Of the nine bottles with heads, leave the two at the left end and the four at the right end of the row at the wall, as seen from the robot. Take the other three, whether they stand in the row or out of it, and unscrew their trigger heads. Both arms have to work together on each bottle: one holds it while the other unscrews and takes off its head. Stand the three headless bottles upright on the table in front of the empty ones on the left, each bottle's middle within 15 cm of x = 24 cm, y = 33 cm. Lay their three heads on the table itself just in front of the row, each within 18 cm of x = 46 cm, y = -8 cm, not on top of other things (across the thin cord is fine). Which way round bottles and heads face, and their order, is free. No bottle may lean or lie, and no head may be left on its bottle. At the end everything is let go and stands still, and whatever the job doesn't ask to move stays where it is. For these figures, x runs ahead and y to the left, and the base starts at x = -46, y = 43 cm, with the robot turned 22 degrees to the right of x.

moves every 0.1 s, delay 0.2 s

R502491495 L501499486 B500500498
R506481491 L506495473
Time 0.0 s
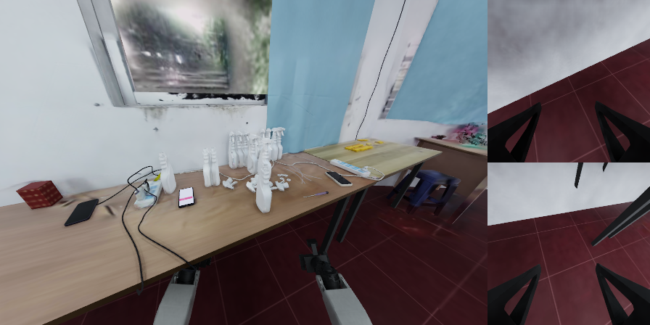C526 R590689366511562578599483500089e581657215 L443685369494560580599512499089e452657215 E500524

R506474489 L508497461
R509476487 L508501458
R510477487 L507500459
R506484492 L506499472
R504483495 L507498473
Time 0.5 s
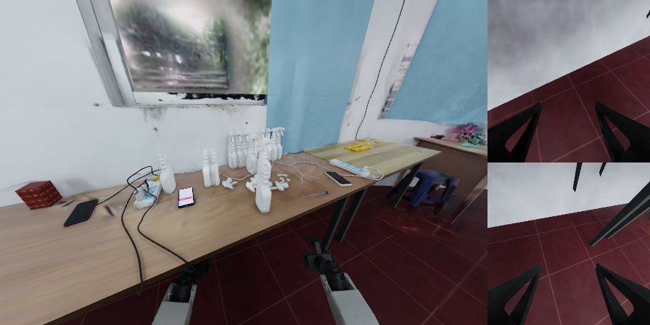C526 R591679362511562578599483500089e582656212 L444683354494559580599512499089e452656202 E500524

R504477496501499501500 L507497469
R504473495 L507493463
R505479497 L506500471
R504481498501500501500 L506501470
R503477499 L507497468
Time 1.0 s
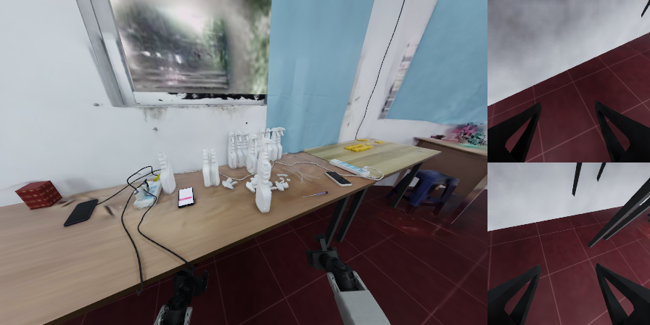C526 R593668360510560579599483500089e584656211 L446683339494560580599512499089e453652187 E500524

R502473500501499502500 L508492464
R503477501 L506499472
R504477501 L506501470
R503474501501499501500 L506497468
R502471501 L507492464
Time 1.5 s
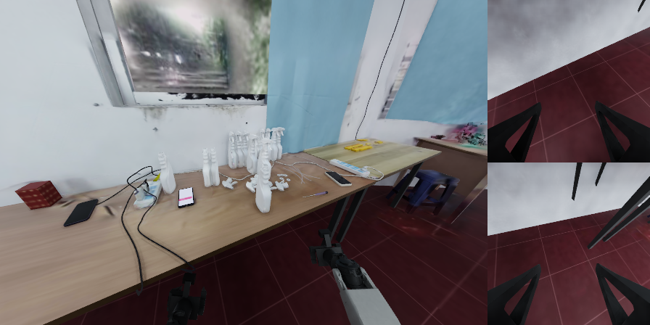C526 R593661359508561579599486501089e586655211 L447683325494561579599512498089e454646172 E500524

R504476502 L506500471
R503475501501499501500e575482505 L506498470e503485471
R503471501e595478508 L507491468e503486468
R506465500501498500500e601474512 L507489464
R508466500e587474512 L506499471
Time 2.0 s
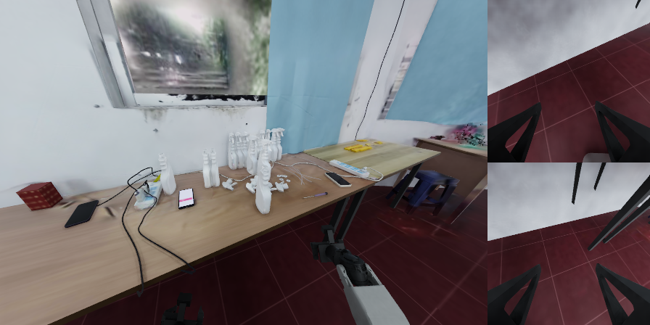C526 R593655360505559580599489502089e594654213 L449679311494559581599512499089e455639158 E500524

R507457500501498500500e583469515 L506490466
R507449500502498501500e579466519 L507473461500500499500
R506442501502498501500e573464522 L506452464502499498500
R506437501503498501500e566464524 L505450466
R505435502504498501500e559464524 L505444482499498498500
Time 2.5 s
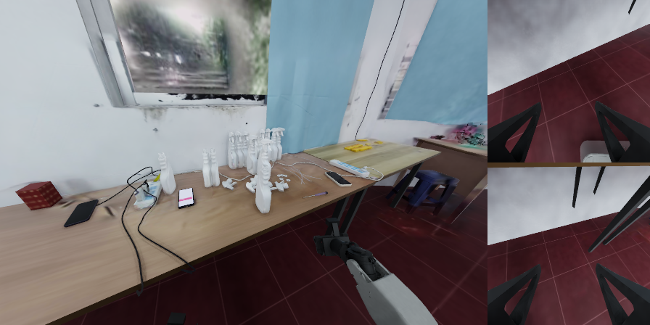C526 R595641360503559581600492502089e619644217 L450669295494559580599512499089e456629145 E500524

R505436502504497501500e550466524 L505440494500499497500
R504441502504497501500e541469523 L504436502502499497500
R504447502504498500500 L503437501501499497500
R504453502503499500500 L505438502501499497500
R500456501503498502500e525467513 L504436503502499497500
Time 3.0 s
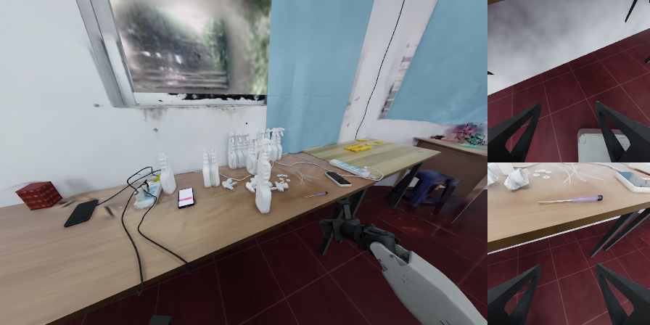C526 R597613361499555584600495504089e640629226 L450639288493562578600509502089e457623139 E500524

R499455501503497501500e526466512 L504454505504499498500
R503466500 L502460500500499499500
R501480501 L503475500499500499500e372485522
R499477500502499501500e521465501 L506457498498502498500e356476534
R496466498502498503500e527448499 L505443503499502498500e376473541
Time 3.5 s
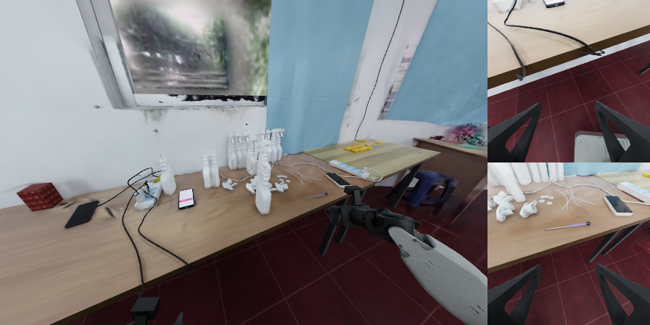C526 R596605356498552585600497504089e645624224 L447630288493559580600507504089e445630142 E500524

R500466498e529437495 L506444498498502499500e397461533
R506474500502500498500 L506455497498502500500e414462528
R501472499501498499500 L505455502499502499500e444472527
R495483497e515452494 L506464498498502499500e465469515
R498488498e519449494 L505472498
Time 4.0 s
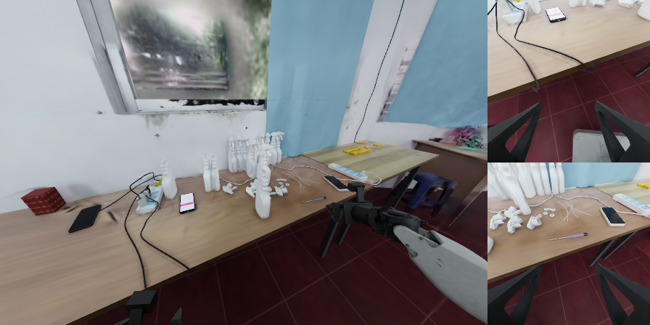C525 R596598356494550586600499507089e654609224 L448617286493561579600504506089e424623146 E500524

R498476497501498500500 L502469502501501499500
R500477498 L504473498499500498500
R499483499e507464496 L504476498
R496478497500499501500e509460497 L501470502501499499500
R497481496 L503473499
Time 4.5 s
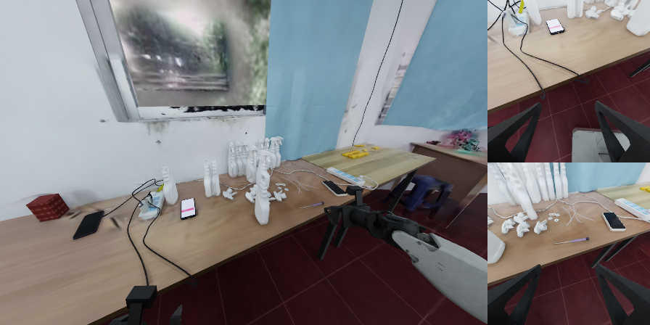C526 R595604357492547588600502509089e659606224 L449618288493560580600505505089e418626151 E500524

R501480500 L504477497500500499500
R496474498502498501493 L501470502501499498500e501477504
R495480497501498502493 L504473498499500497500e494470502
R497486498501498501495 L504476498
R496476498501498501500 L502469503501500499500
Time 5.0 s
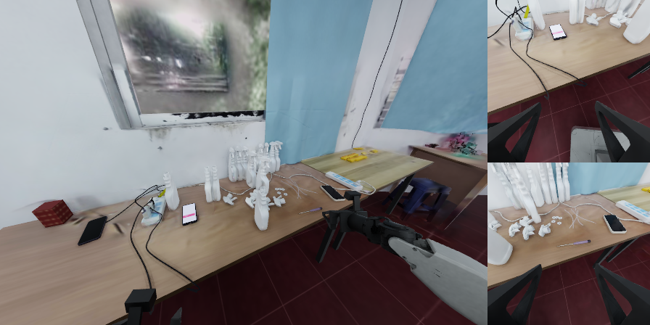C525 R592606355488547587599504511082e659602221 L449616287493560579600503506089e419623148 E500524

R496479498 L503472499499500499500
R497485498 L504476498
R494475497502498502500 L502468504502500498500
R494481497 L504472499500500498500
R497487498 L504476499
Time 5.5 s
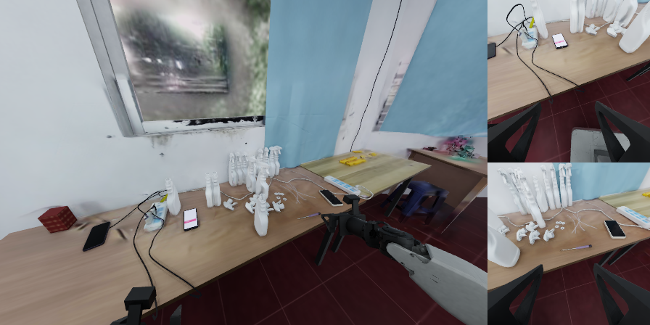C525 R591609354486545588599506513082e660602218 L449616286493561579600503506089e419624149 E500524

R495475497501498501500 L503469505502500498500
R494480497 L504473500500500498500e501475502
R496486498 L504477499
R493476497502498502491 L505466506503500500500
R487466494503496504491 L509452516506502499500
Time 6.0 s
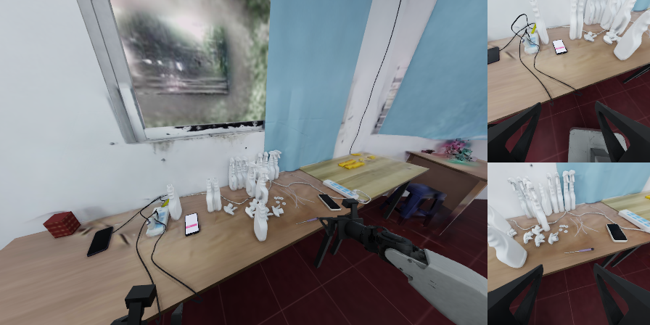C526 R591613354483544588599506516082e662605218 L451617287492560580600502509089e422629152 E500524

R484456493503495505491 L513441535514503499500e491514554
R484452492504495504500 L515443544518503499500e484522566
R486460493503496504492e498498502 L518457543517504499500e479521564
R488472494502496503495e496504502 L514466542516504500500e479517558
R490478496502497502500 L513471537515504500500e480511549
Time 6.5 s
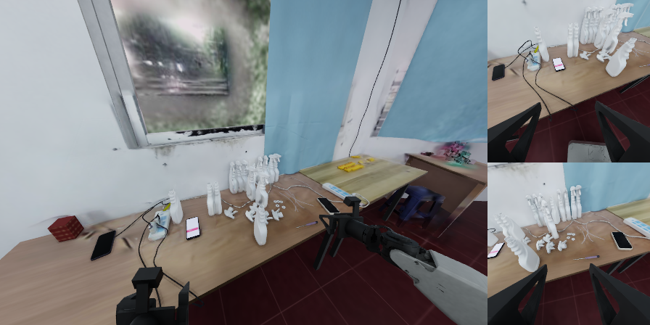C525 R587607351476538589597512521066e662609216 L456610297495547588600501506089e420640164 E500524

R491481496502497502500 L510477529512503501500e484505537
R494485498 L507485516507502500500
R495486498 L506490511505501500500
R495487498501499501500 L506491510504501500500
R495487498 L506492509504502499500
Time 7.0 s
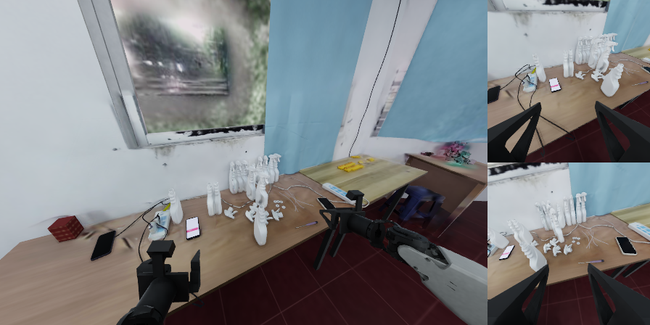C525 R584602349472537589596515524063e662609217 L459602309497532595600501503089e414644181 E500524

R496489498 L505490508504502499500e492497511
R497489499501498501500 L504493507503501500500
R496489499 L504494507503501500500
R496490498 L505493507503502499500
R497490498 L504493506503501500500
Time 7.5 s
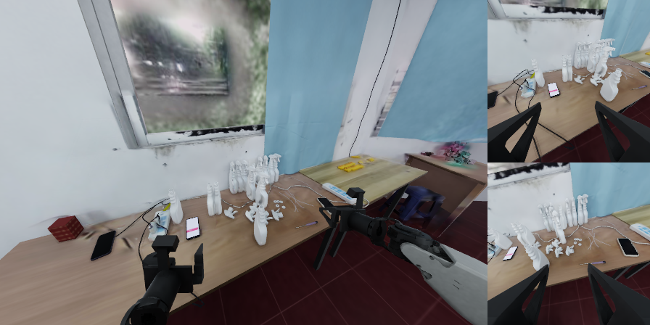C525 R582599349470536588595516526063e662609218 L461600313498527596600500502089e412645185 E500524

R497492498 L504494503
R498494499 L504495501
R499495500 L503497500
R499495499 L503497500
R499496499 L502497500
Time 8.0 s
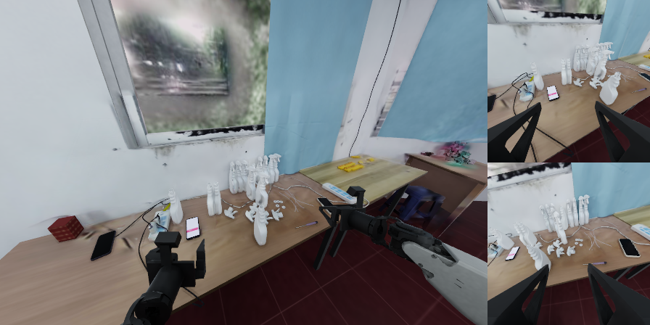C525 R582598349470536588595516526063e662609218 L461599314499525597600501501089e411645187 E500524

R499497499 L502497500
R499497499 L502498499
R499498499 L503498499
R499498500 L503498499
R499497500 L503497500
R499497500 L502497500
R499496499 L502497500
R499496499 L503498499
R499497500 L503498499
R499498499 L502497500
R499497500 L502497500
R499497500 L503498499
R500497500 L503498499
R500497499 L503497499
R499497499 L503497500
R499498499 L502497500 B503496502
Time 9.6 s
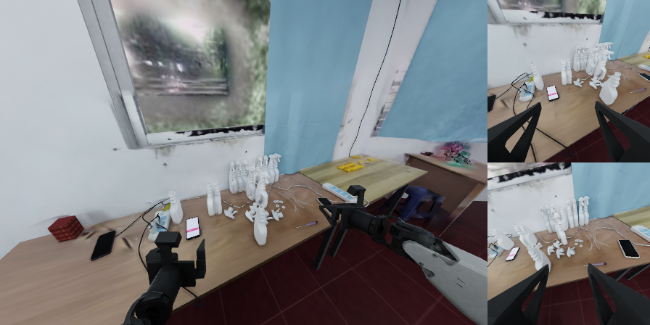C525 R582597349470535589595516526063e663609219 L462599315499525597600501501089e412645187 E500524

R499497500 L502497499 B505492504
R499498499 L503498499 B508488505
R500498499 L503498499 B510484506
R499498499 L503497500 B511483506
R499498500 L503497500 B511483506
R499497500 L502498499 B511483506
R499497499 L502498499 B511483506
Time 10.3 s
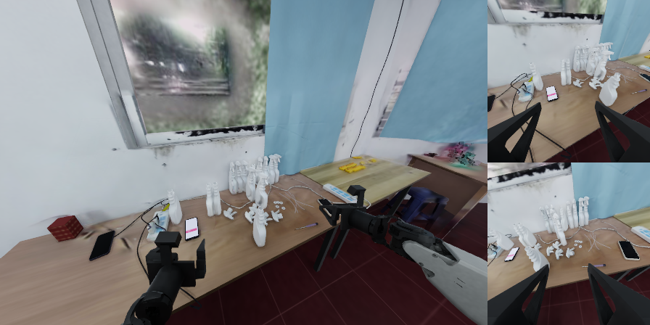C526 R584593350469535588595516527063e664606220 L464595316499525597600501501089e414642188 E500524

R499497499 L503498499 B511483506
R499498499 L503497500 B511482506
R499498499 L502497500 B512482506
R499498499 L502497500 B512482506
L503497499 B512482506
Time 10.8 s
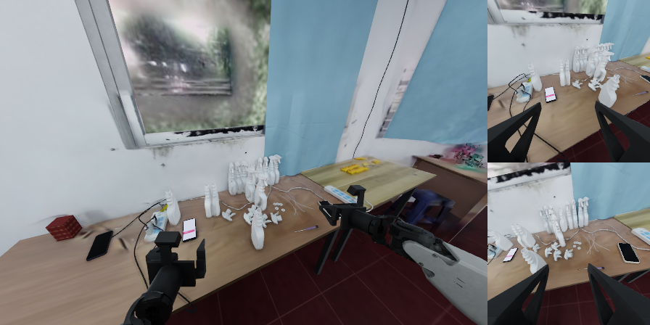C525 R581594351469535588595516527063e662607221 L461596316499525597600501501089e411643189 E500524

L503498499 B511483506
L503498499 B511483506
L502498500 B511483506
L502497500 B511483506
L503497499 B511482506
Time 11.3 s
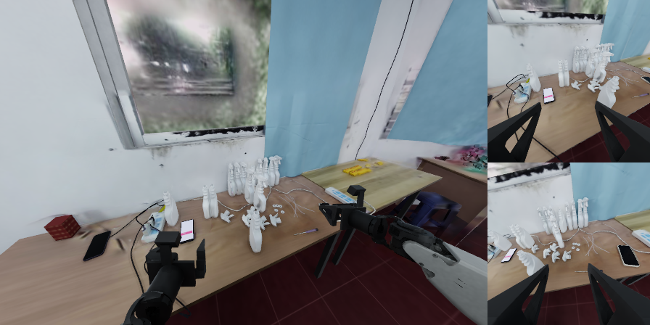C525 R580593352469535588595516527063e661605222 L460595318499525597600501501089e410642190 E500524

L503497499 B511482506
L502498499 B511482506
L502498500 B511483506
L503498500 B511483506
L503497499 B511483506
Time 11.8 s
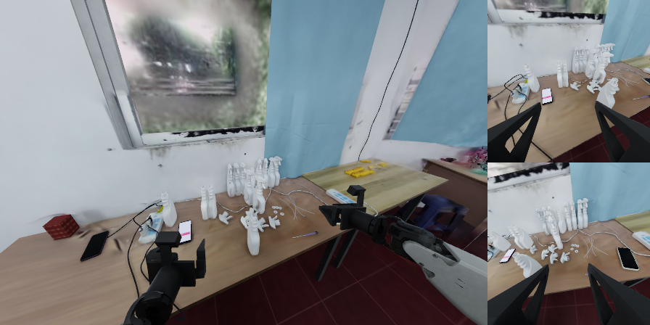C525 R577592352470535589595516526063e656604221 L457594319500525597600501500089e405640192 E500524

L503498499 B511483506
L502498499 B511482506
L502497500 B512482506
L503497500 B512482506
L503497499 B512482506
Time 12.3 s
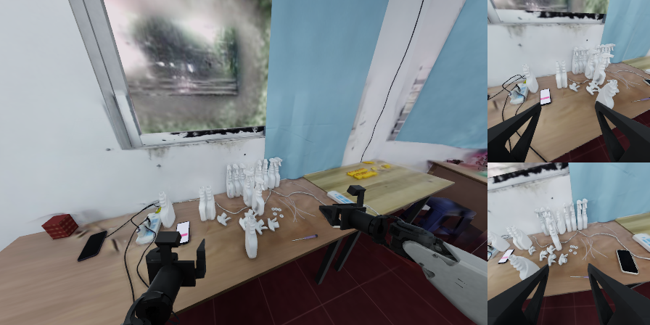C526 R581595353469535588595516527063e662607223 L461597318498525597600501502089e412643190 E500524

L502498499 B511483506
L503498499 B511483507
L503498499 B511483506
L503497500 B511483506
L502497500 B511482506
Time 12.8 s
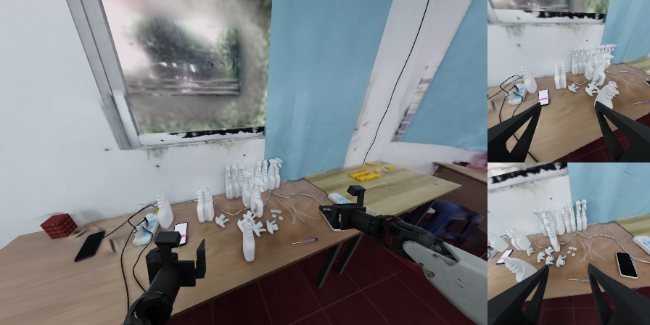C525 R580593351469535588595516527063e661606221 L460595317499525597600501501089e410642189 E500524

L502497499 B511482506
L503498499 B511482506
L503498499 B511483506
L503497500 B511483506
L503497499 B511483506
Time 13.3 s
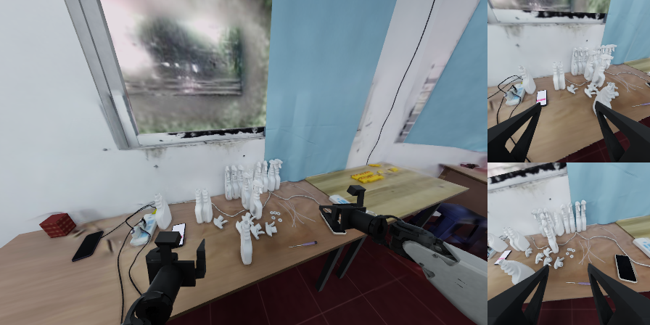C526 R581595351470535589595516526063e661608220 L461597317499525597600501501089e410644190 E500524

L503497499 B511483507
L502498499 B511482507
L502498499 B511482506
L503498499 B511482506
L503497500 B511482506
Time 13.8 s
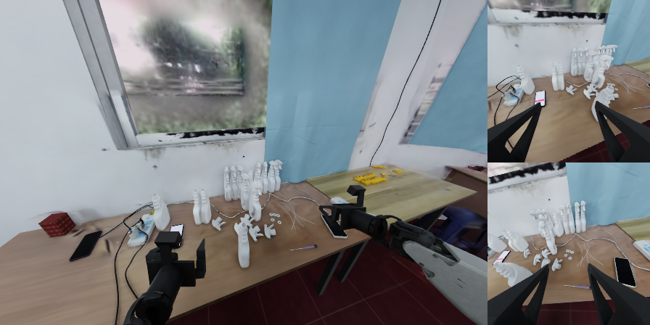C524 R579592353471535589595516525063e658604222 L459594321500525597600501499089e406640194 E500524

L503497500 B511483506
L503498499 B511483506
L502498499 B511483506
L502498499 B511483506
L503497500 B511482506
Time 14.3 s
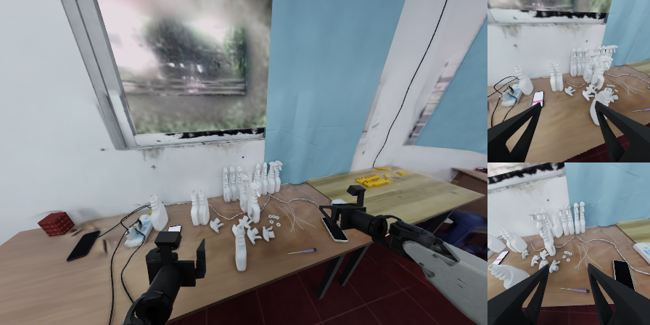C526 R582590347471535589596516524063e659602215 L461592316501525597600501499089e408638189 E500524

L503497500 B511482506
L503497499 B511482506
L503498499 B511482506
L502498499 B511483506
L502497499 B511483506
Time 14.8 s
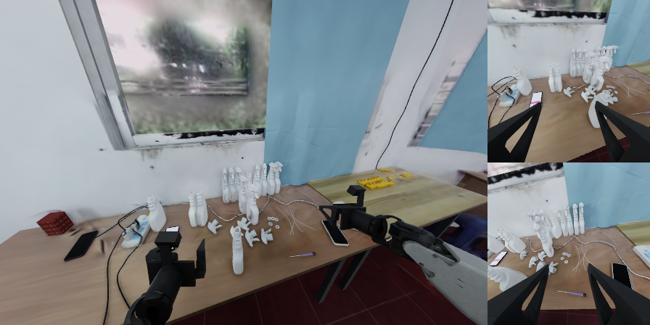C525 R580594347470535589595516526063e660607216 L460597314499525597600501500089e409643186 E500524

L503497499 B511483506
L503497500 B511483506
L502498500 B511482506
L503498499 B511482506
L503498499 B511482506
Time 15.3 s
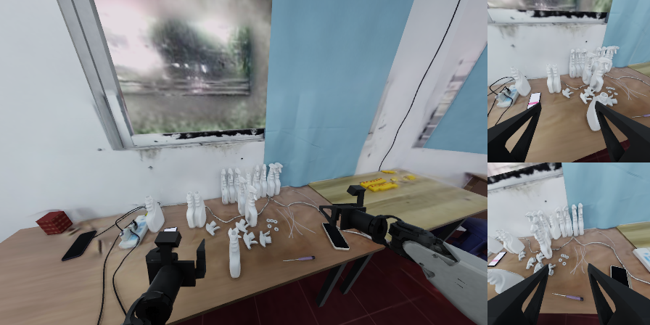C526 R581595351470535589595516526063e660607220 L460597318500525597600501500089e409643191 E500524

L503497499 B511482506
L503498499 B511483506
L502498499 B511483506
L502497500 B511483506
L502497500 B511483506
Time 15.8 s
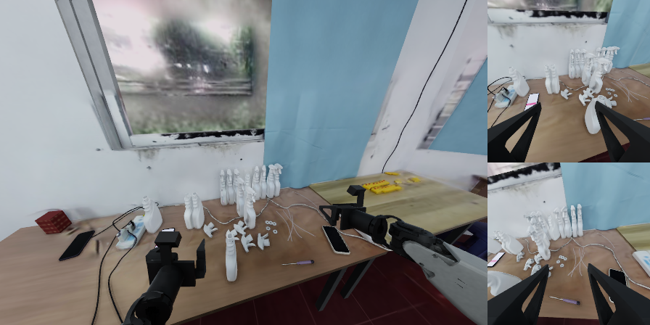C525 R582596348470535589595516526063e662609218 L461598314499525597600501501089e411645187 E500524

L503497499 B511482506
L503498499 B511482506
L503498499 B511482506
L503498499 B511482506
L503497499 B511483506
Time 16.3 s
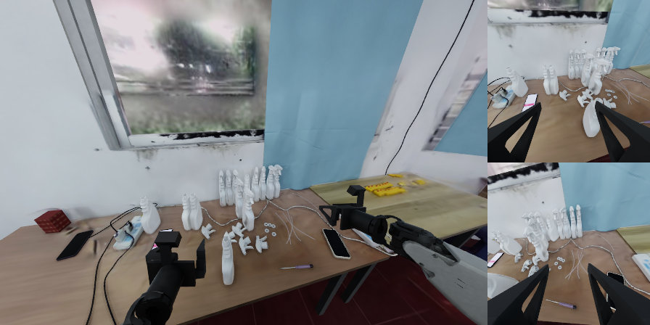C525 R581592350468535588595516528063e663604220 L462594315498525597600501502089e413641187 E500524

L503497500 B511483506
L503497500 B511483506
L502497499 B511483506
L502498499 B511482506
L503498499 B511482506
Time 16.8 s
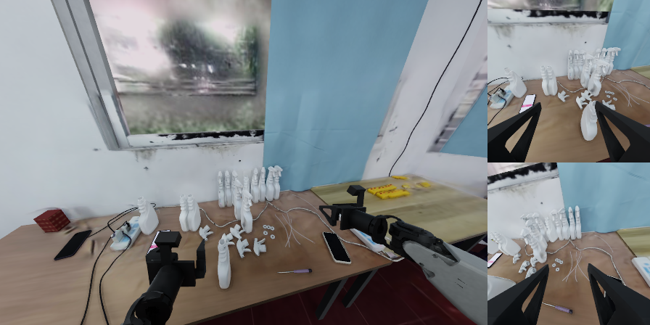C525 R582597347469535588595516527063e662610217 L462599313499525597600501501089e412646186 E500524

L503498500 B511482506
L503497500 B511482506
L503497499 B511483507
L503498499 B511483506
L502498499 B511483506
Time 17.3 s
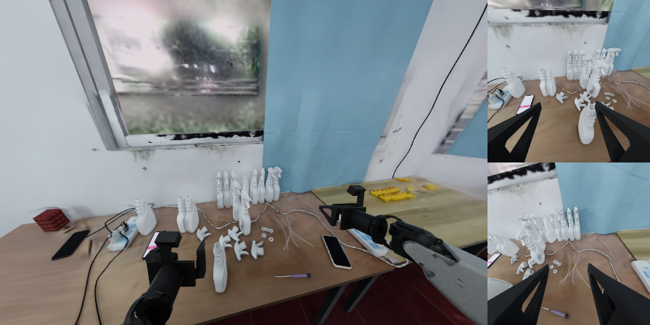C526 R577593352469535588595516527063e659606222 L457595317498525597600501502089e408642190 E500524

L502498499 B511482506
L503498499 B511482506
L503497500 B511482506
L503497500 B511482506
L503497499 B511483506
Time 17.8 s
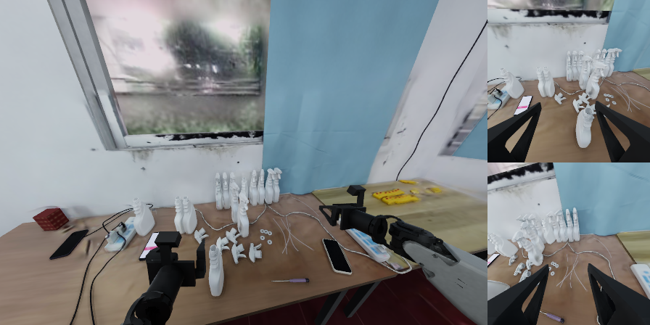C525 R581593350469535588595516527063e661606220 L461595316499525597600501501089e410642189 E500524

L503498499 B511483506
L502498499 B511483506
L502498499 B511482506
L503497499 B511482506
L503497500 B511482506
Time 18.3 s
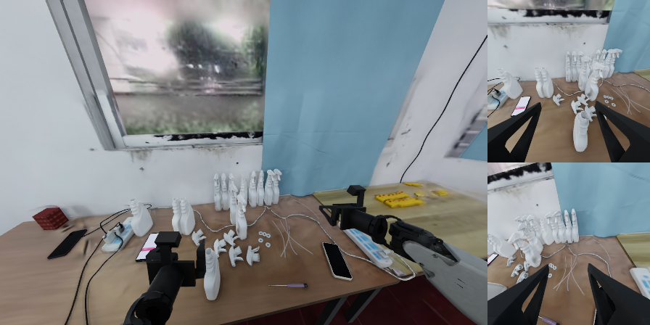C525 R578596352469535588595516527063e658609222 L458598319499525597600501501089e408645191 E500524

L503497500 B511482506
L503498499 B511483506
L502498499 B511483506
L502498499 B511483506
L503497499 B511482506
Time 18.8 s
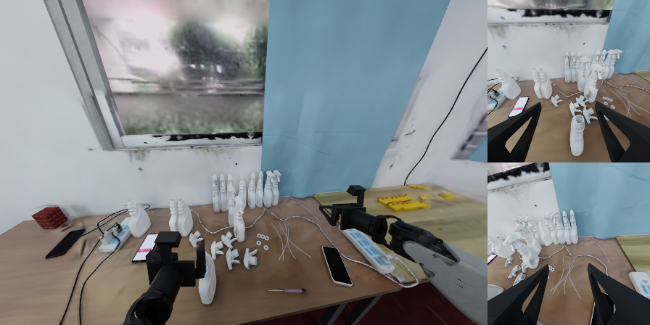C525 R580593353469535588595516527063e660606223 L460595319499525597600501501089e409642192 E500524

L503497500 B510482506
L503497500 B510482506
L503498499 B511482506
L503498499 B511483506
L502498499 B511483506
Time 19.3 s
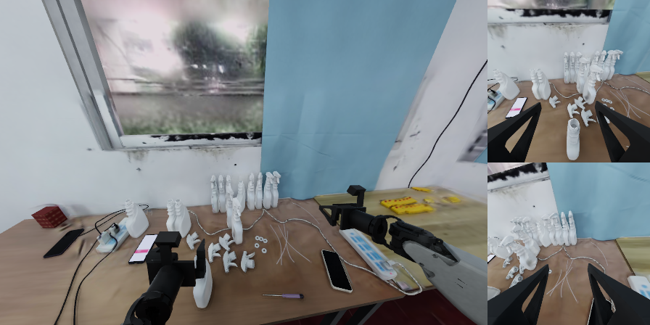C526 R582592352469535588595516527063e662605223 L461594318498525597600501501089e412641190 E500524

L502497499 B511483506
L503498499 B511482506
L503498500 B511482506
L503497500 B511482506
L503497499 B511482506
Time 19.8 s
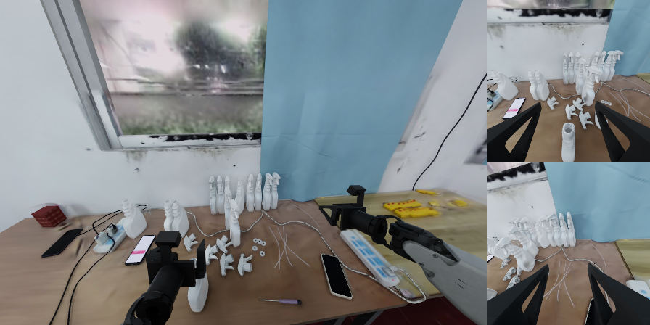C525 R581589354469535588595516527063e662602224 L461591320499525597600501501089e411638192 E500524

L502498499 B511483506
L502498499 B510483506
L503497499 B510483506
L503497500 B510482506
L503498500 B508486505
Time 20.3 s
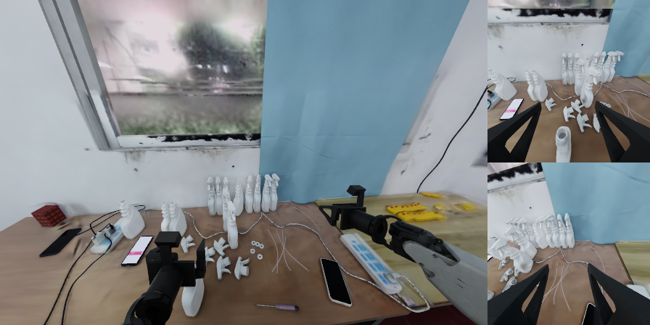C525 R581593352469535588595516527063e661606222 L461595318498525597600501501089e411642190 E500524

L503498499 B505490503
L503498499 B503495501
L503497499
L503497499
L502497500
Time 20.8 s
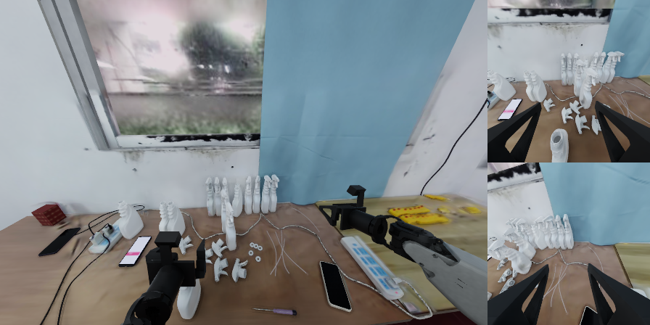C525 R579593355469535588595516527063e661606226 L460595320498525597600501502089e410642192 E500528

L502498500 E501593
L503498499 E501593
L503498499 E501554
L503497499 E501506
L503497499
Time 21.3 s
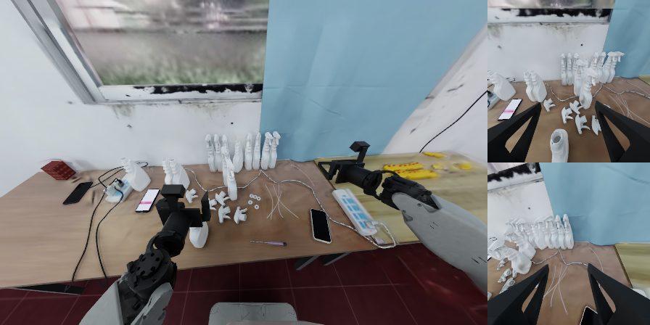C543 R579590349469535588595516527063e660603219 L459593315499525597600501501089e409639188 E500542

L502498499
L514502505
L527505511
L536505516
L532501518
L534503517e542520522
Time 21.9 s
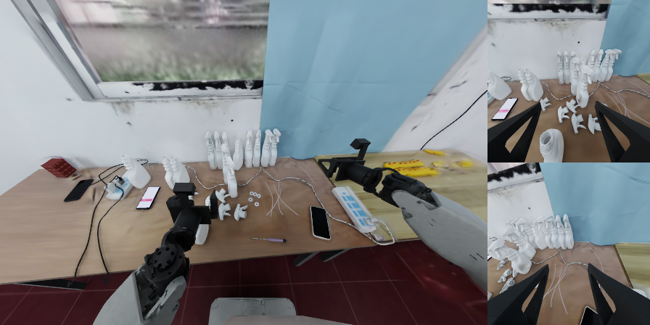C544 R579590349469535588595516527063e660603219 L467596318499526597600501501089e414642192 E500543

L523501511e537515509
L524503511
L529509513501500499500
L536511517e538511511
L521502512e536509504
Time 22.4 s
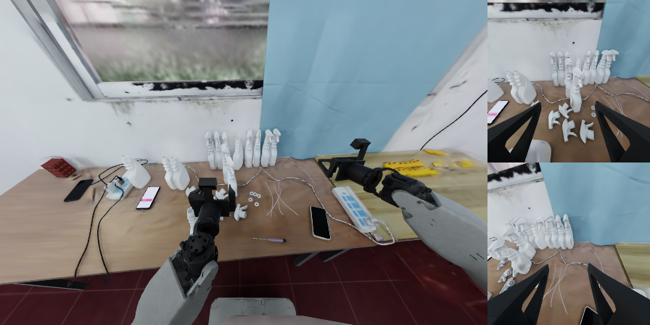C544 R579590349469535588595516527063e660603219 L481601325499525597600502501089e429650200 E500543

L518509511503497498488
L520520512505495499488
L523531515505494500494e522502492
L513518510503496500500e519501493
Re500499499 L508505502501499498486e505499500
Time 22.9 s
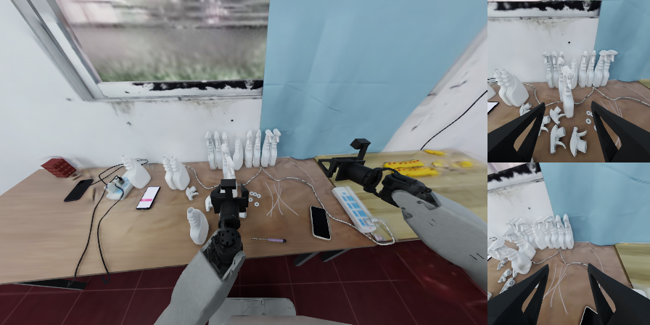C544 R579590349469535588595516527063e660603219 L489609332491518598600503509076e438652201 E500543

L505510503504497499486
Re500498499 L502510504504497500492e489497504
L504522507505495501500
Re500498499 L504511504504497500500e491497507
L504518507505495501500
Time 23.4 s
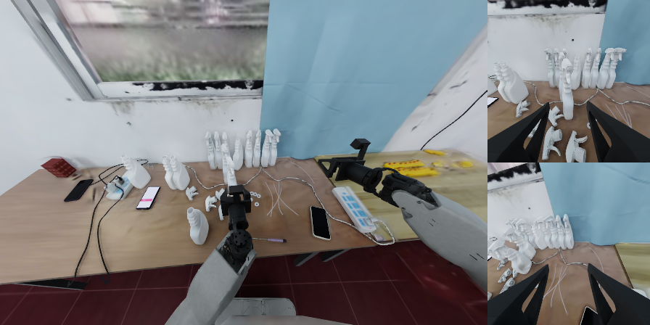C544 R579590349469535588595516527063e660603219 L490615333485512598599501515061e440653201 E500543

L503521512506494501489
L500525516507493501489
L503523514505495500493e531503491
L503515511505496500500e538503486
L503507506503497499500
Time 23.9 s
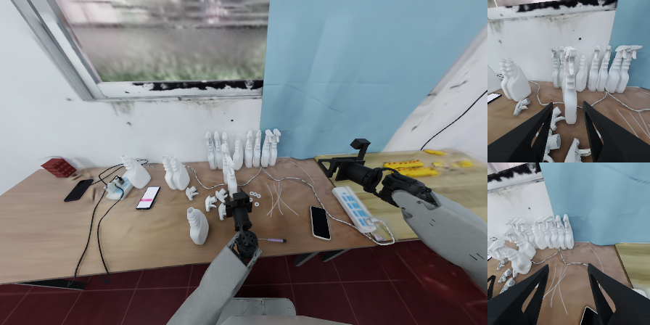C544 R579590349469535588595516527063e660603219 L490626339475502597597502525050e441653202 E500543

L505508505
L503503508e526499492
L499500510e534499490
L501499507
L508503504499501497500
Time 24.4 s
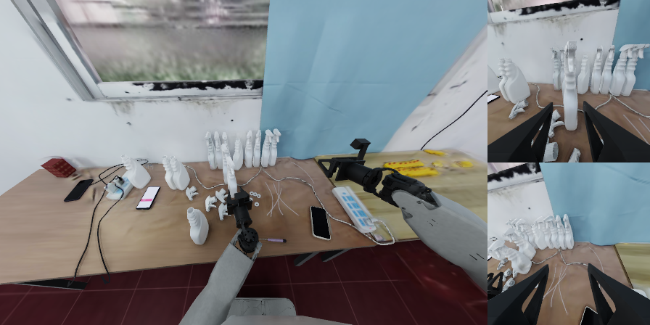C544 R579590349469535588595516527063e660603219 L486628344470498596596503530050e452654199 E500543

L504501506e516498498
L500499507e514499500
L502497505
L506498502
L504497501e506498499
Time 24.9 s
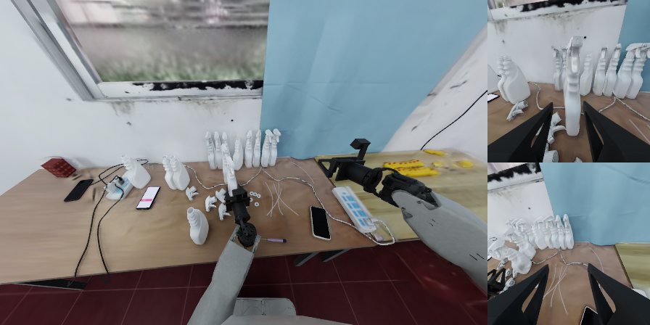C544 R579590349469535588595516527063e660603219 L487631347471501596596501529050e461654198 E500543

L504497500e506498498
L503496500
L504497499
L504497499
L504497499
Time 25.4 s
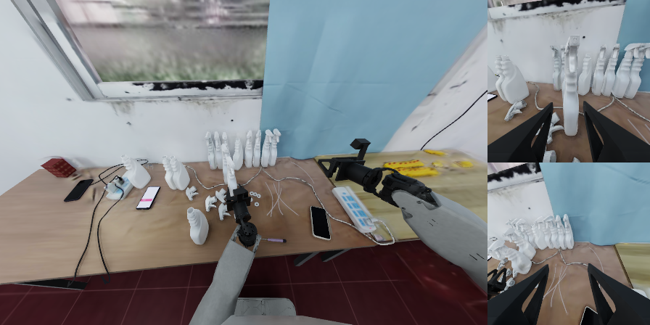C544 R579590349469535588595516527063e660603219 L488631347471501596596501529050e462654198 E500543

L504497499
L503497500
L502497500
L501497500
L501498500
L501498500
L501498500
L501498500
L501497500
L501497500
L501498500
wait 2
L499498509
L497499518
L496499527
L493495533501500500500e509500527
L494495531e508500525
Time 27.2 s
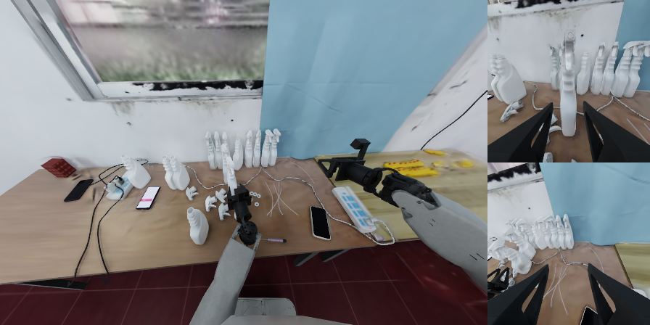C544 R579590349469535588595516527063e660603219 L487632354472501596596501528050e463655202 E500543

L495498526
L494498524
L494497524
L493496521
L495496517
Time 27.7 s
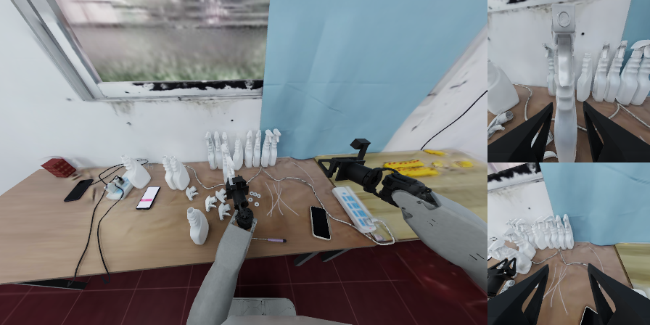C544 R579590349469535588595516527063e660603219 L485632365472500596596501528050e465655211 E500543

L498497509500501499460
L499498504500501499460
L499499501500500500464
L499499501500500500472
L498498500500500500472
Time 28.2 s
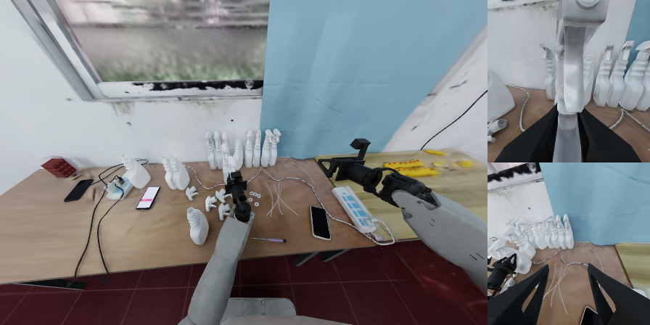C544 R579590349469535588595516527063e660603219 L484631369473500596596501527028e465655216 E500543

L498498500500499500472
L499490499
L500481499
L500469495
L501460492e498498505
L501467493e497498504
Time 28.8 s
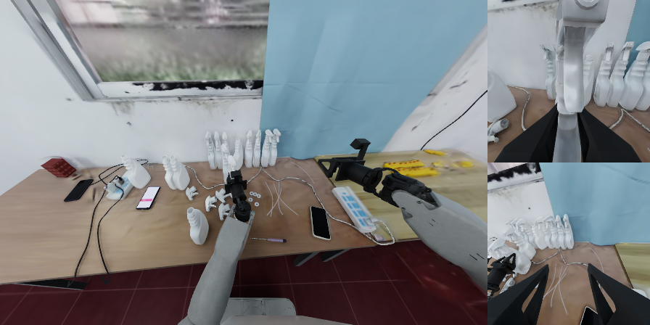C544 R579590349469535588595516527063e660603219 L484627368473501596596501527028e465655216 E500543

L502468493
L500466491
L500461489501501500490
L501457492502502501490
L502458494502502502490
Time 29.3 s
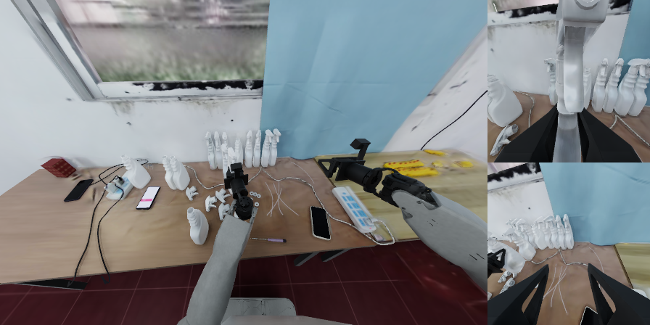C544 R579590349469535588595516527063e660603219 L485610363473501596596501527028e465655219 E500543

L502457495503502503490
L499469496503501502490
L499470496502501503490
L500466496501502503490
L501459495502503504490
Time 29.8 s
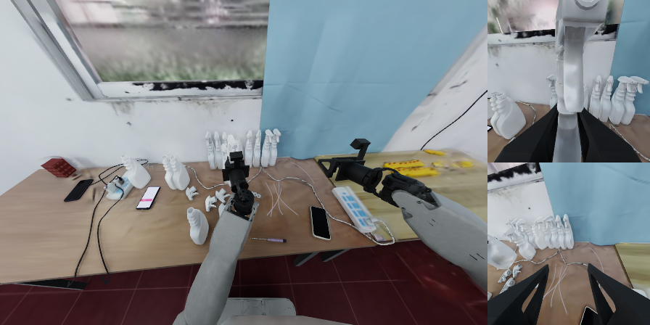C544 R579590349469535588595516527063e660603219 L486596361476498597597503524028e465654224 E500543

L499465497504501502490
R496495499500500502500 L500468497504502504490
R492491498498501504500 L503467496503504505490
R489487498497501505500 L503460495503504506490
R491487499499500504500 L500467497504502504490
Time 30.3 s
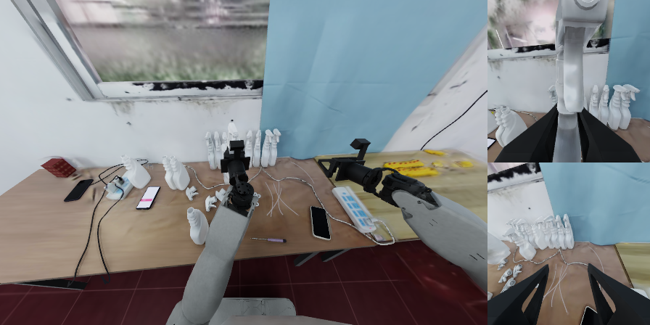C544 R579590348470536588595518525063e659604220 L488582359482494598598509519028e461653231 E500543

R486481498498501507500 L504470499506505508490
R479477495494502510500 L511473500507509512490
R470467494494501513500 L512478502509511516490
R470462495495501513500 L509480504510510516490
R472463496495501513500e492496538 L509484504510510516490
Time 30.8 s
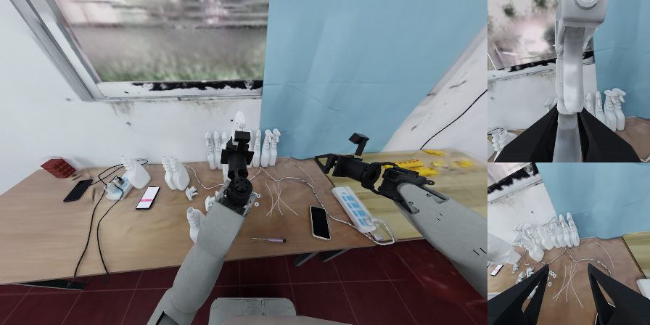C544 R570583346467540585592534520063e655608228 L494569359497483599597522507028e449651239 E500543

R471464495495501513500e497487538 L510488505509510516490
R473464494494502512500 L512489505509510515490
R474462495494503512500 L510488505510510515490
R471460494493503514500e524434537 L510487505510510515490
R470459493492504515500e527421537 L510488506509510516490
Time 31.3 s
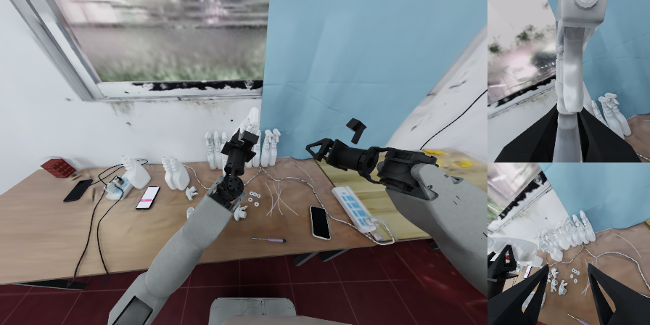C544 R558571344460542582583554513063e652606243 L500564360521470593589545494028e427643247 E500543

R468455492490505516500e522421540 L510487506509510515490
R464452491492505520500e511431538 L510486505510510515490
R471457492490505516500e509435529 L504489504506505509490e480469502
R468458491492505518500e500448528 L504488504506505509490
R475467493490504513500e499452519 L503489502504504506490
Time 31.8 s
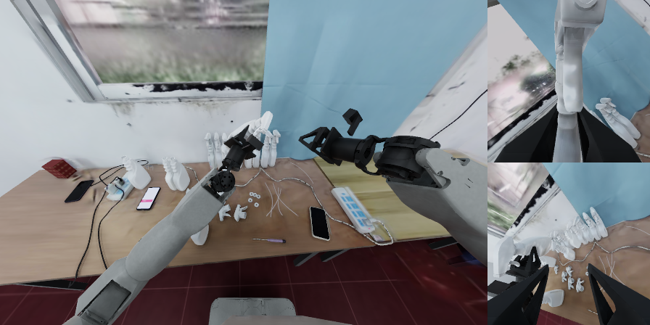C544 R548563342456541580575565508063e655592252 L507563363545466583573567487028e411632253 E500543

R476467493493503513500e493465516 L505491503504506509490
R487475496495502506500 L500490504503502505490
R492483498497501503500 L499490503503501504490
R490486497495500503500 L502489502503503505490
R487482497495501506500 L507490501505506507490
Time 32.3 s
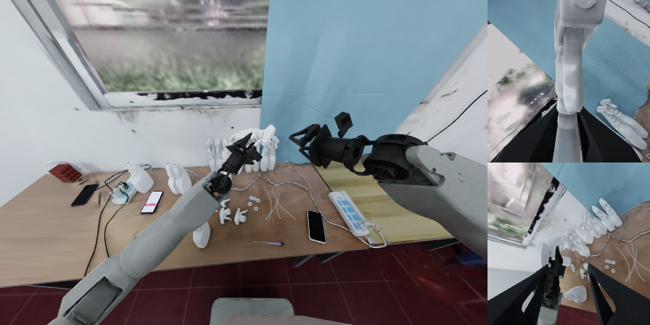C544 R541566340454543578564577496063e654590257 L510572364554466577566574486028e406630254 E500543

R485481496495501506500 L504492504504505507490
R487483496495500505500 L500487505504503506490
R492486497497500503500 L500486503503502504490
R493489498498500503500 L501488502502502503490
R494491498498501503500 L501491502502502503490
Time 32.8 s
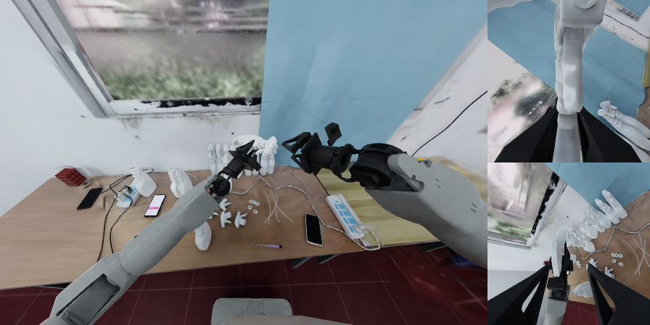C544 R535568337451543576558581492063e652593258 L513579362563468571557581486028e404627251 E500543

R493492498498500503500 L502494501503502503490
R493491498498500503500 L501494502502502503490e499485500
R493492498498500503500 L501493502502502503490
R493494498497500503500 L500492502503501503490
R496494498 L498492502
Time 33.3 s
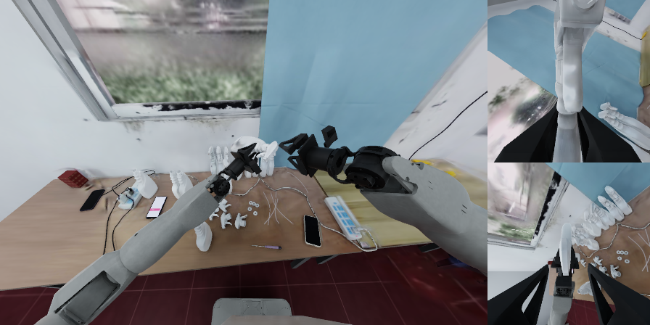C543 R531570340449542575554583490063e649596263 L514583366567469567552584486028e402627254 E500543

R498497499 L498493502
L498495501
L498496500
L498496501
R500498500 L498496501
R499498500 L498496500
R500498500 L498496500
R500498500 L498497501
R499498499 L498497501
L498496501
R500498500 L498496501
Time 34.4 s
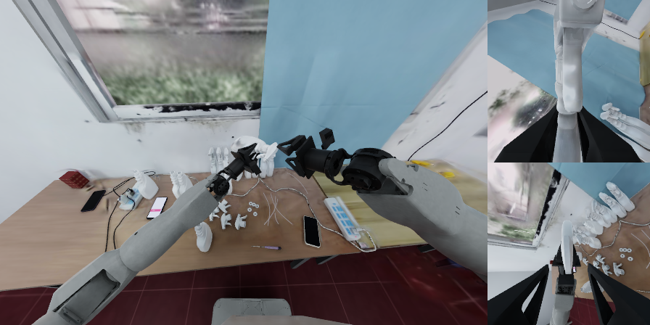C544 R530574340449542575553584488063e645602264 L513587367569470566551585487028e400630257 E500543

R500497500 L498496501
R496502507501499499500 L499496500
R492506514 L499496500
R486510520501499498500 L499497500
R485509524502499498500 L499497501
R484506523e486501517 L499497501
R485505521e488500515 L499497501
R489503518 L499497500
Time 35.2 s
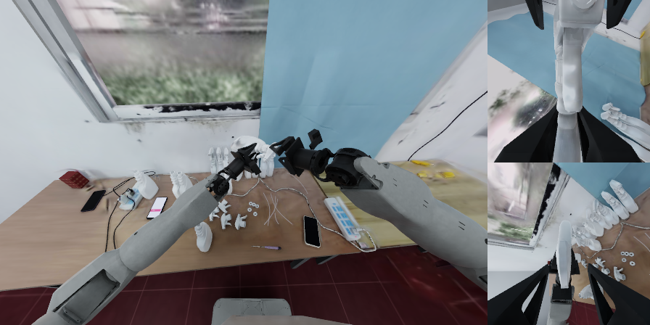C544 R524580348449543574555583490063e641605267 L513587367569469566551585487028e400630257 E500543

R490501515 L500498500
R494499508501500500460
R498497503500500500460 L499498500
R500497501500500500460 L500497500
R501499501500500499470 L499496501
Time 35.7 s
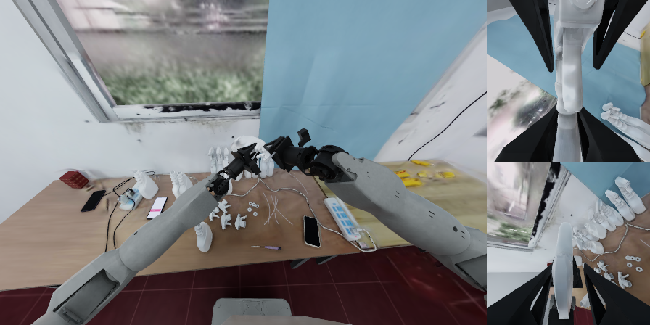C544 R521582354449542575554583491030e637606271 L514588367569470566550585486028e400629257 E500543

R501498500500500499471 L498496502
R500497500500500499471 L498496501
R500497500513490482490 L498495501
R501498500525480464490 L498495501
R502497500530475456490 L500496500
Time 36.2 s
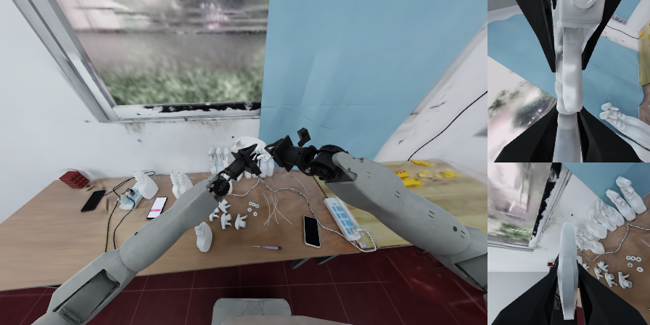C544 R520582355449541576561579498030e638603272 L513588367568469566551585487028e400629257 E500543

R504495500530476456490 L501496499
R503495501530476456490 L500496500
R503495500530476456490 L500496500
R503494501530477457490 L501496500
R503495501531476456490 L501497500
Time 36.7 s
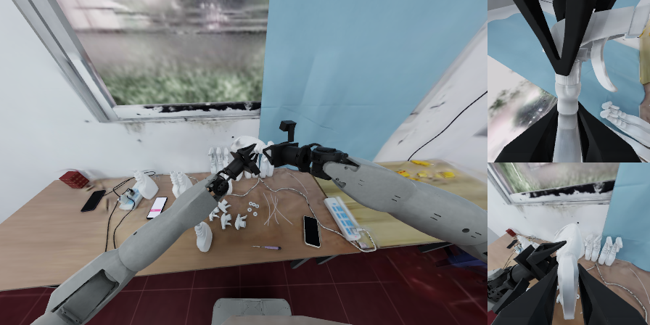C544 R520583355449541575583501556030e645589275 L513588367569470566550586487028e400629257 E500543

R506493496520484470490e514462501 L501497499
R509491491510491483490e514467496 L502497498
R512488487504497493490 L503497498
R512487488 L501498500
R509493490
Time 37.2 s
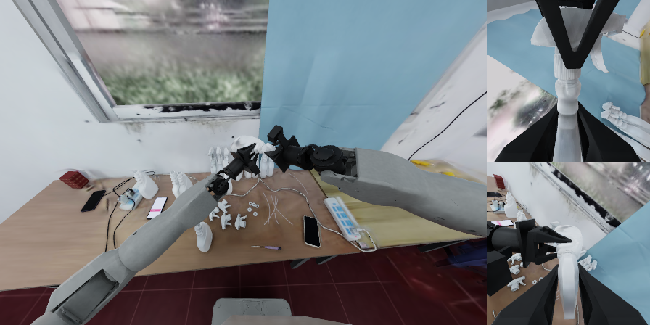C544 R522580352448541575561456566030e650577275 L513587367569469566550585487028e400629257 E500543

R508494493e509484493
R506495496e507483495
R506490497
R506487498
R506492496
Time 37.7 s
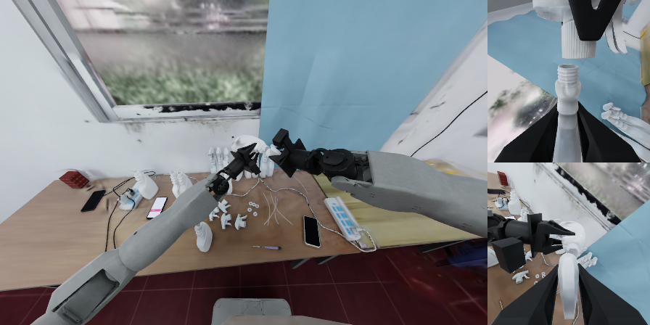C544 R524580348449543574561457567030e654572272 L513587367569469566550585487028e400629257 E500543

R507494495
R505494497e506486495
R504495499e504486498
R503492502
R502491502
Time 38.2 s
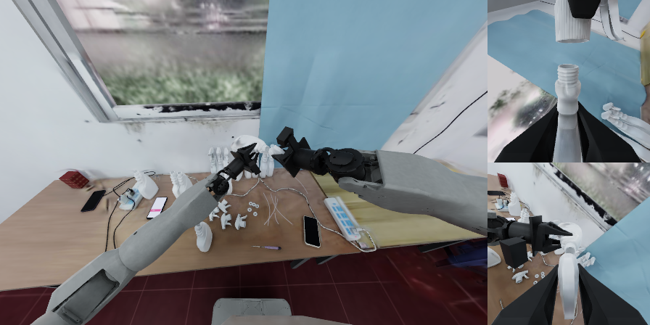C544 R526579346449543574561457567030e655569270 L513587367569469566550585487028e400629257 E500543

R502496501
R502497501
R501497501
R501497500
R500497500
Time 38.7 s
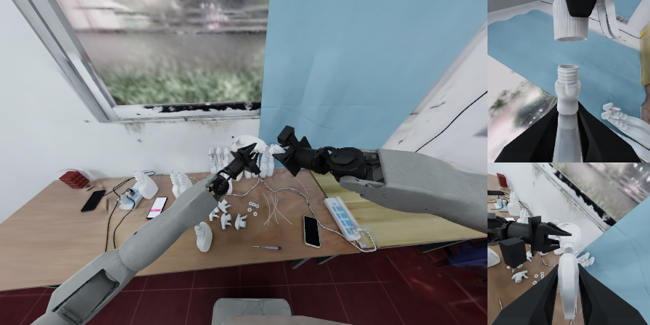C544 R526578346449542575561456566030e655568270 L513587367569469566550585487028e399629256 E500543

R500498500
R500498500
R500498500
R500498500
R500498500
R500498500
R500498500
R500498500
R500508504497502501490 L486501497497498496490
R500519508495505501490 L473504494494496493490
R498527510494506501490 L463507492493495491490
R496533509492506501490 L463515491492495492490
R495533508492506501490 L463514491492495492490
R496521505495503500490e494501508 L476507493495496495490
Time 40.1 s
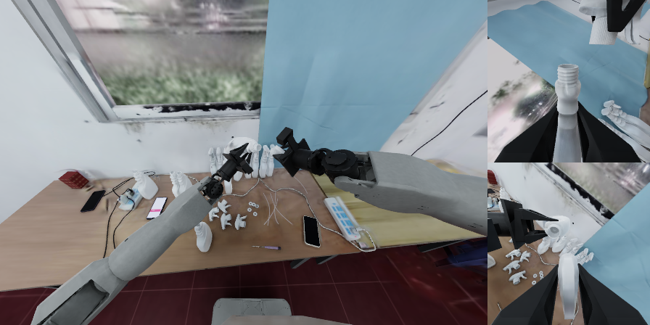C544 R527585350455546577567461563030e654570272 L501588365561467572561578484028e396630249 E500543

R496521506495503501490e494499508 L476506494495496495490
R498521509494505501490 L469506493494495493490
R498521513495507501490 L462505491494495491490
R496517507496504501490 L475509493495497495490e492497478
R495521504495503501490 L477510493495497495490e494498478
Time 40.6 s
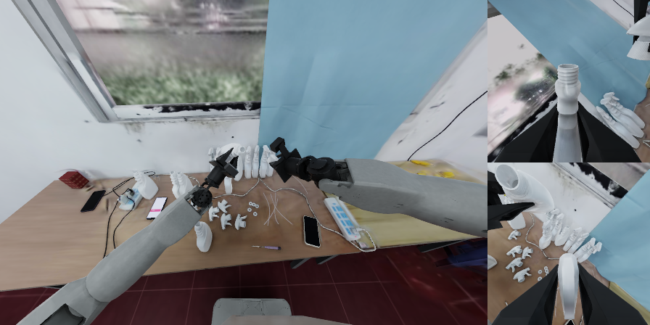C544 R527596355462552577574467559030e650574276 L486590362550467580572567483028e390629238 E500543

R497526507494505501490 L472508492494496493490
R496530508493506501490 L464506491493495491490
R496522505495504501490e492503508 L476507493495497495490
R496521505495503501490e492502507 L478509492495497495490
R498522509494505501490 L472508491494496493490
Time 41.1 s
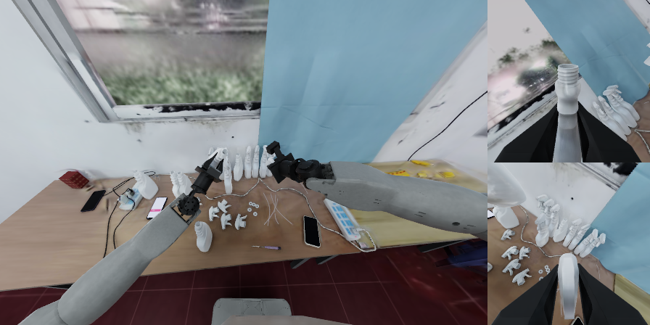C544 R527608358467558575579473555030e646578279 L472595360541470586580557482028e385627227 E500543

R496523512494507502490 L463504491494494491490
R496518507496504501490 L477507493495497495490
R495523503495503501490 L479509492495497495490
R498526507494505501490 L472507492494496493490e495494477
R496531508493506501490 L463504491494495491490e494492473
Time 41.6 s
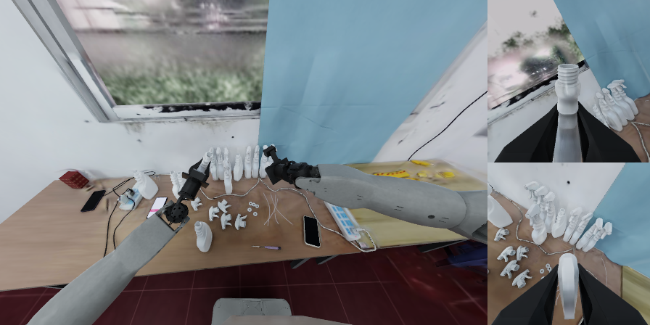C544 R526617362472563573583478551030e642582283 L460598357532474591587546482028e381623217 E500543

R496521505495504501490 L478508492495497495490
R495520505495504501490 L481512492494498495490
R498524508494505501490 L473511492494497493490
R496530510493505501490 L463509492494495492490
R497521506496504501490 L478510493496497496490
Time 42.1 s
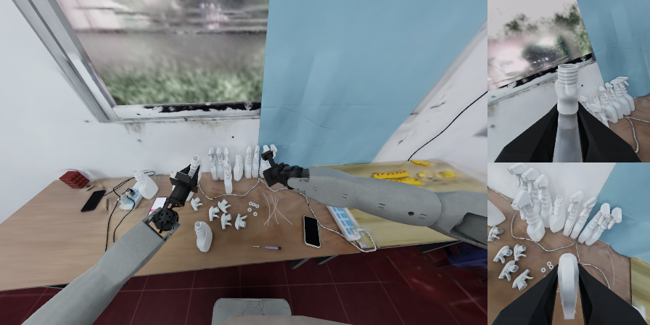C544 R526629366478569569588484544030e638586285 L445601354522479595593533485028e379621208 E500543

R496520505496504501490 L481514492495498496490
R497524508495505501490e489504507 L475514492495497494490
R496529510493505501490e486506509 L465513493495495493490e502496477
R498519507496503500490 L480513494496497496490e503498483
R497517507497503501490 L481518493496498496490
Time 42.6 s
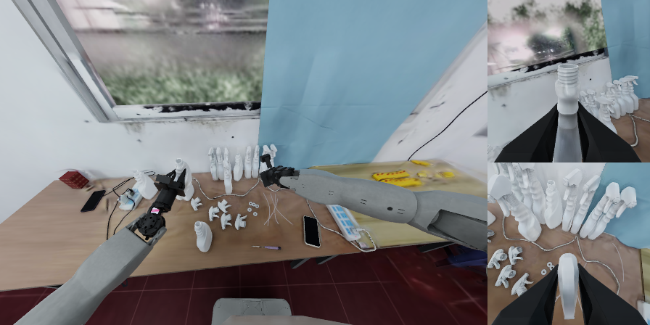C544 R526642371483575564592489537030e632591288 L429606351513485598597522490028e377617199 E500543

R497521510496504501490 L476520493496498495490
R496528512494505501490 L468518493496496494490
R496521506495503501490 L479516495496497496490
R496520506496503501490 L483518494497499497490
R497523510496504501490 L480520493497499497490
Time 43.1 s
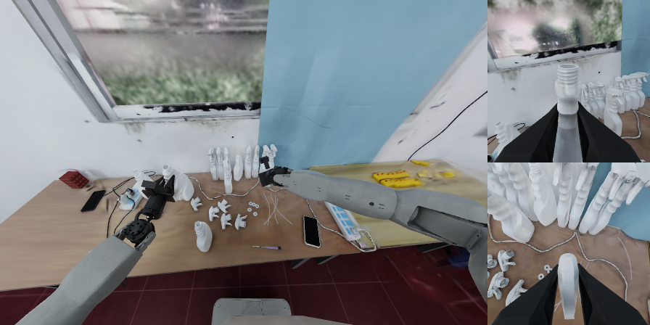C544 R527650377487578561595492531030e627594290 L418615349508491599599515494028e378616192 E500543

R496529512495505501490e483505509 L471524493497497496490e508502484
R496520506496503501490e488500508 L480518495497498497490e508503489
R496518507496502500490 L483520495498498497490
R497518513496503501490 L481522495498499497490
R496521518496504501490 L475527494498498497490
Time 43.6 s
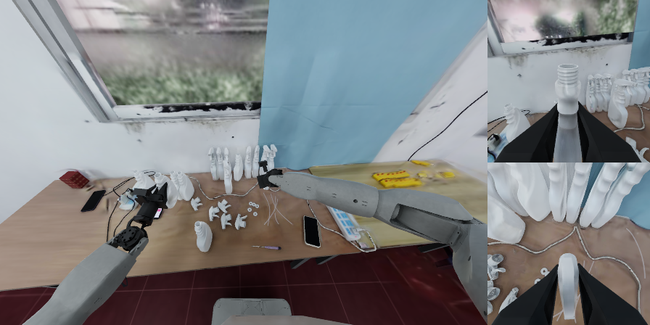C544 R527662379489582556596495526030e622596293 L410624346506494600599509495028e380617187 E500543

R496516509497503501490 L482519496498498498490
R495518507497502501490 L485519496499499498490
R496523509496503501490 L482521496499499498490
R496528513495504501490 L475528494498498497490
R496519507496503500490 L483519496498498498490
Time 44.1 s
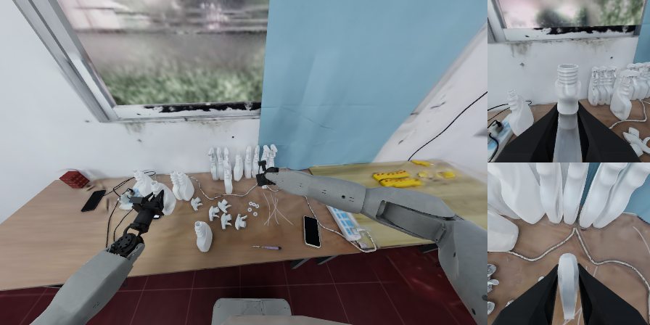C544 R527669388492584553598497520030e616599295 L401635344504496600600506496028e381617184 E500543

R495518505496502501490 L484518496499499498490e507504496
R496520508496503501490 L481521496499499498490e508505497
R497522510496503501490 L477525495498498498490
R497523506497502500490 L481523497499498498490
R496521503 L489518499
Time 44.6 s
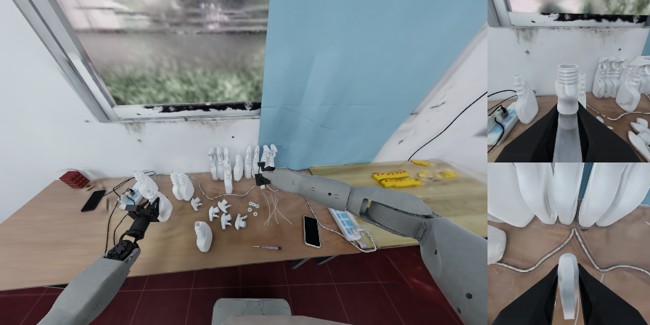C544 R527679394494587549599498514030e609602297 L390649342501501600600502499028e384619182 E500543

R496515501498501500490 L492512500
R496514500 L496511501
R497514499 L498510501
R497513499 L499506503500499499490
R497512498 L500505502
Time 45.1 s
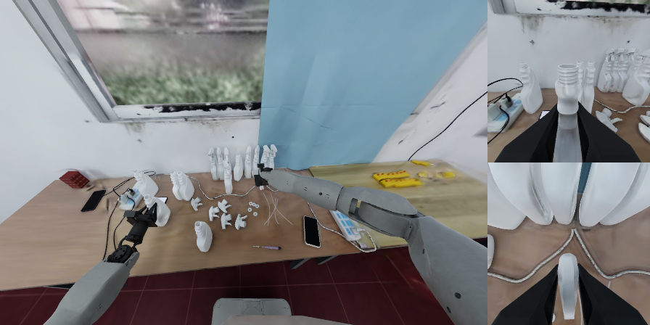C544 R526686396495588548599500512030e604605298 L386657341500501600600501500028e386622183 E500543

R497508498 L500502502
R497507498 L500503502
R498507499 L499504501
R498509499 L500504502
R498509498 L501504501
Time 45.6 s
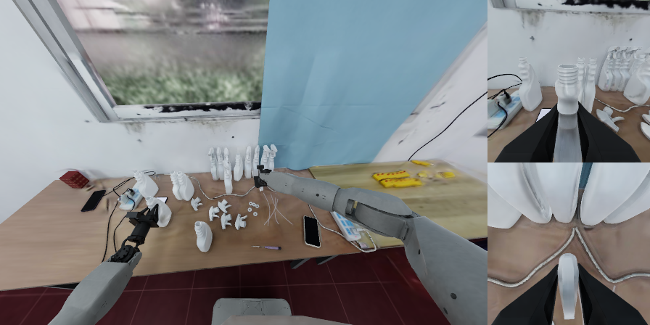C544 R526688397495588548599500512030e602606298 L386660342499501600600500501028e387623184 E500543

R497506497
R497503497 L500498501
R497502498 L500496501
R498502498 L500496501
R498502498 L501497501
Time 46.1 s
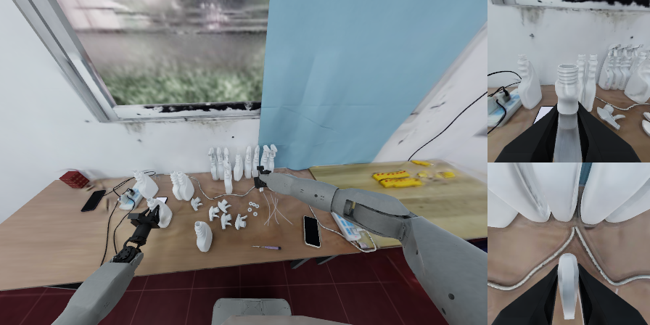C544 R526690397495588547599500512030e601606298 L387662342500501600600500500028e387624185 E500543

R498501497 L501497501
R497501497 L500496501
R498502498 L500496501
R499502498 L501497501
R498502498 L501497501
R498502497 L500497501
R498501498 L500498501
R498501498 L500498500
R498502498 L500497501
R498502497 L500498500
R498501497
R497501497
R498502498
R499502498
R498502498
R498502498
R498502497500500501526 L500498500500500500526
R498501497500500501526 L500499500500500500526
R498502497499499500524 L500499500500500500523
R499503498499499500506 L500499500500500500505
R499501498
R499501498
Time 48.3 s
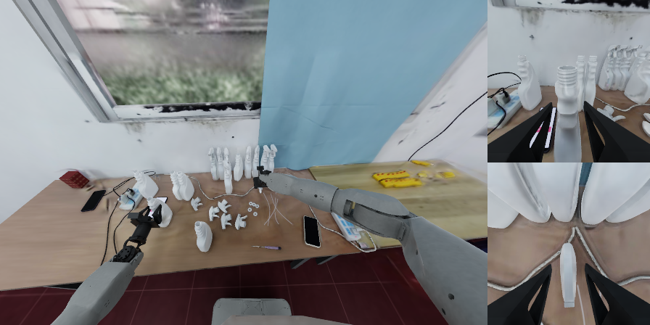C544 R526691396494588547599500512054e601606298 L387661342500501600600500500052e387624184 E500543

hold
R500492494 L500498489
R501483490 L500497478
R499476485 L500497465
R505473486 L502502459
R507475490 L502503464
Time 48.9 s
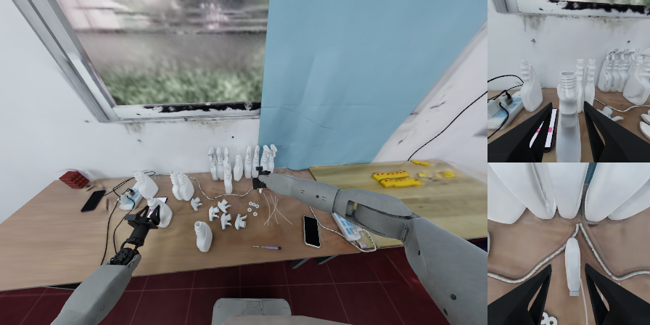C544 R524687392493588547599500514054e604605297 L386658336500499600600500500052e387621179 E500543

R507471488 L510493466
R507467484501500501500 L517482466e516489463
R512464482502500503500 L529466479e520495468
R519463483504501504500 L536465490
R529465483506501505500 L543463500
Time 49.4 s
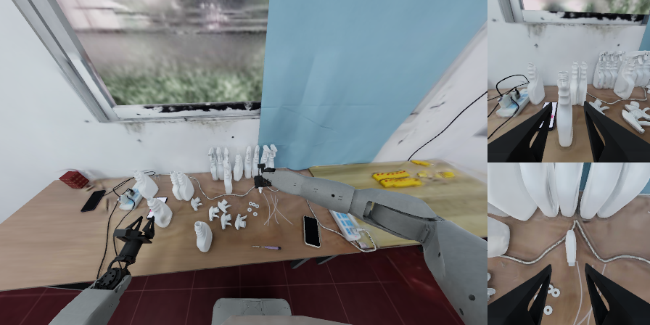C544 R526672385492587548599502514054e616601294 L391651321499499600600501501052e390616166 E500543

R534466481507501507500 L541457505e516509494
R538468481508501508500 L543460509e521517499
R540468482508502508500e549479466 L546465510
R535475482507501507500e541481469 L544476512
R530478484506501506500 L537480512
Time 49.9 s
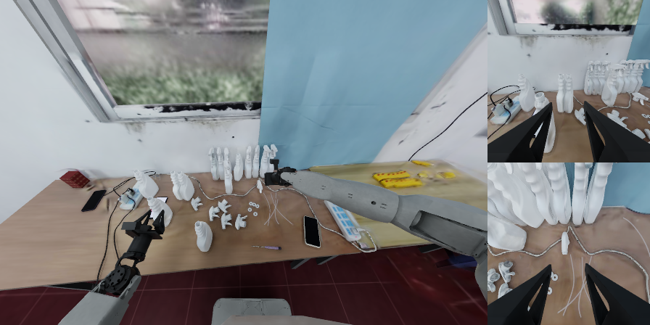C544 R539653378482578560598513513054e634594283 L413635323499501600600500501052e398620162 E500543

R526479487505501505500 L532483513e516520514
R516487492503500503500 L519489508e514515508
R516489491503500503500 L521493508
R518485489504501505500 L526496511
R521481485505501506500 L536497513
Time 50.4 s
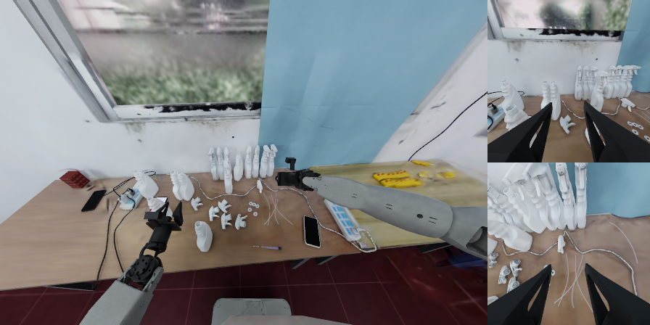C544 R550645373476571566597520514054e648588271 L427629328500500600600500500052e403628168 E500543

R519488491503501503500 L521492510
R520489491503501502505 L519491510
R521486490504501504505 L525496512
R520480486505500506500 L538500513
R519489491503501503500 L521494510e517514513
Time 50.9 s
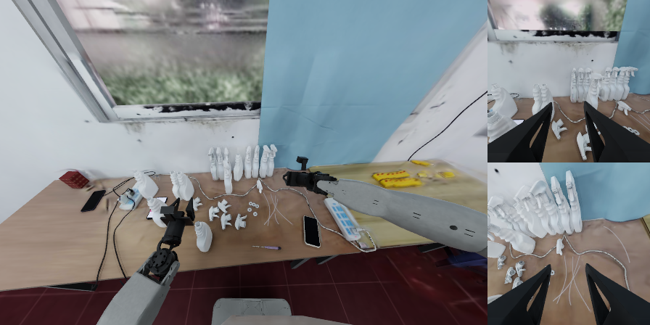C544 R556636367470563571595527516058e656583262 L442630332500501600600500500052e408635174 E500543

R520489491503501502500 L518494511e518513513
R520485490504501504500 L524496512
R521480486505500506500 L537500513
R519488491503501503500 L521495510
R516493493502501501500 L517496512
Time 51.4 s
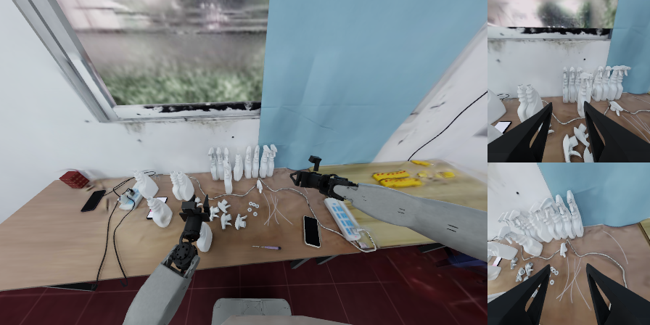C544 R563627362465554576592534518058e662578251 L457630337501501600600500499052e416642182 E500543

R513492493502501502500 L523500514
R512489492503500504500 L536505516499499500500
R510493494 L532506520500496500500e538517523
R508499497 L525509522501494500500e541516522
R503502498 L524515523500493499500
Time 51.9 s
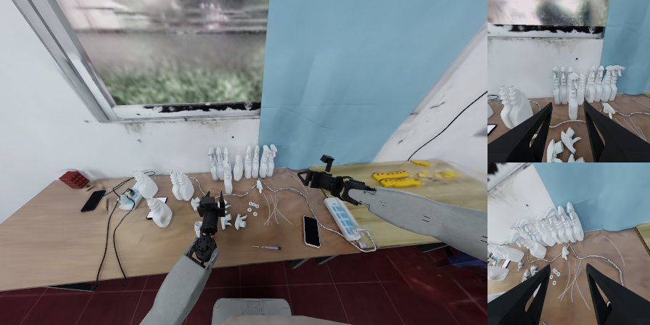C544 R570622359463549579591537519058e666574244 L470631343499500600600501501052e427649191 E500543

R500502499 L521520522500492499500
R500502499 L517523523500491499500
L513525524500491499500
R499502499 L511527524499490499500
R499502499 L509526523500490499500
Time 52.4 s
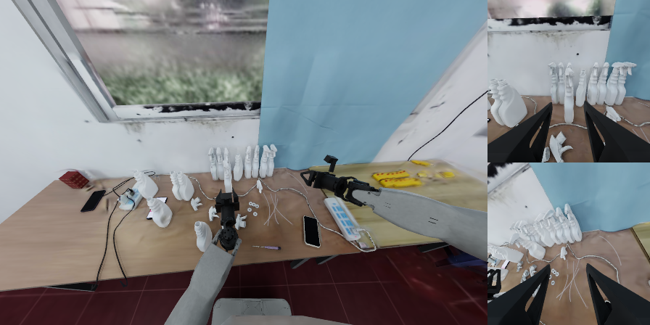C544 R571622359464549579591537518058e667573242 L479643353485500599599501515052e444655200 E500543

L510527523500490499500
L507516514500494499500
L504513517500495499500e527499513
L500511521501495500500e526499516
L500519522499495499500
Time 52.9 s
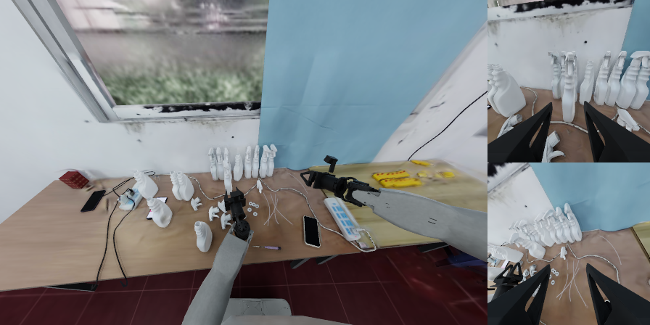C544 R571623359464550579591537518058e667573242 L482653362472499596596500528052e458657210 E500543

L503511519499496499500
L501504512
L499501511
L496501510
L494502510
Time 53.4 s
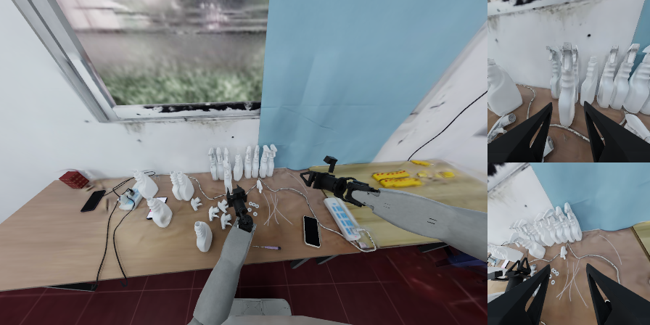C544 R571623359464550579591537518058e667573242 L482660370466501594594500534052e465657216 E500543

L496500509
L497500509
L497500508
L497500508
R500498500 L497500507
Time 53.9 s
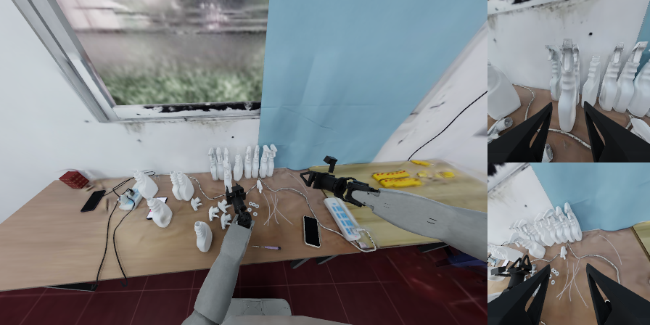C544 R571623359464550579591537518058e667573242 L480661374466501594594501534052e465657219 E500543

L498500504
R500498500
hold
hold
hold
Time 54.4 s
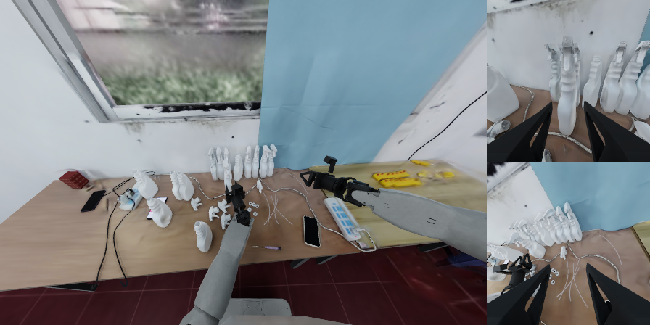C544 R571623359464550579591537518058e667573242 L480661376466501594594501534052e465657222 E500543

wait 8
L497498509
L495499517
L491497527
L489494533
L491495531
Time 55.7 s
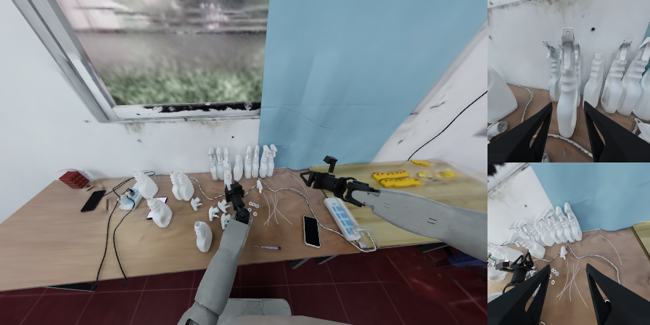C544 R571623359464550579591537518058e667573242 L477663382466502594594501534052e465656227 E500543

L492495527501501500500
L494496523
L492497523
L493498520e492494520
L494497517e491494518
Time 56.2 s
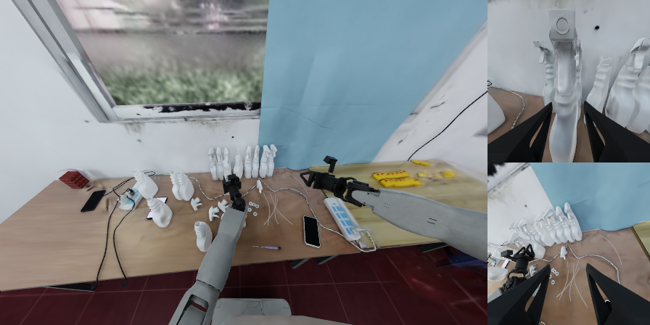C544 R571623359464550579591537518058e667573242 L474662394467501594594500533052e464655237 E500543

L495495510501500501460
L497496503501500501460
L499498500500500500461
L500499499500500500471
L500499499500500500471
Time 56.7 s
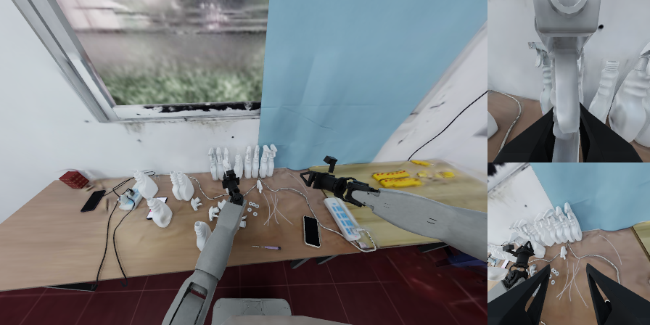C544 R571623359464550579591537518058e667573242 L472661399467500594594500533029e463653243 E500543

L500499499500500501471
L500490497
L501482495
L503470491
L504465487
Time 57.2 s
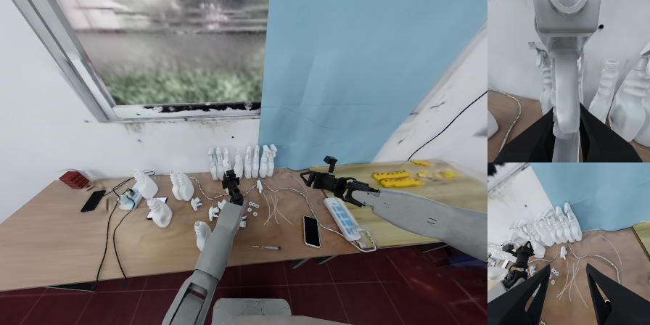C544 R571623359464550579591537518058e667573242 L472657398467501594594500533029e462654241 E500543

L504471488
L504472487
L504470486
L505464484
L505461485502501503490
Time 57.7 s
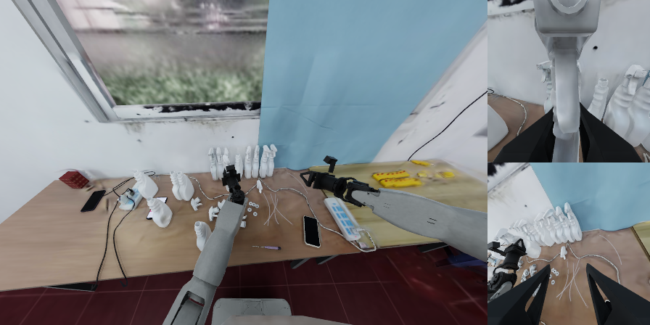C544 R571623359464550579591537518058e667573242 L474645393467502594594500533029e461654238 E500543

L504462486502502504490
L503461487503503504490
L501474491502502503490
L501473491502501503490
L503470489501502504490e498499496
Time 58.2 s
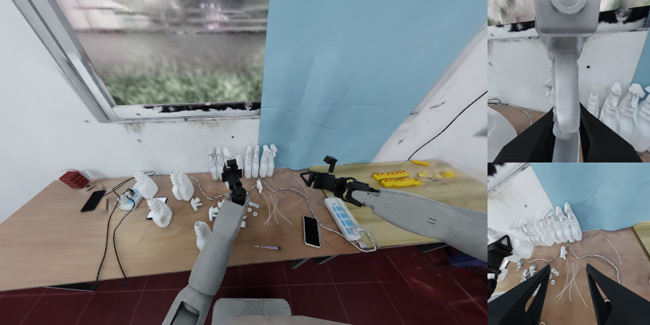C544 R571623359464550579591537518058e667573242 L476627387470496595595502530029e459655235 E500543

L505461486502503504490
L503471490502502503490
R497494498499500501500 L504474491503503505490
R494490497499501502500 L507470490503505507490
R492487497499501503500 L508462487504505508490
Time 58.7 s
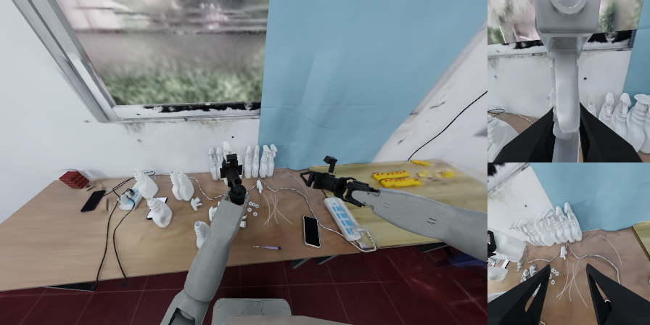C544 R571623359464550579591537518058e667573242 L478616383474494596596507527029e457655234 E500543

R492491497 L503471491504503505490
R488483495499501504500 L508476492505506508490
R482474492498502506500 L515477491507509513490
R474466490498501508500 L517479490508511516490
R474466490498500509500 L514481493509511516490
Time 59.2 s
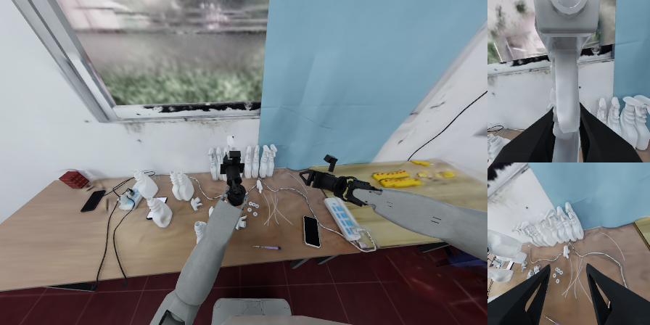C544 R567618356464551578589543513058e667573243 L484604378487485598597519516029e447654235 E500543

R475469490498501508500 L513485494509511516490
R476470490498501508500 L514486494509511516490
R474469489498501508500 L516486493509512516490
R474468489498501508500 L516485493509512515490
R475468489498501508500 L515484493509511515490e469485511
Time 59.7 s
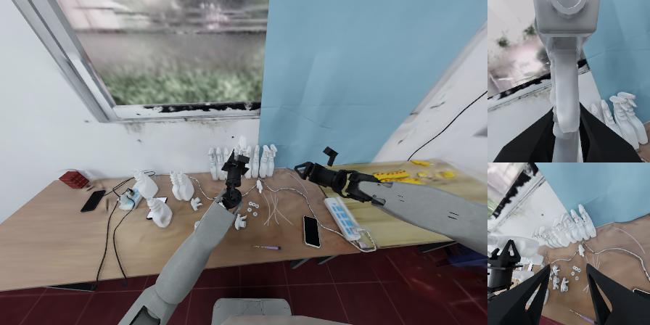C544 R555604351459549577582556509058e666572246 L493598374513471595591542500029e429650238 E500543

R474468490498501508500e493508512 L516485493509511515490
R475469490498501508500e492510513 L516485493509511515490
R473474487497501509500 L517486493509511516490
R472481484494500509500 L515485494509511516490
R475475488497500508500 L514485494509511514490
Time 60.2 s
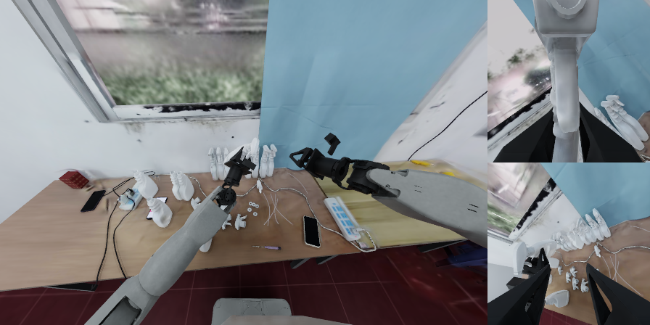C544 R544588347455545577574567504058e663574252 L503593371541466585576564489029e415644244 E500543

R484479494499500505500 L508489497506507509490
R487482494499500504500 L506491498505505508490
R488484494499501504500e491514510 L508493497505505508490
R486485494499501505500 L510493495505506508490
R486495492497499504500 L506492497504504506490
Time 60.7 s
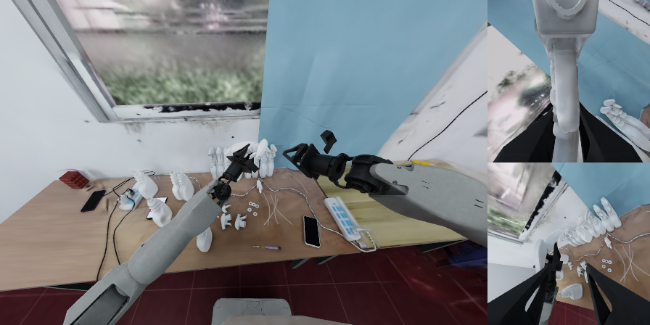C544 R537578344452542577567574501058e660577258 L509590369558467574562577486029e407637250 E500543

R490499494497499502500 L503493499503503504490
R492498495 L503494499503502503490
R493497496499500501500 L504495498503502504490
R492493496500500502500 L504496498503503504490
R493493497499500503500 L503495498502503504490
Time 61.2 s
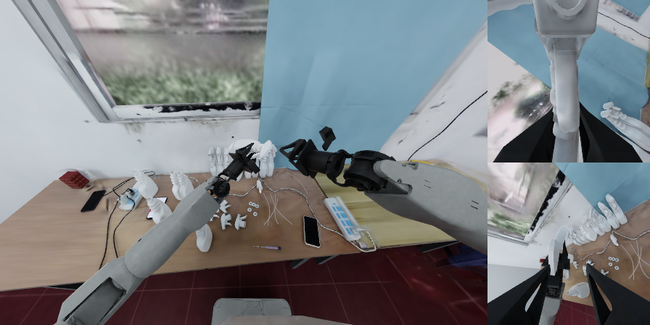C544 R533576342450543575565576499058e656585261 L511587368564468570556582486029e405634253 E500543

R493492497e491512505 L503495499502502503490
R493497496 L502495499502502503490
R495501496 L501496499
R498499499 L500497500
hold
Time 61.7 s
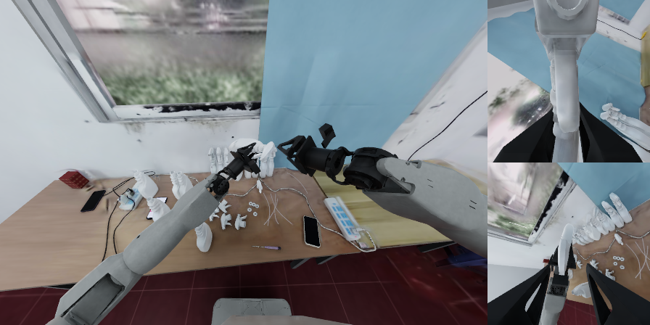C544 R531574341450542576562578498058e653588263 L513587367569470566551585486029e404633255 E500543

L500498499
L500498499
L500498499
R499498499 L500498499
L500498499
hold
hold
L500498500
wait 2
R493502505499501502500 L500498500
R486505510498502504500 L500498500
R479507515497502505500 L500498500
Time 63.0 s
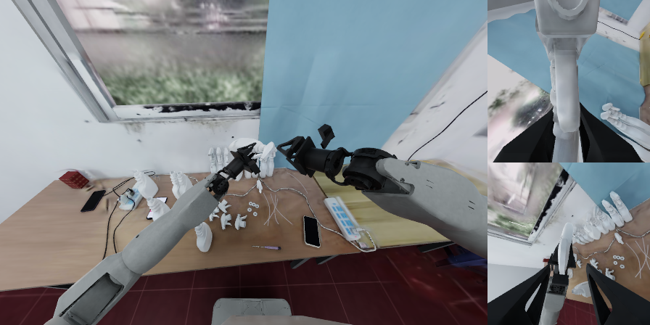C544 R530574341449542575562578498058e651589265 L513587367569470566551585486029e403632255 E500543

R478509520497502504500 L500498500
R480508521499501503500
R483508520
R488505517
R491503515
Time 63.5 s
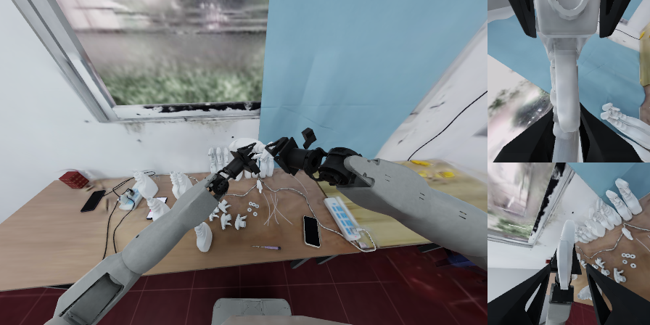C544 R520580349448542574557582493058e643596272 L513587367569470566551585486029e403632255 E500543

R494498509501501500460
R497496504501501500460
R500496502501500500460
R502497502500500500473 L500498500
R502497501500500500474 L500497500
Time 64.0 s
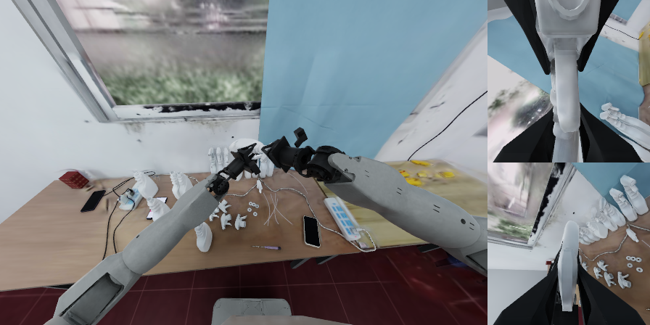C544 R518582352449542575557582493027e640598275 L513587367569470566551585486029e403632255 E500543

R501497501500500500474 L500497500
R501498501500500500474 L500498500
R501498501513491482490 L500498500
R501497501525481465490 L500498500
R501495500531475456490 L501498499
R504493502531476456490 L502498498
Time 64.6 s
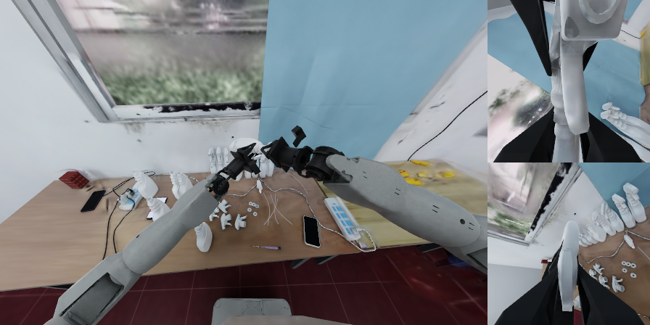C544 R517583353449542575574565514027e641594276 L512587368568470567551585487028e403632255 E500543

R503493502531476457490 L502498498
R503492502530476458490 L502498498
R502492501530476458490e508471503 L502498498
R501493500530476458490e508465504 L502499499
R505491496520485472490
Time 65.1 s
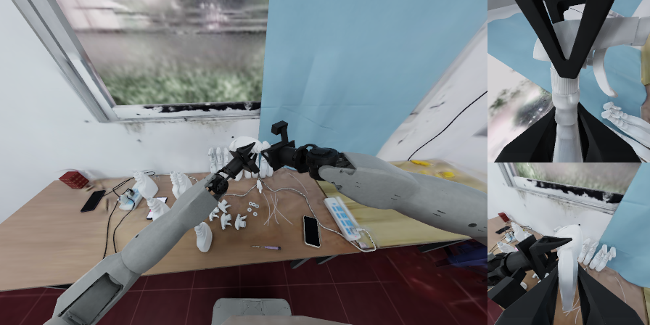C544 R518582353449542575576481562027e646580278 L512586368568469566551585487028e403632255 E500543

R508489491510492485490e511473495 L502500498
R509485488503497497490 L502499498
R508487488
R507490489 L500502501
R507492492 L500502501
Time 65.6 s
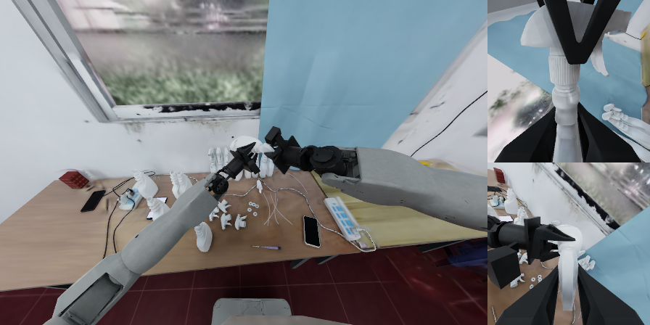C544 R520580349449543575558454567027e650571277 L513586367569469566551585487028e403632255 E500543

R506492496e506484495
R506494497e506482496
R506489497
R506486497
R506491496
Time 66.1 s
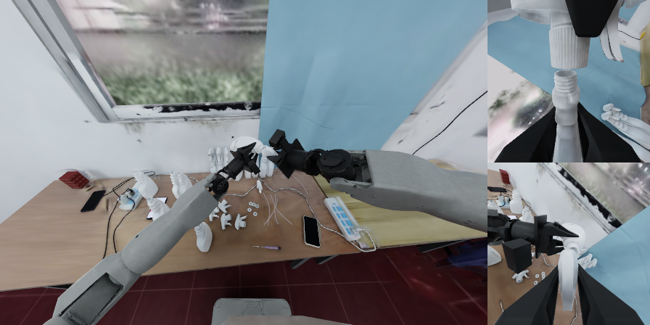C544 R522579346448543574558454567027e653567274 L513586367569469565551585487028e403632255 E500543

R505494497
R504495499e503488498
R502495501e502489500
R502492502
R502492502
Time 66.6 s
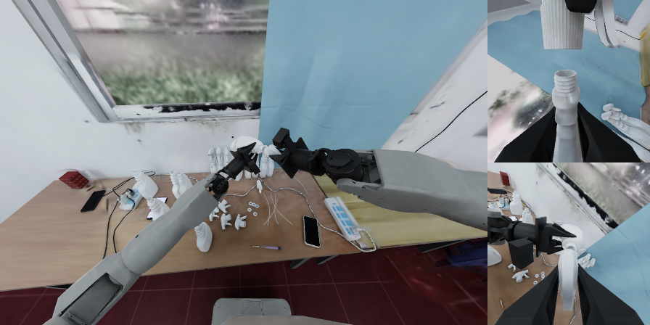C544 R523578344448543574558454567027e654565272 L513586367569469565551585487028e403632255 E500543

R502497501
R502496501
R502496501
R502497501
R502497501
R502497501
R502497501
R502496501
R502496501
R502497501
R498508505498503500490 L487501498498497496490
R494518510496506501490 L474504495495495493490
R489527511494507501490 L465508491493494491490
R484534510492506501490 L464513490491495491490
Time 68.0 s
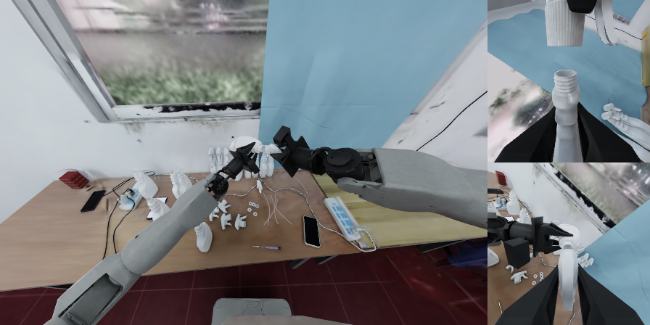C544 R524578347452542577562455564027e653565274 L509585367565467568556582486028e402633252 E500543

R485532510492506502490 L463511491492495491490
R486530511493506502490e481508519 L464510490492494491490
R487530512493507502490e481507519 L463510490492494491490
R487528512493507501490 L465510489492494491490
R486521514495507502490 L464511490493494491490
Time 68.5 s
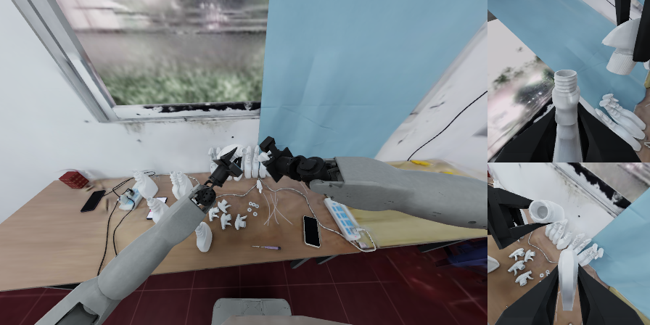C544 R518598351461554575570466562027e644573283 L491590363552467579570569482028e395633238 E500543

R486527512494506502490 L464510490493495491490
R486531510493506502490 L465510490492495491490
R487532511493507502490 L465509489492495491490e495498468
R486530512493507502490 L465509489492494491490e497499468
R486530511493507502490e478510513 L466511489492494491490
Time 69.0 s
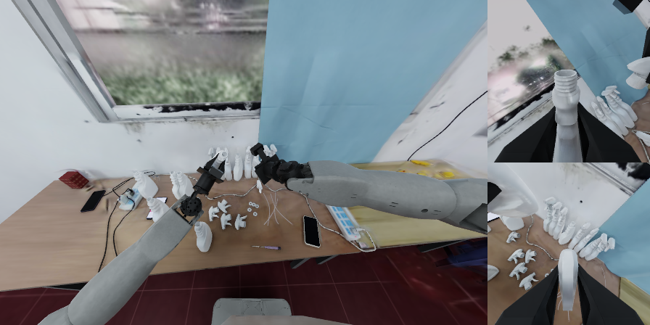C544 R512611359469560574580474555027e634580291 L470594359538471588583553482028e391632223 E500543

R487530511493507502490e478509513 L467512489492495490490
R487529512494507501490 L466511489492495490490
R488527514494507501490 L464509490492494491490
R487528513494507502490 L467511490493495492490
R488528512494507502490 L467514490493495492490
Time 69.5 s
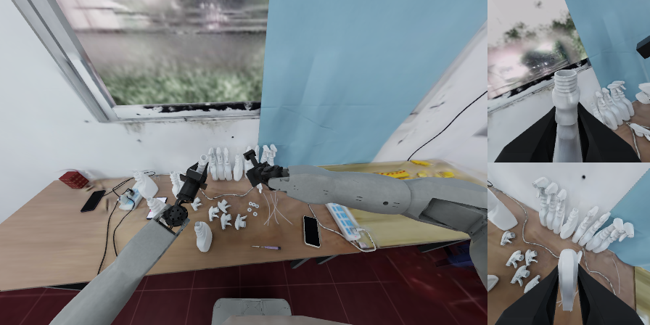C544 R508625364477567570586480547027e625585296 L455598355525477594592537484028e389631210 E500543

R490528512494507502490 L466516490493495491490
R493518508496504501490 L479510492495497494490e503498480
R494518509496504501490 L481512492496497495490e505500481
R495522513495506501490e485501507 L476516492495496494490
R492528514494506502490e481503508 L468519491494495493490
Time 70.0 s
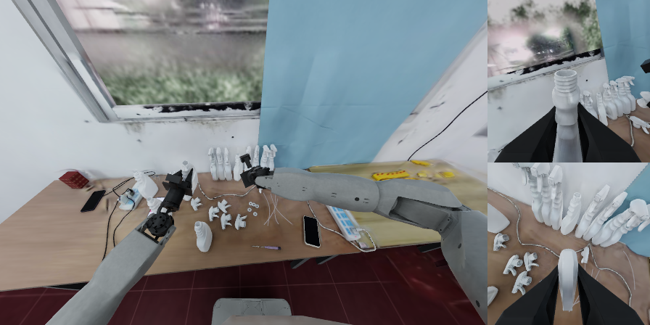C544 R504637369481573566590486541027e616591299 L441605351516484597596524488028e388629199 E500543

R494517510497504501490 L480515493496497495490
R495515511497504501490 L483519493497498496490
R497519515496505501490 L480522493497498495490
R495525517495506502490 L473524492496497494490
R497519509497504501490 L481519494496497496490
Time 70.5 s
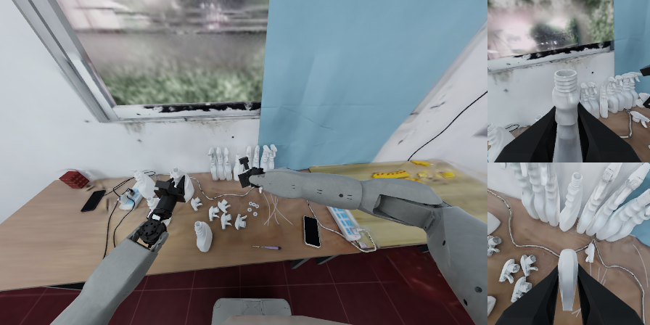C544 R502648376486577562594491533027e610594301 L430613348510489599599515492028e390629192 E500543

R497520509497504501490 L485521494497498497490e508501488
R497523513496505501490e485502504 L483523495498498497490
R497528517495506501490e480504505 L478529494498498496490
R498516511497503501490 L484522495498498497490
R498515512497503501490 L487522495498498498490
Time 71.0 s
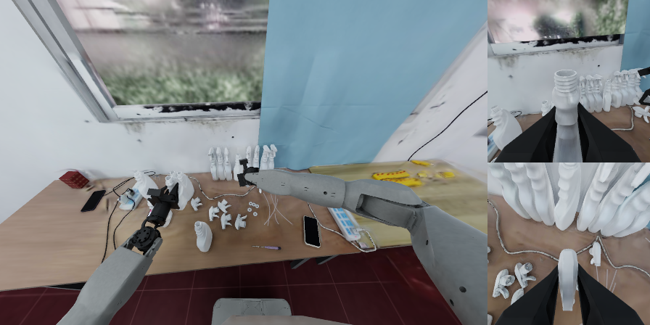C544 R501662381490582556596494526027e602597303 L420625346505494600600508495028e392629186 E500543

R498519515496504501490 L485523495499499497490
R500527519496506501490 L481529494499499497490
R498519510497503501490 L485521496
R498519509497503501490 L487522495498498498490e508503494
R499522513496504501490 L486524495499498497490e510504495
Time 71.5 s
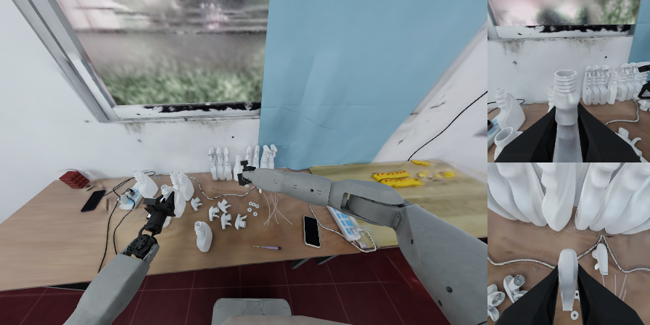C544 R502671389493585553598497519027e595600304 L412639344503498600600505498028e394629182 E500543

R498524516496505501490 L483527495499498497490
R498524512496504501490 L485527496498498498490
R498521509497503501490 L490522498
R498515506 L494514499
R499512504 L497512500
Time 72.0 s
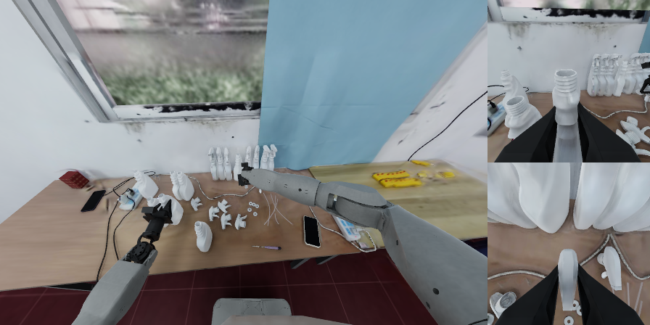C544 R501682395494588548599499514027e587604304 L406651342500500600600502500028e397631180 E500543

R500511503 L498509501
R500510503 L499507502
R500509502 L499505502
R500506501 L500502502
R499504501 L499502501
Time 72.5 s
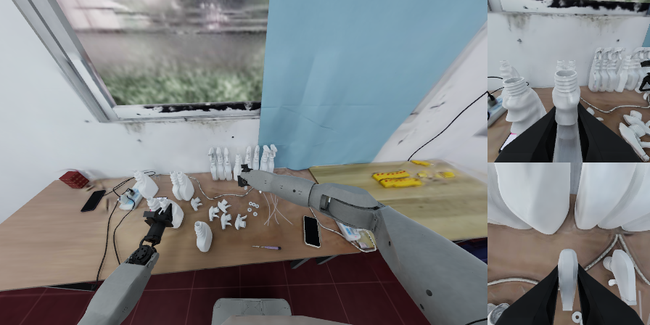C544 R501687396494588547599500513027e583606304 L405658341500501600600501500028e399632181 E500543

R500505502 L500502501
R500506502 L501504502e507504502
R500506501e494507496 L501504502e507504502
R500503501e496506496
R500503498
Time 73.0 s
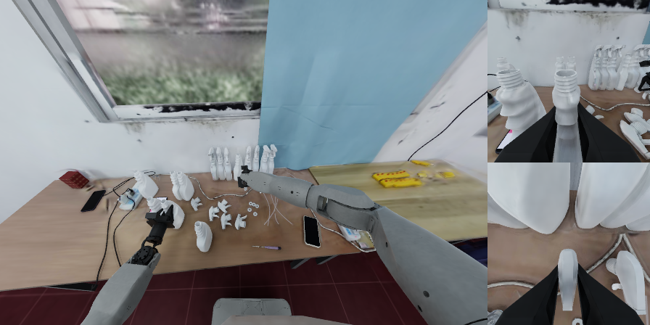C544 R501690397494588548599500513027e581607303 L405660342500500600600501500028e400633181 E500543

hold
hold
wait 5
R500499501500500500526 L500499500500500499526
R500499501500500500526 L499499500500500499526
R501499500500500499524 L500499500499500499524
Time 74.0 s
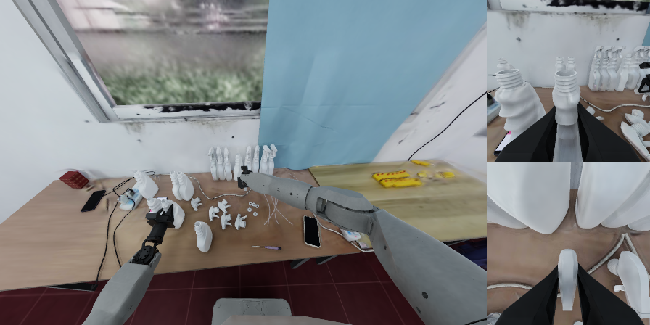C544 R501691397493588548599501513028e581608302 L405660342500500600600501500029e401634182 E500543

R499498500500500500506 L500497500500500499505
R499498499 L500496500
R499498500 L500496500
L501496500
R501488495 L501495489
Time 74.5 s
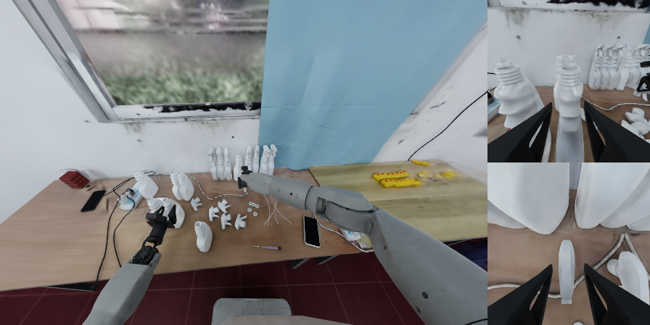C544 R501691397494588548599500513051e582608302 L405662342500501600600501500052e401633180 E500543

R501478490 L500495477
R499468485 L500496465
R506465486 L501501459
R508468490 L502501465
R512464489 L509488468
R515460485502500502500 L515476468
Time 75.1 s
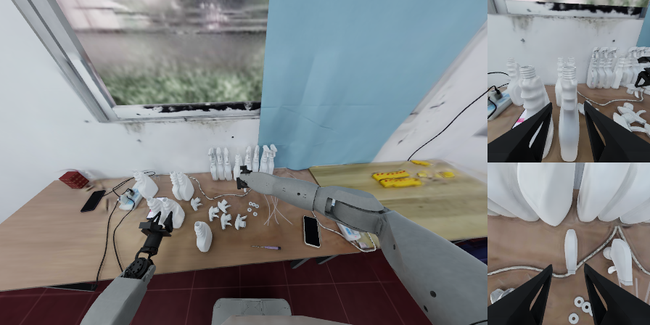C544 R500680389493588547599500514051e590606301 L405660328500501600600500500052e401628170 E500543

R528457483504501504500 L526460481e513490473
R540459485506502506500e560475490 L533457493e516498484
R551464485507502507500e567473484 L537455503
R555462487509501508500e569473477 L539450509
R553465489509502507500e562478473 L536461511
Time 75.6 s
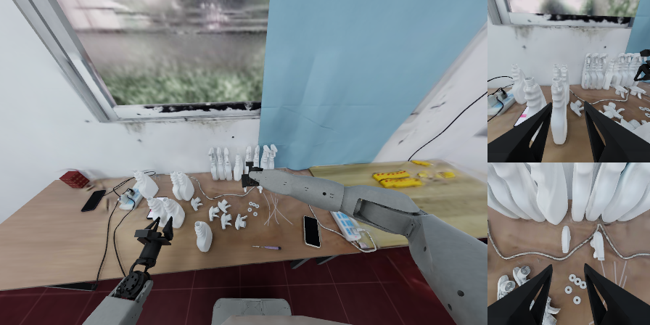C544 R510664380487584552599507514051e609600297 L417644321500502600600499500052e405625160 E500543

R550468489508502507500e556479472 L534472512e514516512
R545470488507501507500e550480472 L532478512e516517513
R530480494504501504500 L518485507
R528482495504502502505 L521487509
R526480493505501504505 L525489512
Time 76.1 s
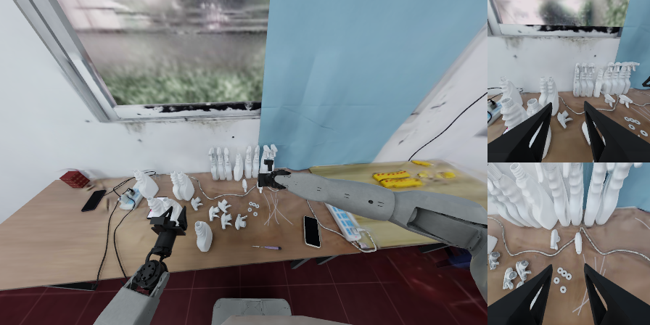C544 R529652374479576561598516514051e632592287 L434632325501501600600499499052e410631165 E500543

R528476488506500506500 L536491514
R527485495503502503500 L521488511
R530486496503503502500 L519490511
R529483491504501504500 L525494513
R529479486505500506500 L537496514
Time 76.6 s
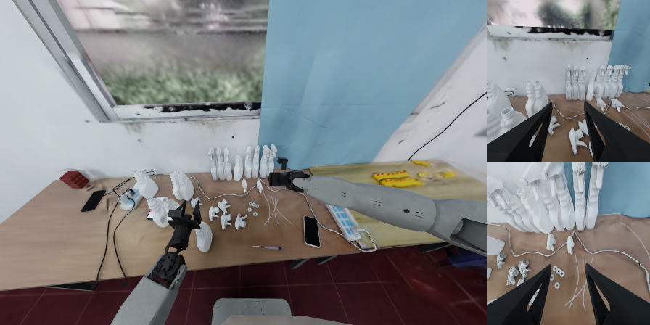C544 R541644372476571567597521513055e644587277 L444629330500500600600500500052e415638172 E500543

R528487494503502502500 L521493511
R529487495504502502500 L517492512e519512515
R528482492505501504500 L524495514e522514518
R529478487505500506500 L535498515
R527487494503502502500 L523494511
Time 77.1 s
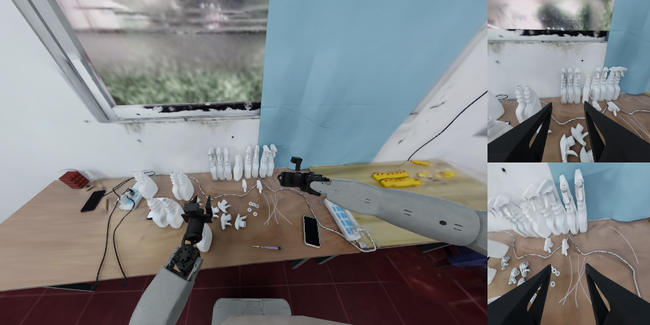C544 R549636366468562571594528517055e653583266 L459630335500501600600501500052e422644179 E500543

R528487494503502502500 L516495514501498501500
R528483491504502504500 L521500518501497501500
R530478488505501506500 L533505521
R528486494503502503500 L520498515
R523490496503502502505 L513501517500497500500
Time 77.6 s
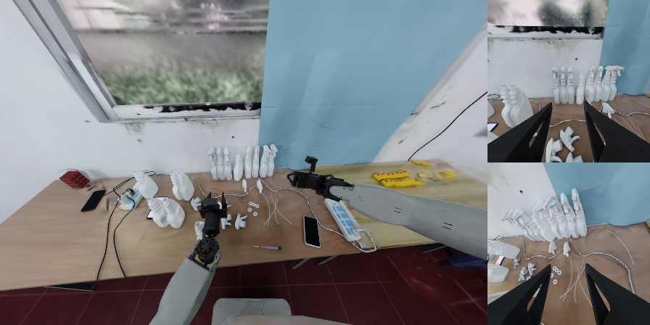C544 R562627361465554576592535518055e662577253 L475632343500501600600499500052e433650189 E500543

R519489495503501502505 L513507522500494501500
R518487492503500503500 L523514527500495500500
R515490495 L517504519
R511495499 L507506520501496500500
R503498500 L503511525501493501500
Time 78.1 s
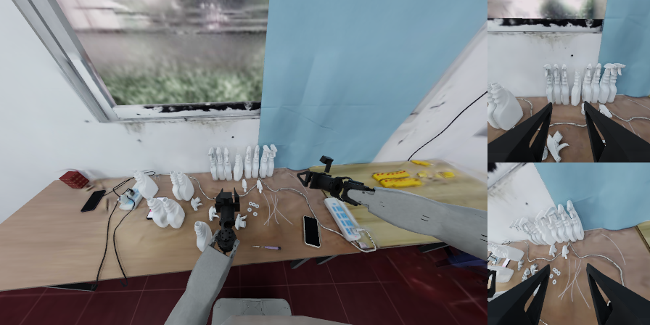C544 R570623359464550579591537519059e666573245 L483637351495502600600499505052e444654198 E500543

R499498500 L509522530500492500500
L510509520500496499500
L505508520501496500493
L501513524501494500493
L500525530500492500500e526500526
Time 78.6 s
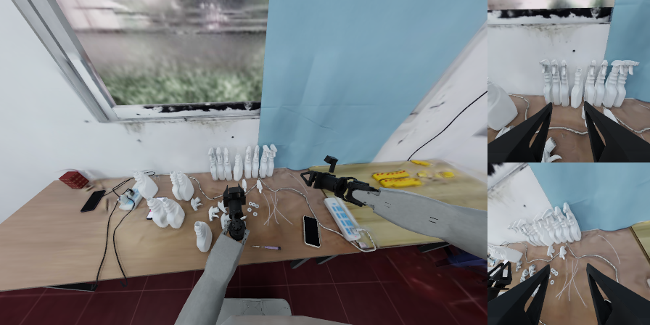C544 R572623359465550579591537518059e667571242 L485645362484501599599500516048e455657208 E500543

L503511520501495500500
L502506521501496500500
L498510527501495500500
L496520534500493500500
L499507523501496500500
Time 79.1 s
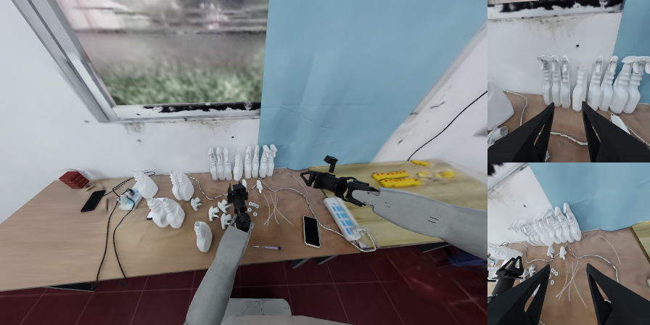C544 R572623359465550579591537518059e667571243 L485654372476501597597501524045e461657217 E500543

L499501524501498500500
L494502530501497500500
L490511536500496500500e501493537
L494501525e497495527
L493494526
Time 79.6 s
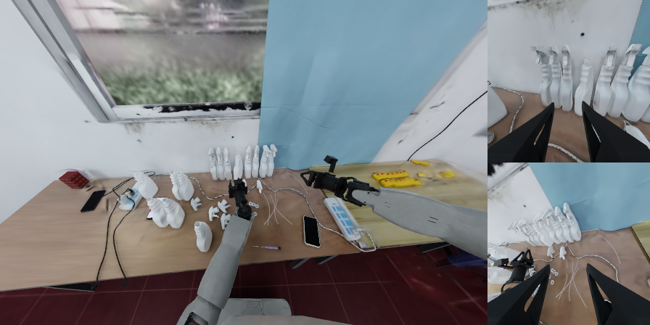C544 R572623359465550579591537518059e667571243 L483661386469502595595501531045e466656229 E500543

L490495527
L489503527
L490500523
L495496517
L495495514e493495515
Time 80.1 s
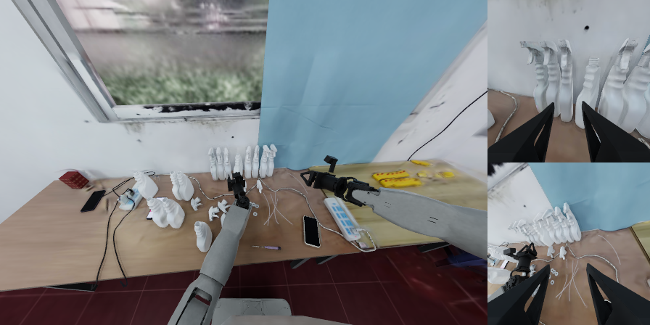C544 R572623359465550579591537518059e667571243 L480662397469501595595500531045e465654241 E500543

L495497512e491495513
L493498512
L492497510
L493498508
L495498508
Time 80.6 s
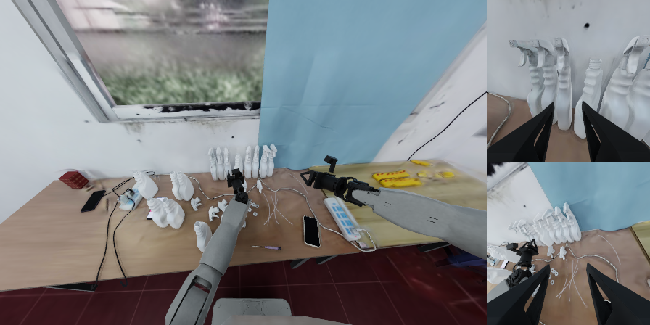C544 R572623359465550579591537518059e667571243 L479661403469501595595500531045e464652247 E500543

L495498508
L495497508
L497496505
L498496502
L498497501e494498502
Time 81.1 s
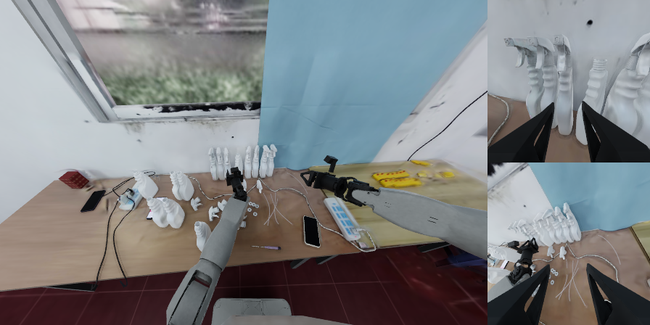C544 R572623359465550579591537518059e667571243 L478661406469501595595500531045e464651250 E500543

L498498501e494498502
L497496501
L496496501
L496497500
L497498500
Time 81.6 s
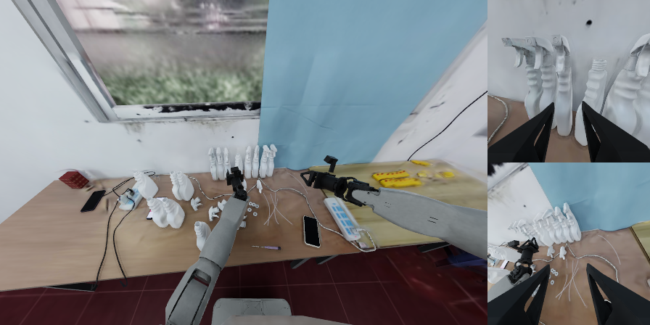C544 R572623359465550579591537518059e667571243 L478661406469501595595500531045e463650252 E500543

L497498500
L497498500
L497497500
L497497500
L497498500
L498498500
L495498508
L492499516500501501500
L489497525
L486494529
L488494528
L492494525
L494496523
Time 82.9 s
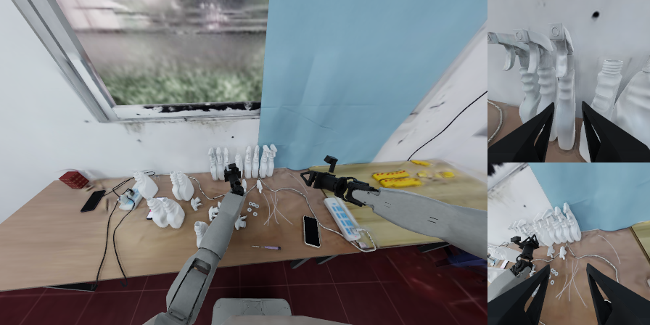C544 R572623359465550579591537518059e667571243 L473662416470500595595501530045e462647259 E500543

L494497523
L496496520
L498495516
L501496509500501499460e497493510
L502497504500501499460e496496504
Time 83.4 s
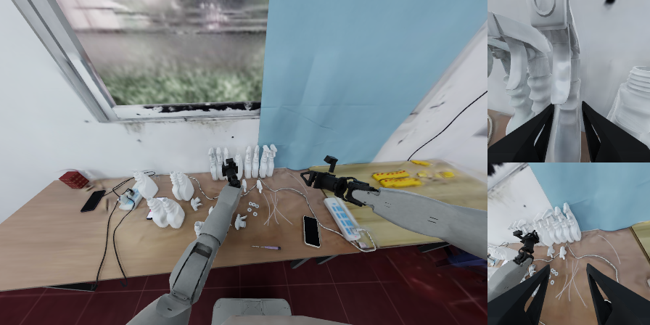C544 R572623359465550579591537518059e667571243 L469661425470500595595501530045e463643268 E500543

L502498501500501500469
L499498500500500500472
L498499500500500500472
L499498500500500500472
L500490498
L501482495
L503470490
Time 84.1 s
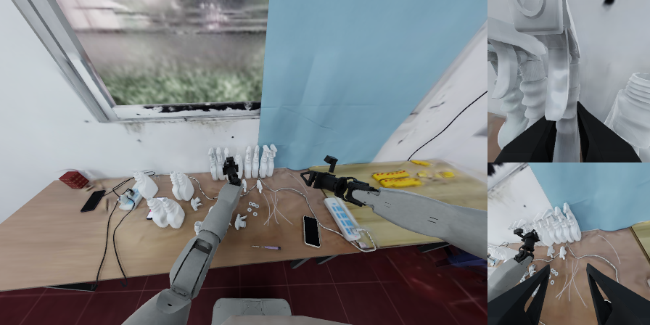C544 R572623359465550579591537518059e667571243 L471661426471501596596500529028e462642269 E500543

L503466486
L502475488
L502478486
L503474484
L504468482
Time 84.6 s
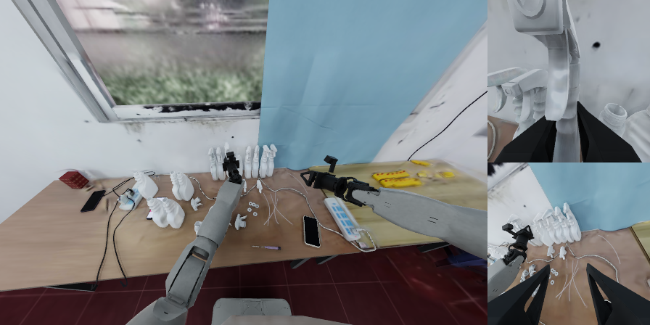C544 R572623359465550579591537518059e667571243 L472648422471501596596500529028e460645264 E500543

L505466482501501501490
L505467482501501503490
L504465482502501503490
L505465482502502503490
L506464481502503503490
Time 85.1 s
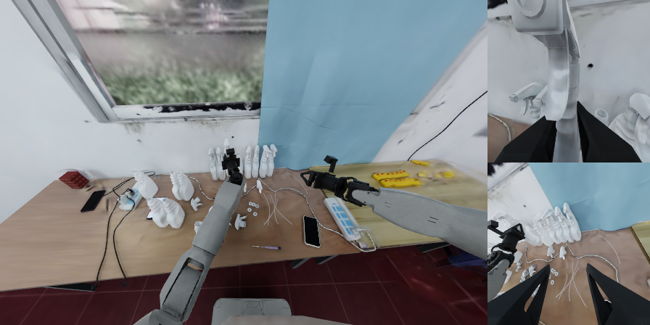C544 R572623359465550579591537518059e667571243 L474631412472499596596501528028e456648258 E500543

L505464481502503504490
L502479488501501503490
L503479488502501503490
L505474485502502503490
L506464480502503504490
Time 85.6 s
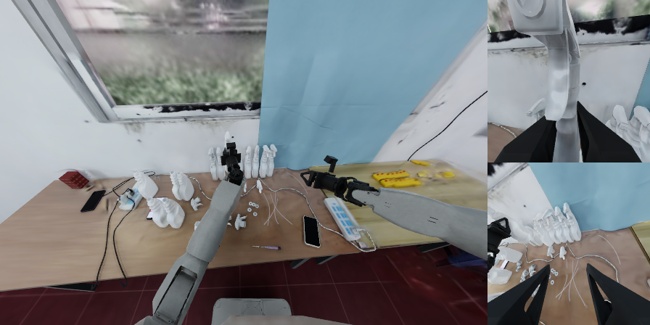C544 R572623359465550579591537518059e667571243 L476619406475496597597504525028e453649255 E500543

L503475487502502503490
R497494499499501502500 L505478487503503505490e495500494
R493490497499501503500 L509475484504505507490e490500493
R490487496499501504500 L511467479504506507490
R484480493497502507500 L514473479506508510490
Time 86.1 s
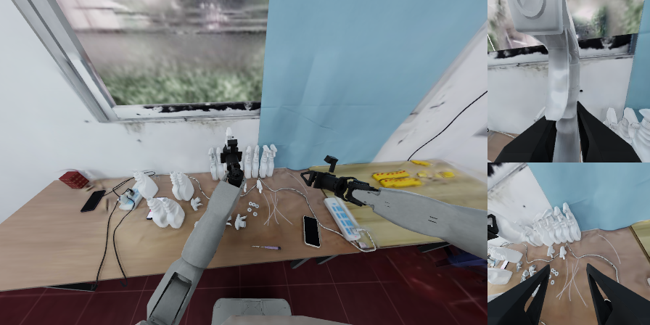C544 R571622359465550579591538516059e667571243 L479606399481490598597511520028e448650252 E500543

R479473491496503509500 L515478480507510514490
R475466490497502510500 L515486481508511515490
R475466490497502511500 L513490483508510515490
R477469490497502510500 L514490484508510515490
R476469490497503510500 L515489485508511515490
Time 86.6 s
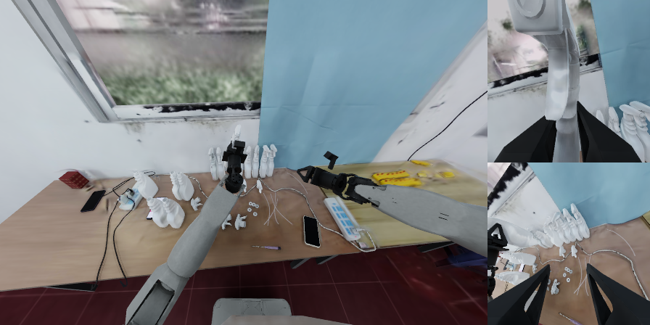C544 R561611354460550577584554508059e666571245 L489597388504476597595532504028e433648250 E500543

R476468489497503510500 L515489484509511515490
R475468489496502511500 L514487485509510515490
R476469489496502510500e495506510 L515486485509510515490
R476469490497503510500e494509511 L515485485509511514490
R474472487496503511500 L515485484509511514490
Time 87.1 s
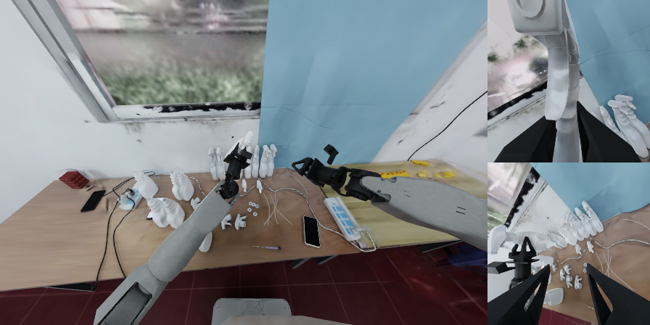C544 R550594350457546577573568500059e665572249 L498594380529468590584554492028e417642250 E500543

R473481483493501511500 L515487484509511515490
R475474487495502510500 L516487484509511515490
R475472488495503511500e470571511 L514487486509510514490
R477481487494503510500e470568510 L508489492506506508490
R475479485493503512500e465572512 L507490493505505507490e493492504
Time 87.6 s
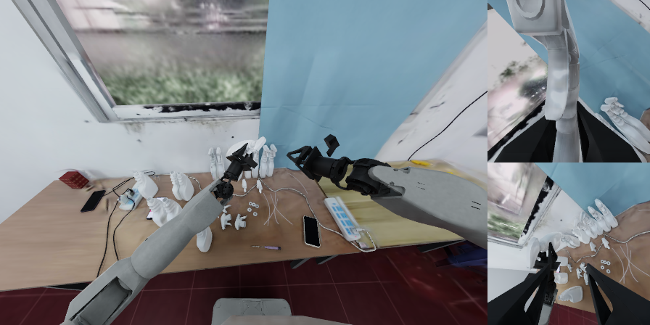C544 R542585347454544577565576496059e661578254 L507591373552466578568572486028e407636253 E500543

R476477484493503513500e463569512 L508492492504505507490
R478476486494503513500e463564512 L510492491505506507490
R481481487494503511500e465555511 L506491494504504506490
R485488489495502509500e473540508 L503493497503503504490
R487492492496501507500e480526507 L503493497503502503490
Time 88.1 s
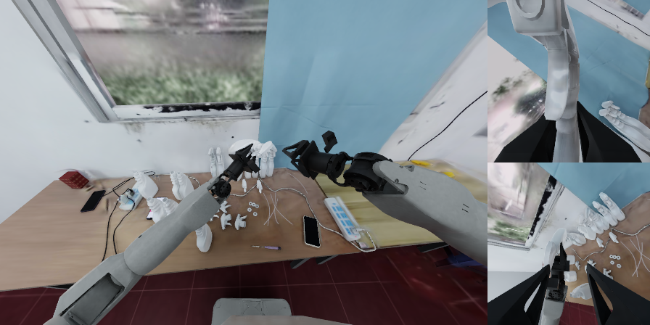C544 R536578343452544576557582489059e653594258 L511589369562468571558580486028e403632255 E500543

R491495495498500504500 L504495496503502503490
R494494497 L504495496502502504490
R495492497499501502500 L504495496502503503490
R495491498 L504493496503503503490
R495490498500500502500 L503495497502502503490
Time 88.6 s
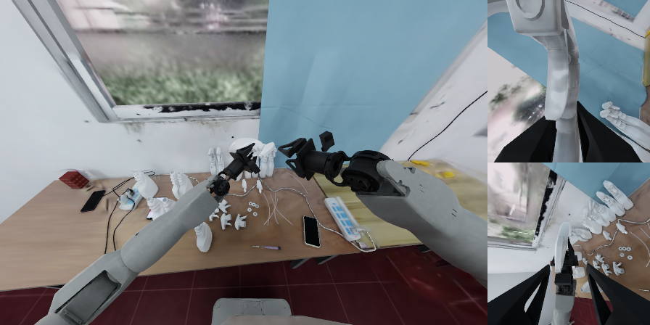C544 R531577341450543575550585485059e646604261 L512588368567469568553583486028e401630256 E500543

R497491499e497496501 L501494499e499492501
R499494499 L500495500
R499497500 L500496501
L500497501
L500497500
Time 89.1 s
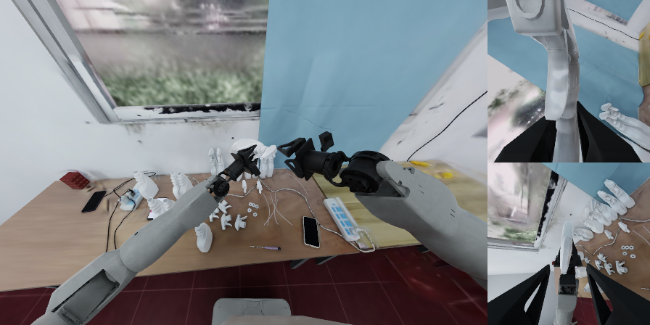C544 R536573333448542574549586485059e651603256 L519587360568470566551585486028e406627248 E500543

L500496500
L500497500
L500497501
L500497500
L499497500
L499497501
L499497501
L500497500
R495502506498502503500 L500497500
R490506512496503505500 L500497501
R483509518495503507500 L500498501
R482509522496503507500 L500498500
R483507522498502504500 L500497500
R485506520 L500498500
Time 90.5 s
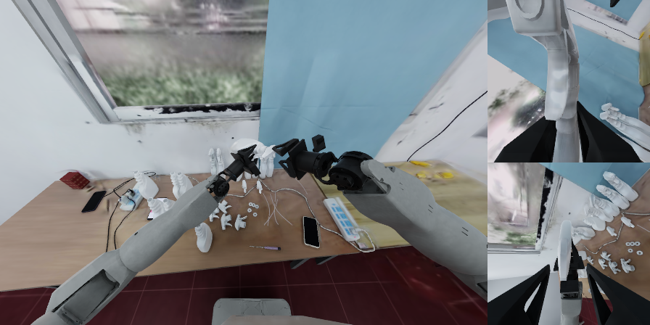C544 R531578339448543574542588478059e645607259 L519587360568470566551585486028e406627249 E500543

R488504517 L499498501
R490502515 L500498501
R494499508500500501460 L500497500
R498497503500500501460 L500497500
R500497501500500500460 L500498500
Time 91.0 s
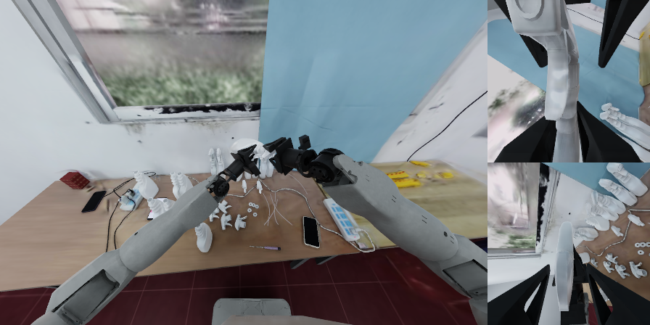C544 R525582346448543574540589477047e639611264 L519587360568470566551585486028e406627249 E500543

R501499500499500499471 L498496501
R501499500500500500472 L498496501
R501498500500500500472 L498496501
R501499500512490482490 L499495501
R501498500525480464490 L499495501
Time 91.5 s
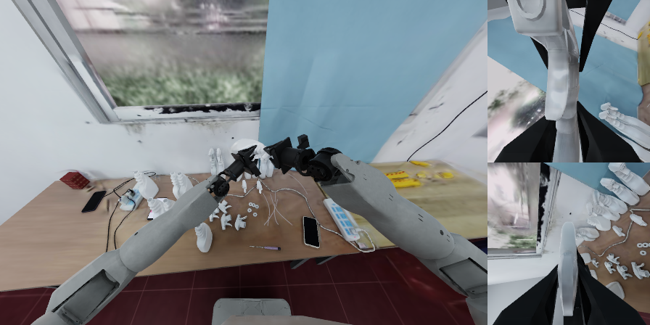C544 R525581347448542574540589477029e640608265 L519587360569471566550585486028e406627248 E500543

R503498500530475455490 L501497499
R505495500530476455490 L501497498
R505495501530477456490 L501497499
R504494501530477457490 L501496499
R504494501530476457490 L501496499
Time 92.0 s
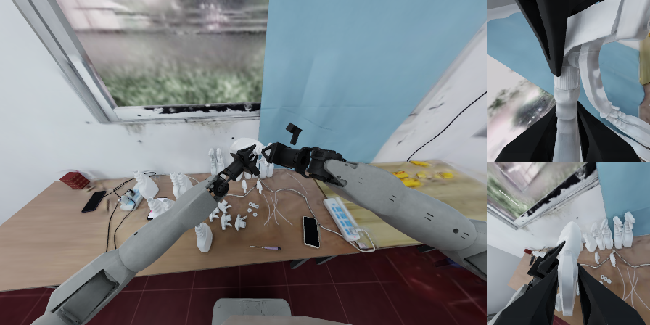C544 R524582347448542575585537538028e647595268 L518587360568470567550585487028e406627248 E500543

R503494500530476457490 L501497499
R506491496518486474490 L502497498
R510489491508494489490e514474495 L503497497
R511488488502499497490e515479491 L502497498
R511489489
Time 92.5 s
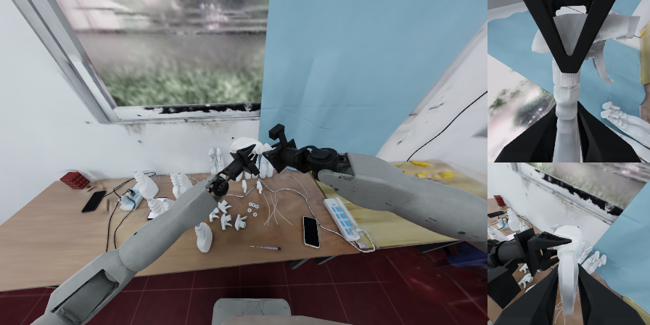C544 R525580346448542575572475564028e653582269 L518586360568470567551585487028e406627248 E500543

R509490491
R508493493
R507494496
R507495497e508484495
R506494495e508483495
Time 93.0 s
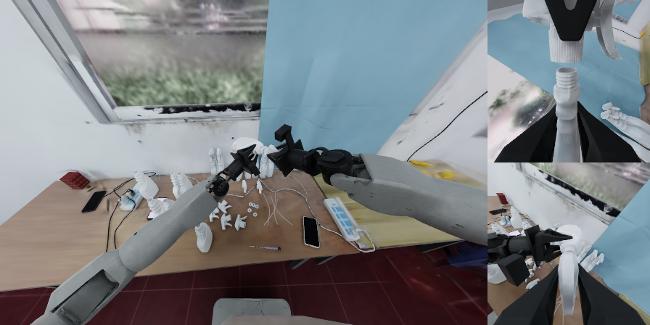C544 R529578341448542574572474565028e657577266 L518586360568470567551585487028e406627248 E500543

R508489496
R508488497
R505494498
R503496499
R502496500e503492499
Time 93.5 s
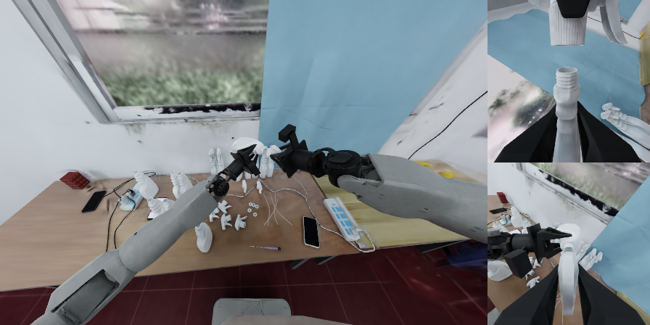C544 R530577339448543574572474565028e659574265 L518586360568470567551585487028e406627249 E500543

R502496501e503492499
R502494501
R501497501
R501498500
R501498500
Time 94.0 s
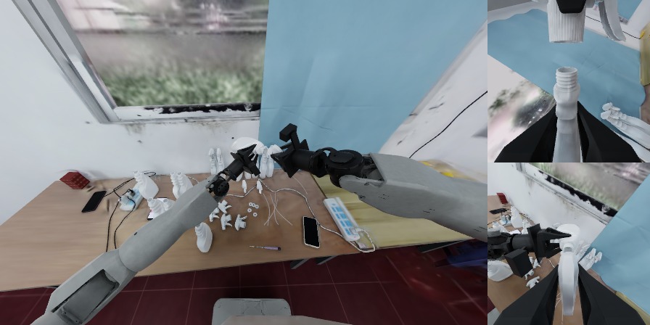C544 R531576339448542575572474564028e659573266 L518586360568470567551585487028e406627247 E500543

R501498500
R501497501
R501498500
R501498500
R501498501
R501498501
R501498500
R494507504498502500490 L489501498498498497490
R487518509496504500490 L478504495495496493490
R478527509494504500490 L469506492493494491490
R473531508493504501490 L467515490491494491490
R475530508493504500490 L469514490492495492490
R476529509493504500490 L468511490493494492490
R476529510493504500490e474510523 L467510490492494491490
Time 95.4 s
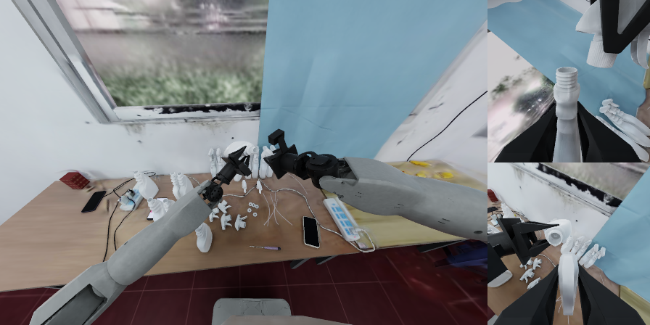C544 R524587344456548576578478559028e651579273 L506588357558467575564575483028e402628239 E500543

R476528509493504500490e474508521 L468509490492494491490
R476527510494504500490 L470511490492495492490
R476521513496505501490 L469512490492495492490
R477526511494505500490 L469510490493494492490e494500470
R476531508493505500490 L469510490493494492490e496500470
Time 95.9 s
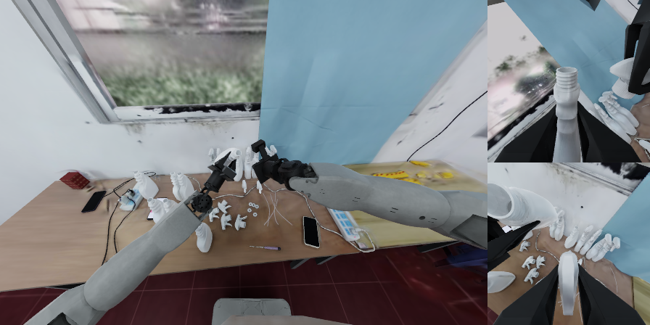C544 R515600350463555575583484553028e639586282 L490591354545468584577561482028e397628226 E500543

R475531508493505500490 L469512489492494490490
R475528508494504500490e476483524 L471512489491495491490
R476527509494504500490 L471511489492495492490
R478519517495506500490e474442538 L469510489492494492490
R476515522496507500490e468447537 L469510490493494491490
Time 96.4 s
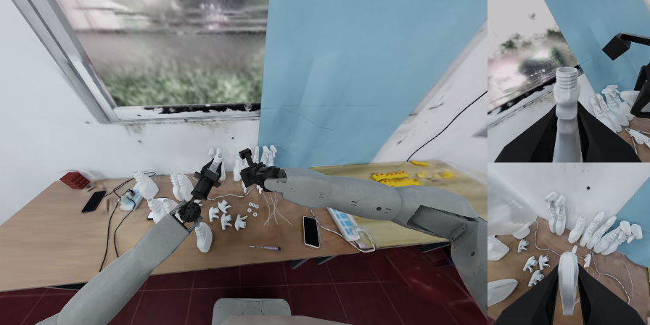C544 R505620351469566569587490549028e626587291 L475595350531474591588545483028e395628213 E500543

R474523523495508500490e461459534 L470513489492495491490
R471528520494507499490e457475529 L470516488492495491490
R472523517495505499490 L470515488493495492490
R476521514496504500490 L472519488493495492490
R482527512495505500490 L472523488493495492490e503498470
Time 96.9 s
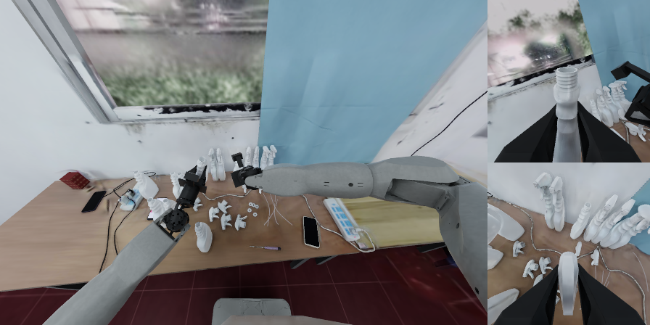C544 R496631361477571566592493539028e614575302 L459600345518481597595528488028e392625201 E500543

R483531511494505500490 L472524487493495492490e505498469
R490522506496503500490 L484517490495497495490
R489521505496503500490 L487520491495498496490
R489525510495504500490 L483524490496498495490
R489531516494505500490e476528496 L476527489496496494490
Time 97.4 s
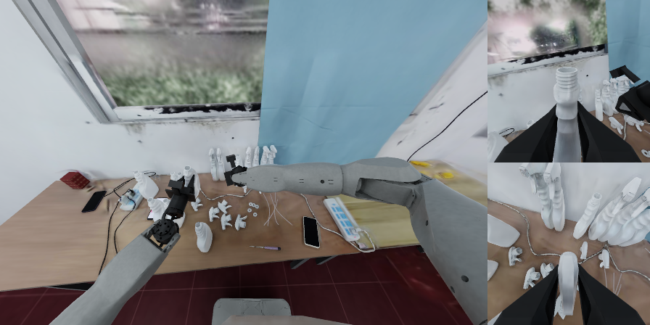C544 R490643367483576562595495532028e601581305 L447610341509489599598516493028e393624189 E500543

R491521506496502500490e485524495 L486524492496498496490
R493525504496502500490 L491525492496499497490
R495531508494503499490 L488526491498498497490
R494532517494505500490 L483531490497497496490e510502481
R494519509497503500490e485515496 L489525492497498498490
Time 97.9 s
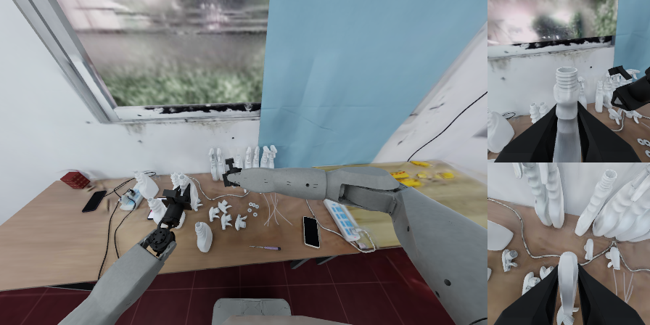C544 R488654373487580558596497526028e595588304 L440620338505492600599509495028e394623183 E500543

R495520507497502500490e485517494 L492525492497499498490
R497527510495502500490 L491526492499499498490
R498533516494504499490 L487532491498498497490
R499521509497503499490 L491523494498499498490
R495520508497502500490e482513495 L492524492498499498490
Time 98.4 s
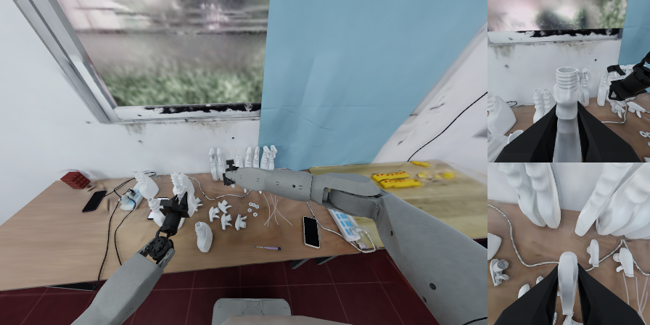C544 R487666381490584554598499520028e586595302 L434634334502496600600505499028e397624178 E500543

R495525512496503501490 L490526492499499498490
R497531512495504500490 L489528492498498498490
R498529509496503499490 L492527494498499498490e510504492
R497524508496502499490 L496523494e511505494
R495517505 L497516496499499499490
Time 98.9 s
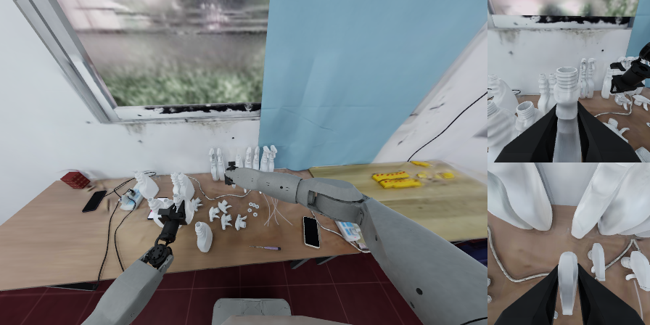C544 R488677387493587550599500514028e577600300 L429647331500499600600502500028e399625175 E500543

R495514502e485510493 L498514498
R497514501e489511492 L499512500
R497517497 L500510500
R498514497 L500508500
R498507499 L500503501
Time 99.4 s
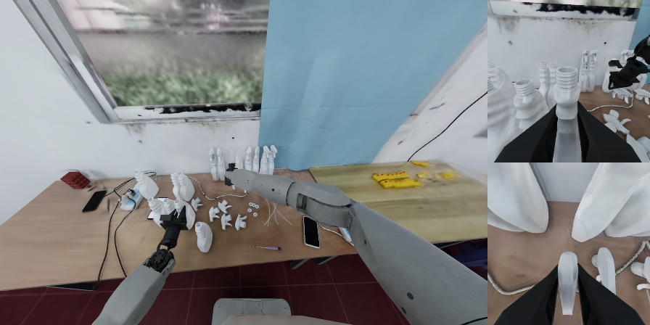C544 R487685390494588548599500513028e570603299 L428656330499502600600500501028e403627173 E500543

R498505500 L500502501
R498505499 L501503501
R498507499 L501504501
R498508499 L501506500
R498505498e494506495 L501502500
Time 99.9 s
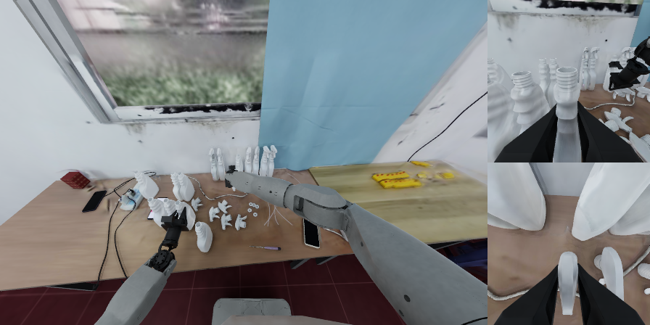C544 R487688390494588548599500513028e568605297 L428659330499501600600500501028e404628174 E500543

R497503497e497505495
R498503496 L501497501
R498502497 L501498500
R498500498 L501498500
R498500498 L501498500
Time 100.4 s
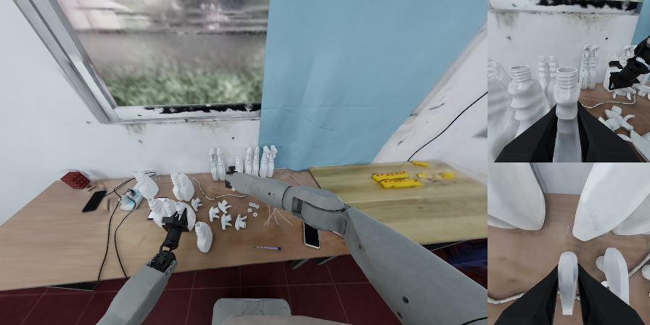C544 R487689390494588548599500513028e567606296 L428660330499501600600500501028e404629174 E500543

R498500498
R498500498
R498500498
R498499498 L500498500
R499499498
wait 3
R501500500500500500526 L500499500500500500526
R501499500500500500526 L500498500500500500526
R501499500500500500524 L500498500500500500524
R501499500500500500506 L500499500500500500505
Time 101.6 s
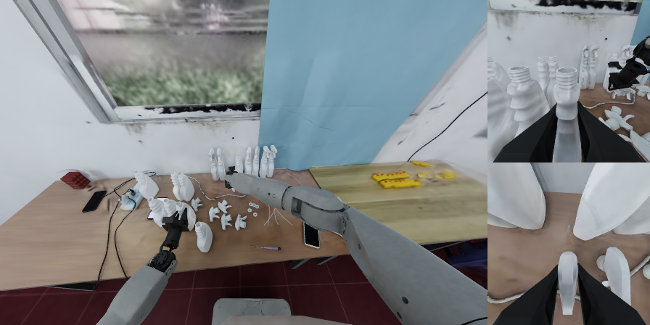C544 R486690390494588548599500513047e567607296 L428660330499501600600500501048e404629174 E500543

hold
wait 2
R501489495 L500498489
R501479490 L500497479
R501469486 L501498467
R507465488 L500502461
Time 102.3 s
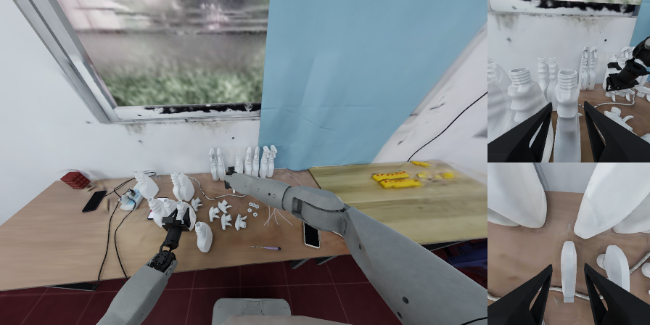C544 R484686385493588547599499515052e570606297 L429657327499499600600500501052e404627170 E500543

R509470492 L500502467
R507467492 L500496468
R506464488502501501500 L499490467
R505469489 L499487473
R509465487504500501500e529462517 L500479473
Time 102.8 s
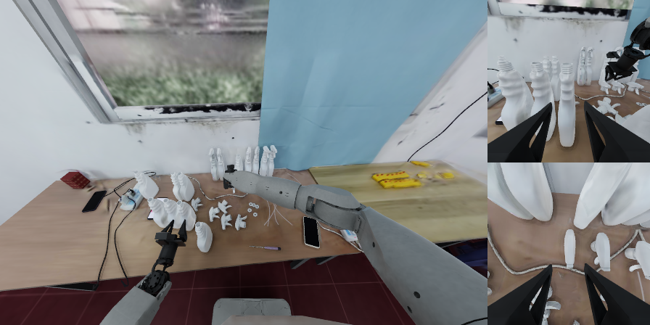C544 R486674379494588547599499514052e580603298 L429656313499499600600500501052e402619159 E500543

R511457481506499501500e535432529 L500466473
R517442477510498501500e541411533 L501459478e500474472
R520428474513498502500e542399532 L502469482e506481475
R519434478512499501500e535409525 L502487488
R519446479510499501500e528423518 L501497494
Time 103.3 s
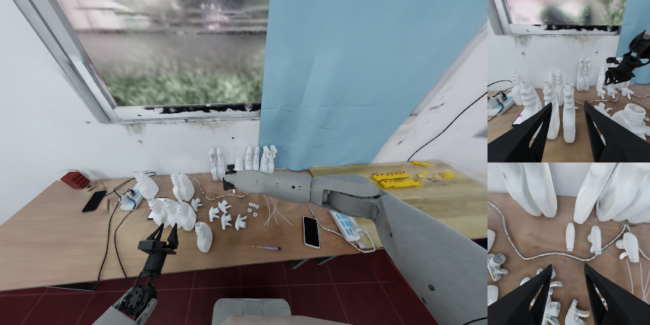C544 R488660371491584553599501516052e591587304 L429640302500499600600501500052e400609149 E500543

R518459482507500500500e522439512 L500501498
R515468488506500500500e516455508 L499501499e512505494
R509474496505500500500e510470504 Le515507493
R504482500 L498501499
R502487500
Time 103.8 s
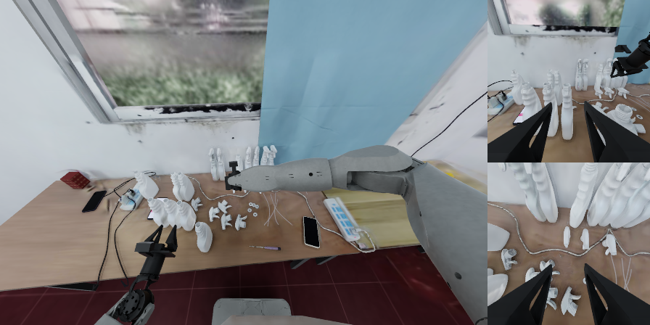C544 R492648364490579560598500518052e597570309 L429640301499500600600500501052e403609146 E500543

R502491499501500501500
R503494499 Le509503496
R503495501 Le509503496
R502495503 L498499500
R501495503
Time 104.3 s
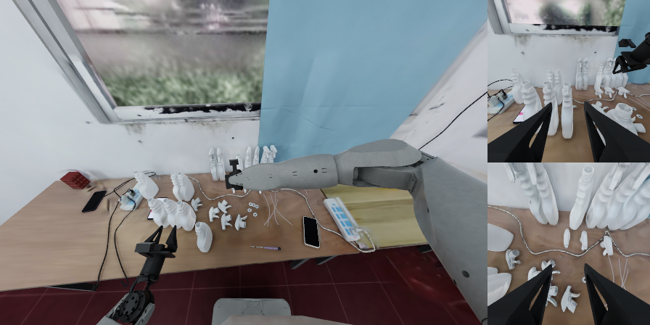C544 R493646363489579560598500517052e598566310 L430640301500500600600500500052e406610144 E500543

R501495502
R501495502
R501495503
R501495503
R501496503
R501495502
R501495502
R501496502
R501495503
R501495503
R501496502
R501496502
R501496502
R501496502
R501496502
R501497502
R501498501
hold
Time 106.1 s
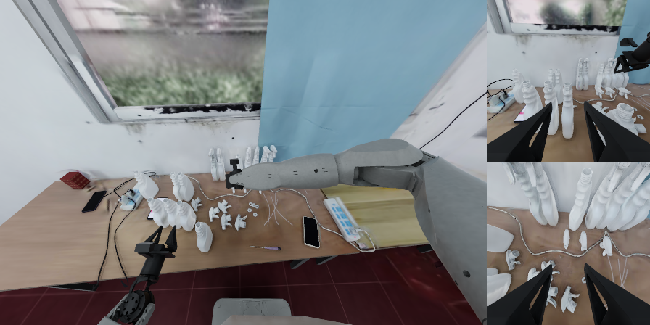C544 R493646364489579561599500517052e598566310 L429640301500500600600500500052e408611144 E500543

hold
hold
hold
hold
hold
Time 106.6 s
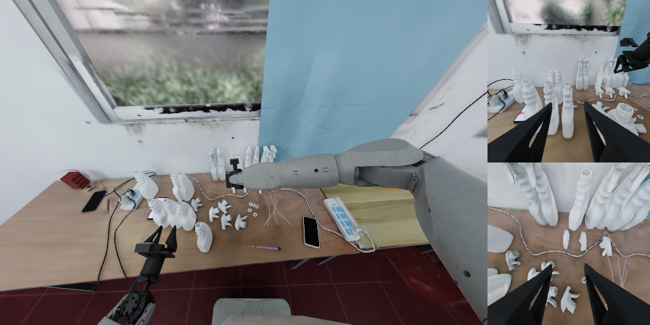C544 R493646364489579561599500517052e599566309 L429640301500500600600500500052e408611144 E500543

done
